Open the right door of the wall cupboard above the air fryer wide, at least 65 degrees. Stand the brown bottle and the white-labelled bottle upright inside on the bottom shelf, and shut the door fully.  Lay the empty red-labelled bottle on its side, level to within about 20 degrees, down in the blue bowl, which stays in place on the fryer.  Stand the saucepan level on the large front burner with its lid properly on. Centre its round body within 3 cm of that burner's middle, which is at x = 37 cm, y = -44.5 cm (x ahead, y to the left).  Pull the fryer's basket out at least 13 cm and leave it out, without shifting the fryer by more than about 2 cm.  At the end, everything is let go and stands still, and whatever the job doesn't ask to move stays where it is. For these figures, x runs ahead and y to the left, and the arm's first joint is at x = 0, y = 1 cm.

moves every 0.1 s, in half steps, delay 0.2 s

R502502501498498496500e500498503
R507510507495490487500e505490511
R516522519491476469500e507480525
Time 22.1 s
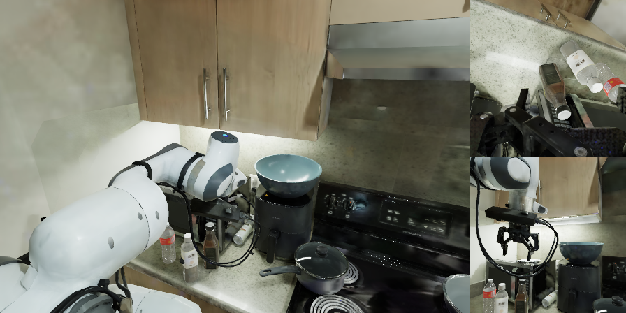C520 R482623428486594529402483507089e442566299

R523534534486458451500e512466541
R526542556481440434500e517452562
R521544577476422424500e522442580
R509542600471406413500e522436597
R487540621468388408500e520434610
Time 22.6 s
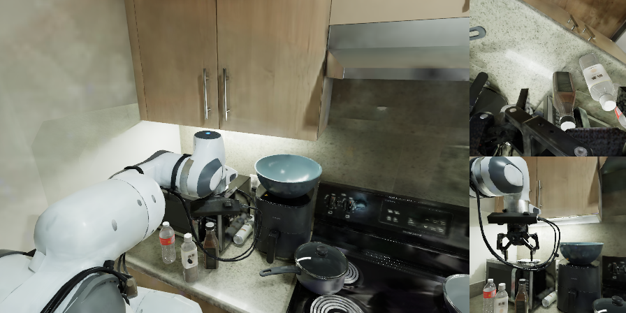C520 R484627431505598521401508488089e443563303

R454540639463374407500e515436619
R414544650462362409500e509442625
R373550653460354412500e504448628
R333560646458350418500e498458626
R300574627457350422500e493466623
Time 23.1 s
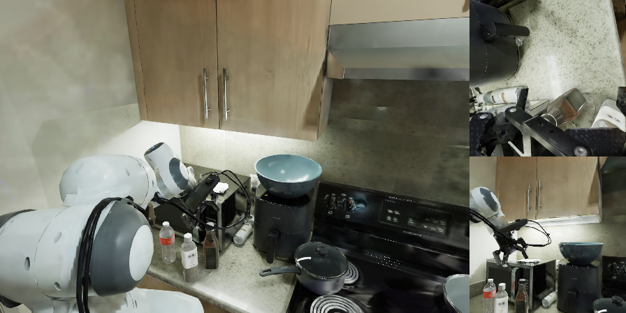C520 R477634452547585523455546424089e446554320

R280582601457354430500e489474618
R274588572461362438500e488480609
R283586546464376447500e487486597
R306578523470394456500e487492584
R343564510476416468500e488494568
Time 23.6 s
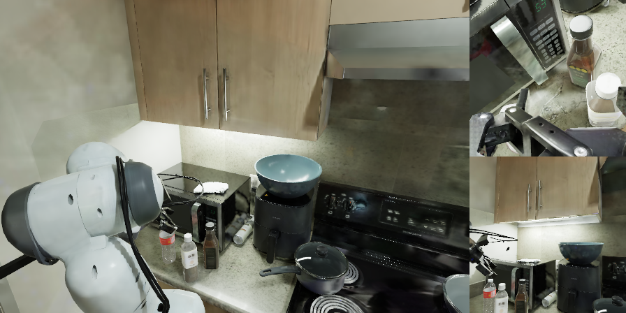C520 R440648470550569553555523419089e445548338

R389544507484440478500e493496551
R437524509489464487500e496498534
R469508512495480494500
R482500514497490498500
R488498513498492499500
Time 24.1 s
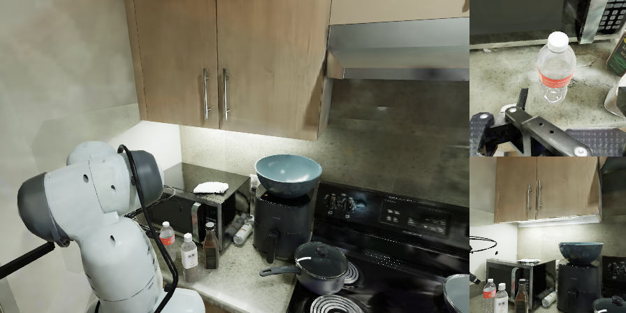C520 R416659469537568564586501449089e443547347

R488498513
R489498512
R489498512
R489498512
R489498512
R489498512
R490500510
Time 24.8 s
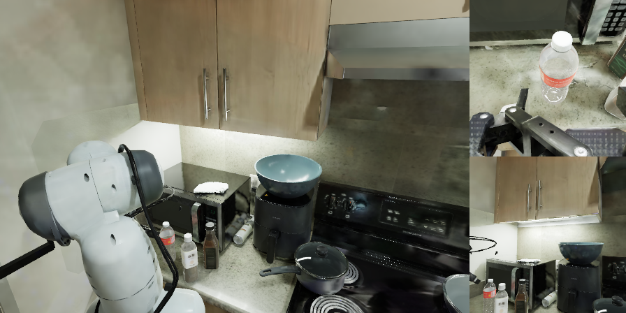C520 R416659470536568564587500451089e443547348

R494502508
R499502504
hold
hold
hold
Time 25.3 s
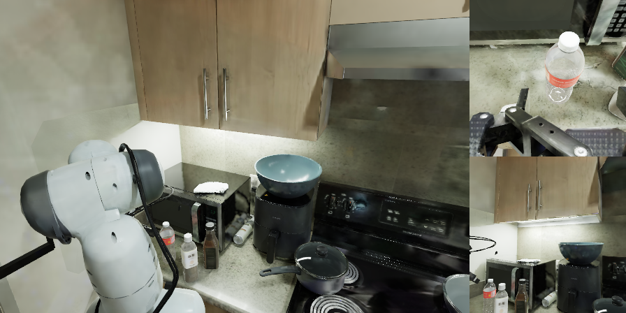C520 R414658471535568564588500453089e443547349

hold
hold
hold
hold
hold
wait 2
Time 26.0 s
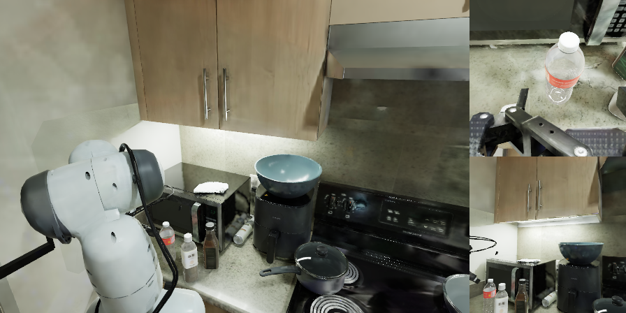C520 R414659471535568564588500453089e443547350

R512520518
R524542535
R531560547
R532574555498504506500
R530580558500506507500
R525576557500506507500
R513556544500506507500
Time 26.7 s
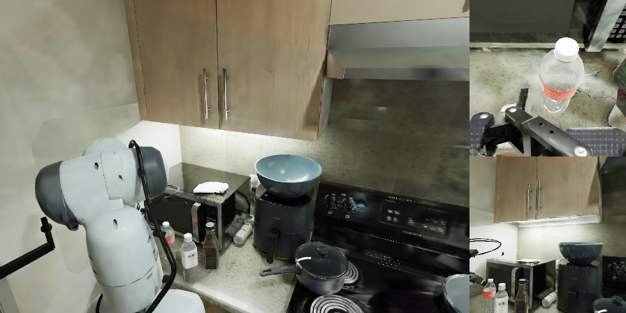C520 R420665477535567565589497455089e443547358

R506546539500504507500
R504536535503504507500
R504530532504504505500
R501524523504504505500
R500520520504504505500
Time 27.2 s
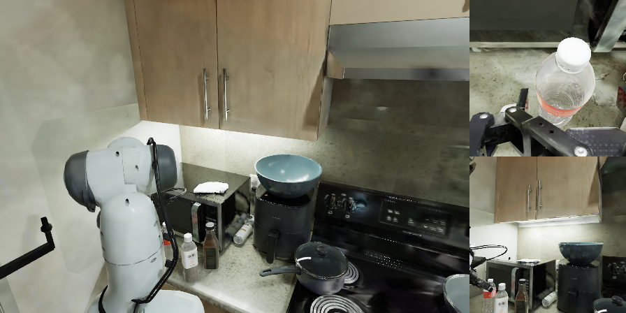C520 R425675484535569564589498454089e444550372

R502518518505504503500
R502516518505504503500
R503514517503506502500
R503514517503506502500
R503514517503506502500
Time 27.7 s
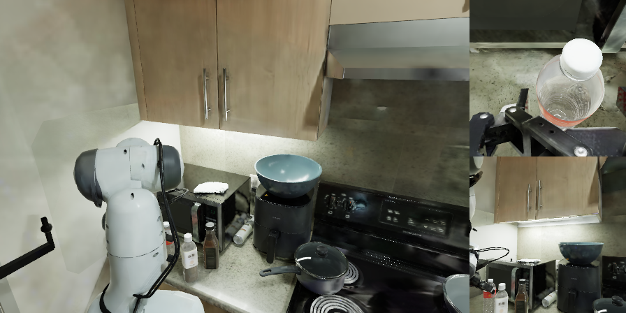C520 R426678488534569564589499455089e445551378

R503512517506504502500
R503508512506504502500
R501504508506506502500
R499500504504506501500
R497498505504506501500
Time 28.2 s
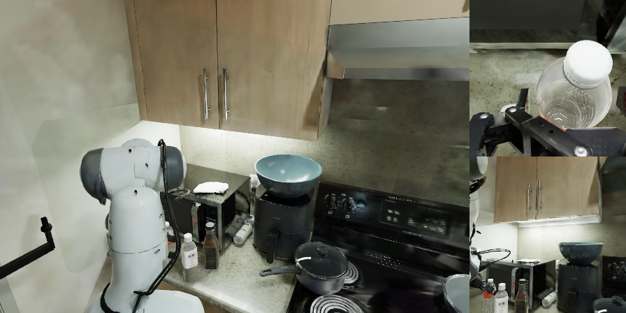C520 R427681490533570564589499455089e446552381

R498496503504506501500
R498498503504506501500
R499498502504506501500
R499498502504506501500
R499498502504506501460
R499498502504506501460
R499498502504506501460
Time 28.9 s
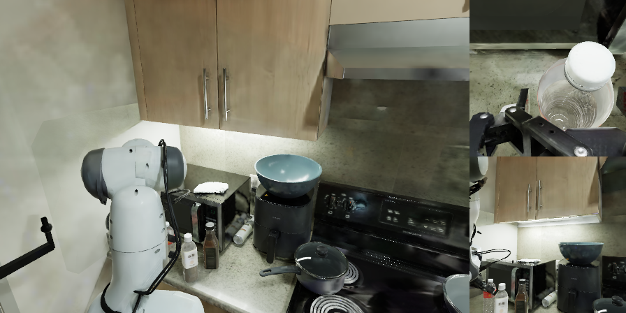C520 R427681490533570564589499454088e446553382

R497498500504504501460
R496498499503502500460
R494500498503502500460
R494500498503500500460
R494500498503500500460
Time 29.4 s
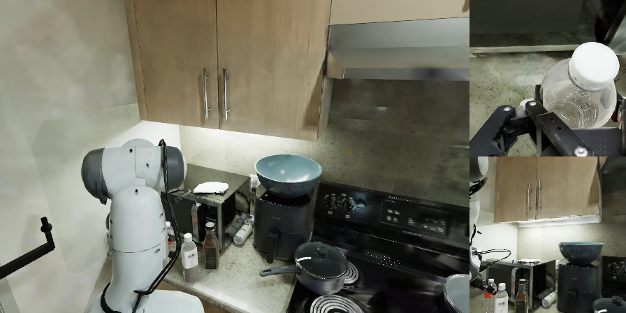C520 R428681491534569564588500453062e446553382

R494500498
R494500498
R494500498
R494500498
R494500498
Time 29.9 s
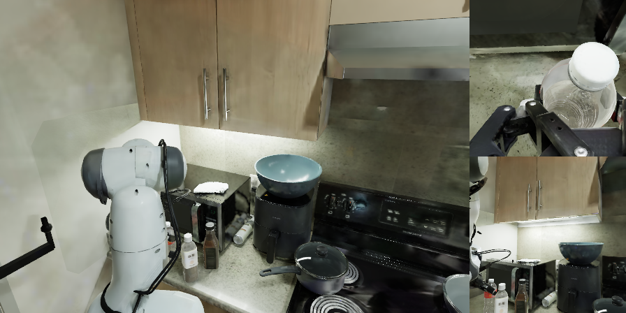C520 R428681491534569564588500452062e446553382

R495500497
hold
hold
hold
hold
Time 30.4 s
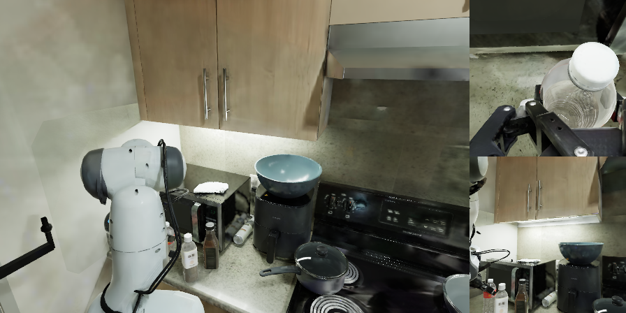C520 R426681491534568565588501453062e446552381

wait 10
R498454489503508507490
R494410481505518513490
R493366475509526521490
R494334471513528524490
R505336469516530526490
R516350467517532527490
R525380469516532529490
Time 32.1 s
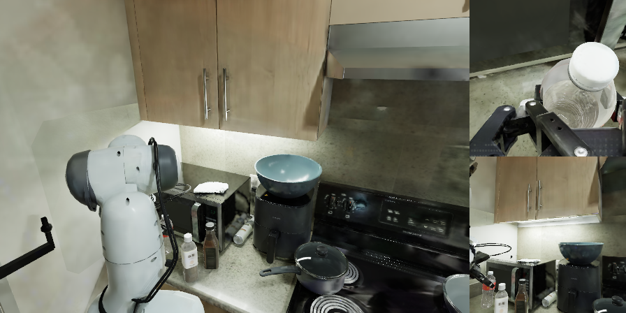C520 R426666489537569562579512440062e445549370

R534404473515532530490
R538418478514534532490
R537426482516534533490
R532428486517536534490
R529428487519538536490
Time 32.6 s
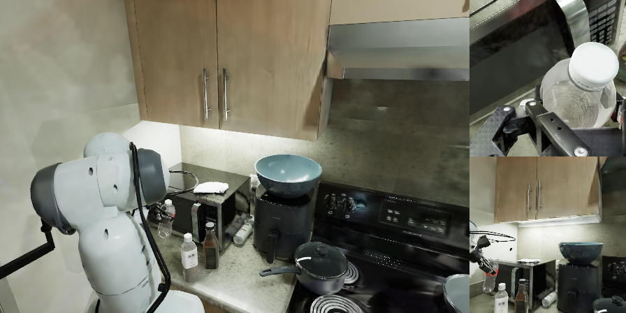C520 R432647485540569560559531425062e444547351

R529428487519538536490
R530428485519538536490
R532428483519540536490
R533428482520540534490
R532428483520540534490
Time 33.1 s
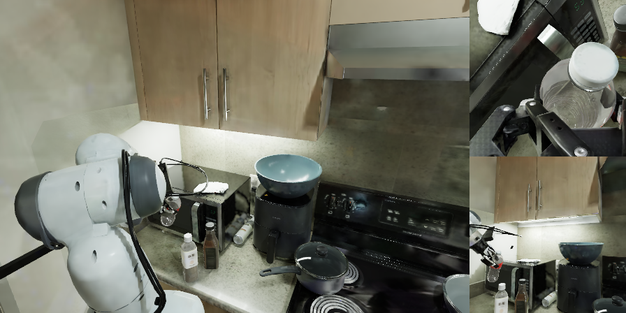C520 R439636484540571558531549418062e444548342

R532428483517540534490
R530428485517540534490
R531424488517540534490
R529422491519540536490
R530422492519540536490
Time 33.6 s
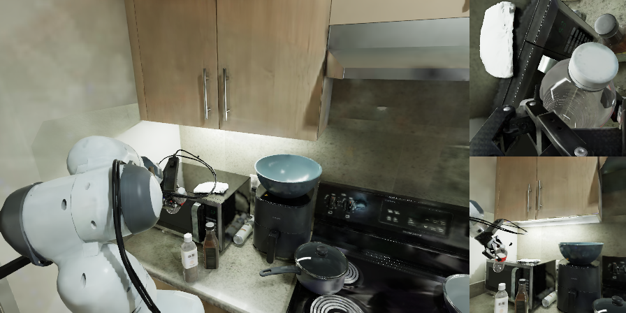C520 R446626481541573555498561421062e445549334

R533422494519538536490
R538424495520538534490
R545428495520538534490
R552430496520538534490
R558436498522538535490
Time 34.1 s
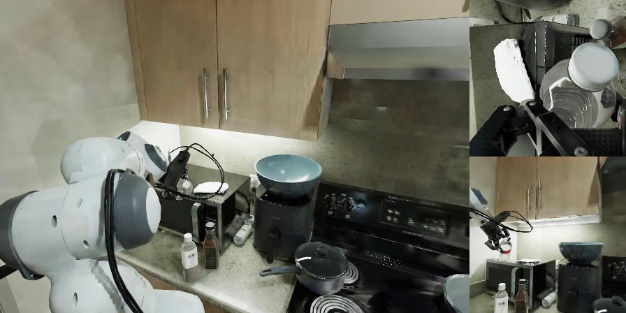C520 R453615479540575553466566433062e446550329

R563438498522538535490
R567444499522536535490
R569448500523536536490
R572452502525534537490
R574456504526534536490
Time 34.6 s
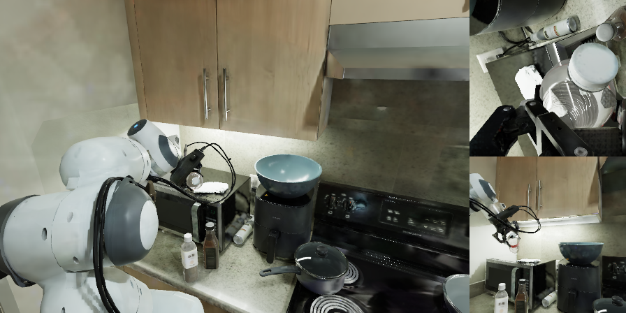C520 R465607477537577552438562453062e446551325

R576456508529532535490
R575458509529532535490
R575460509530532537490
R575462509532532535490
R575462509530534534490
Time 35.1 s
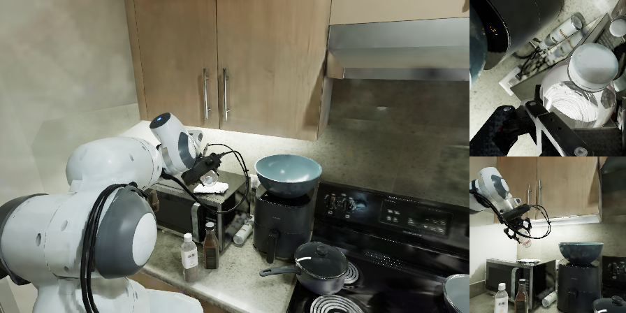C520 R479603476533577554417551478062e446552323

R574462506530534534490
R574464506530534534490
R576462508530534534490
R579462510530534534490
R581462511531534532490
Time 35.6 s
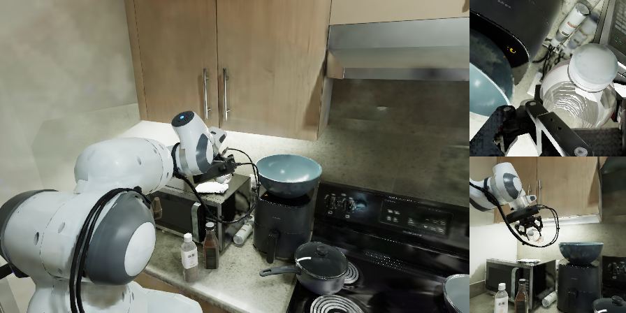C520 R493600475530576558406533506062e446552323

R584462513531534532490
R586462515529534531490
R587462516529534531490
R592460516529534531490
R590460518528532530490
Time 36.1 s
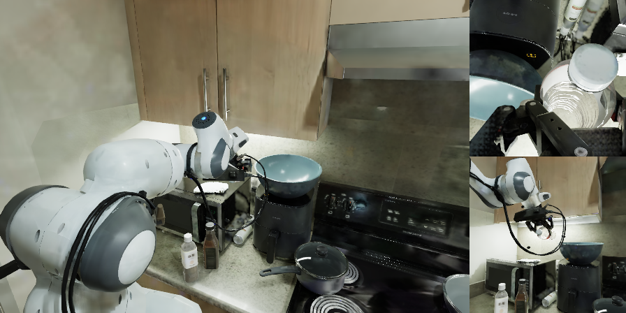C520 R506597474528573563405510531062e447552324

R586460517526530526490
R576462518522526521490
R566464518520522517490
R556468518516518512490
R550468516515514510490
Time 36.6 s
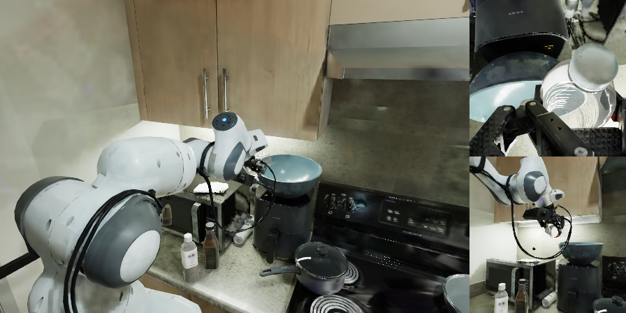C520 R518594474527570566413487548062e449551326

R546470515513512507490
R544470514513510507490
R543470516511510505490
R543472516512510504490
R541472515512508504490
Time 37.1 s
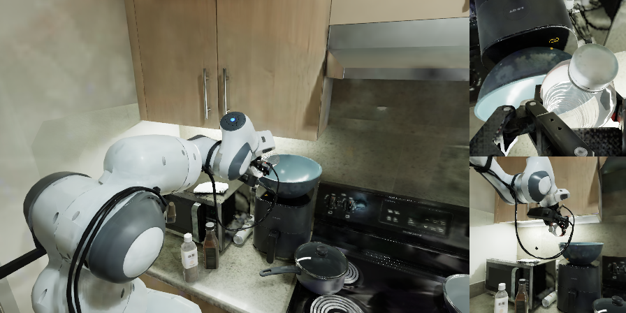C520 R523593474527569567419479555062e450550328

R534474514509506501490
R529474514508504499490
R525474513508502499490
R522474514507502497490
R521476512507502497490
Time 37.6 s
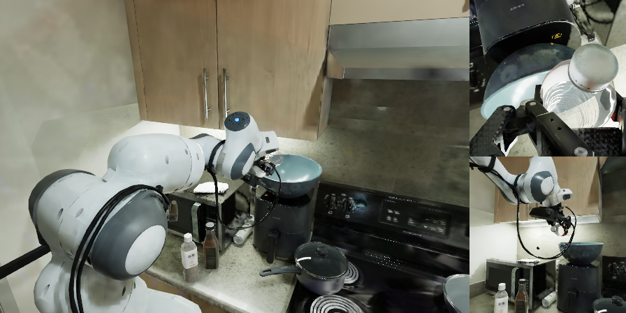C520 R526592474528568568422475557062e451550329

R521476512507502497490
R521476512507502497490
R521476512507502497490
R521476512507502497490
R521476512507502497490
R519480511505500496490
R515488506
R509494504
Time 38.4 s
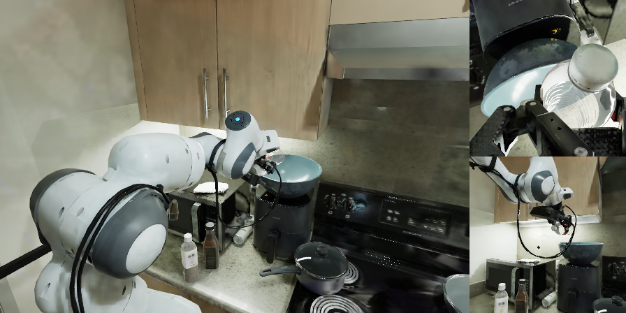C520 R527590475528566569423473557062e451550330

R506496502
R506498499
R506498499
R504498498
R504498498
R503498500
R503498500
R503498500
R503498500
R503498500
R504498498
hold
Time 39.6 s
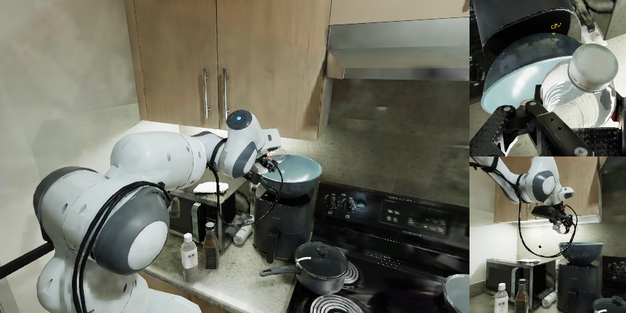C520 R528589476529566570423473557062e451549331

hold
hold
hold
hold
hold
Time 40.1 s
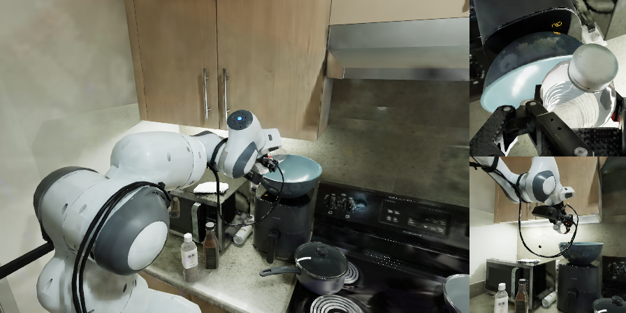C520 R529589476529566570422474557062e451549331

hold
hold
R515502520
R528506540502502501490
R546510563506504502490
R554512583509504501490
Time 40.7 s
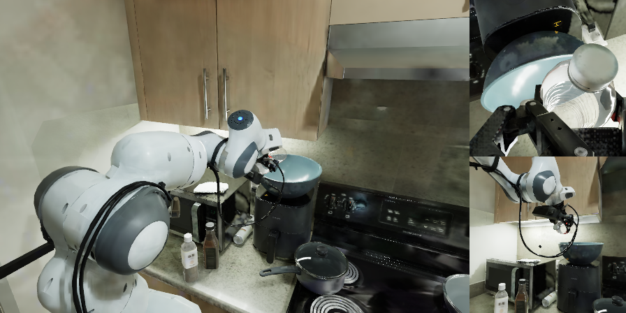C520 R530589476529565570422474557062e452549332

R539510570
R539510572506502502490
R541506576506502502490
R547506583509502501490
R551510586509504501490
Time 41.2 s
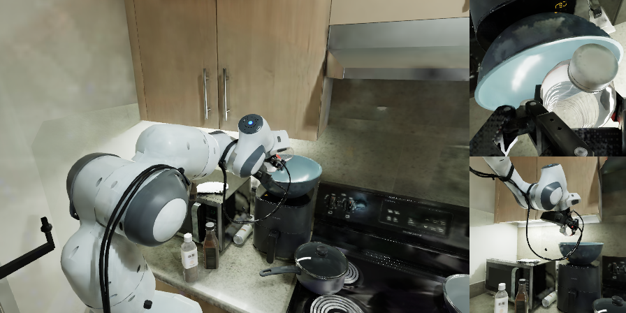C520 R539591486530563572424471558062e457547344

R552520589507504500490
R549524589506504502490
R544530586
R541534584
R534544576
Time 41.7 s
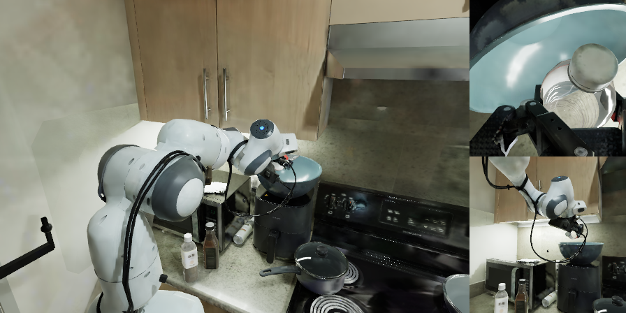C520 R548595499531559574426466558062e462548359

R529552570498500499490
R523560561494500501490
R519562556490498500490
R512540541492498501490
R510538534489496502490
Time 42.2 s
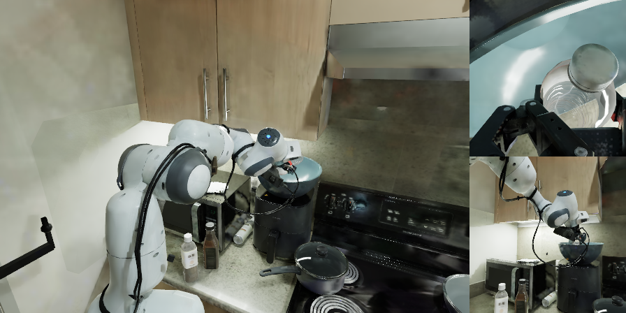C520 R554606510531560573426466559062e463551376

R506534526485494504490
R505532521484494506490
R503530512485494504490
R502528504485494504490
R498526499487496505490
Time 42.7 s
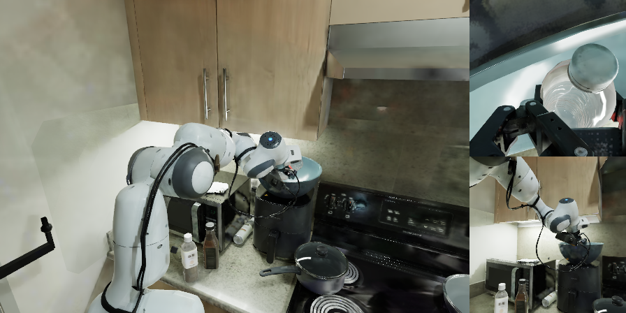C520 R556614515530565570425471560062e464554384

R497522498488496503490
R495518497489496505490
R494518498489498505490
R495518497489498505490
R495514497490498503490
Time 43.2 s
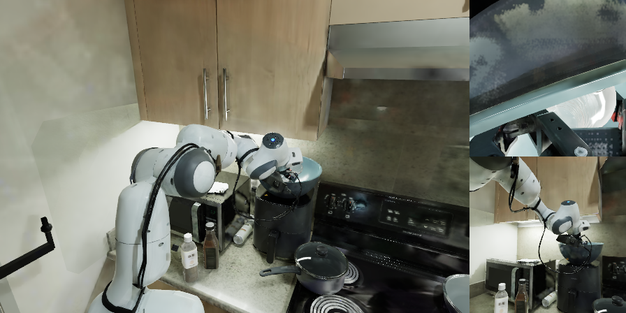C520 R557619515528569566424474560062e464556387

R494508498492498504490
R494504498494500505490
R494500498495500504490
R494498498495500504490
R493498500495500504490
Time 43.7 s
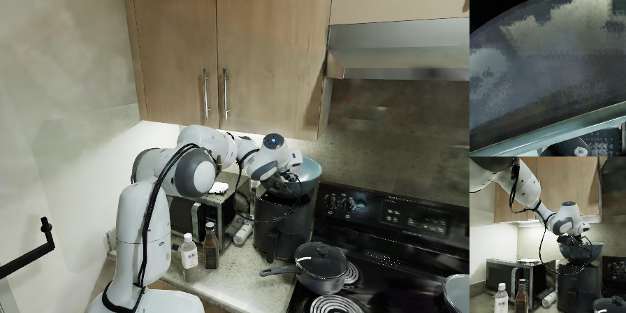C520 R557621514527571565423476559062e465556388

R493498500497500505490
R493500500497500505490
R493500500497500505490
R493500500497500505490
R493500500497500505490
R493500500497500505490
R494498501
R496498499
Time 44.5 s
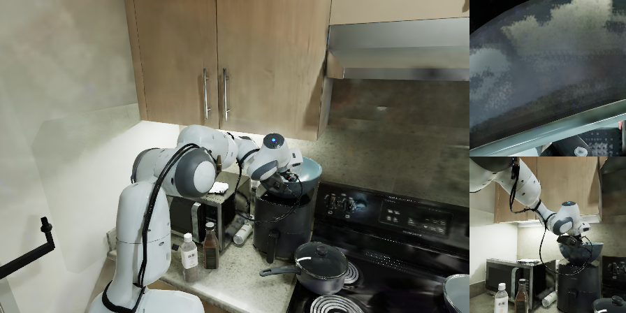C520 R557622514527572564423476559062e465556388

hold
hold
hold
R498500499499502502518
R498498499499502502518
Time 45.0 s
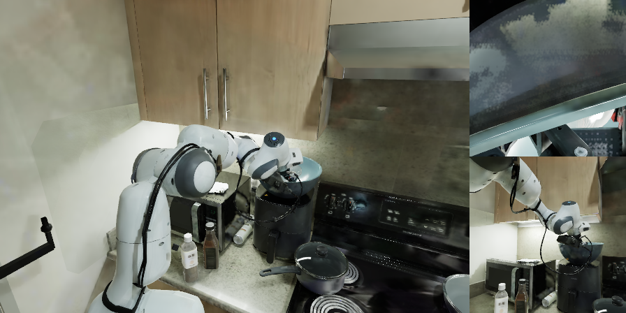C520 R557621514526572564423476559062e465556388

R497498500499500502518
R497498500500500500511
hold
hold
hold
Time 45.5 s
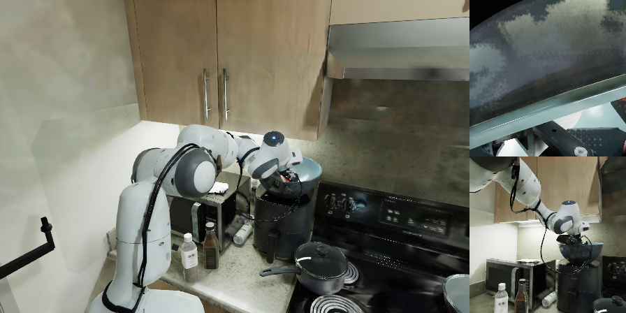C520 R556621515526573563424476560080e465556387

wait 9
R491486489
R482472477
R473458466
R464450457
R459448451
R457450447
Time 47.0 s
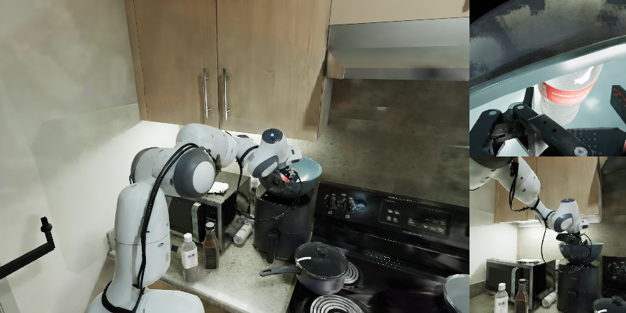C520 R556618513528573563424477560080e464555385

R454452445
R452452443501498506500
R447446437500498507500
R441440431500498507500
R434428423502496504500
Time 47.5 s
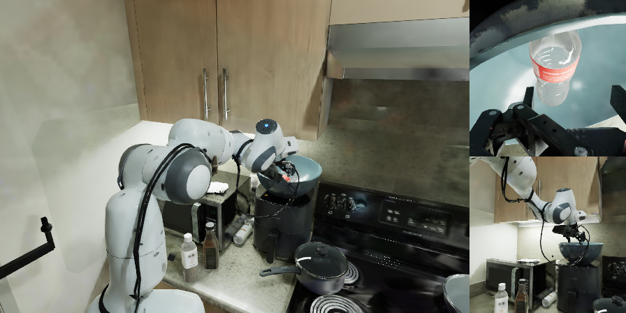C520 R551607506529572563424478561080e463550373

R426420418503494502500
R417410413507490497500
R415404409509488494500
R408396419511484491500
R400394431512484487500
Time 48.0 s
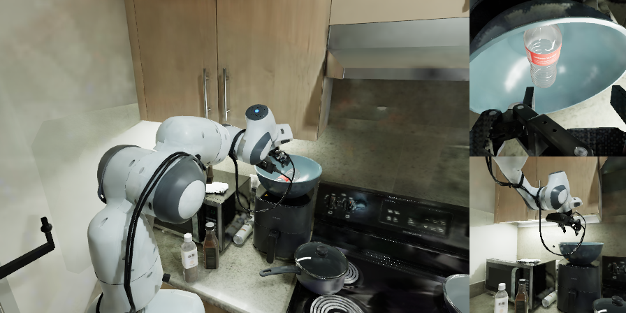C520 R541591496530570565422478559080e462548354

R394394449512482484500
R391394464513482482500
R391396473513482482500
R396396480514484480500
R400396482512484479500
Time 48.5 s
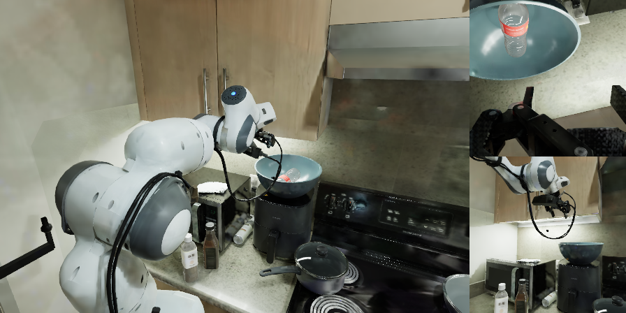C520 R523568488529559575414481548080e458549335

R403396484512486479500
R404392486514486478500
R408388488514486478500
R409384496515486479500
R412382503516486477500
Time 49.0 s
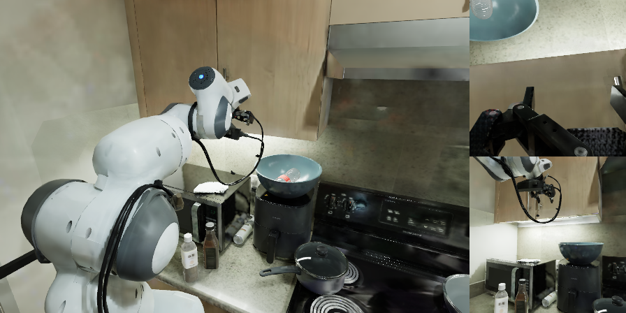C520 R502546486527547584408489536080e454551326

R436412535514488480500
R458442566509490484500
R479468581507492487500
R500492596504494491500
R513506595502496494500
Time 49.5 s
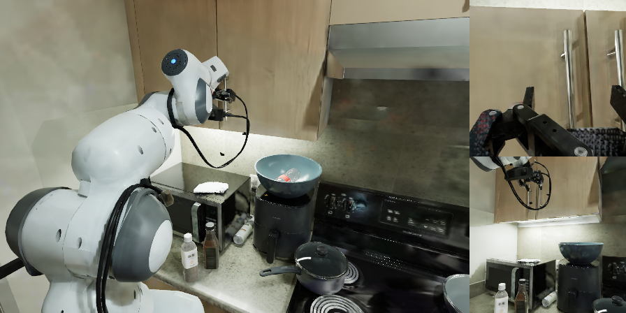C520 R488528488526536590404497529080e452551325

R519512587501496496500
R520508576
R515500555
R511498547
R508496540
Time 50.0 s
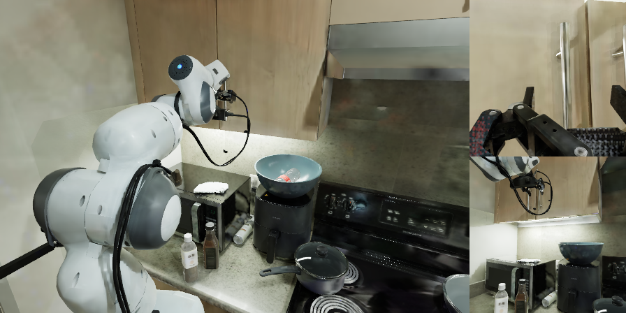C520 R489531501526535590404499528080e453548336

R508498537
R509500536
R509500536
R507500535
R507500535
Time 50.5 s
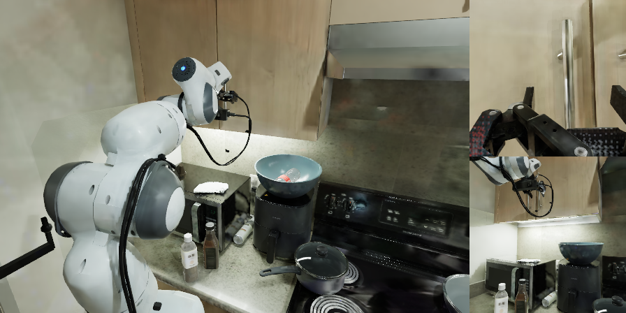C520 R490532506526535590404499528080e454547340

R505498531
R504496525
R505494521
R503494517
R503494517
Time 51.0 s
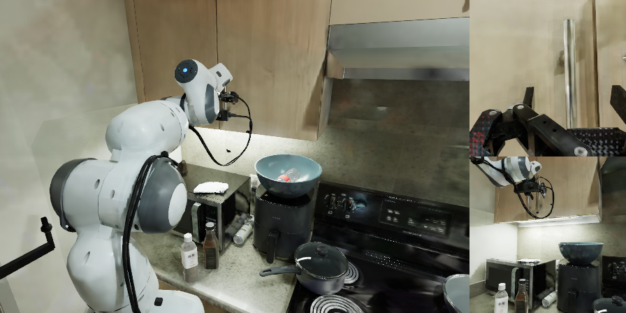C520 R491533508526535590404499528080e454547343

R501494516
R501494516
R501494516
R501494516
R501494516
R502496514
R502498511
R501498506
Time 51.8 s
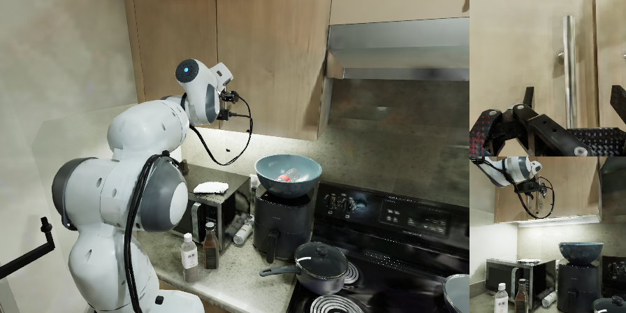C520 R491532509525535590404499527080e454547344

hold
hold
hold
hold
hold
R500502500500500500460
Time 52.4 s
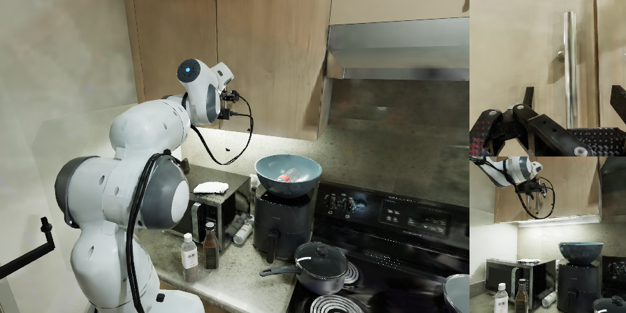C520 R491532511525534591404499526080e455547345

R500502500500500500460
R500500500500500500460
R500500500500500500460
R500500500500500500460
R500500500500500500460
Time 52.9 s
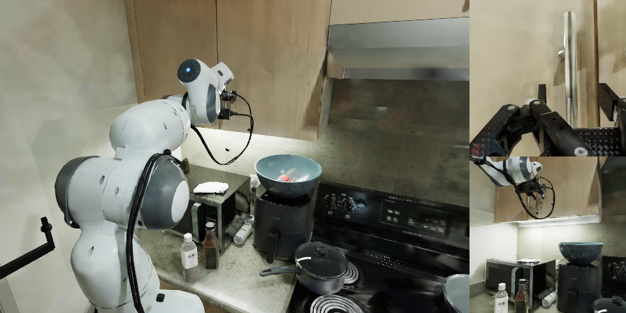C520 R491532511524534591403500526052e455547345

R500500500500500500463
R500502500500500500473
R500502500500500500483
R497500500500500500487
R497500500500500500487
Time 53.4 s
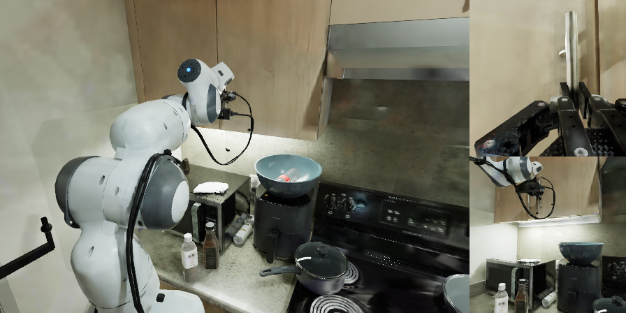C520 R491532511525534591404500526013e455547345

R497500500500500500487
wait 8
R491500481
R486502465
R477502436
R469502409
R471502413
R472502399
R473502390
R474502385
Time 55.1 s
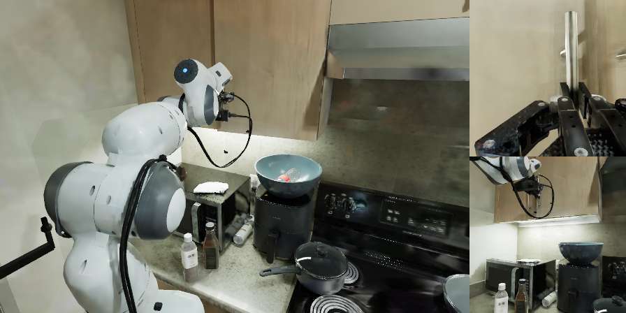C520 R489532504524534591403499525013e454548338

R478502376
R483502370
R486502372
R493502369
R498502368
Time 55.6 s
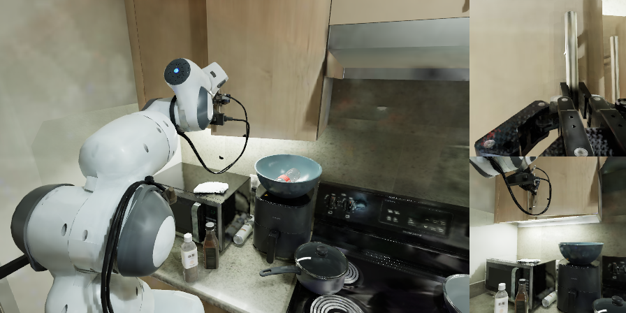C520 R486532489523535591403499525013e452552324

R501502372
R508502373501500496490
R513502372501498496490
R515502376502496497490
R521502378501492498490
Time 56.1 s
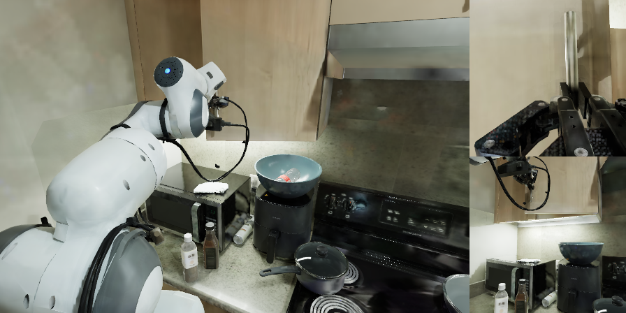C520 R485532471523535591403499525013e452559309

R527502377501490498490
R530502383502488501490
R536502385502488501490
R540502386502488501490
R543502393503488500490
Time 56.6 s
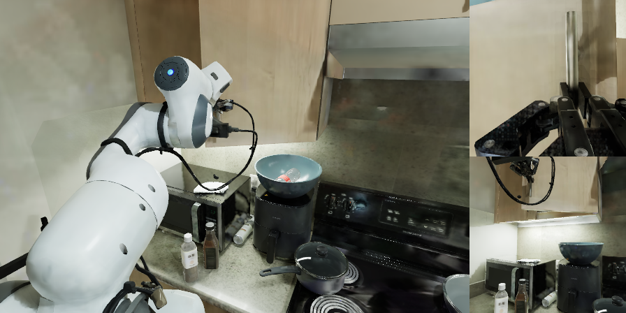C520 R489532453518535592402500520013e455570295

R549502395503488500490
R553502395503488500490
R554502401502488501490
R560502403502488501490
R565502406502488501490
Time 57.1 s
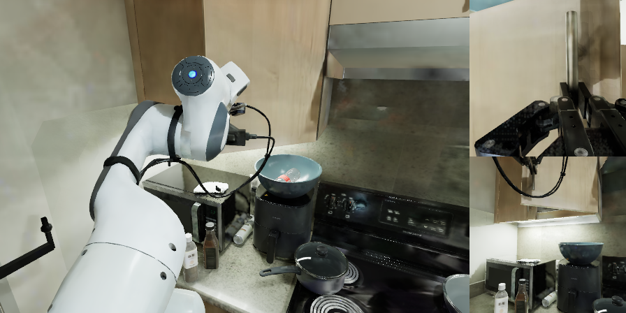C520 R495532436511534593401500511013e461582286

R565502413500490500490
R569502417500488500490
R572502421499488502490
R571502428499490502490
R556502446499492502490
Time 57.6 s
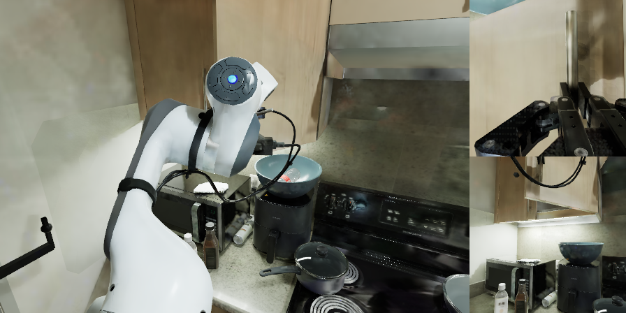C520 R505532421503534594400500503013e467591280

R551502456
R546502464498496499490
R544502470498496499490
R543502471
R539504474500496500490
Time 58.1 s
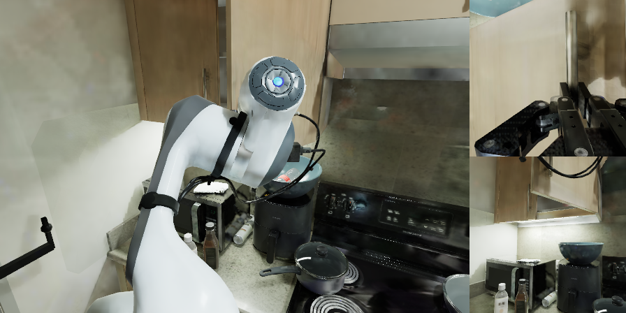C520 R513532412498533594400500498013e471596279

R535504478
R534504480e502496501
R533504482499498502490e499494502
R533504482
R532504483
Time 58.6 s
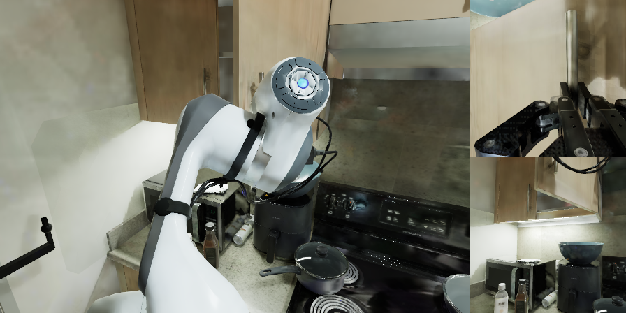C520 R517532409495533594400500495013e473597279

R525504489
R520504492
R516504494
R516504494
R516504494
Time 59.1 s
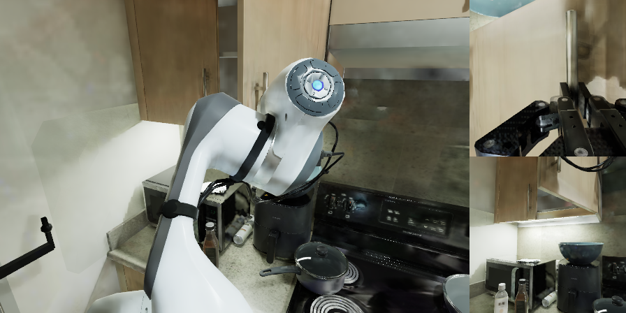C520 R519532407494533594400500494013e473597279

R515504496
R514504498
R509504501
R506504502
R505504503
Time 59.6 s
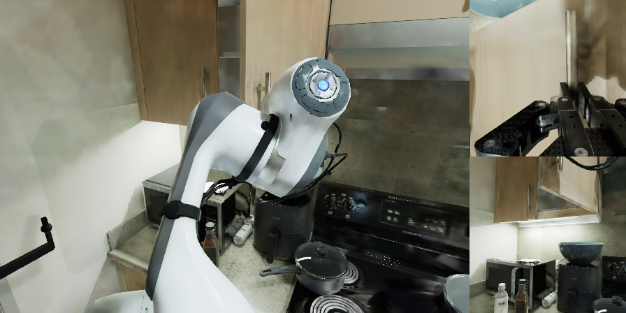C520 R520532406494533594400499494013e473598279

R504504505
R504504505
R504504505
R504504505
R504504505
R504502501498502499540
R504500498498502499540
R505490469498502499540
R502484442498500499540
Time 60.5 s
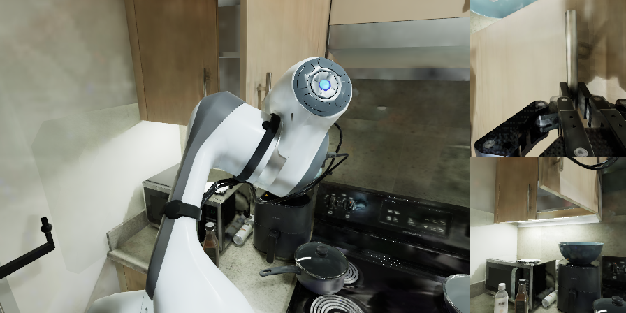C520 R521531406494533594400499494018e473597279

R496484430497498498540
R468488425496498499540e462512485
R438492426496500499538e445518480
R430500440496500499528
R413514460496502499519
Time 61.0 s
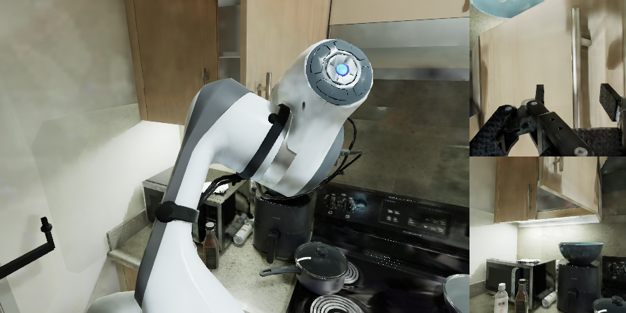C520 R523527397496533594400499497065e470596279

R402526479496502499509
R387538493496504502500
R406540497e439540478
R404536503498504506500e432536481
R404532510499506504500
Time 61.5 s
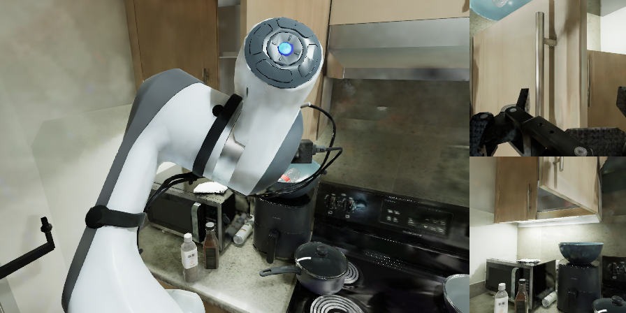C520 R510526392500536593400502500089e460597277

R394528517499508504500
R415524515500508503500
R418516525502508504500
R419508533502508504500e451512499
R415502540502508504500e452506502
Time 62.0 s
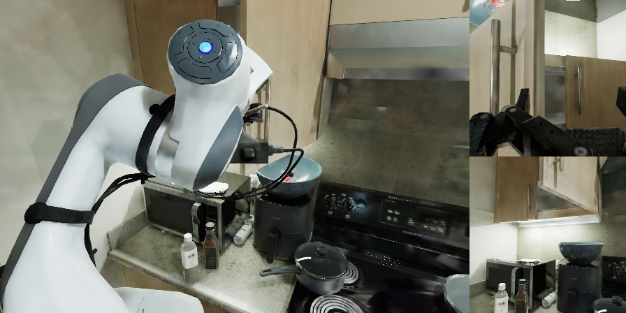C520 R496528395504540592400502503089e449597276

R429504533502508504500
R441502534501510506500
R451502534501510506500
R455500532502508504500
R459500527500506503500
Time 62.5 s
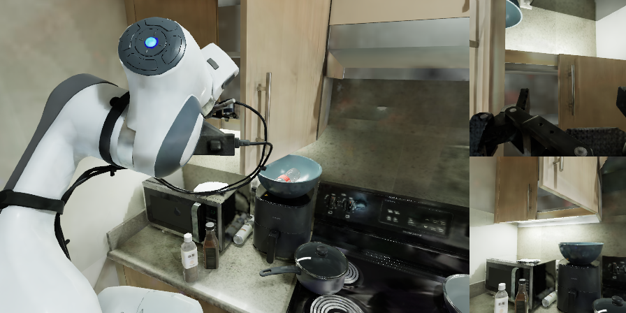C520 R484527401506540591400501506089e443596277

R462502522502506504500
R467502516502506504500
R469502512502506504500
R470502511502506504500
R471500509502506504500
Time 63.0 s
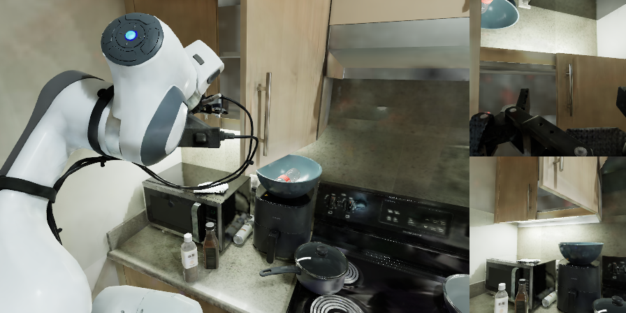C520 R480526406508541591400501508089e441593279

R473500510503506502500
R477500505503504502500
R479502502
R483502500e482510497
R485502497503504502500e482512497
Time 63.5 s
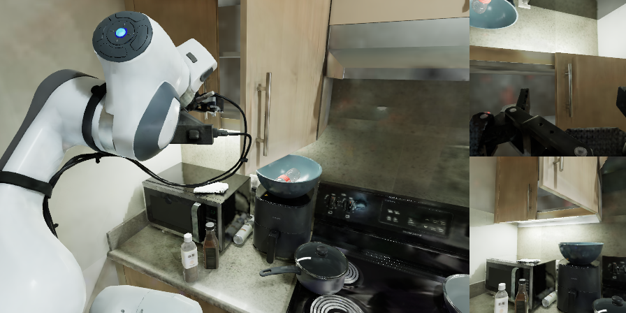C520 R477526408509542591400501510089e439591280

R485502497
R485502497
R484502496
R485502497
R485502497
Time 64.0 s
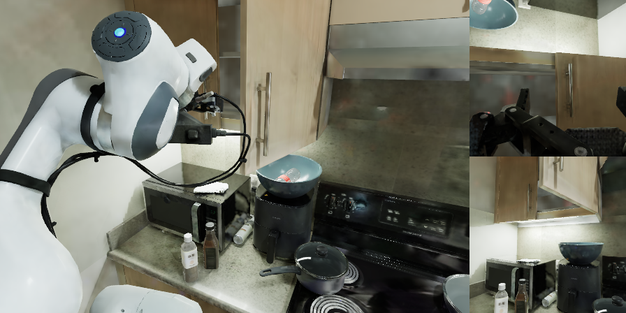C520 R477526408510542590401501510089e438591280

R485502497
R485502497
R485502497
R486504495
R489506495
R492508494
R495508494
R495508494
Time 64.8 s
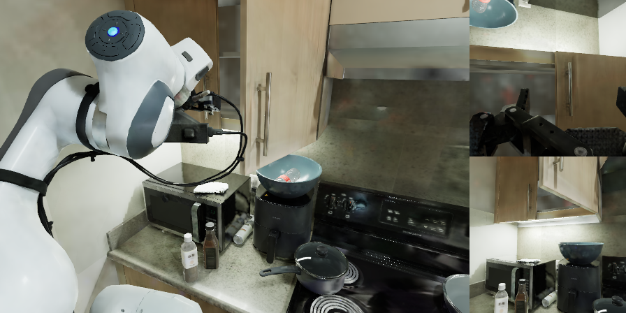C520 R476525409510541591401501511089e437591280

R495508494
R495508494
R495508494
R496506495
R497504498
hold
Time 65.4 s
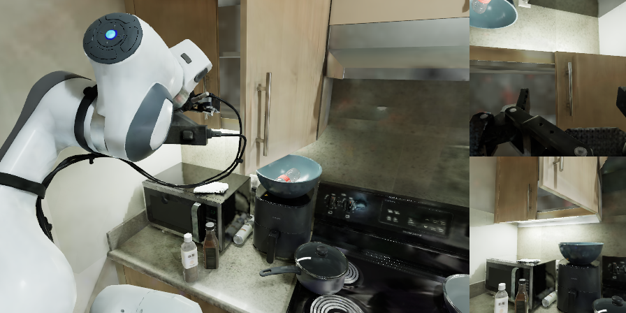C520 R475526408511541591401500511089e437592280

hold
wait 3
R500500503e503496502
R500506510498502503500e503492502
R498514520494504505500e503486507
R498524533490508507500e505478511
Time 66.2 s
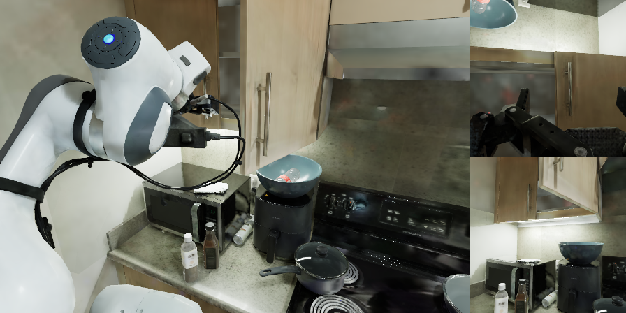C520 R475526408510540591401500512089e437593280

R498534548484512508500e506468516
R501544560480516508500e506456522
R503554571476520510500e507448527
R502564580473524510500e511442533
R503572586472528512500e512436538
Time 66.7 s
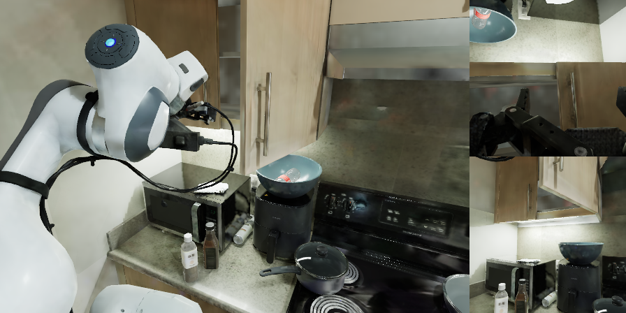C520 R473532414513547587402495517089e436590281

R500580589470530511500e514434542
R496588591470532511500e516430546
R494596591470534508500e518428550
R489604591471536506500e519428556
R489610588472538505500e521428560
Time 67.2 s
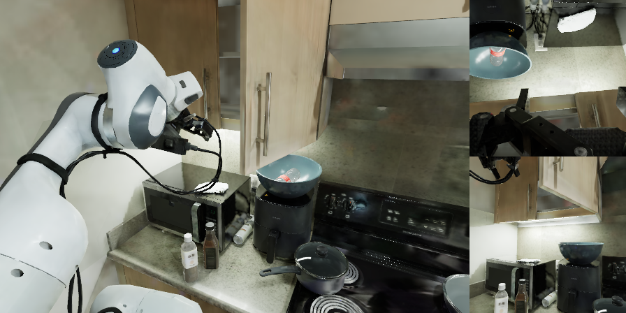C520 R472548429523563575407491536089e436581288

R485616586473540503500e519428566
R483622582474540499500e520428571
R481626578476540495500e520428576
R480628572479540492500e519432580
R478630565483540490500e518434584
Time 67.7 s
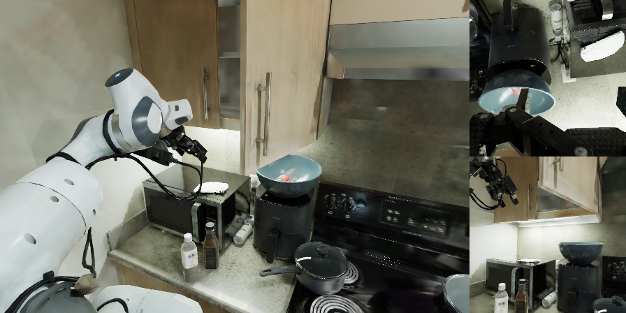C520 R469572444537575555420496560089e437569298

R475632559485538487500e517438586
R472632553490536483500e516442590
R469632547492532480500e515446592
R465630542495530479500e514452594
R463628535500526480500e513456595
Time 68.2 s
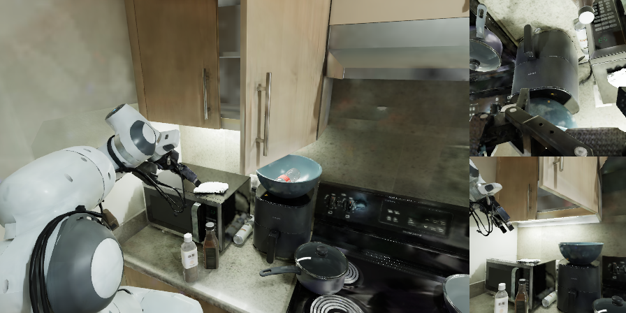C520 R465599454553577535438508578089e438558312

R462624529502522480500e510460596
R458622524506518477500e510466596
R456618520508514479500e507470596
R454614516510510480500e507474596
R453610511511508481500e506480595
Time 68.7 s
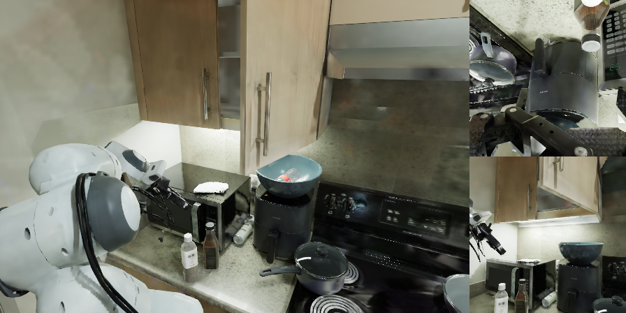C520 R458625458567570524453514587089e439551328

R451604507514504483500e504484591
R450600504515502486500e503488588
R451594499515500486500e503492586
R451588497515496489500e502494580
R452580495516496492500e500498576
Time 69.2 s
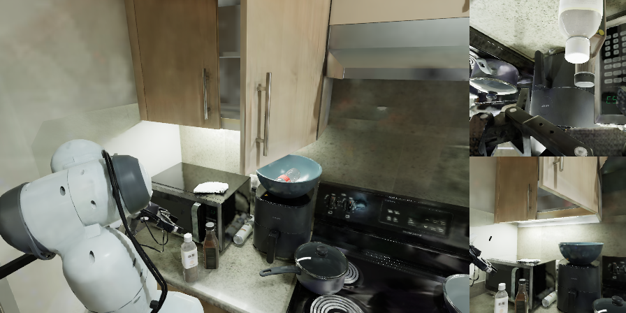C520 R449647458575562525460512591089e439548343

R453572493515494493500e500500569
R455564495513494495500e499502563
R457556494513492495500e500502559
R462548495512492497500e499504553
R466540496512492497500e499504546
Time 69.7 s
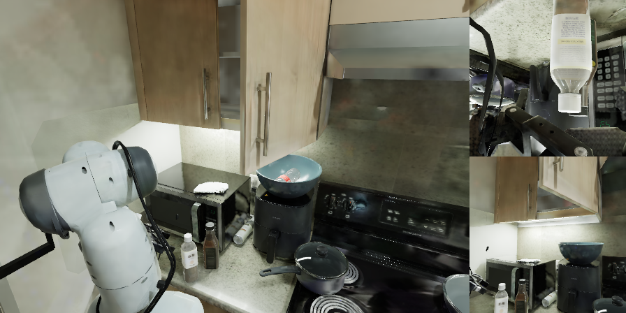C520 R441663454576557531459506591089e438548354

R472530497510494497500e499504539
R477520501510494497500e498504530
R484510506507494497500e499502522
R490500507505496496500e500502514
R493494510505496496500
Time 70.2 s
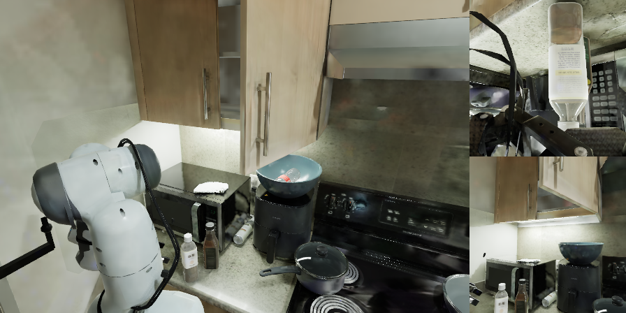C520 R436671451575557535457501590089e438548361

R495490511503496495500
R495490511503496495500
R495490511503496495500
R495490511503496495500
R495490511503496495500
R495490511503496495500
R493490510503496495500
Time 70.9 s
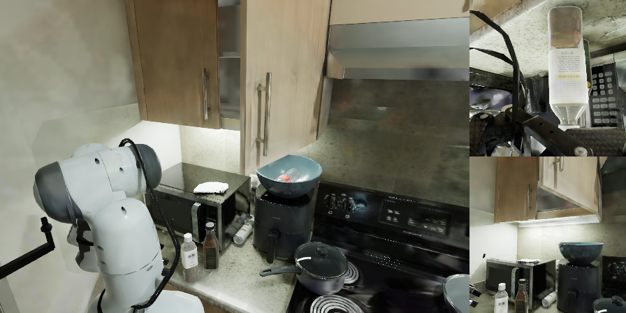C520 R436672451575557535457500590089e438548362

R495492507
R498494506
R499494504
R500494503
R500494503
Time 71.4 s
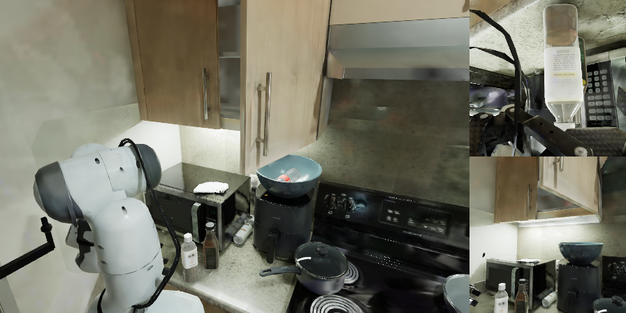C520 R435672452574555538455500589089e438548362

R500494503
R500494503
R500494503
R499494504
R499496504
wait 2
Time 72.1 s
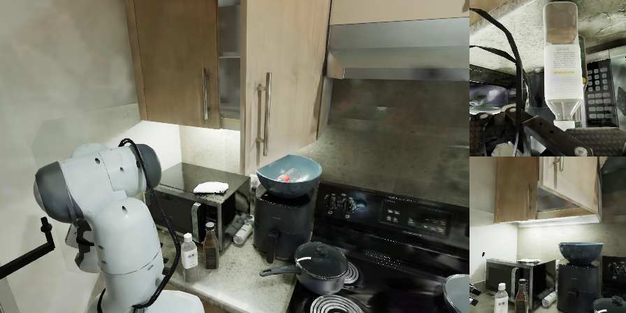C520 R435671452575554538455500589089e438548362

hold
R523516512
R547532524
R562544530
R574558531
R574564531497502505500
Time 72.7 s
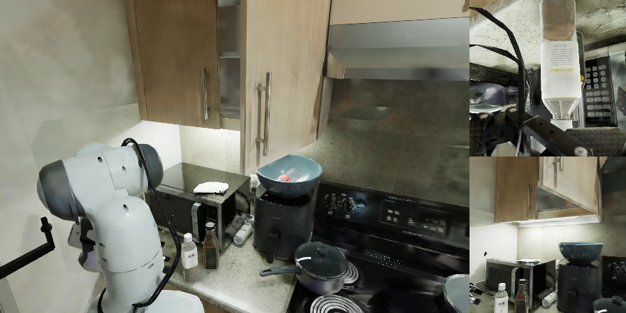C520 R438671455576553539455499589089e439549364

R569562527497500508500
R544548517497500508500
R535542513497500508500
R528534513498500506500
R527532514498500506500
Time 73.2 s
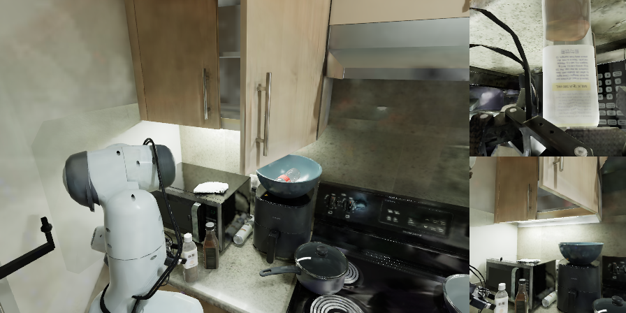C520 R451680460577552538456501590089e443551375

R521526512498500506500
R519524511497500508500
R515522510499500509500
R515522510499500509500
R516522509499500509500
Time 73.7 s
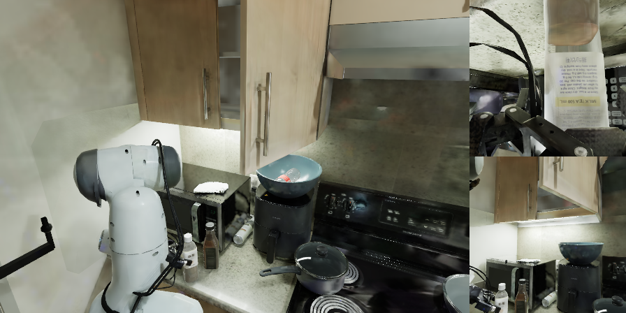C520 R455683462577552538456501590089e444552380

R516522509497500508500
R514522508498500506500
R513520507498500506500
R509516504498500506500
R506512502498500506500
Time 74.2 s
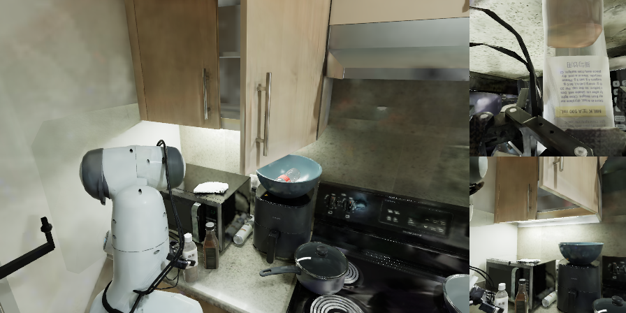C520 R458685464577552538456501590089e446553382

R503510502498500506500
R502508501498500506500
R503506500498500506500
R503506500498500506500
R503506500498500506500
R503506500498500506500
R503506500498500506500
R503506500498500506500
hold
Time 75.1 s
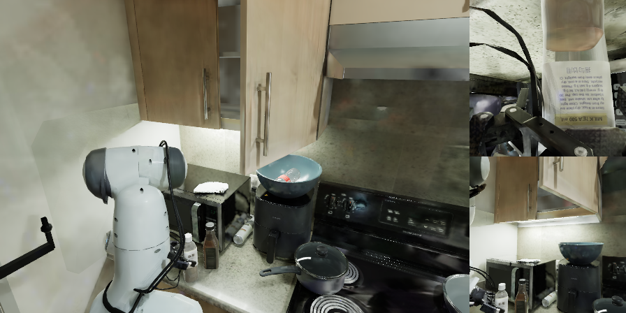C520 R459687465576552537456500590089e446553383

hold
hold
hold
R498496499
R501496498
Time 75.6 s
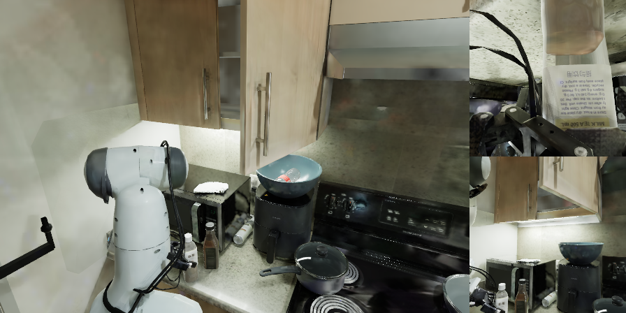C520 R459688465575554537456500590089e447553383

R501496498
R501494498
R501494498
R501494498
R501494498
R501494498
R501494498
R501494498
R501496498
R502496497
R501498496
R501500496
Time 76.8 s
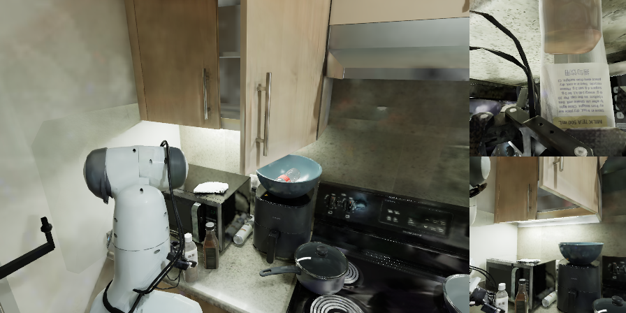C520 R459687465575555537456499590089e447553383

R501500496
R501500496
R501500496500498500460
R501500496500498500460
R501500496500498500460
R502500497500500500460
R501500498500500500460
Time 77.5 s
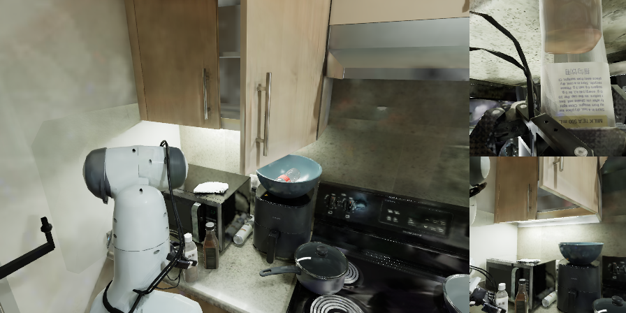C520 R459687465575555537456499590071e447553383

R501500498498500499460
R501500498498500499460
R501500498498500499460
hold
hold
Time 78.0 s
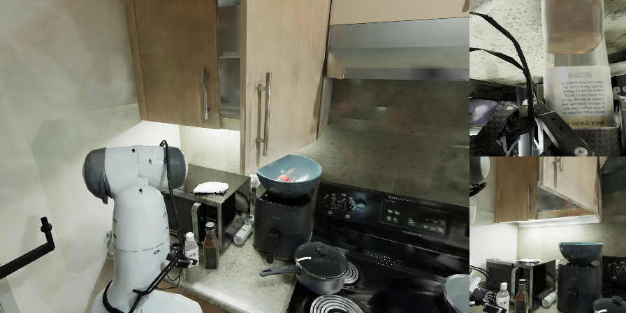C520 R459687465575555538455500589058e447553382

hold
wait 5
R501470498
R501442498
R497396493
R493360490
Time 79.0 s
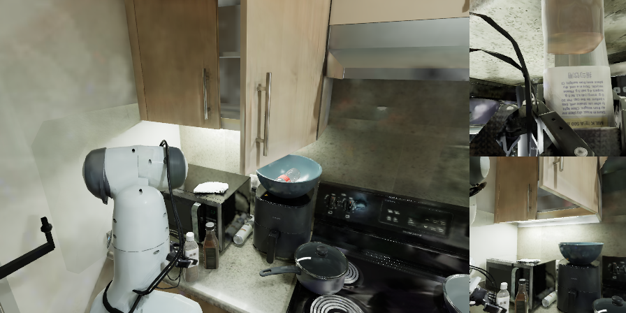C520 R459687465575555537455501589058e446552380

R492334484506498499490
R492322477508496499490
R493320473508496499490
R491322471507496497490
R493326473506496499490
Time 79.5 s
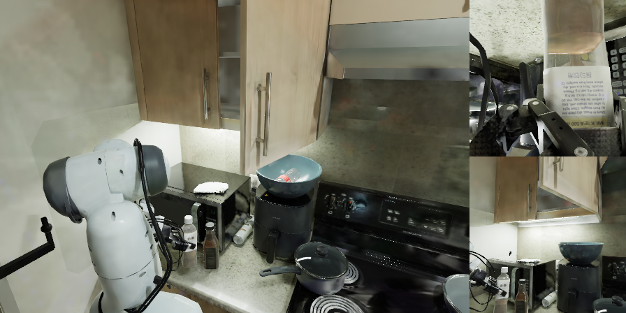C520 R458665464575556535457502590058e441548359

R496330475506496499490
R506332477506498499490
R514334480505498496490
R521336491505498496490
R528338498505496496490
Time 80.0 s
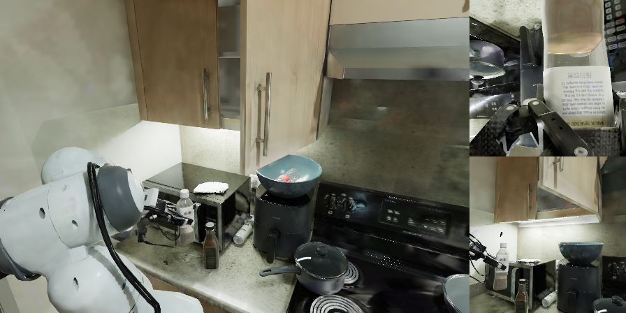C520 R458634462575554539454500589058e438551331

R538344505503496495490
R546348511503494495490
R555354520505494493490
R562356527506492492490
R569358535507490490490
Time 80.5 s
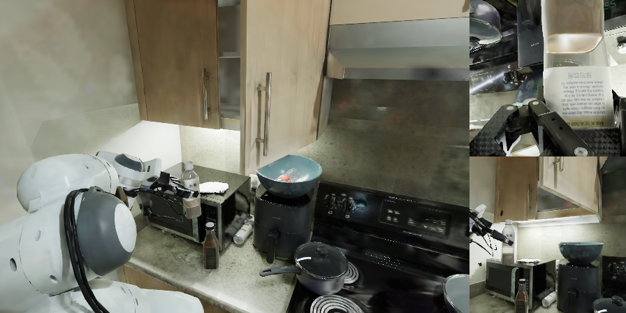C520 R465606462575549543451499587058e440555318

R574358541510488490490
R577360548510488490490
R578360549510488490490
R580360550508488489490
R580360553508488489490
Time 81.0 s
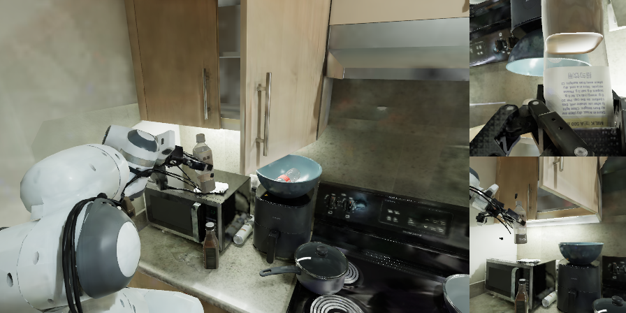C520 R478581467575543550445499584058e442556315

R581360556509488487490
R580362560509488487490
R582364564508488489490
R583364567508488489490
R584362568508488489490
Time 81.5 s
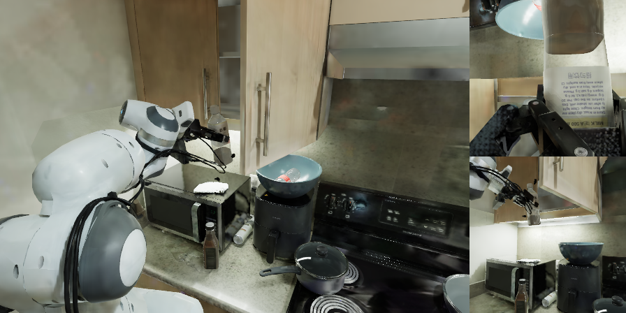C520 R493557471574534558439499579058e445555317

R586362569508488489490
R588362570508488489490
R586362572508488489490
R582364574508488489490
R578366576509486491490
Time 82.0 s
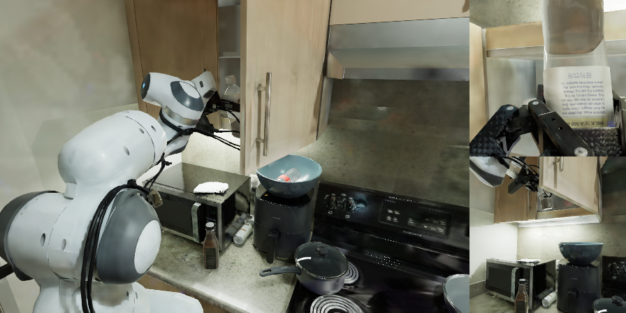C520 R508532477572526565433499574058e449552324

R553404567506490495490
R530442558504492498490
R508474550
R497490542
R497494535
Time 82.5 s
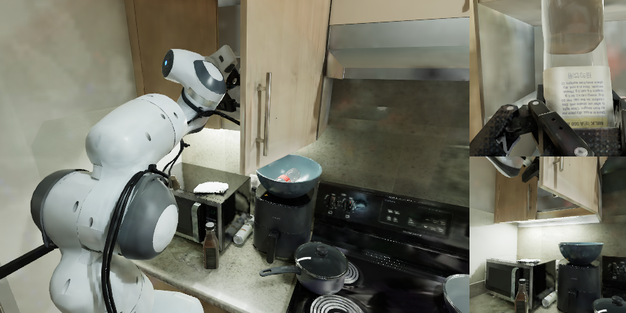C520 R520514482570519569430501571058e453549333

R499494532
R501494530
R501494530
R501494530
R501496530
R500496527
R500498520
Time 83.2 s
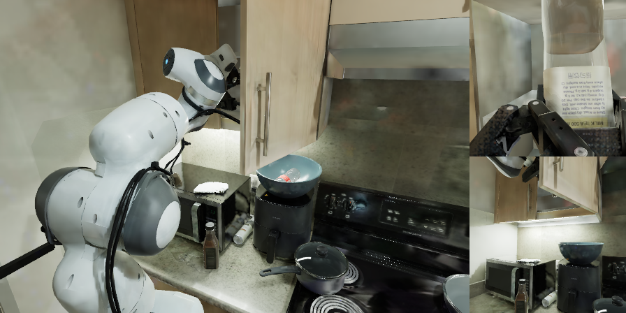C520 R519513484569519570429501570058e453548335

R501496513
R500496510
R500496507
R500498507
R500500507
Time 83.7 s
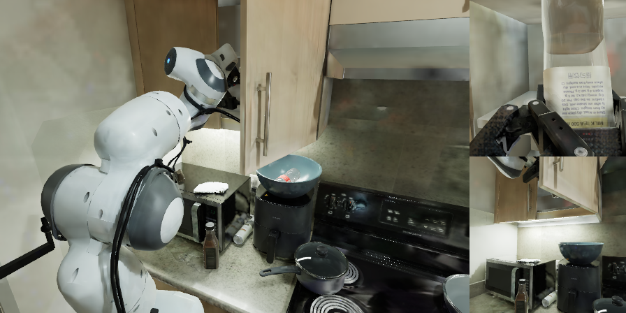C520 R520513486569519570429500570058e454548337

R500500507
R500500507
R500500507
R500500507
R500500507
R501500506
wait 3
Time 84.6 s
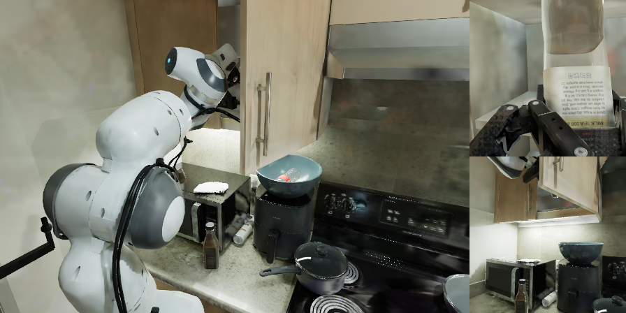C520 R519513487568520570428500570058e455548337

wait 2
R520502520
R540506541
R547508548
R557508561
R560506568
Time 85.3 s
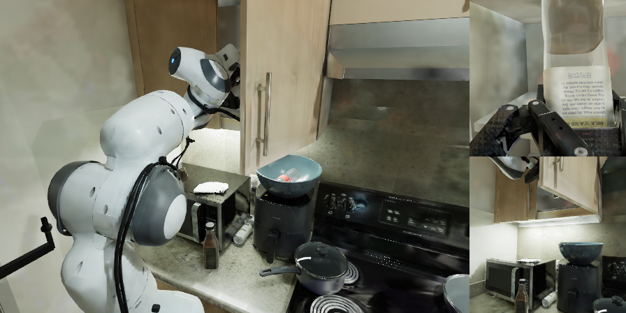C520 R522513490568520571428499569058e455548340

R550502561
R555502564
R558502566
R552500557
R547508551498502499490
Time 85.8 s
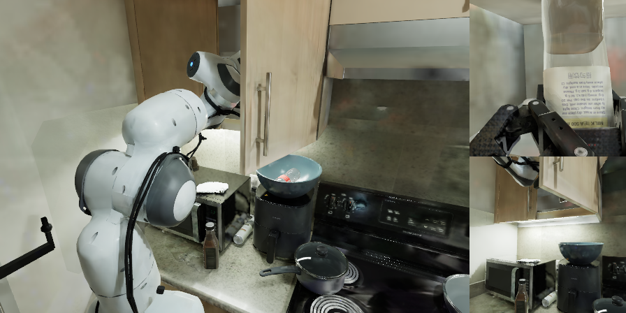C520 R532516500568520571428499569058e458547352

R541518546
R530526534495502504490
R524530525494502505490
R524522522485502514490
R526514521478502521490
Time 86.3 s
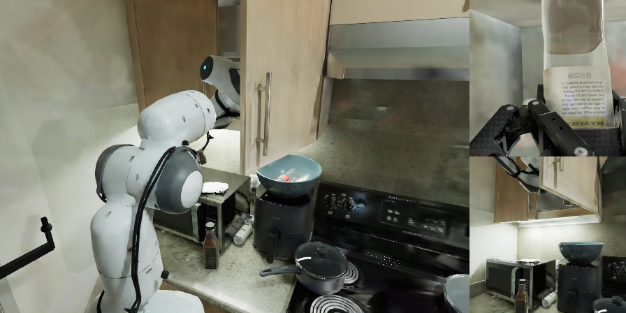C520 R540520509568522570428500569058e460548362

R526510521473502525490
R524506522474504523490
R521506522477504518490
R519504518485504511490
R521506515485504511490
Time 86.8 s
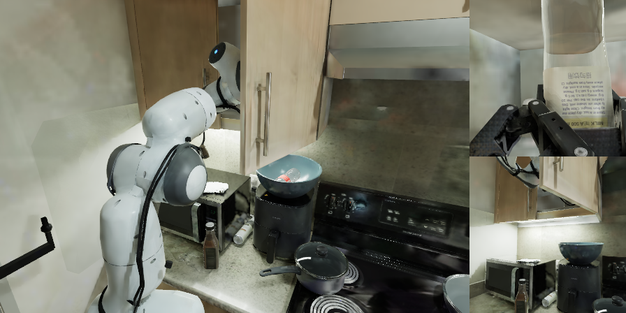C520 R543523512563539567427499568058e461550371

R525510510483506513490
R527510507482506514490
R530508507482506514490
R529506504487506511490
R526504501491506506490
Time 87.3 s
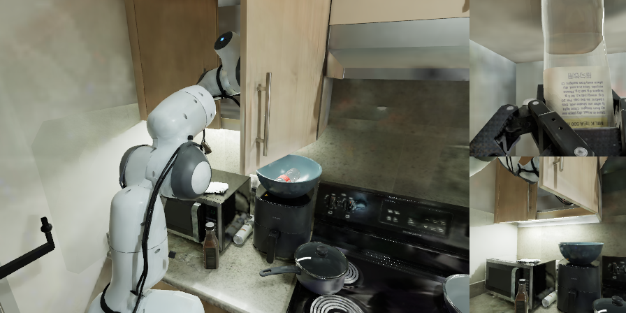C520 R544524516559550564427499568058e462553381

R522506496495506504490
R519506491495506504490
R517506487497506505490
R518506486497506505490
R519506484497506505490
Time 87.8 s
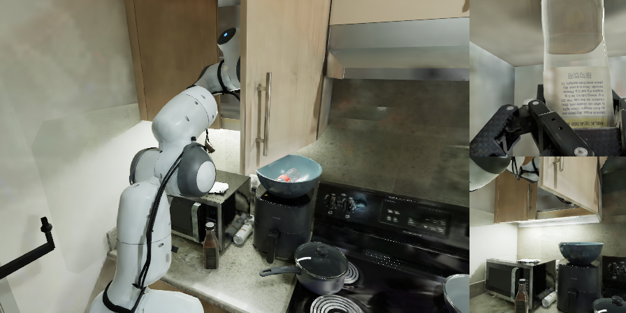C520 R545524518558553562427500568058e464556388

R519508484497506505490
R517508483497506505490
R517508483497506505490
R517510483497506505490
R517510483497506505490
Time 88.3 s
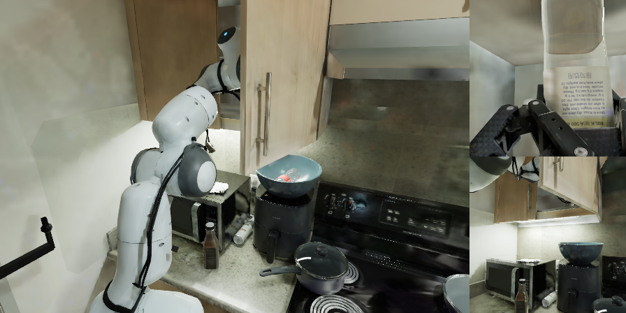C520 R545524518558553562427500568058e464556388

R517510483497504505490
R517510483497504505490
R517510483497506505490
R517510483497506505490
R517510483498506503490
R517510483498506503490
R517510483498506503490
R517510483498506503490
R517510483498506503490
R516510484498504503490
R509508487498504503490
R503506492
R498504496
R495504497
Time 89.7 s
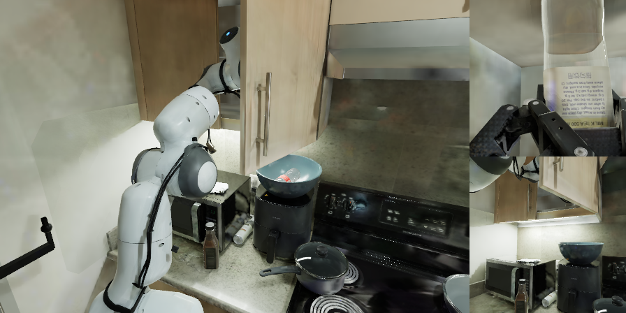C520 R548524517559554561428500569058e465556388

R495504497
R495504497498502503531
R495504497498502503531
R495504497498502503531
R497506498498502503523
R500508497498502503514
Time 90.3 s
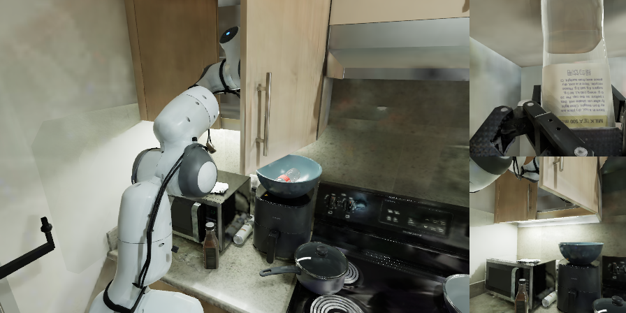C520 R548524516559554561428500569070e465556388

R501508498
R501506498
R500506500
R500506500
R500506500
R500506500
R500506500
R500504500
hold
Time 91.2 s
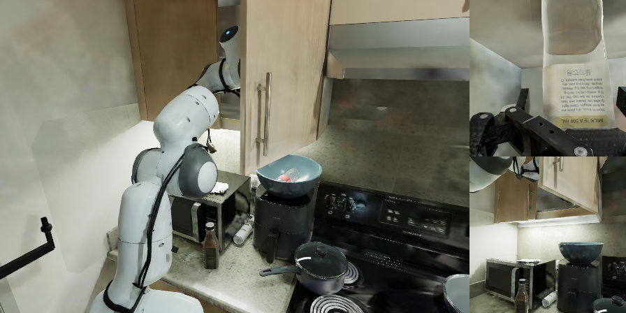C520 R547524516558555560428500570089e465556388

hold
hold
hold
hold
hold
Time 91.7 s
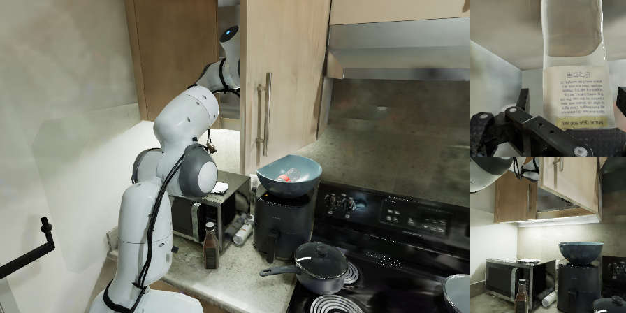C520 R547525516558555560428500570089e465557388

hold
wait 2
R481498479
R460494459
R437492440
R419496425
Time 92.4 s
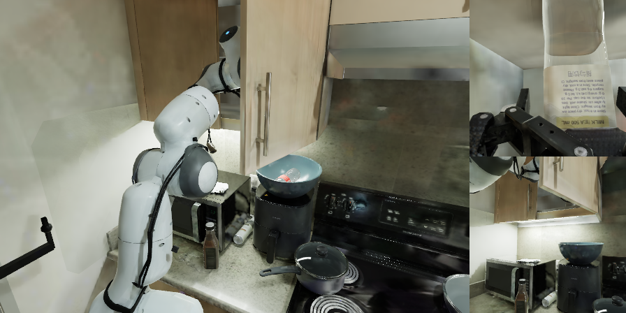C520 R548524515560554559430501571089e465556387

R427504433501494506500
R425514429501492506500
R425522426499492504500
R418524422499492504500
R431526438499492504500
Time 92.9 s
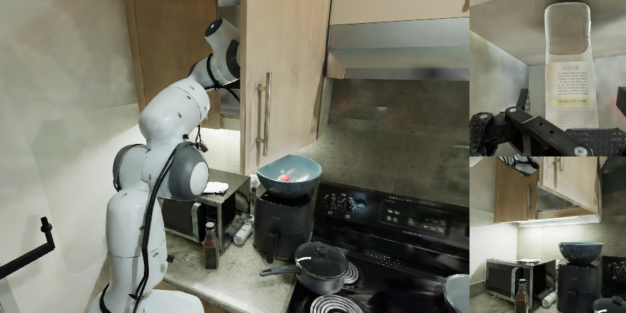C520 R538520506562553558431501572089e460551375

R428530436499492504500
R424534431498494506500
R416536425497494505500
R431534438497494505500
R430546440498494503500
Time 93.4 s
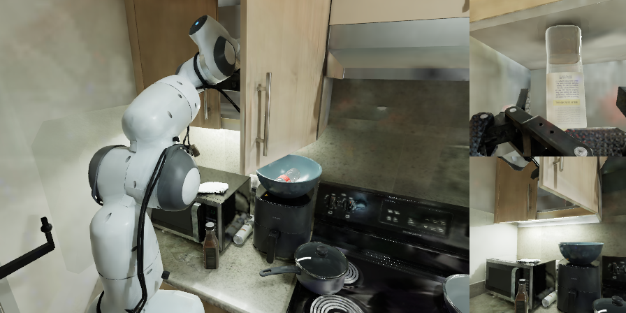C520 R528519496561553558431501572089e457547360

R429558441
R420570440
R433562452
R435570453498496503500
R435580456498498503500
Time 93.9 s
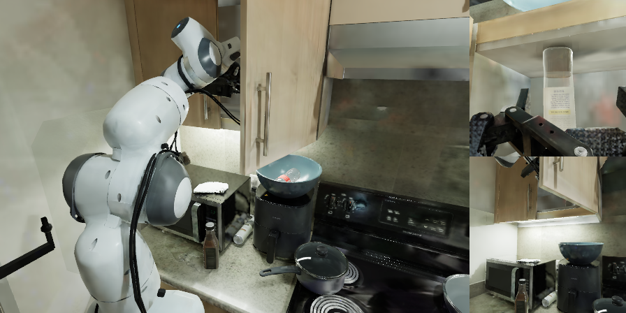C520 R517523487561554558431501572089e455547347

R430592457
R442578464
R446582466499498502500
R447588467502500501500
R443600469
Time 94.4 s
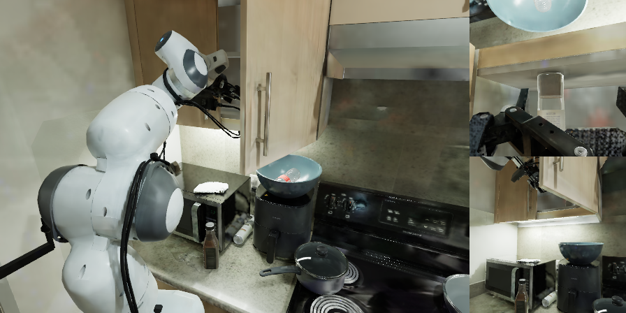C520 R507532482561555557431500573089e453548338

R453582476
R455584477500498500500
R453586476
R448596477503498500500
R457578481
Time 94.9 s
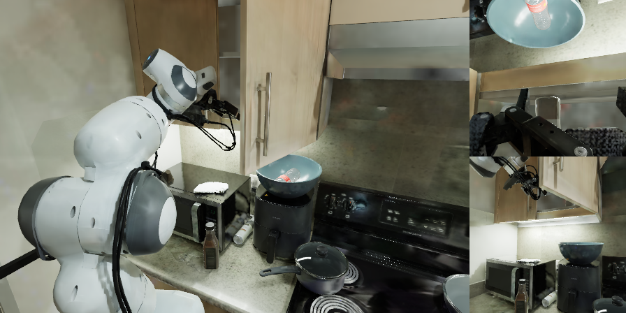C520 R499544479563555555434501575089e451549331

R455582480
R453584476503498500500
R447596474
R456578479
R456580479
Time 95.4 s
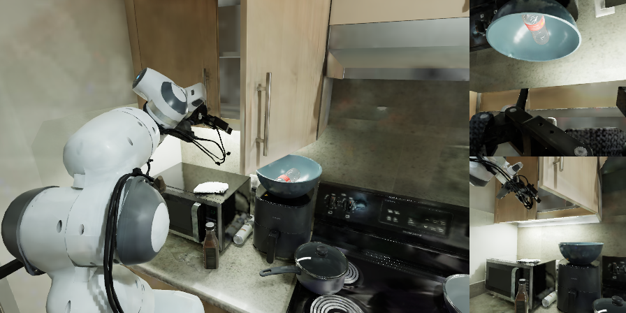C520 R491556478564555554435501576089e449551327

R456584479502498501500
R450594477
R458578480
R459580478503498500500
R458584477
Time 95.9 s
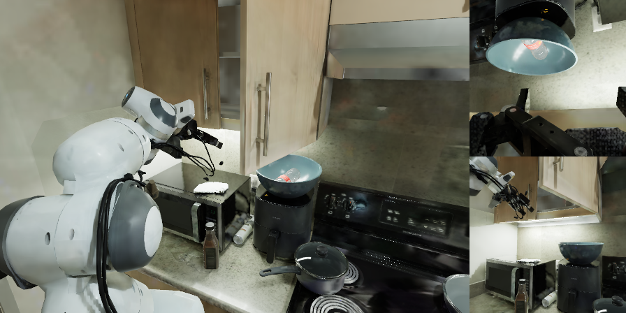C520 R483569476565555552437501578089e448552324

R450594477
R461578479
R462582478502498501500
R463586476
R458598477
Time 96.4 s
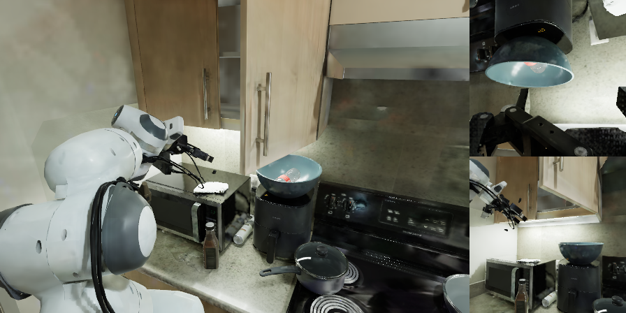C520 R475581474566555551438501579089e446552322

R468580479
R470584481502496501500
R471588479502498501500
R466600478
R472584480
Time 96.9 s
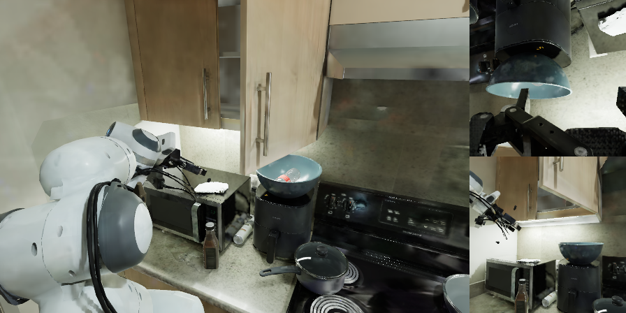C520 R469593472567555550440500580089e444553321

R474588484
R476594485
R473608486500498500500
R479590488
R480596490
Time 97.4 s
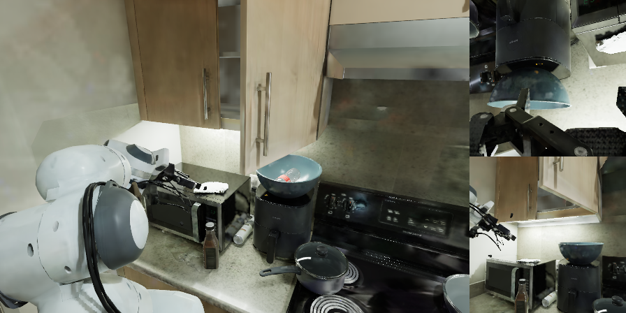C520 R464606470568554550441500581089e443553322

R483600493
R481612492
R485594490498496503500
R488598489497496505500
R490600490499496504500
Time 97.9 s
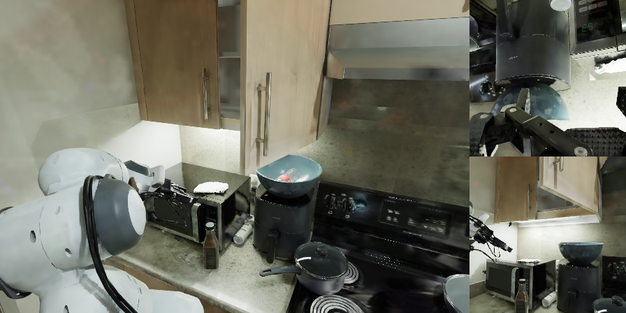C520 R460620470569553550442500581089e441552326

R488614489
R491596489498496503500
R492600487497496505500
R495604489497496505500
R495616489497496505500
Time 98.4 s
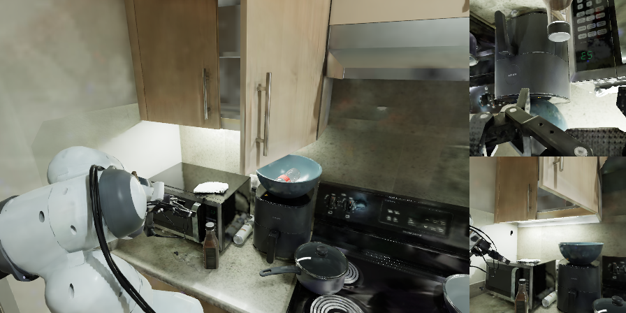C520 R459634470569552550442500581089e440550332

R497598488495496504500
R495602487494496505500
R495606487494496505500
R496612485497496505500
R497600483495496507500
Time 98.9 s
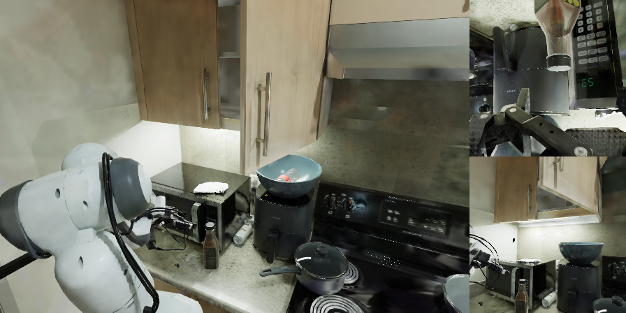C520 R458647470569552550442499581089e439548342

R498594482494498505500
R498582482494498505500
R497572483495498504500
R497564483495498504500
R500556483493498503500
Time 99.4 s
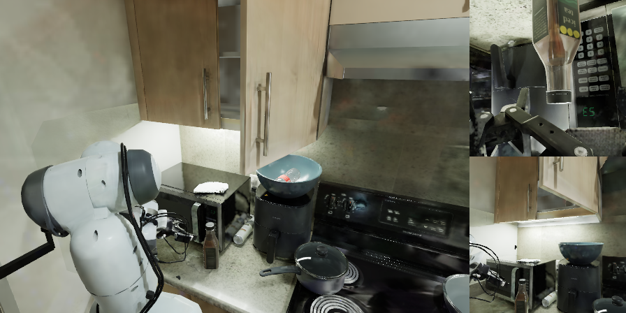C520 R458660470568552551441498581089e440547352

R502548484494498501500
R502544484
R503542482
R503540482
R503540482
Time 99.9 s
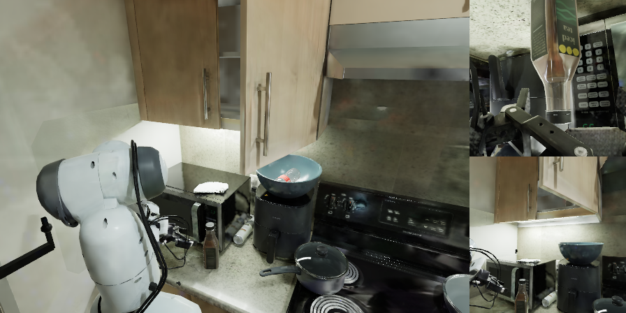C520 R458667470567553551441498580089e442548359

R503534482
R501528481
R502524480
R502520480
R505518479
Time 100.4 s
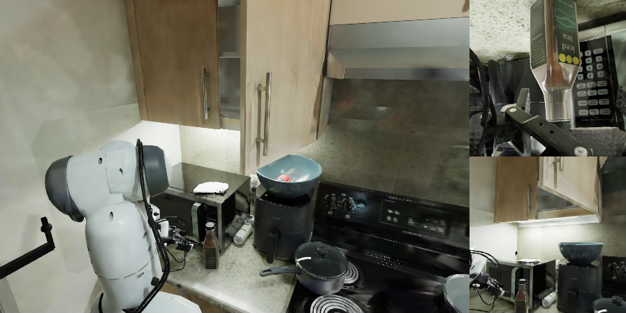C520 R457670471567553551441498580089e442548362

R505518479
R505518479
R504518478
R504518478
R504518478
R504516481
R504514481
R504514481
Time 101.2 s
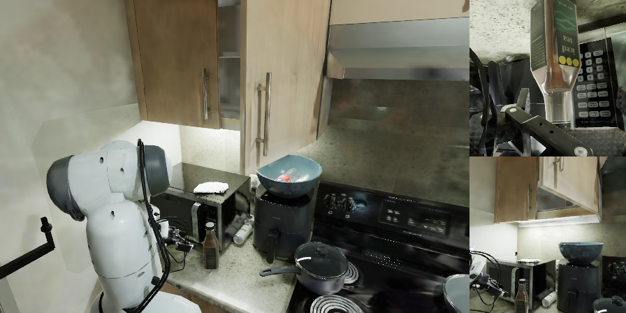C520 R457670471567554551441498580089e443548363

R504512481
R504512481
R504512481
R504512481
R504512481
R503512482
R502508487
R501504491
R501500496
hold
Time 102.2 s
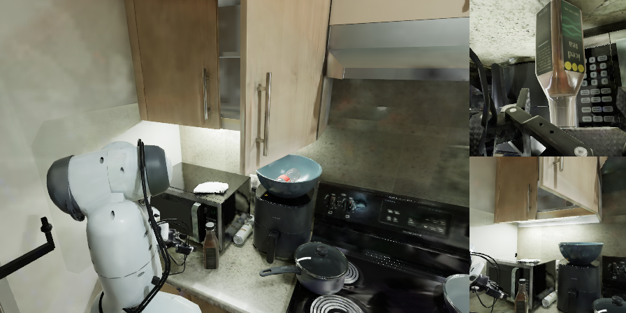C520 R458672469567554550441500580089e443548363

hold
R521514512
R542530528
R556544535
R563556545
R562562552497504505500
R556560552
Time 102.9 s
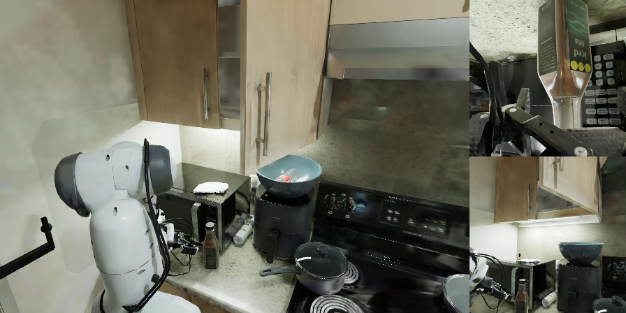C520 R464674471568552552439500580089e445549367

R547554548
R539546542
R530538537
R519526528
R515520523
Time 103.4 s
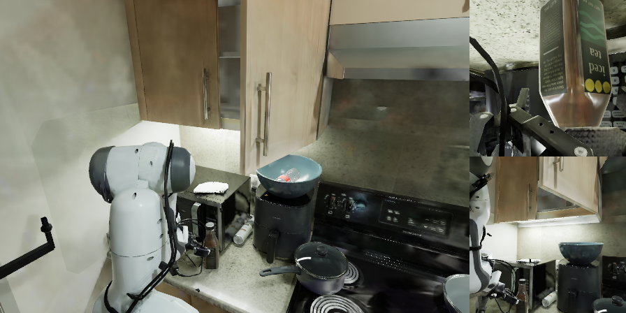C520 R473683478567554550440500580089e452552380

R515516520
R516516519
R517516517
R517516517
R517516517
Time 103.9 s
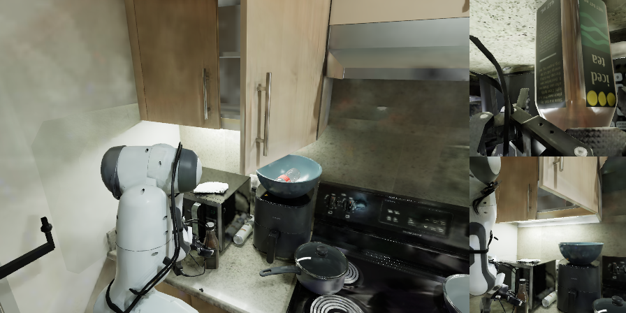C520 R476686481567555550440500580089e455554384

R516514516
R512510514
R509508511
R506506509
R505504506
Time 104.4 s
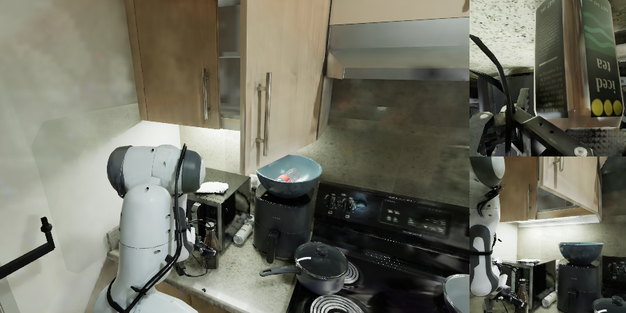C520 R478688482567555550440500580089e456555387

R505502506
R505502506
R505502506
R505502506
R507502505
R507502505
R504504505
R502504504
R502502504
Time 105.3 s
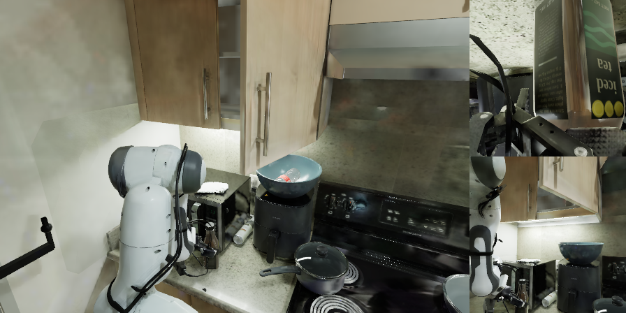C520 R479688483567555550441500580089e457555387

R502502504
R502502504
R502502504
R502502504
R502502504
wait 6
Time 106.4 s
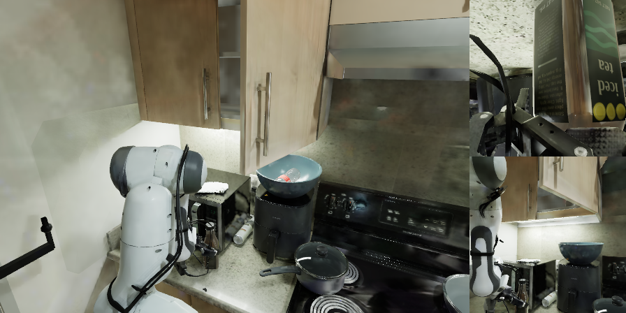C520 R479689483567555549441500581089e457555388

hold
hold
hold
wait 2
R501498498500500500460
R500498500500500500460
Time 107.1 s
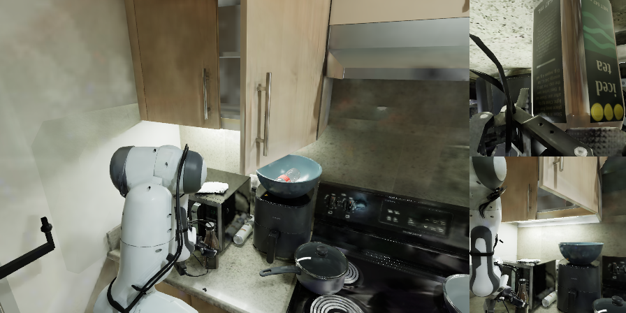C520 R479689483567555550441500581089e457555388

R500498500500500500460
R500498497500500500460
R500498497500500500460
R501498498500500500460
R501498498
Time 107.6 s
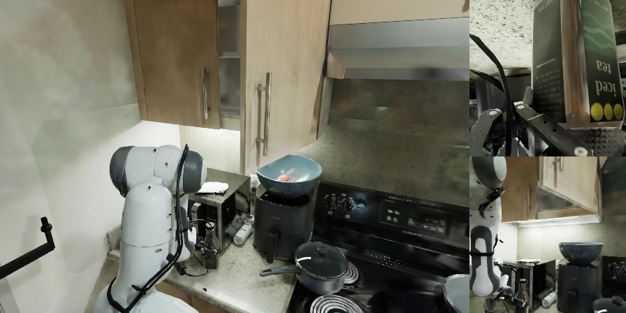C520 R479689484567555550441500581079e457555388

R501498498
R501498498
R501498498
R501498498
R501498498
R501498498
R501498498
R500470497
R500442497
R497398493
R495356489
R496324482
R500354480501496496490
R500352473502496494490
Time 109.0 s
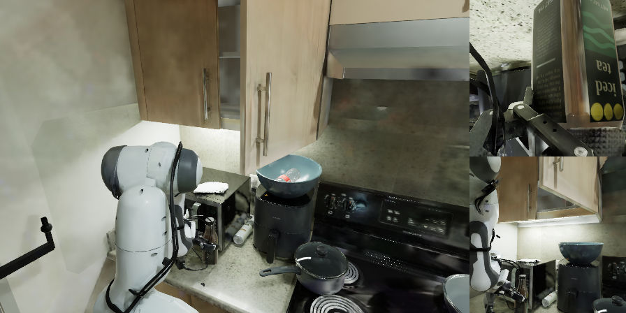C520 R478680484567556548442499581079e454553381

R501352468
R498342469
R497326473
R494318474501494496490
R495362477501494496490
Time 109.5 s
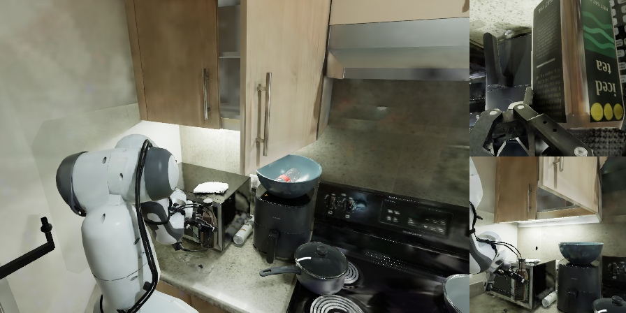C520 R478657482568556548442499582079e445548360

R495364479503492495490
R498364482501492496490
R501350488502490494490
R503332495505490493490
R508322503506488492490
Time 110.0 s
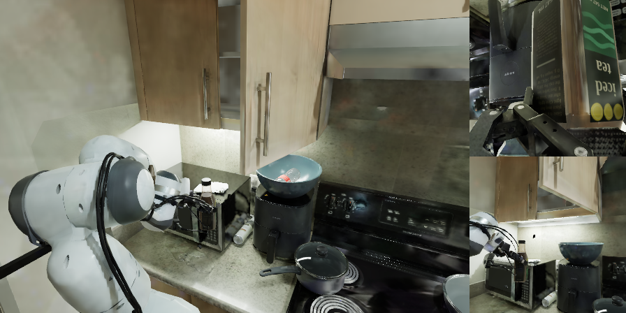C520 R478632480568554550442499581079e440548341

R510320507507488490490
R515322513507488487490
R519326518507488487490
R523330524507488487490
R525330527507488487490
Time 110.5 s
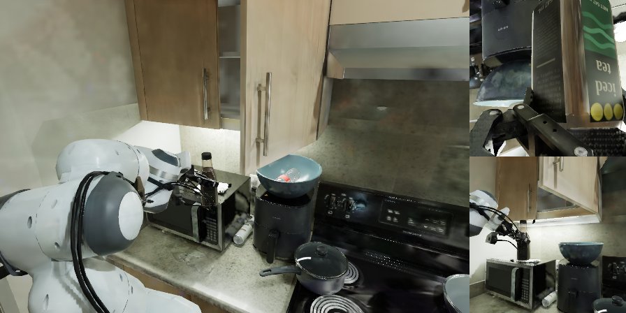C520 R480604481567549556437497577079e439551329

R525332530508486486490
R523330534508486486490
R522330535508484486490
R519328538509482487490
R519330543509482487490
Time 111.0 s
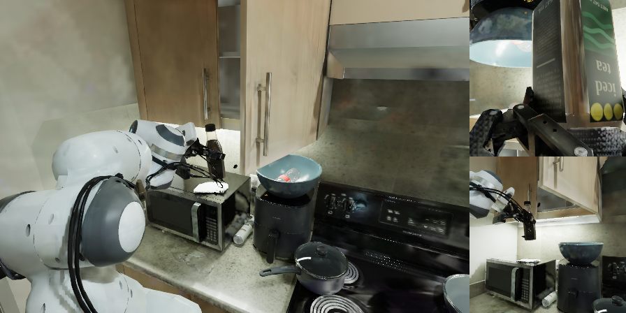C520 R486577485567540562433497574079e441551327

R519330546509480487490
R520332551509480487490
R519332556509480487490
R519330556510482485490
R518328557510482485490
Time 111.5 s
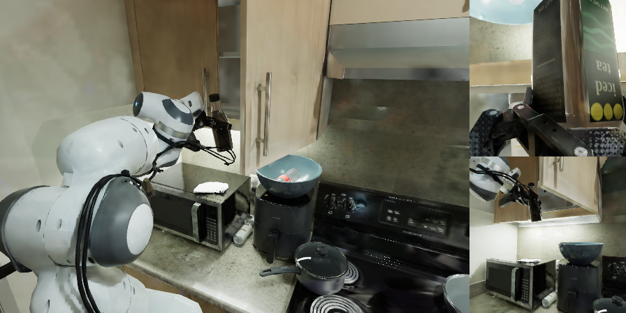C520 R492549488565531570427497569079e444550328

R518326557509480484490
R518324557509480484490
R511366550507484487490
R501408540505488489490
R491446533503490492490
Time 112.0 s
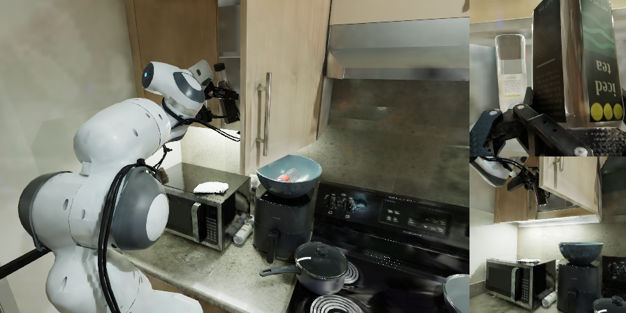C520 R497523493561523576422498563079e449549335

R487464528502490494490
R486468522502492494490
R487466518502492494490
R488464516502492494490
R488464513503492495490
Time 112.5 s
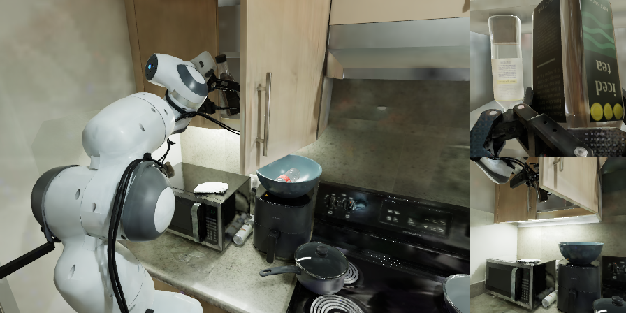C520 R498519496560522577422499562079e450548338

R488464513503492495490
R490464515503492495490
R490464515503492495490
R490464515502492494490
R488466513502492494490
R487466515502492494490
R487466515503492495490
R490466515503492495490
R490466515503492495490
R490466515503492495490
R490466515502492494490
R488466513502492494490
R491472513501494496490
R492476511
R492478511
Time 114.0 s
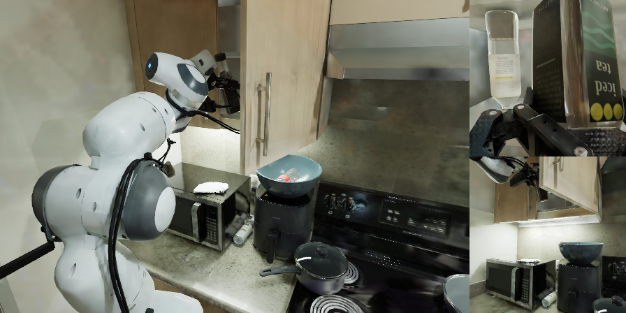C520 R498517497559521578421499561079e450548339

R492478511
R493478510
R493480510
R510480534
R527482559
R533482568
R541480584
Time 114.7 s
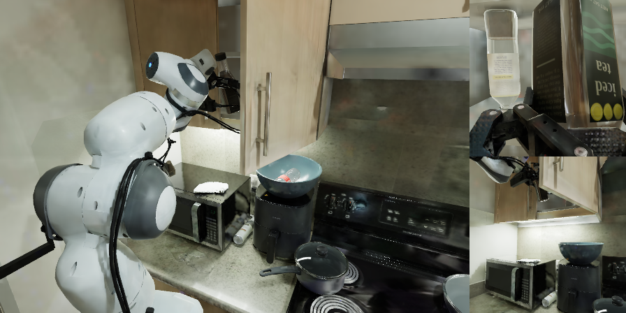C520 R499517498559521578421499561079e451547340

R542478592502496497490
R537474583503496495490
R539474587503496495490
R542472589503496495490
R539472580503496495490
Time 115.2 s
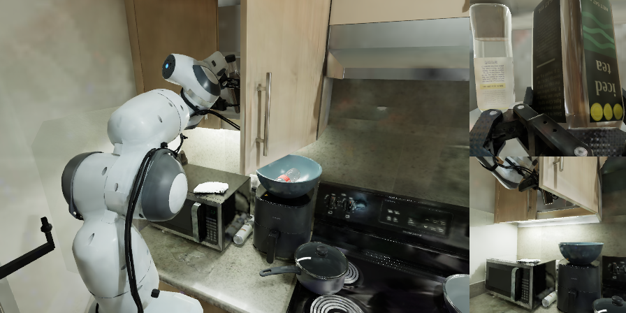C520 R507518510559521578421499561079e453547352

R536484570501496496490
R531498559
R521506542498496499490
R515512528
R516506522491496506490
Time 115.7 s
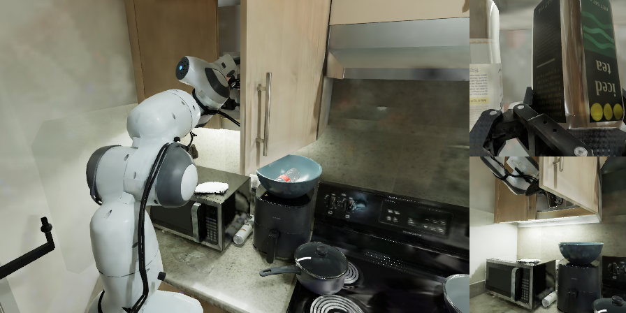C520 R513521521559523578421499561079e456548364

R519508521481496513490
R523512526472498519490
R522514531470500518490
R518514533471498516490
R512512531479498509490
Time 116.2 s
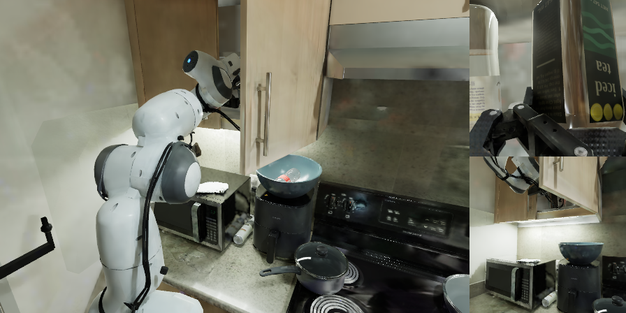C520 R517523523556533576420498560079e457549369

R511512530481498509490
R509512529481498509490
R512514528479498512490
R513514529479498512490
R512512528483498510490
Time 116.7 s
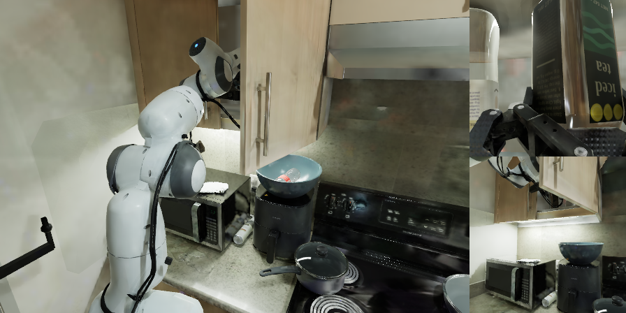C520 R519525526553546571420499560079e459551378

R508510523488498506490
R506508519494498505490
R505506513
R505506511
R504506508
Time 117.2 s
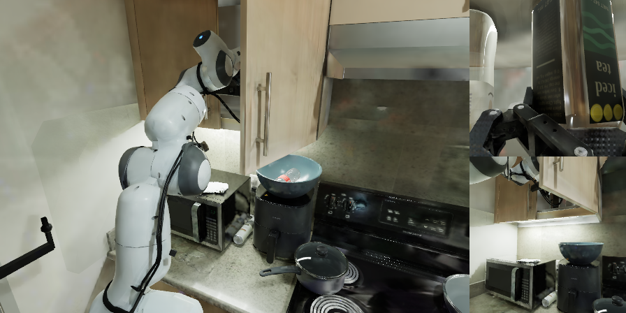C520 R520526529551553568420500560079e460555387

R504506505
R504506505
R504506505
R504506505
R504506505
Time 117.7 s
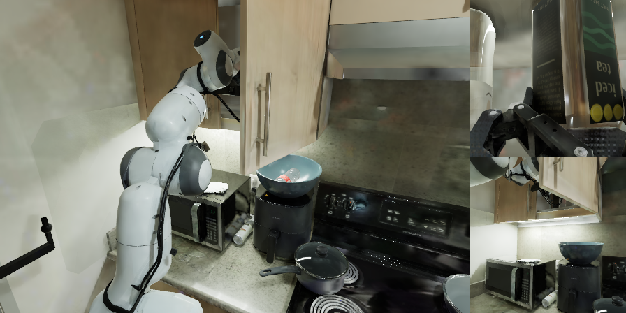C520 R520526529551553568420499561079e461556388

R504506505
R503506502
R503506502
R503506502
R502506501
R502506501
R502506501
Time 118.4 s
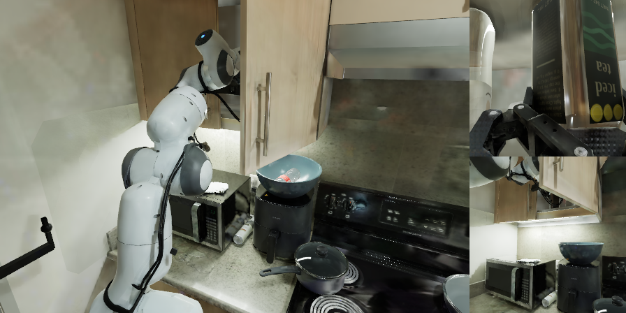C520 R520526530550554568420499560079e461556389

R502506501
R502506501
R502506501
R502506501
R502506501
R502506501
R502506501
R500506500
R500506500
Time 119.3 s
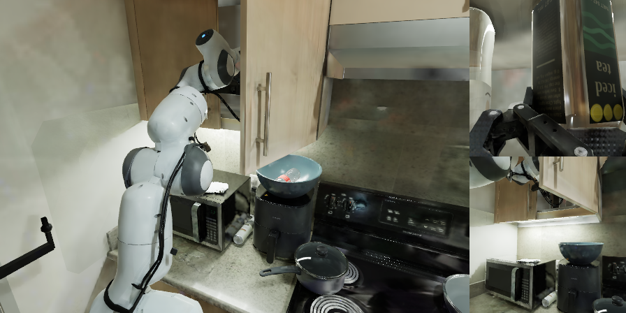C520 R520526530550554568420499559079e461556389

R500506500498500499514
R500506500498500499510
R500506500498500499510
R500504500500500500505
hold
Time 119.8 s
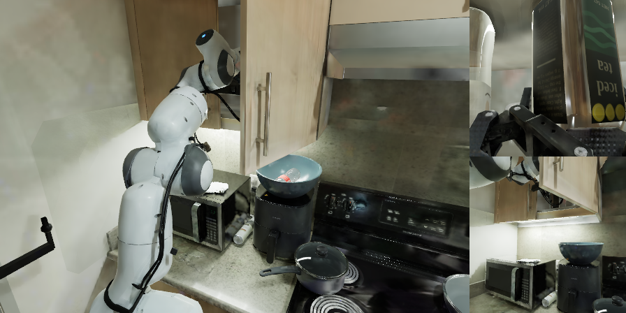C520 R520526530550554568419500559086e461556389

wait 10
R482498477
R468494455
R451490431
R441486414
R451490428
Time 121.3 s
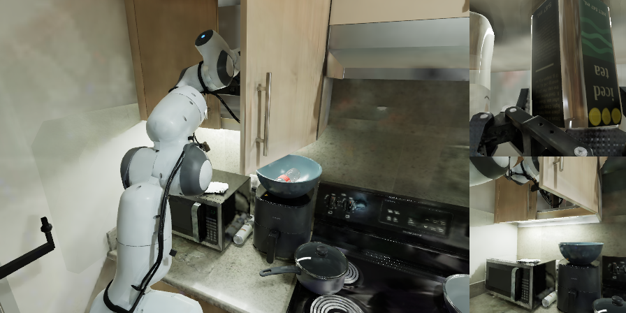C520 R519526528549555568419500558089e460555386

R449496424
R450502422
R448502418
R444498410
R446496404
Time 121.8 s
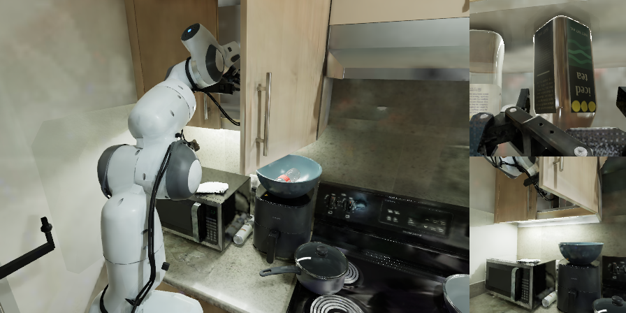C520 R509524516548555568418500558089e456549371

R448494401503502500500
R456492397503500500500
R463490394503498500500
R467490395504498501500
R473486394506496499500
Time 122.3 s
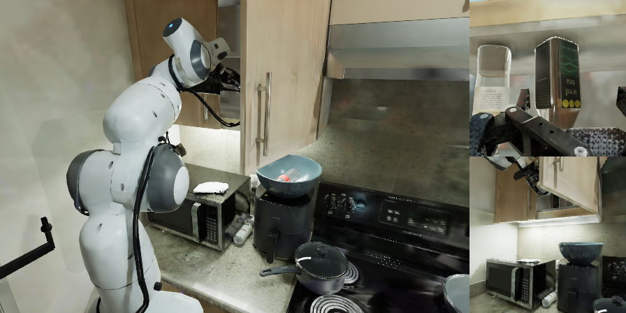C520 R499521502548554569417500556089e452547354

R475484394504494498500
R477482398505492496500
R482480398505490496500
R486480399505488496500
R490480401504488498500
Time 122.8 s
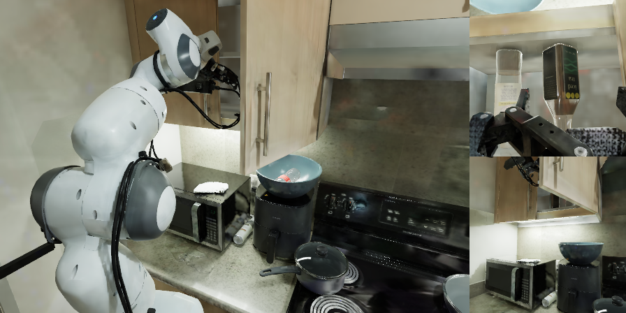C520 R493517484546551572416499554089e450548337

R490480401504486498500
R488480400506486499500
R487482402504484501500
R487482402503484500500
R487482402502484501500
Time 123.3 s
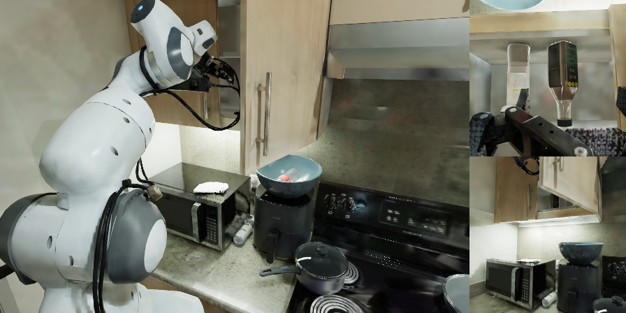C520 R490512467543547577413500549089e450553321

R488482403502484501500
R488482403502484501500
R487482405502484501500
R490482411502484501500
R493490434500488503500
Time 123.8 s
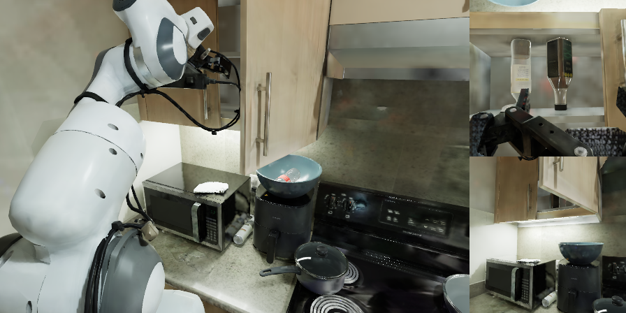C520 R487506449538543582409500542089e452559308

R497492446500488503500
R500496456499490502500
R501496461499490502500
R501496464499492502500
R503496468498492503500
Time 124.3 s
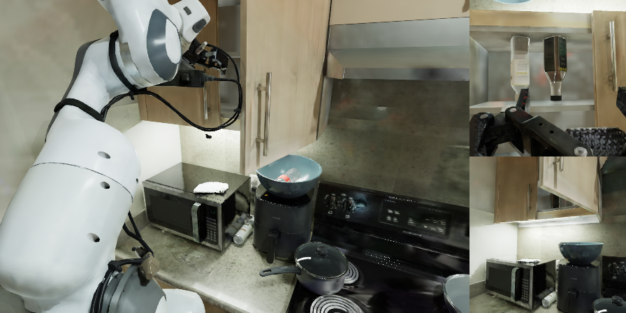C520 R484503437534540585407500537089e454565300

R505498472498492503500
R505498476498492503500
R505496479498494503500
R505496479498494503500
R507496480498494503500
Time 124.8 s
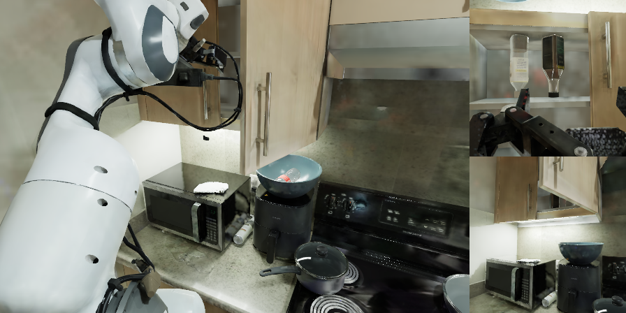C520 R483501432532539586406501534089e455567298

R508498486498494503500
R507500490498494503500
R509502494497496505500
R510502497495496504500
R510502497495496504500
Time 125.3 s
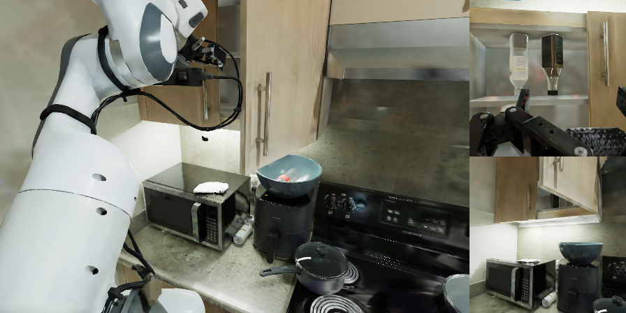C520 R483501429531538587406501533089e456568296

R510500497498496503500
R510500497498496503500
R510500497498496503500
R508500499498496503500
R510500500498496503500
R510500500498496503500
R511500498498496503500
R511500498498496503500
R511500498498496503500
R511500498498496503500
R511500498498496503500
R508498499
R504496498
R501496498
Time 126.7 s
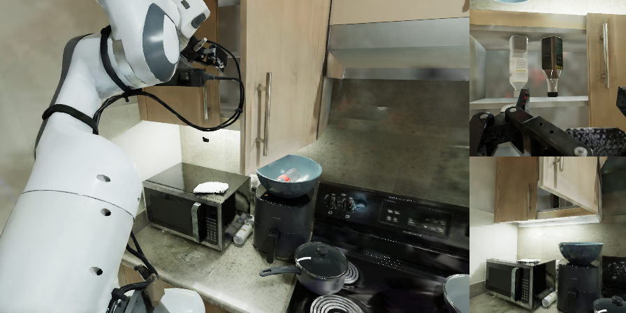C520 R483501429530539587405500532089e457568296

R500496497
R501496498
R501496498
R501496498
R501494498
R501496498
R499490470500498500460
R498486442503496500460
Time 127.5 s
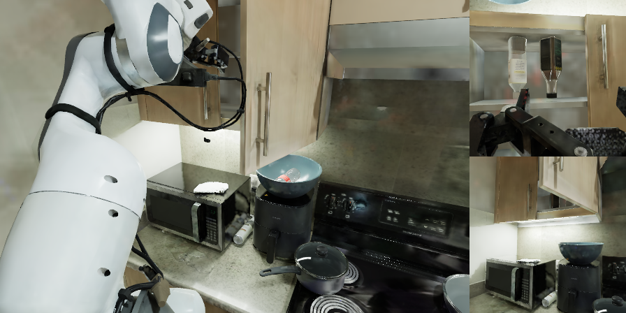C520 R484502429529540587405500531089e458569296

R497482414506494499460
R496484423506494499460
R503488421506492499460
R510490421506492499460
R518488417506490499460
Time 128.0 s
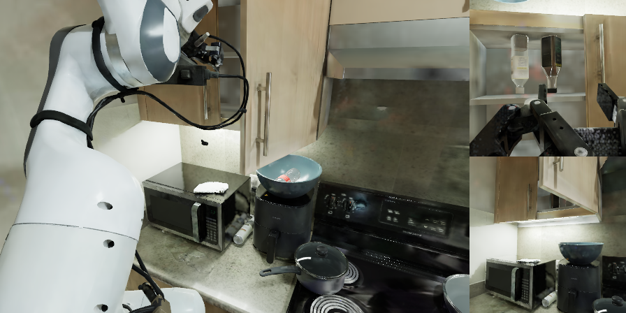C520 R484499418527538589404500529051e460573292

R515490434503492500464
R530490438503490500474
R542490441503488500484
R556488439503486500494
R544488453503488500500
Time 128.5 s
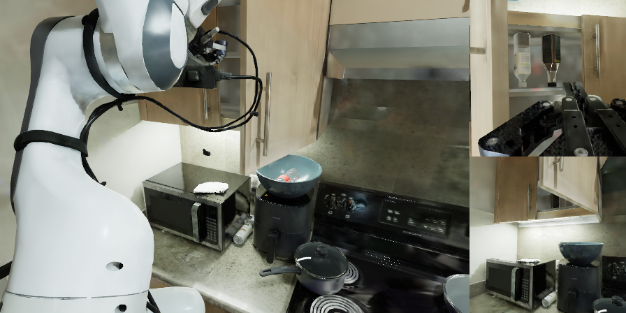C520 R488497404522535591403500524003e464579287

R550488457502488501500
R558488463500488500500
R573488464500486500500
R560488472500488500500
R563486474500488500500
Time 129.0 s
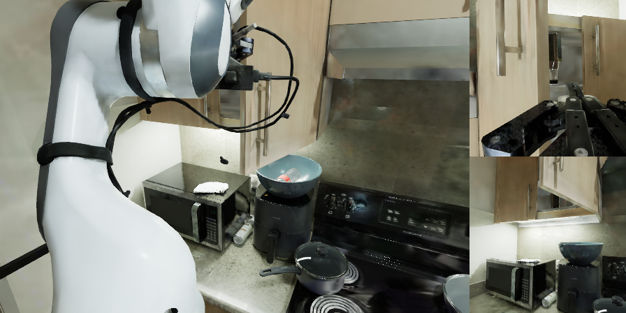C520 R499497395515534593401499516000e471583287

R569486476500488500500
R580484474498486499500
R566484481498490499500
R563482508500490500500
R562482537498492499500
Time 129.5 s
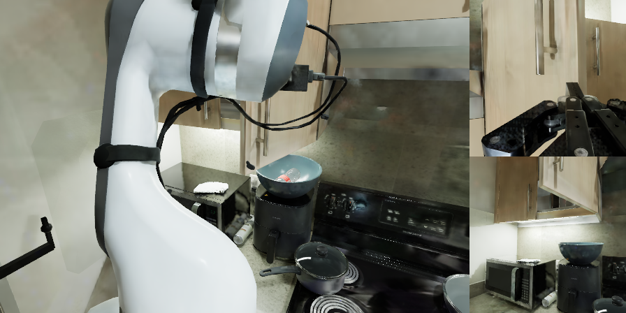C520 R512496389506534594400499506000e480584290

R570482557498492499500
R562482579497494498500
R551480591
R538478591500500497500
R513476581
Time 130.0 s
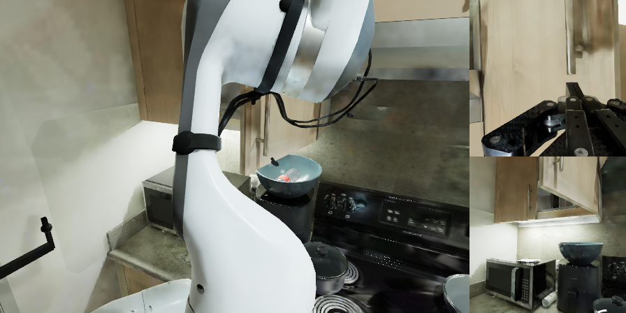C520 R523497396496534594400498496000e489582296

R491476570501508496500
R480478552501512496500
R478482541501514498500
R475484539501516498500
R473488537502518501500
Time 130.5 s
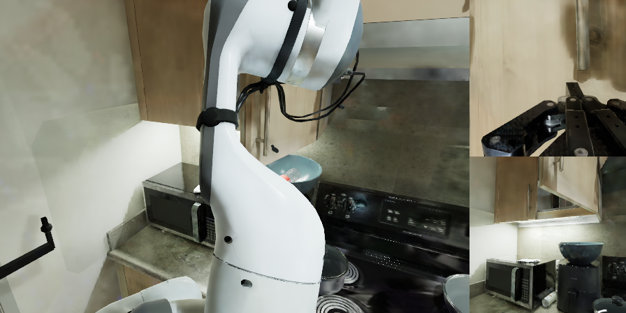C520 R522496409492534594400500492000e493578302

R463490548502522501500
R451492561502526501500
R456492557502526501500
R452492567502526501500
R453492572502528501500
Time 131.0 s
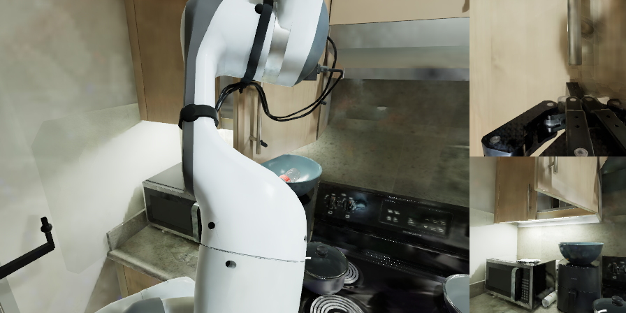C520 R514495416496534594400500495000e491577302

R451494578502530501500
R467494560502526501500
R468494565502526501500
R471492571502526501500
R467490580502528501500
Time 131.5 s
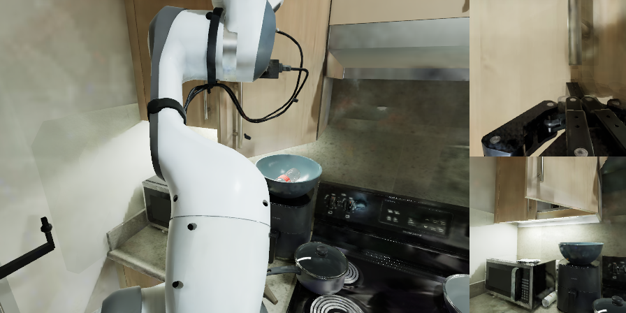C520 R504495427503535594400500504000e486573303

R478490565503524500500
R478490572503524500500
R480490579504526501500
R476490589504528501500
R485490573504524501500
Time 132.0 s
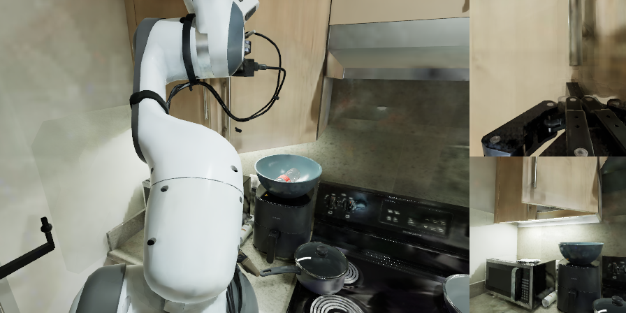C520 R497495439510536593401500511000e481567306

R486490578504524501500
R489488583504524501500
R490486593506526499500
R494484574506524499500
R498484582506524499500
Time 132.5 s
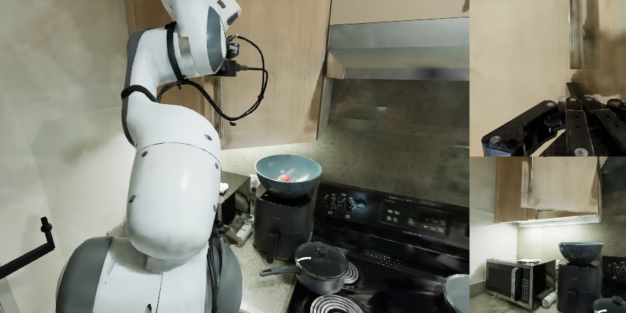C520 R492496452518536592402500519000e476561312

R501480587506524499500
R502478597506526499500
R504478580506522499500
R507478586506524499500
R511478591507524500500
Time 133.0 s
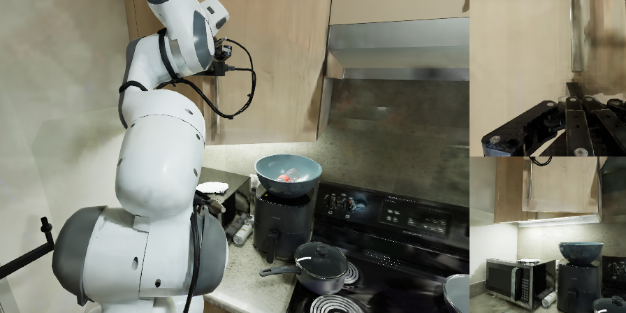C520 R489497466525537590404500527000e471555321

R514478601508526499500
R515478582508522499500
R519478587507522497500
R522476592507522497500
R528474601508524499500
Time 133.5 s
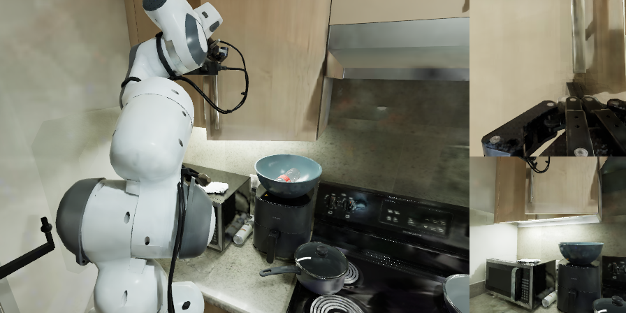C520 R488497480532537587406500535000e466550332

R527476583508520499500
R532476589510522497500
R535476592510522497500
R534474579508520499500
R534476579508518499500
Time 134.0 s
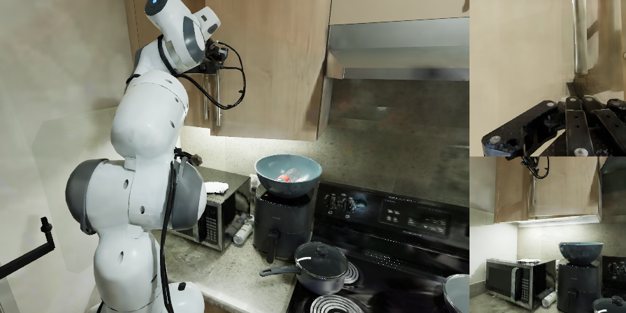C520 R490497493539538584409501542000e461548345

R534476573508518499500
R527478559509514501500
R526480553509514501500
R525482547509512501500
R522482535509510501500
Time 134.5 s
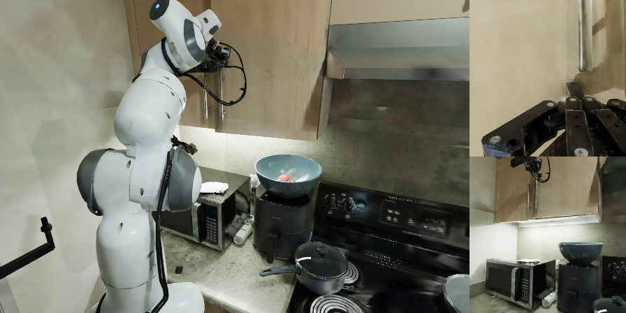C520 R493496504545537581412502548000e458547358

R521484532506510502500
R521484530506508502500
R520486527506508502500
R520490527506508502500
R520490527504508501500
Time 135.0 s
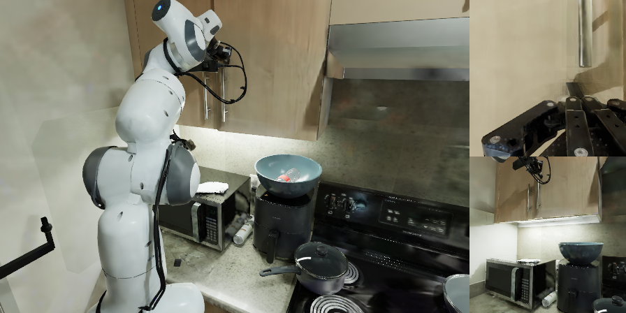C520 R495495509548536580414501550000e456548364

R519490526504506501500
R520490524504506501500
R520492524504506501500
R518492520503506500500
R517492517503506500500
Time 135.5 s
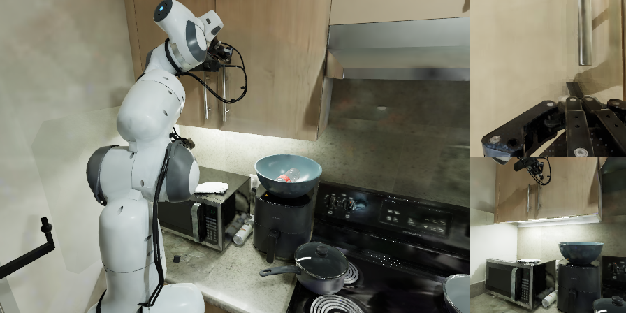C520 R496495511548535580414500552000e456548367

R515492513
R515492510
R514494508
R514494508
R514494508
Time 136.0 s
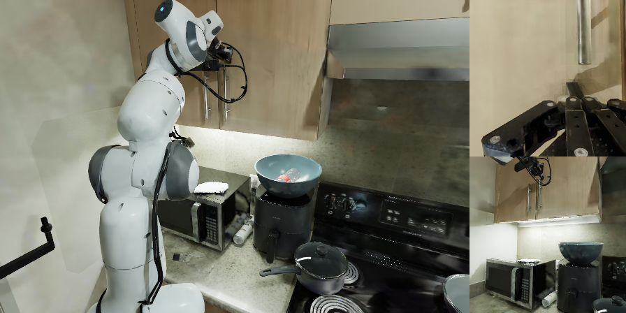C520 R496495513549535580415500552000e455549369

R514494508
R514496508
R514496508
R514496508
R514496508
R514496508
R514496508
R514496508
R514496508
R514496508
R514496508
R507500480500506497540
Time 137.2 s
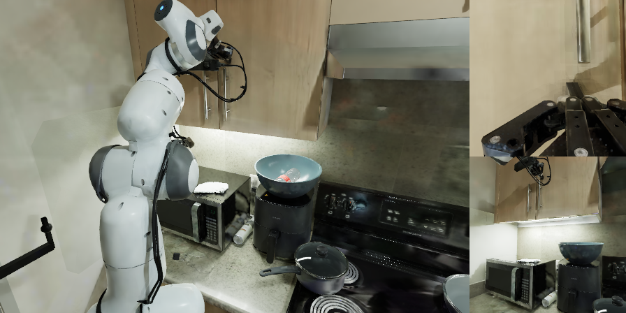C520 R496495513549536580415500553000e455549370

R498504452495510497540
R488508425493512495540
R481510427496510499540
R479524416494510501533
R482540408490510500524
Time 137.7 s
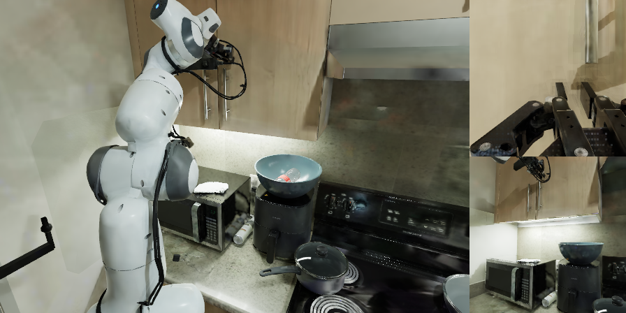C520 R496494508553536576417504556026e455548367

R482552401488512499514
R484544420493510500505
R492556423491510499500
R499570426488512499500
R504584422487514498500
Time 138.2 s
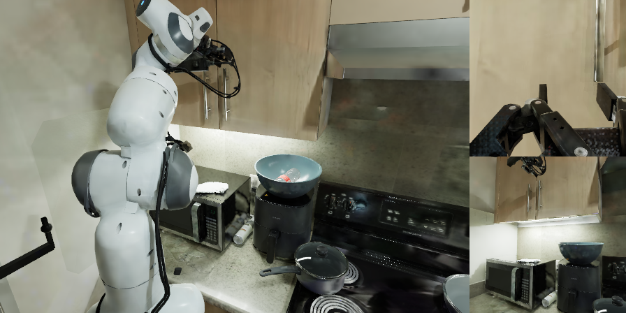C520 R494499495558541570421508561055e456547356

R501568437492512497500
R506572443492512497500
R513580448492512497500
R520592448491514496500
R516574457493510495500
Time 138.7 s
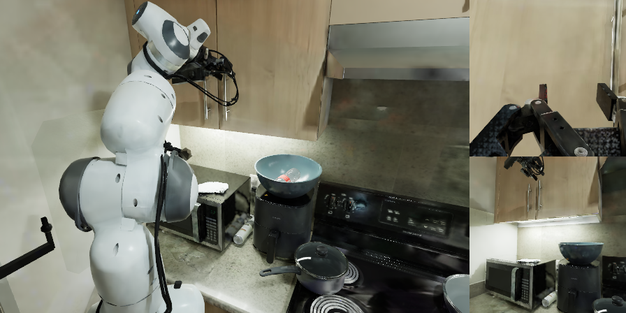C520 R496510486562547562425514565055e458547346

R516576457493510495500
R517580456491510496500
R521590454491512496500
R516572460493510495500
R516574460493512495500
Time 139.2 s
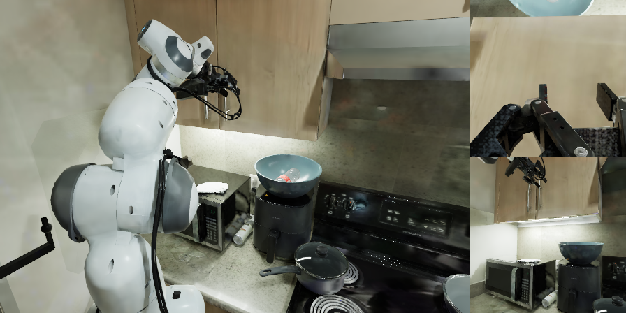C520 R500524481566552555429519567055e458548340

R518578458492512494500
R520586455492512494500
R515570462495510494500
R516572460495510494500
R518576458493512493500
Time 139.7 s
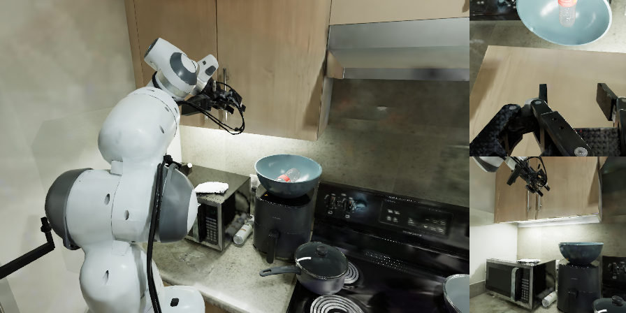C520 R505538477569556546433525570055e459548336

R521586456490512493500
R514568463495510494500
R514570463495510494500
R518574461493510493500
R521584456490512493500
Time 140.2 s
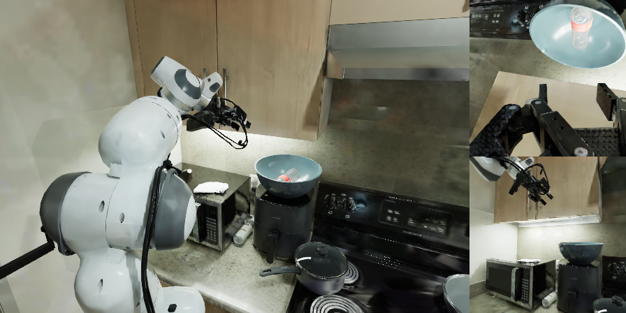C520 R510552472572559537437531571055e459549334

R516568464493510493500
R516570464495510494500
R518574464493510493500
R522584462493510493500
R516568467496508492500
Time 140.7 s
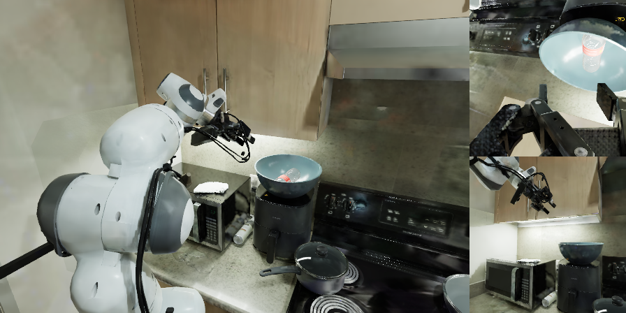C520 R514565468574561528442538572055e458549333

R518570468495508494500
R518574468495508494500
R523584467493508493500
R517570473496506492500
R517572476494506491500
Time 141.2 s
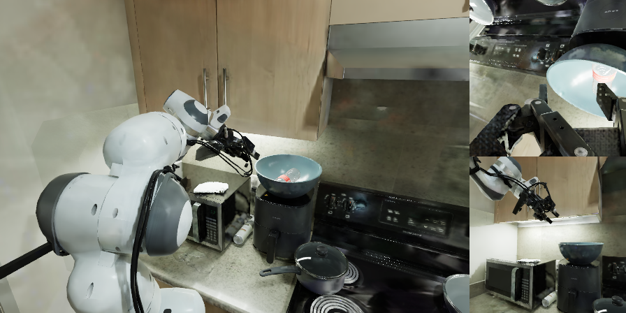C520 R519579463576562519446544572055e457549332

R517578480493508493500
R521588481493508493500
R518572486496506492500
R519574487496506492500
R520578490496506492500
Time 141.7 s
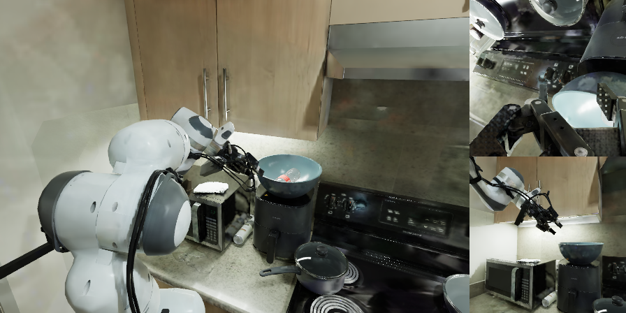C520 R523593459577563509451550572055e457549334

R523588489493506493500
R517574493497504493500
R518578496497504493500
R518582496496504495500
R522592494495504494500
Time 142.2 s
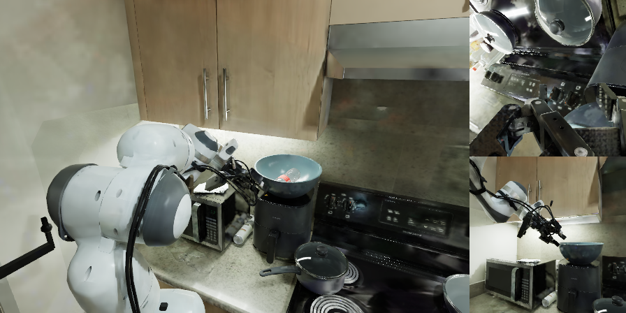C520 R527606455578562500456556571055e457548338

R517574497497502493500
R517578497497502493500
R517582497496502495500
R520592497495502494500
R516576499497500493500
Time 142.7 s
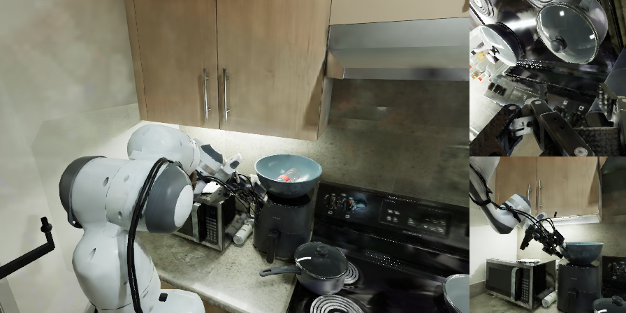C520 R530620453578561492460560569055e457547345

R514580500497502493500
R514586500496502495500
R518594498495502494500
R514578500
R516582502496502495500
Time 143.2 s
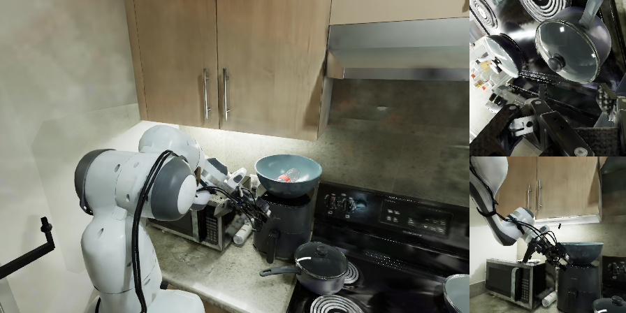C520 R534634451578560484464565567055e457547354

R514586500498502496500
R516590502496502495500
R514576505
R514570508498500496500
R512560511
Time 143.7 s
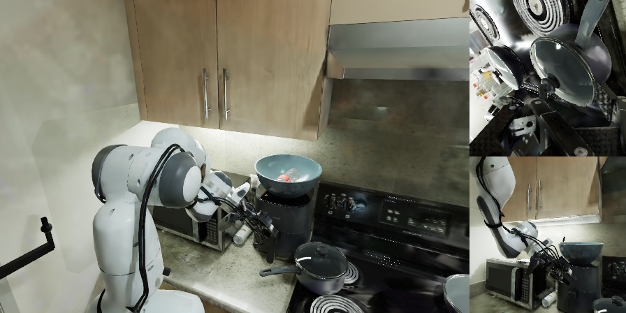C520 R537649448578558477467570564055e458548365

R512552511501500496500
R509546511
R506540512502498497500
R506534512
R505530511504496498500
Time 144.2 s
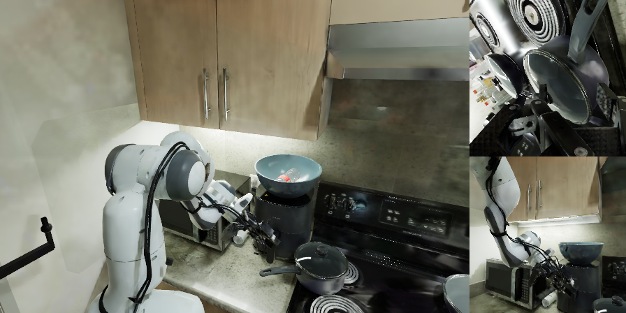C520 R540659448578556472470573562055e459550374

R503526510504496498500
R503526510504496498500
R502526511505496496500
R500522510505496496500
R500516510505496496500
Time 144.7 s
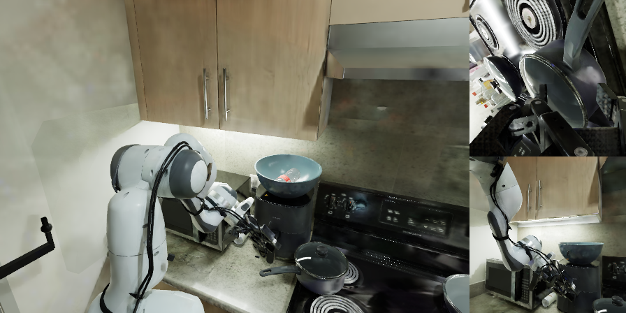C520 R541663448577556470470574561055e459552379

R499512512507496497500
R497508510507494497500
R497506510507494497500
R496506509507494497500
R496506509507494497500
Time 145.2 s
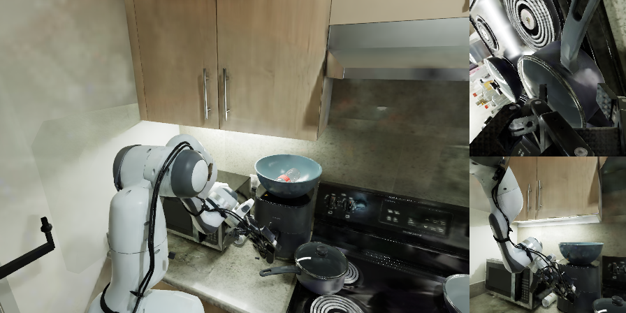C520 R541665448577555469471574560055e460552381

R496506509507494497500
R496506509507494497500
R496506509507494497500
R497506505506496499500
R496506499
R495504497
R497502498
R497502498
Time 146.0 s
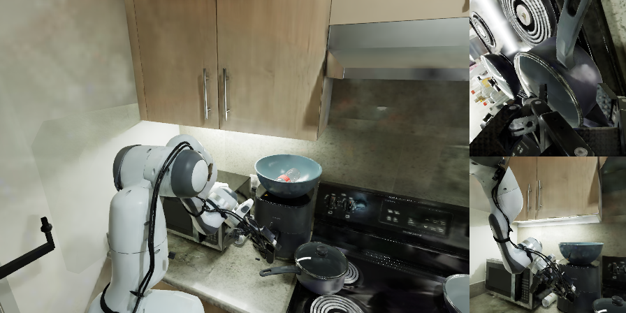C520 R541665449578555472471573562055e460552381

R498502496
R498500496
R498500496
R498500496
R498500496
R498500496
R497500498
hold
R498498499
R498496499
R498496499
R509512494485496497500
R521528488469494492500
R532544483455492487500
R537554482446494486500
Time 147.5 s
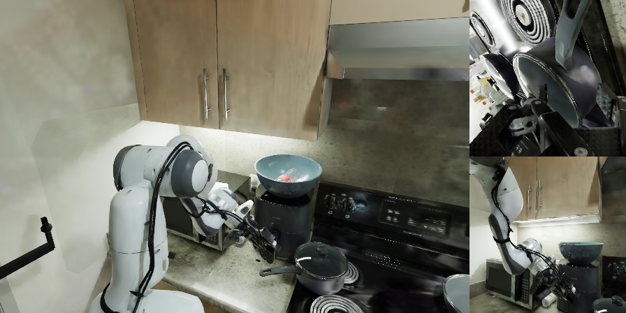C520 R541666449579554472470574560055e460553382

R542550486442494485500
R545540488440492484500
R545528488443492484500
R541516488449492485500
R535506488455494487500
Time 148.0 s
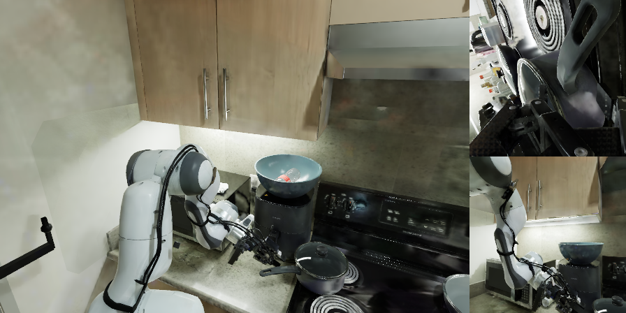C520 R547676443584539463474590535055e461559395

R526496494467498491500
R522492496471498492500
R521488498476498493500
R522488496476498493500
R522490494476500493500
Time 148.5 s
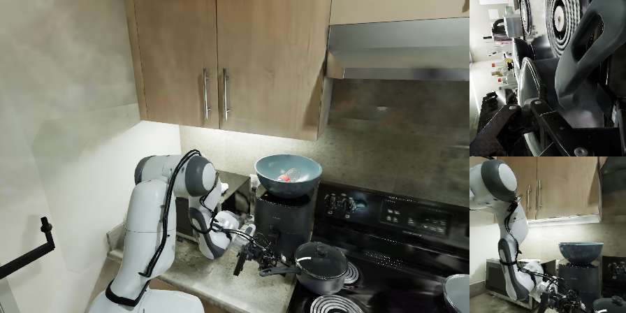C520 R552680440588527460478596516055e462566403

R522492494474500491500
R521492495474500491500
R516490499480500493500
R512488504484500496500
R510484507488500496500
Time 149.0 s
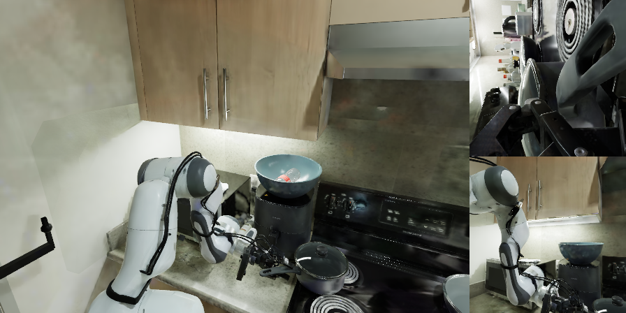C520 R554681437589520459481598505055e462568406

R508482506491502496500
R508482506491502496500
R508482506491502496500
R507482507491502496500
R507484507492502497500
R505484506492502497500
R505484506492502497500
R505484506492502497500
R505484506492502497500
R505484506492502497500
R505486506492502497500
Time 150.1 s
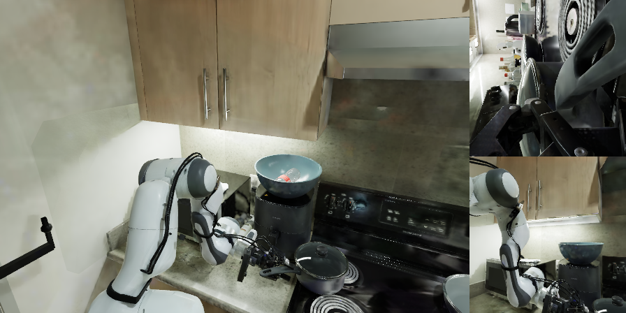C520 R555681437589518459481598503055e462569407

R503492502494502498500
hold
hold
hold
hold
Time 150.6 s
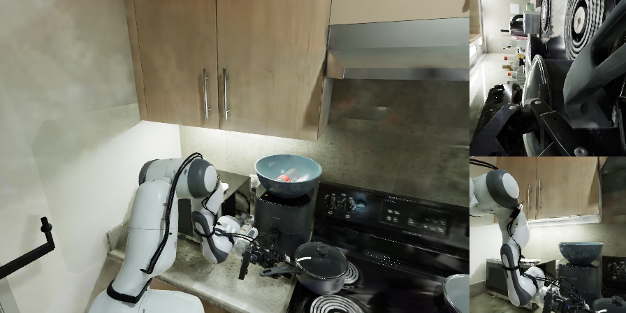C520 R556679438590516459482598500055e462569407

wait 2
R496500499500502500460
R496500499500502500460
R496500499500500500460
R496500499500500500460
R496500499500500500468
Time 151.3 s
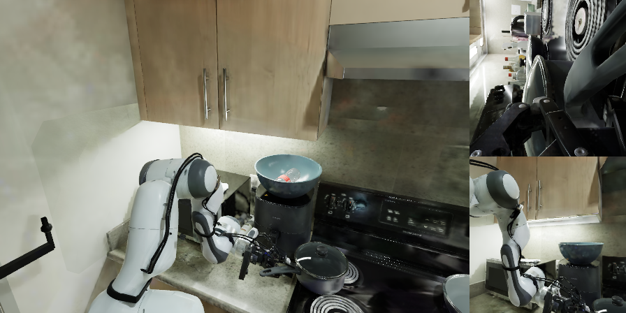C520 R556679438589516458482598499037e462570408

R497498500501500498476
R499496502503500500476
R497496500503500500476
R497496500
R497496500
R497496500
R497496500
R497496500
R497496500
R497496500
R497496500
R499496502
R499496502
R499496502
R499496502
R499496502
R499496502
R500496500
R500496500
R500496500
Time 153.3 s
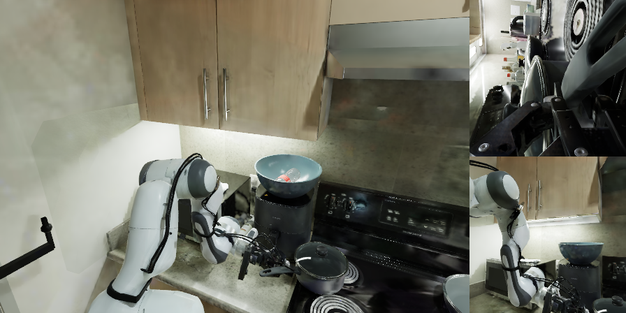C520 R556680438589516458482598499024e462570408

R501496498
R501472498503500495490
R501448498503500492490
R501422498504500491490
R503398495504500488490
R507380480501508488490
R508368464498514489490
R511390437494530491490
R510420414491542491490
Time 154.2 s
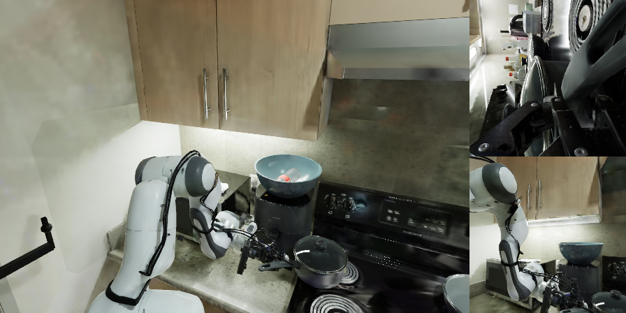C520 R555673439589518458482598503024e461566404

R511446402490550493490
R515464400489552492490
R521470412489550492490
R525474427489546492490
R525476441487538491490
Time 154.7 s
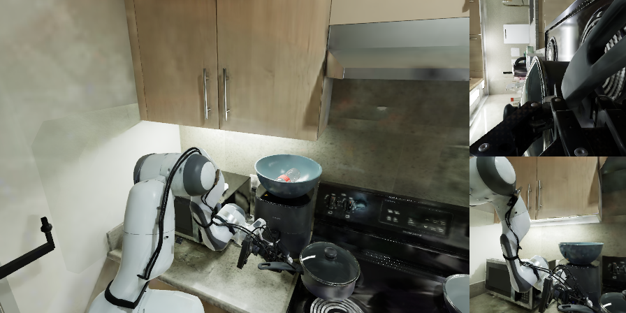C520 R554666424575519437482598509024e462563400

R524472463487528491490
R521476474487520491490
R518478481486514492490
R517478483486512492490
R516478482484512491490
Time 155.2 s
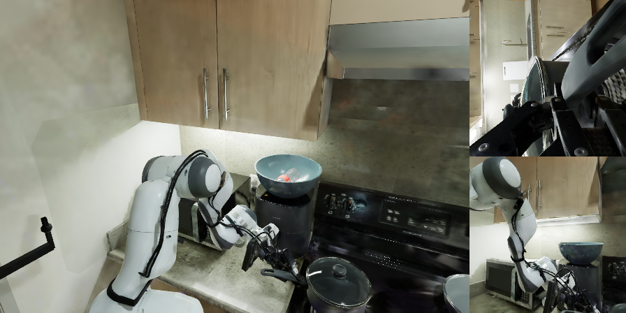C520 R555669414562520424484598512024e466566402

R517478480485512490490
R520478480485512490490
R520478480487512491490
R520474482487510491490
R518470486487508491490
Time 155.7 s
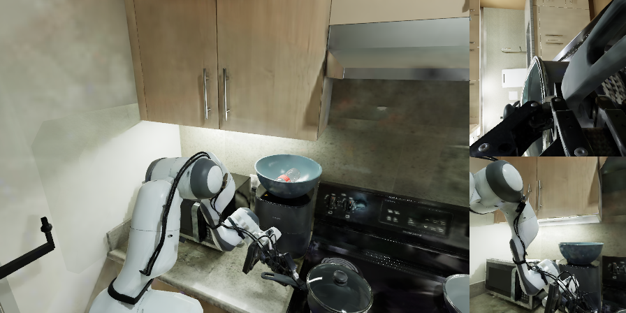C520 R555671412558520421483598512024e467568404

R517466490488506489490
R516466492488506489490
R516464494488506489490
R516464494488506489490
R516464492488506489490
R516464492488506489490
R516464492487506491490
R516464492487504491490
R517474490487504491490
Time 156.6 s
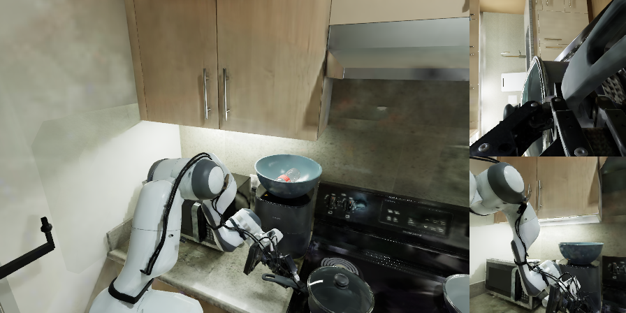C520 R556672411556520420483598512024e468569405

R517486490487504491490
R518494488489504492490
R517502490489504492490
R519508491490504493490
R519512494492504494490
R519504494493504493490
R518502496493504493490
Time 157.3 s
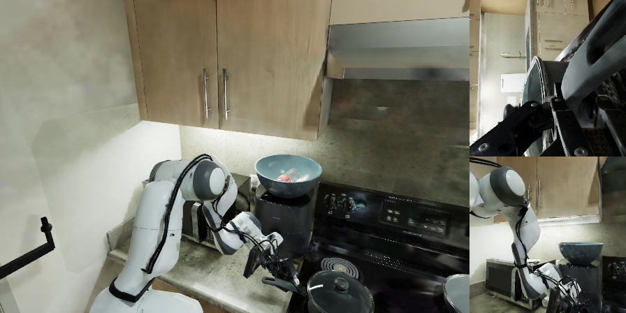C520 R555676409556519419482598511024e468570407

R518498496493504493490
R518498496493504493490
R516500494493502493490
R516506494495502494490
R516512492495502494490
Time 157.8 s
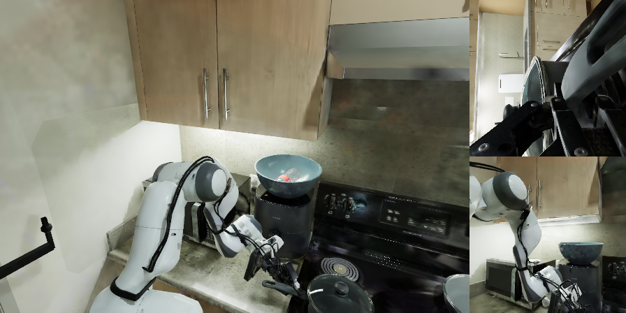C520 R556679409555519419481598510024e469572409

R516514492495502494490
R516514492495502494490
R516514492495502494490
R516514492495502494490
R516514492495502494490
R515514493495502497490
R513512495
R510512497
R507512497
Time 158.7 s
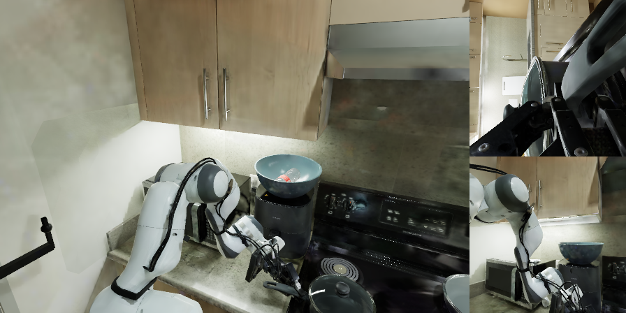C520 R557679409554517418484598510024e470574409

R504512498
R504512498
R503510500499500502531
R500508500500500500531
R500508500502500501531
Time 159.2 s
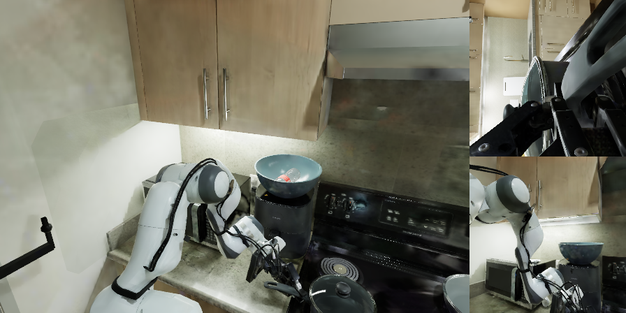C520 R557679409554516418484598509024e471574410

R496508502500500503522
R495506507500498503513
R495504507
R495502507
R497500505
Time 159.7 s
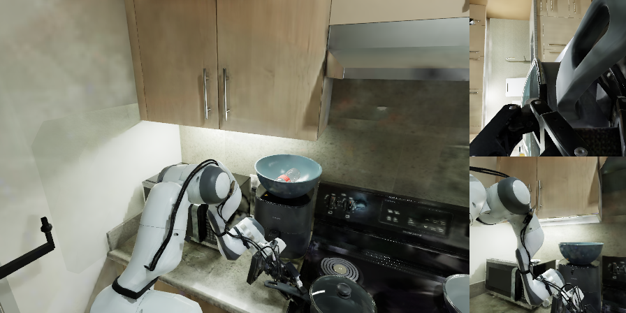C520 R558680408554515417486599509055e472575410

R498500506
R498498506
R498498506
R498500506
R497500505
R497500505
R497500505
R497500505
R497500505
R498498503
R498498503
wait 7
R496486519516504499505
R492476536532506493505
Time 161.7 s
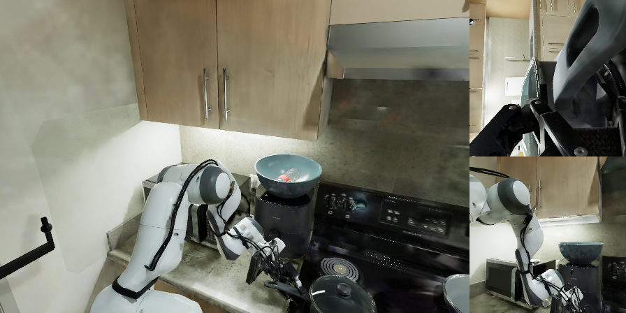C520 R557681409555515418486599509055e471575410

R485470551545510488500
R478466555555512485500
R475466546559514483500
R474468536559514483500
R475470521559516483500
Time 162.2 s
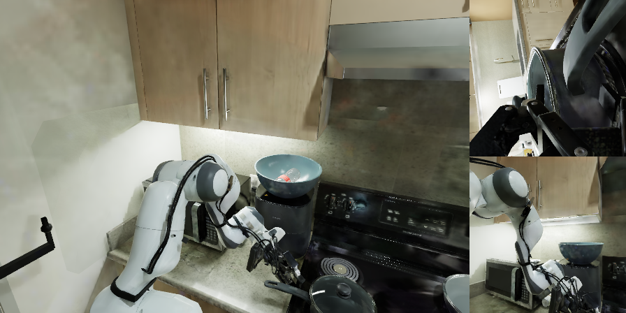C520 R557675417554528421490596527060e470570405

R473472510559516483500
R472472502560516484500
R472472497559516486500
R470470498561514487500
R470468501560512489500
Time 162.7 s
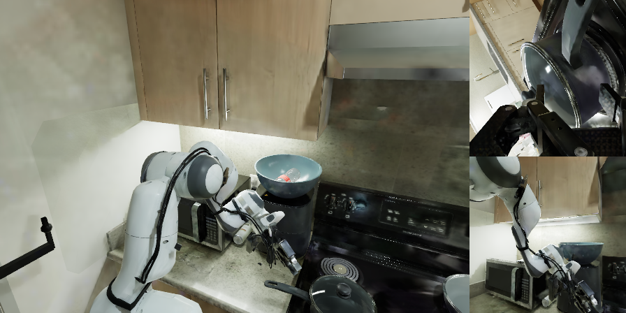C520 R556667424554547430503582558060e468560393

R468466517554498500500
R469464529547486509500
R471466541537472517500
R473468545529464521500
R476470547524458525500
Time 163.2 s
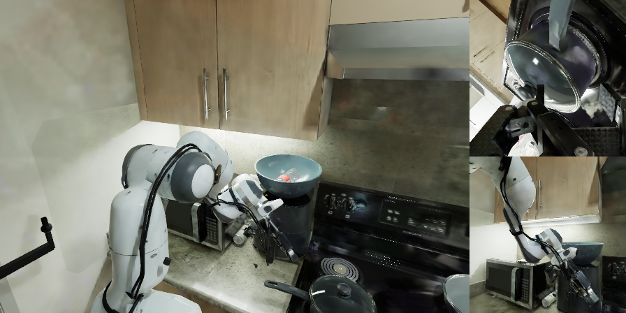C520 R553658430556565450504559581060e464551376

R478472548520456527500
R477476550519454528500
R475480551519454528500
R473490555519454528500
R472498556519454528500
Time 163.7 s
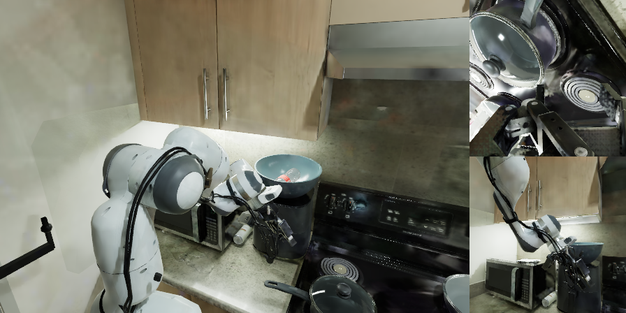C520 R551649441558578476473546585060e461548362

R471510558519454528500
R468518561519456528500
R467528563517456527500
R462536566517454527500
R463542569517454527500
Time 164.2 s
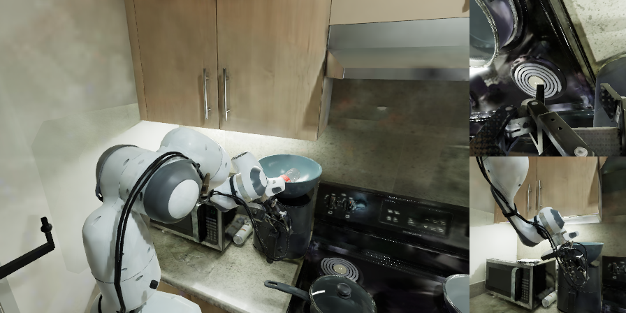C520 R547647453548588502443529576060e460547357

R464546570516454526500
R469552574516454526500
R473556579515454523500
R486574574512464518500
R503588568507476510500
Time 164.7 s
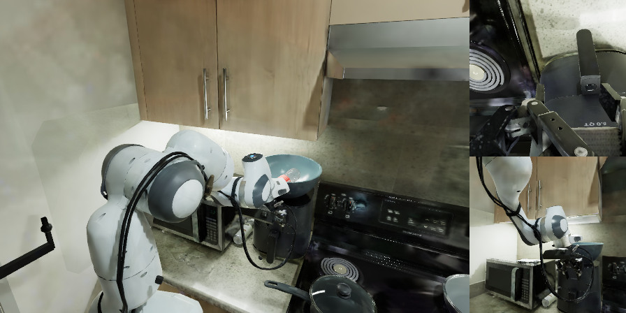C520 R540651466528593525418509557060e462548359

R512598565505484506500
R517580549502490501500
R521578542
R522572538
R519568536
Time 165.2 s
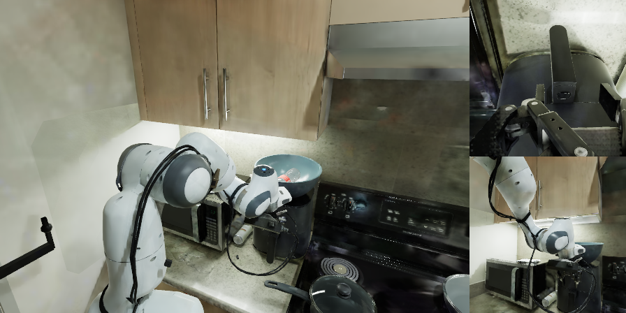C520 R538663475516593534410499543060e464550372

R519564531
R521558525
R520550520
R520544517
R518540516
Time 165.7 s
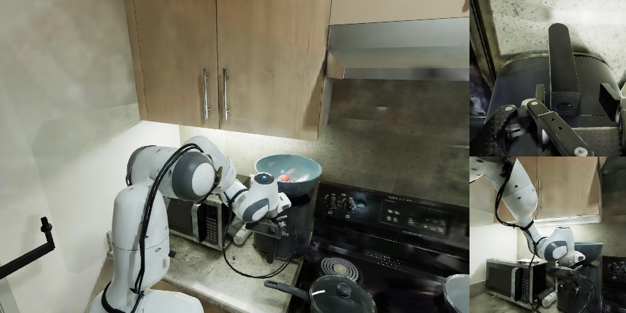C520 R539671479515593534409500542060e465553382

R517538514
R515536513
R515538513
R513534512
R513528509
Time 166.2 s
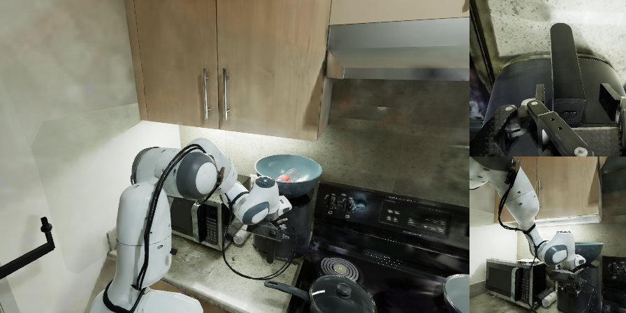C520 R540675481516593534409500542060e466555386

R513524509
R511520508
R511518505
R511518505
R509518504
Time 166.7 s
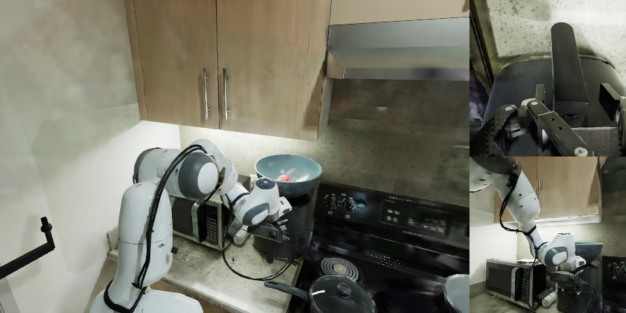C520 R541677482516593534409500542060e466556387

R509518504
R508520506
R508520506
R508520506
R509518504
R509518504
R509518504
R509514504
R507512505
R507512505
R507512505
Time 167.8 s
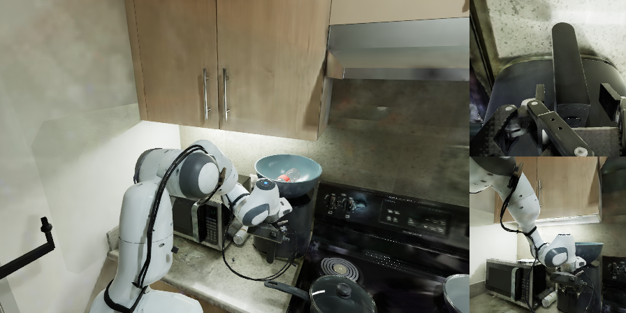C520 R541678482516593534409500542060e466557388

R507512505
R508512503
R506512502
R506510502
R503508502
R503506502
R503506502
R503506502
R503506502500502500460
R503506502500502500460
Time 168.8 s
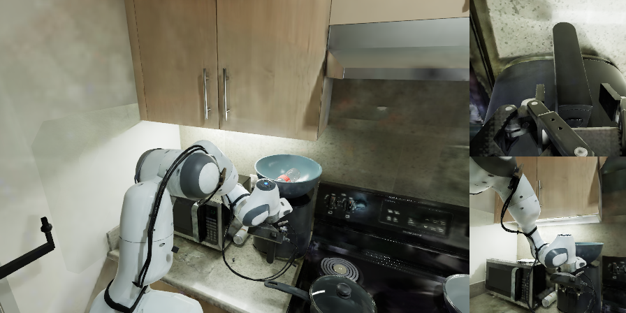C520 R542678482516593534409500542060e466557389

R503506502500502500460
R502504501500502500460
R502502501500502500463
R503502500500502500466
R503502500500502500466
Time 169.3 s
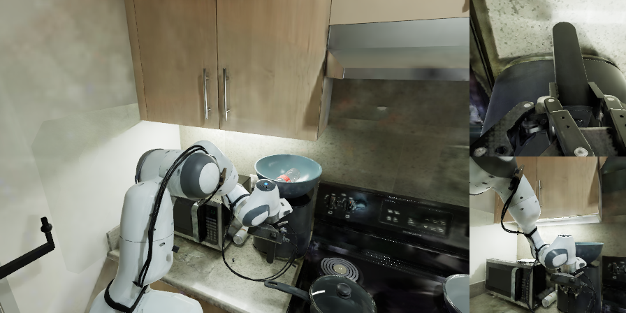C520 R542679482516593534410500543034e466557389

R503502500500502500466
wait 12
R497502488
R490502476
R479502450
R466502424
R453502397
R443502378
R450502391
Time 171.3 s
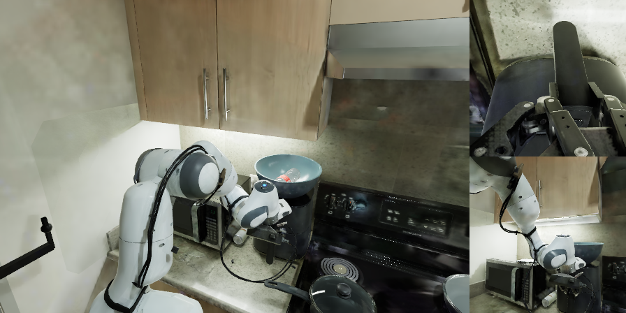C520 R541679480518592535410501543034e466556387

R448502387
R447502386
R455502401
R453500400
R454500403
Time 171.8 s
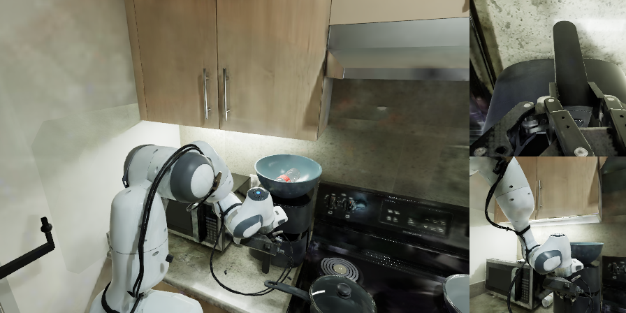C520 R535679467518592535410501544034e464552377

R454500406
R463500422
R467500429
R469500436
R472500440
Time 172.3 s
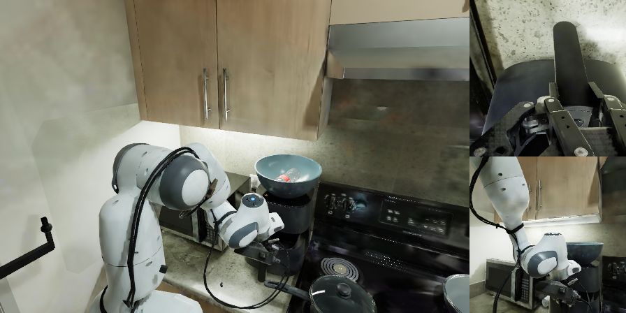C520 R530679456518592534410501544034e463549367

R472500443
R474500447
R476500448
R476498451
R476498451
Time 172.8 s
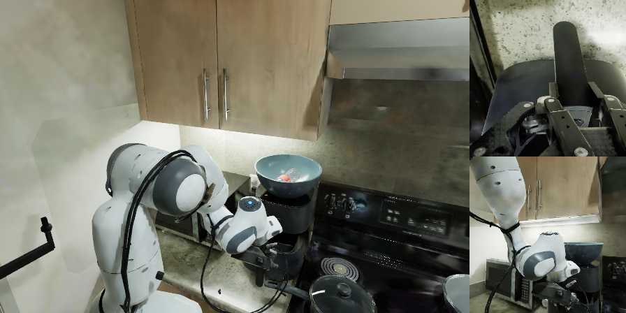C520 R527679451518592534410501544034e462548362

R478498455
R481498462
R484498467
R485498470
R485498472
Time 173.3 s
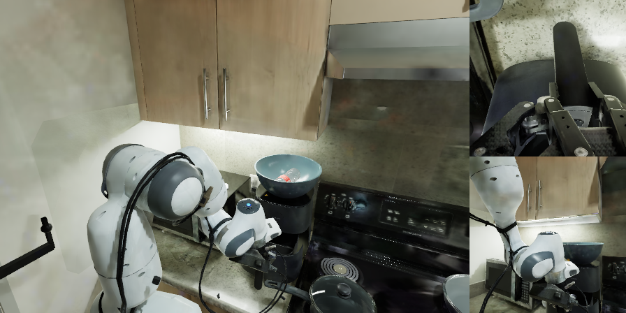C520 R526679448517592534410501544034e461548359

R485498472
R485498472
R485498472
R485498472
R487498473
R489498477
R491498481
R494498488
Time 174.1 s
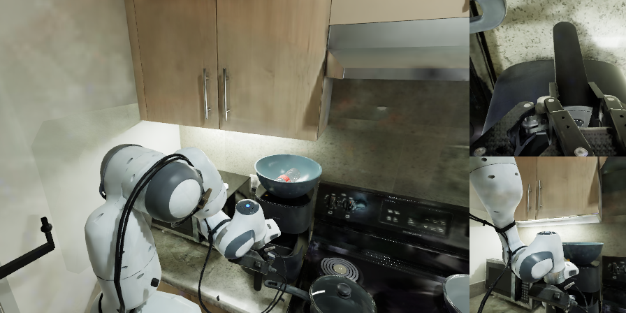C520 R525679446517592534410501544034e461547358

R495498489
R496498492
R496498492
R498500496500500500517
R500500500500500500518
R498496499500500500518
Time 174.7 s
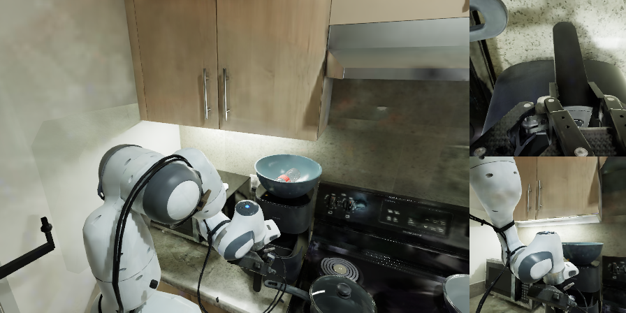C520 R525679445517593534410501544034e461547357

R497492500500500500511
R487466493
R480442486
R474416479
R468400472
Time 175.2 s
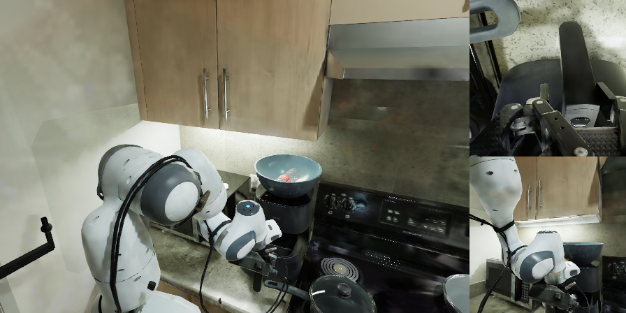C520 R526678444518592534410502544052e460547354

R467384474
R466376476
R468370479
R473368483
R480404490
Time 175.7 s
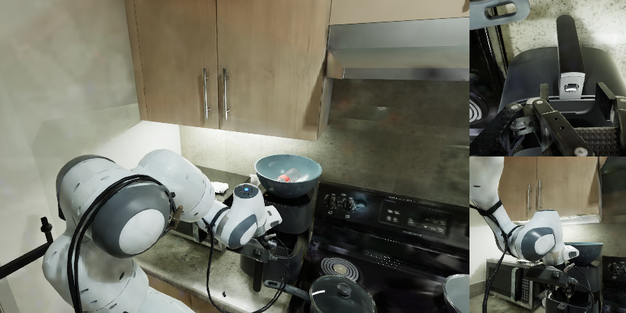C520 R524660440518592534410501544052e450548337

R485442497
R487478501
R490498503
R491502506495500504500
R491502506495500504500
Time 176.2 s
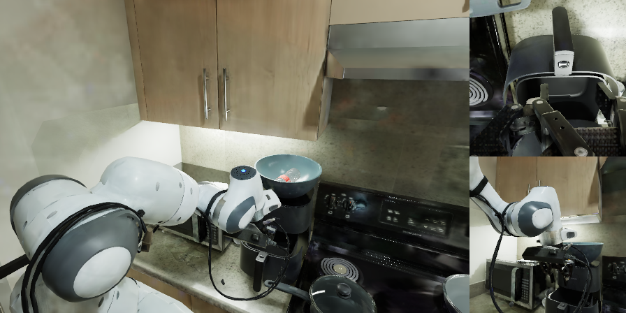C520 R522646438518591536410501544052e443552325

R491502506
R491502506
R491502506
R491502506
R493500507
R497498508
R499498509
R500500507
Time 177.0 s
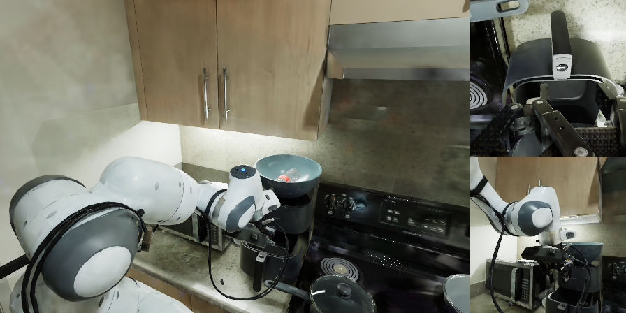C520 R521646438517592535410500544052e443552325

R500502507
R500502507
R498502506
R499502504
R499502504
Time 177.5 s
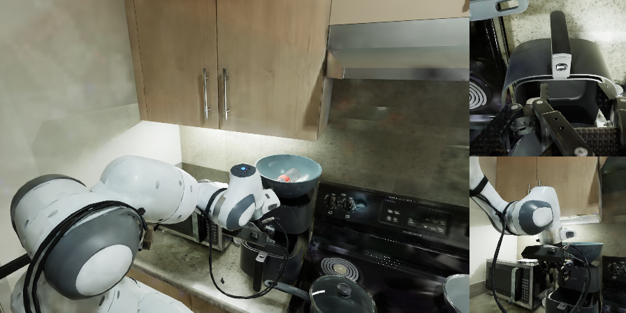C520 R521646438517592534410500544052e443551326

R499500504
R499500504
R499500504
R499502504
hold
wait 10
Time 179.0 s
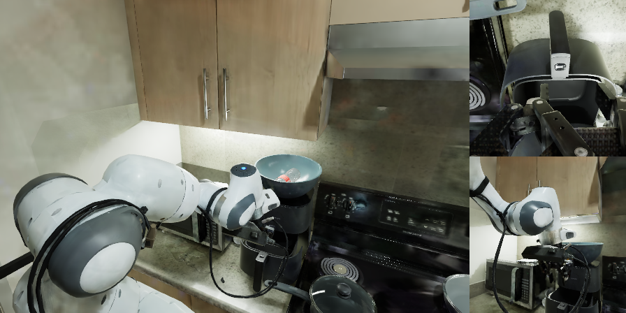C520 R521646439517593534410500544052e444551326

hold
hold
hold
hold
hold
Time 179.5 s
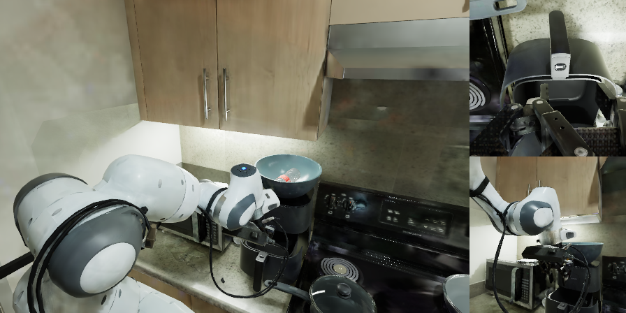C520 R521646439517593534410500544052e444551326

hold
hold
hold
hold
hold
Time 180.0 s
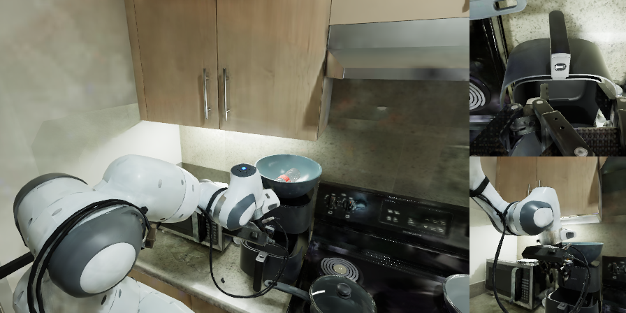C520 R521646439517593534410500544052e444551326

hold
hold
hold
hold
hold
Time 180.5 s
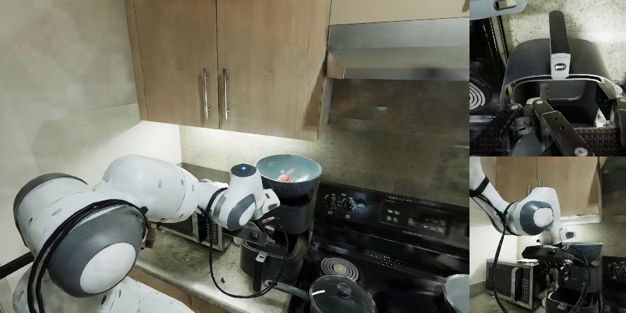C520 R521646439517593534410500544052e444551326

done
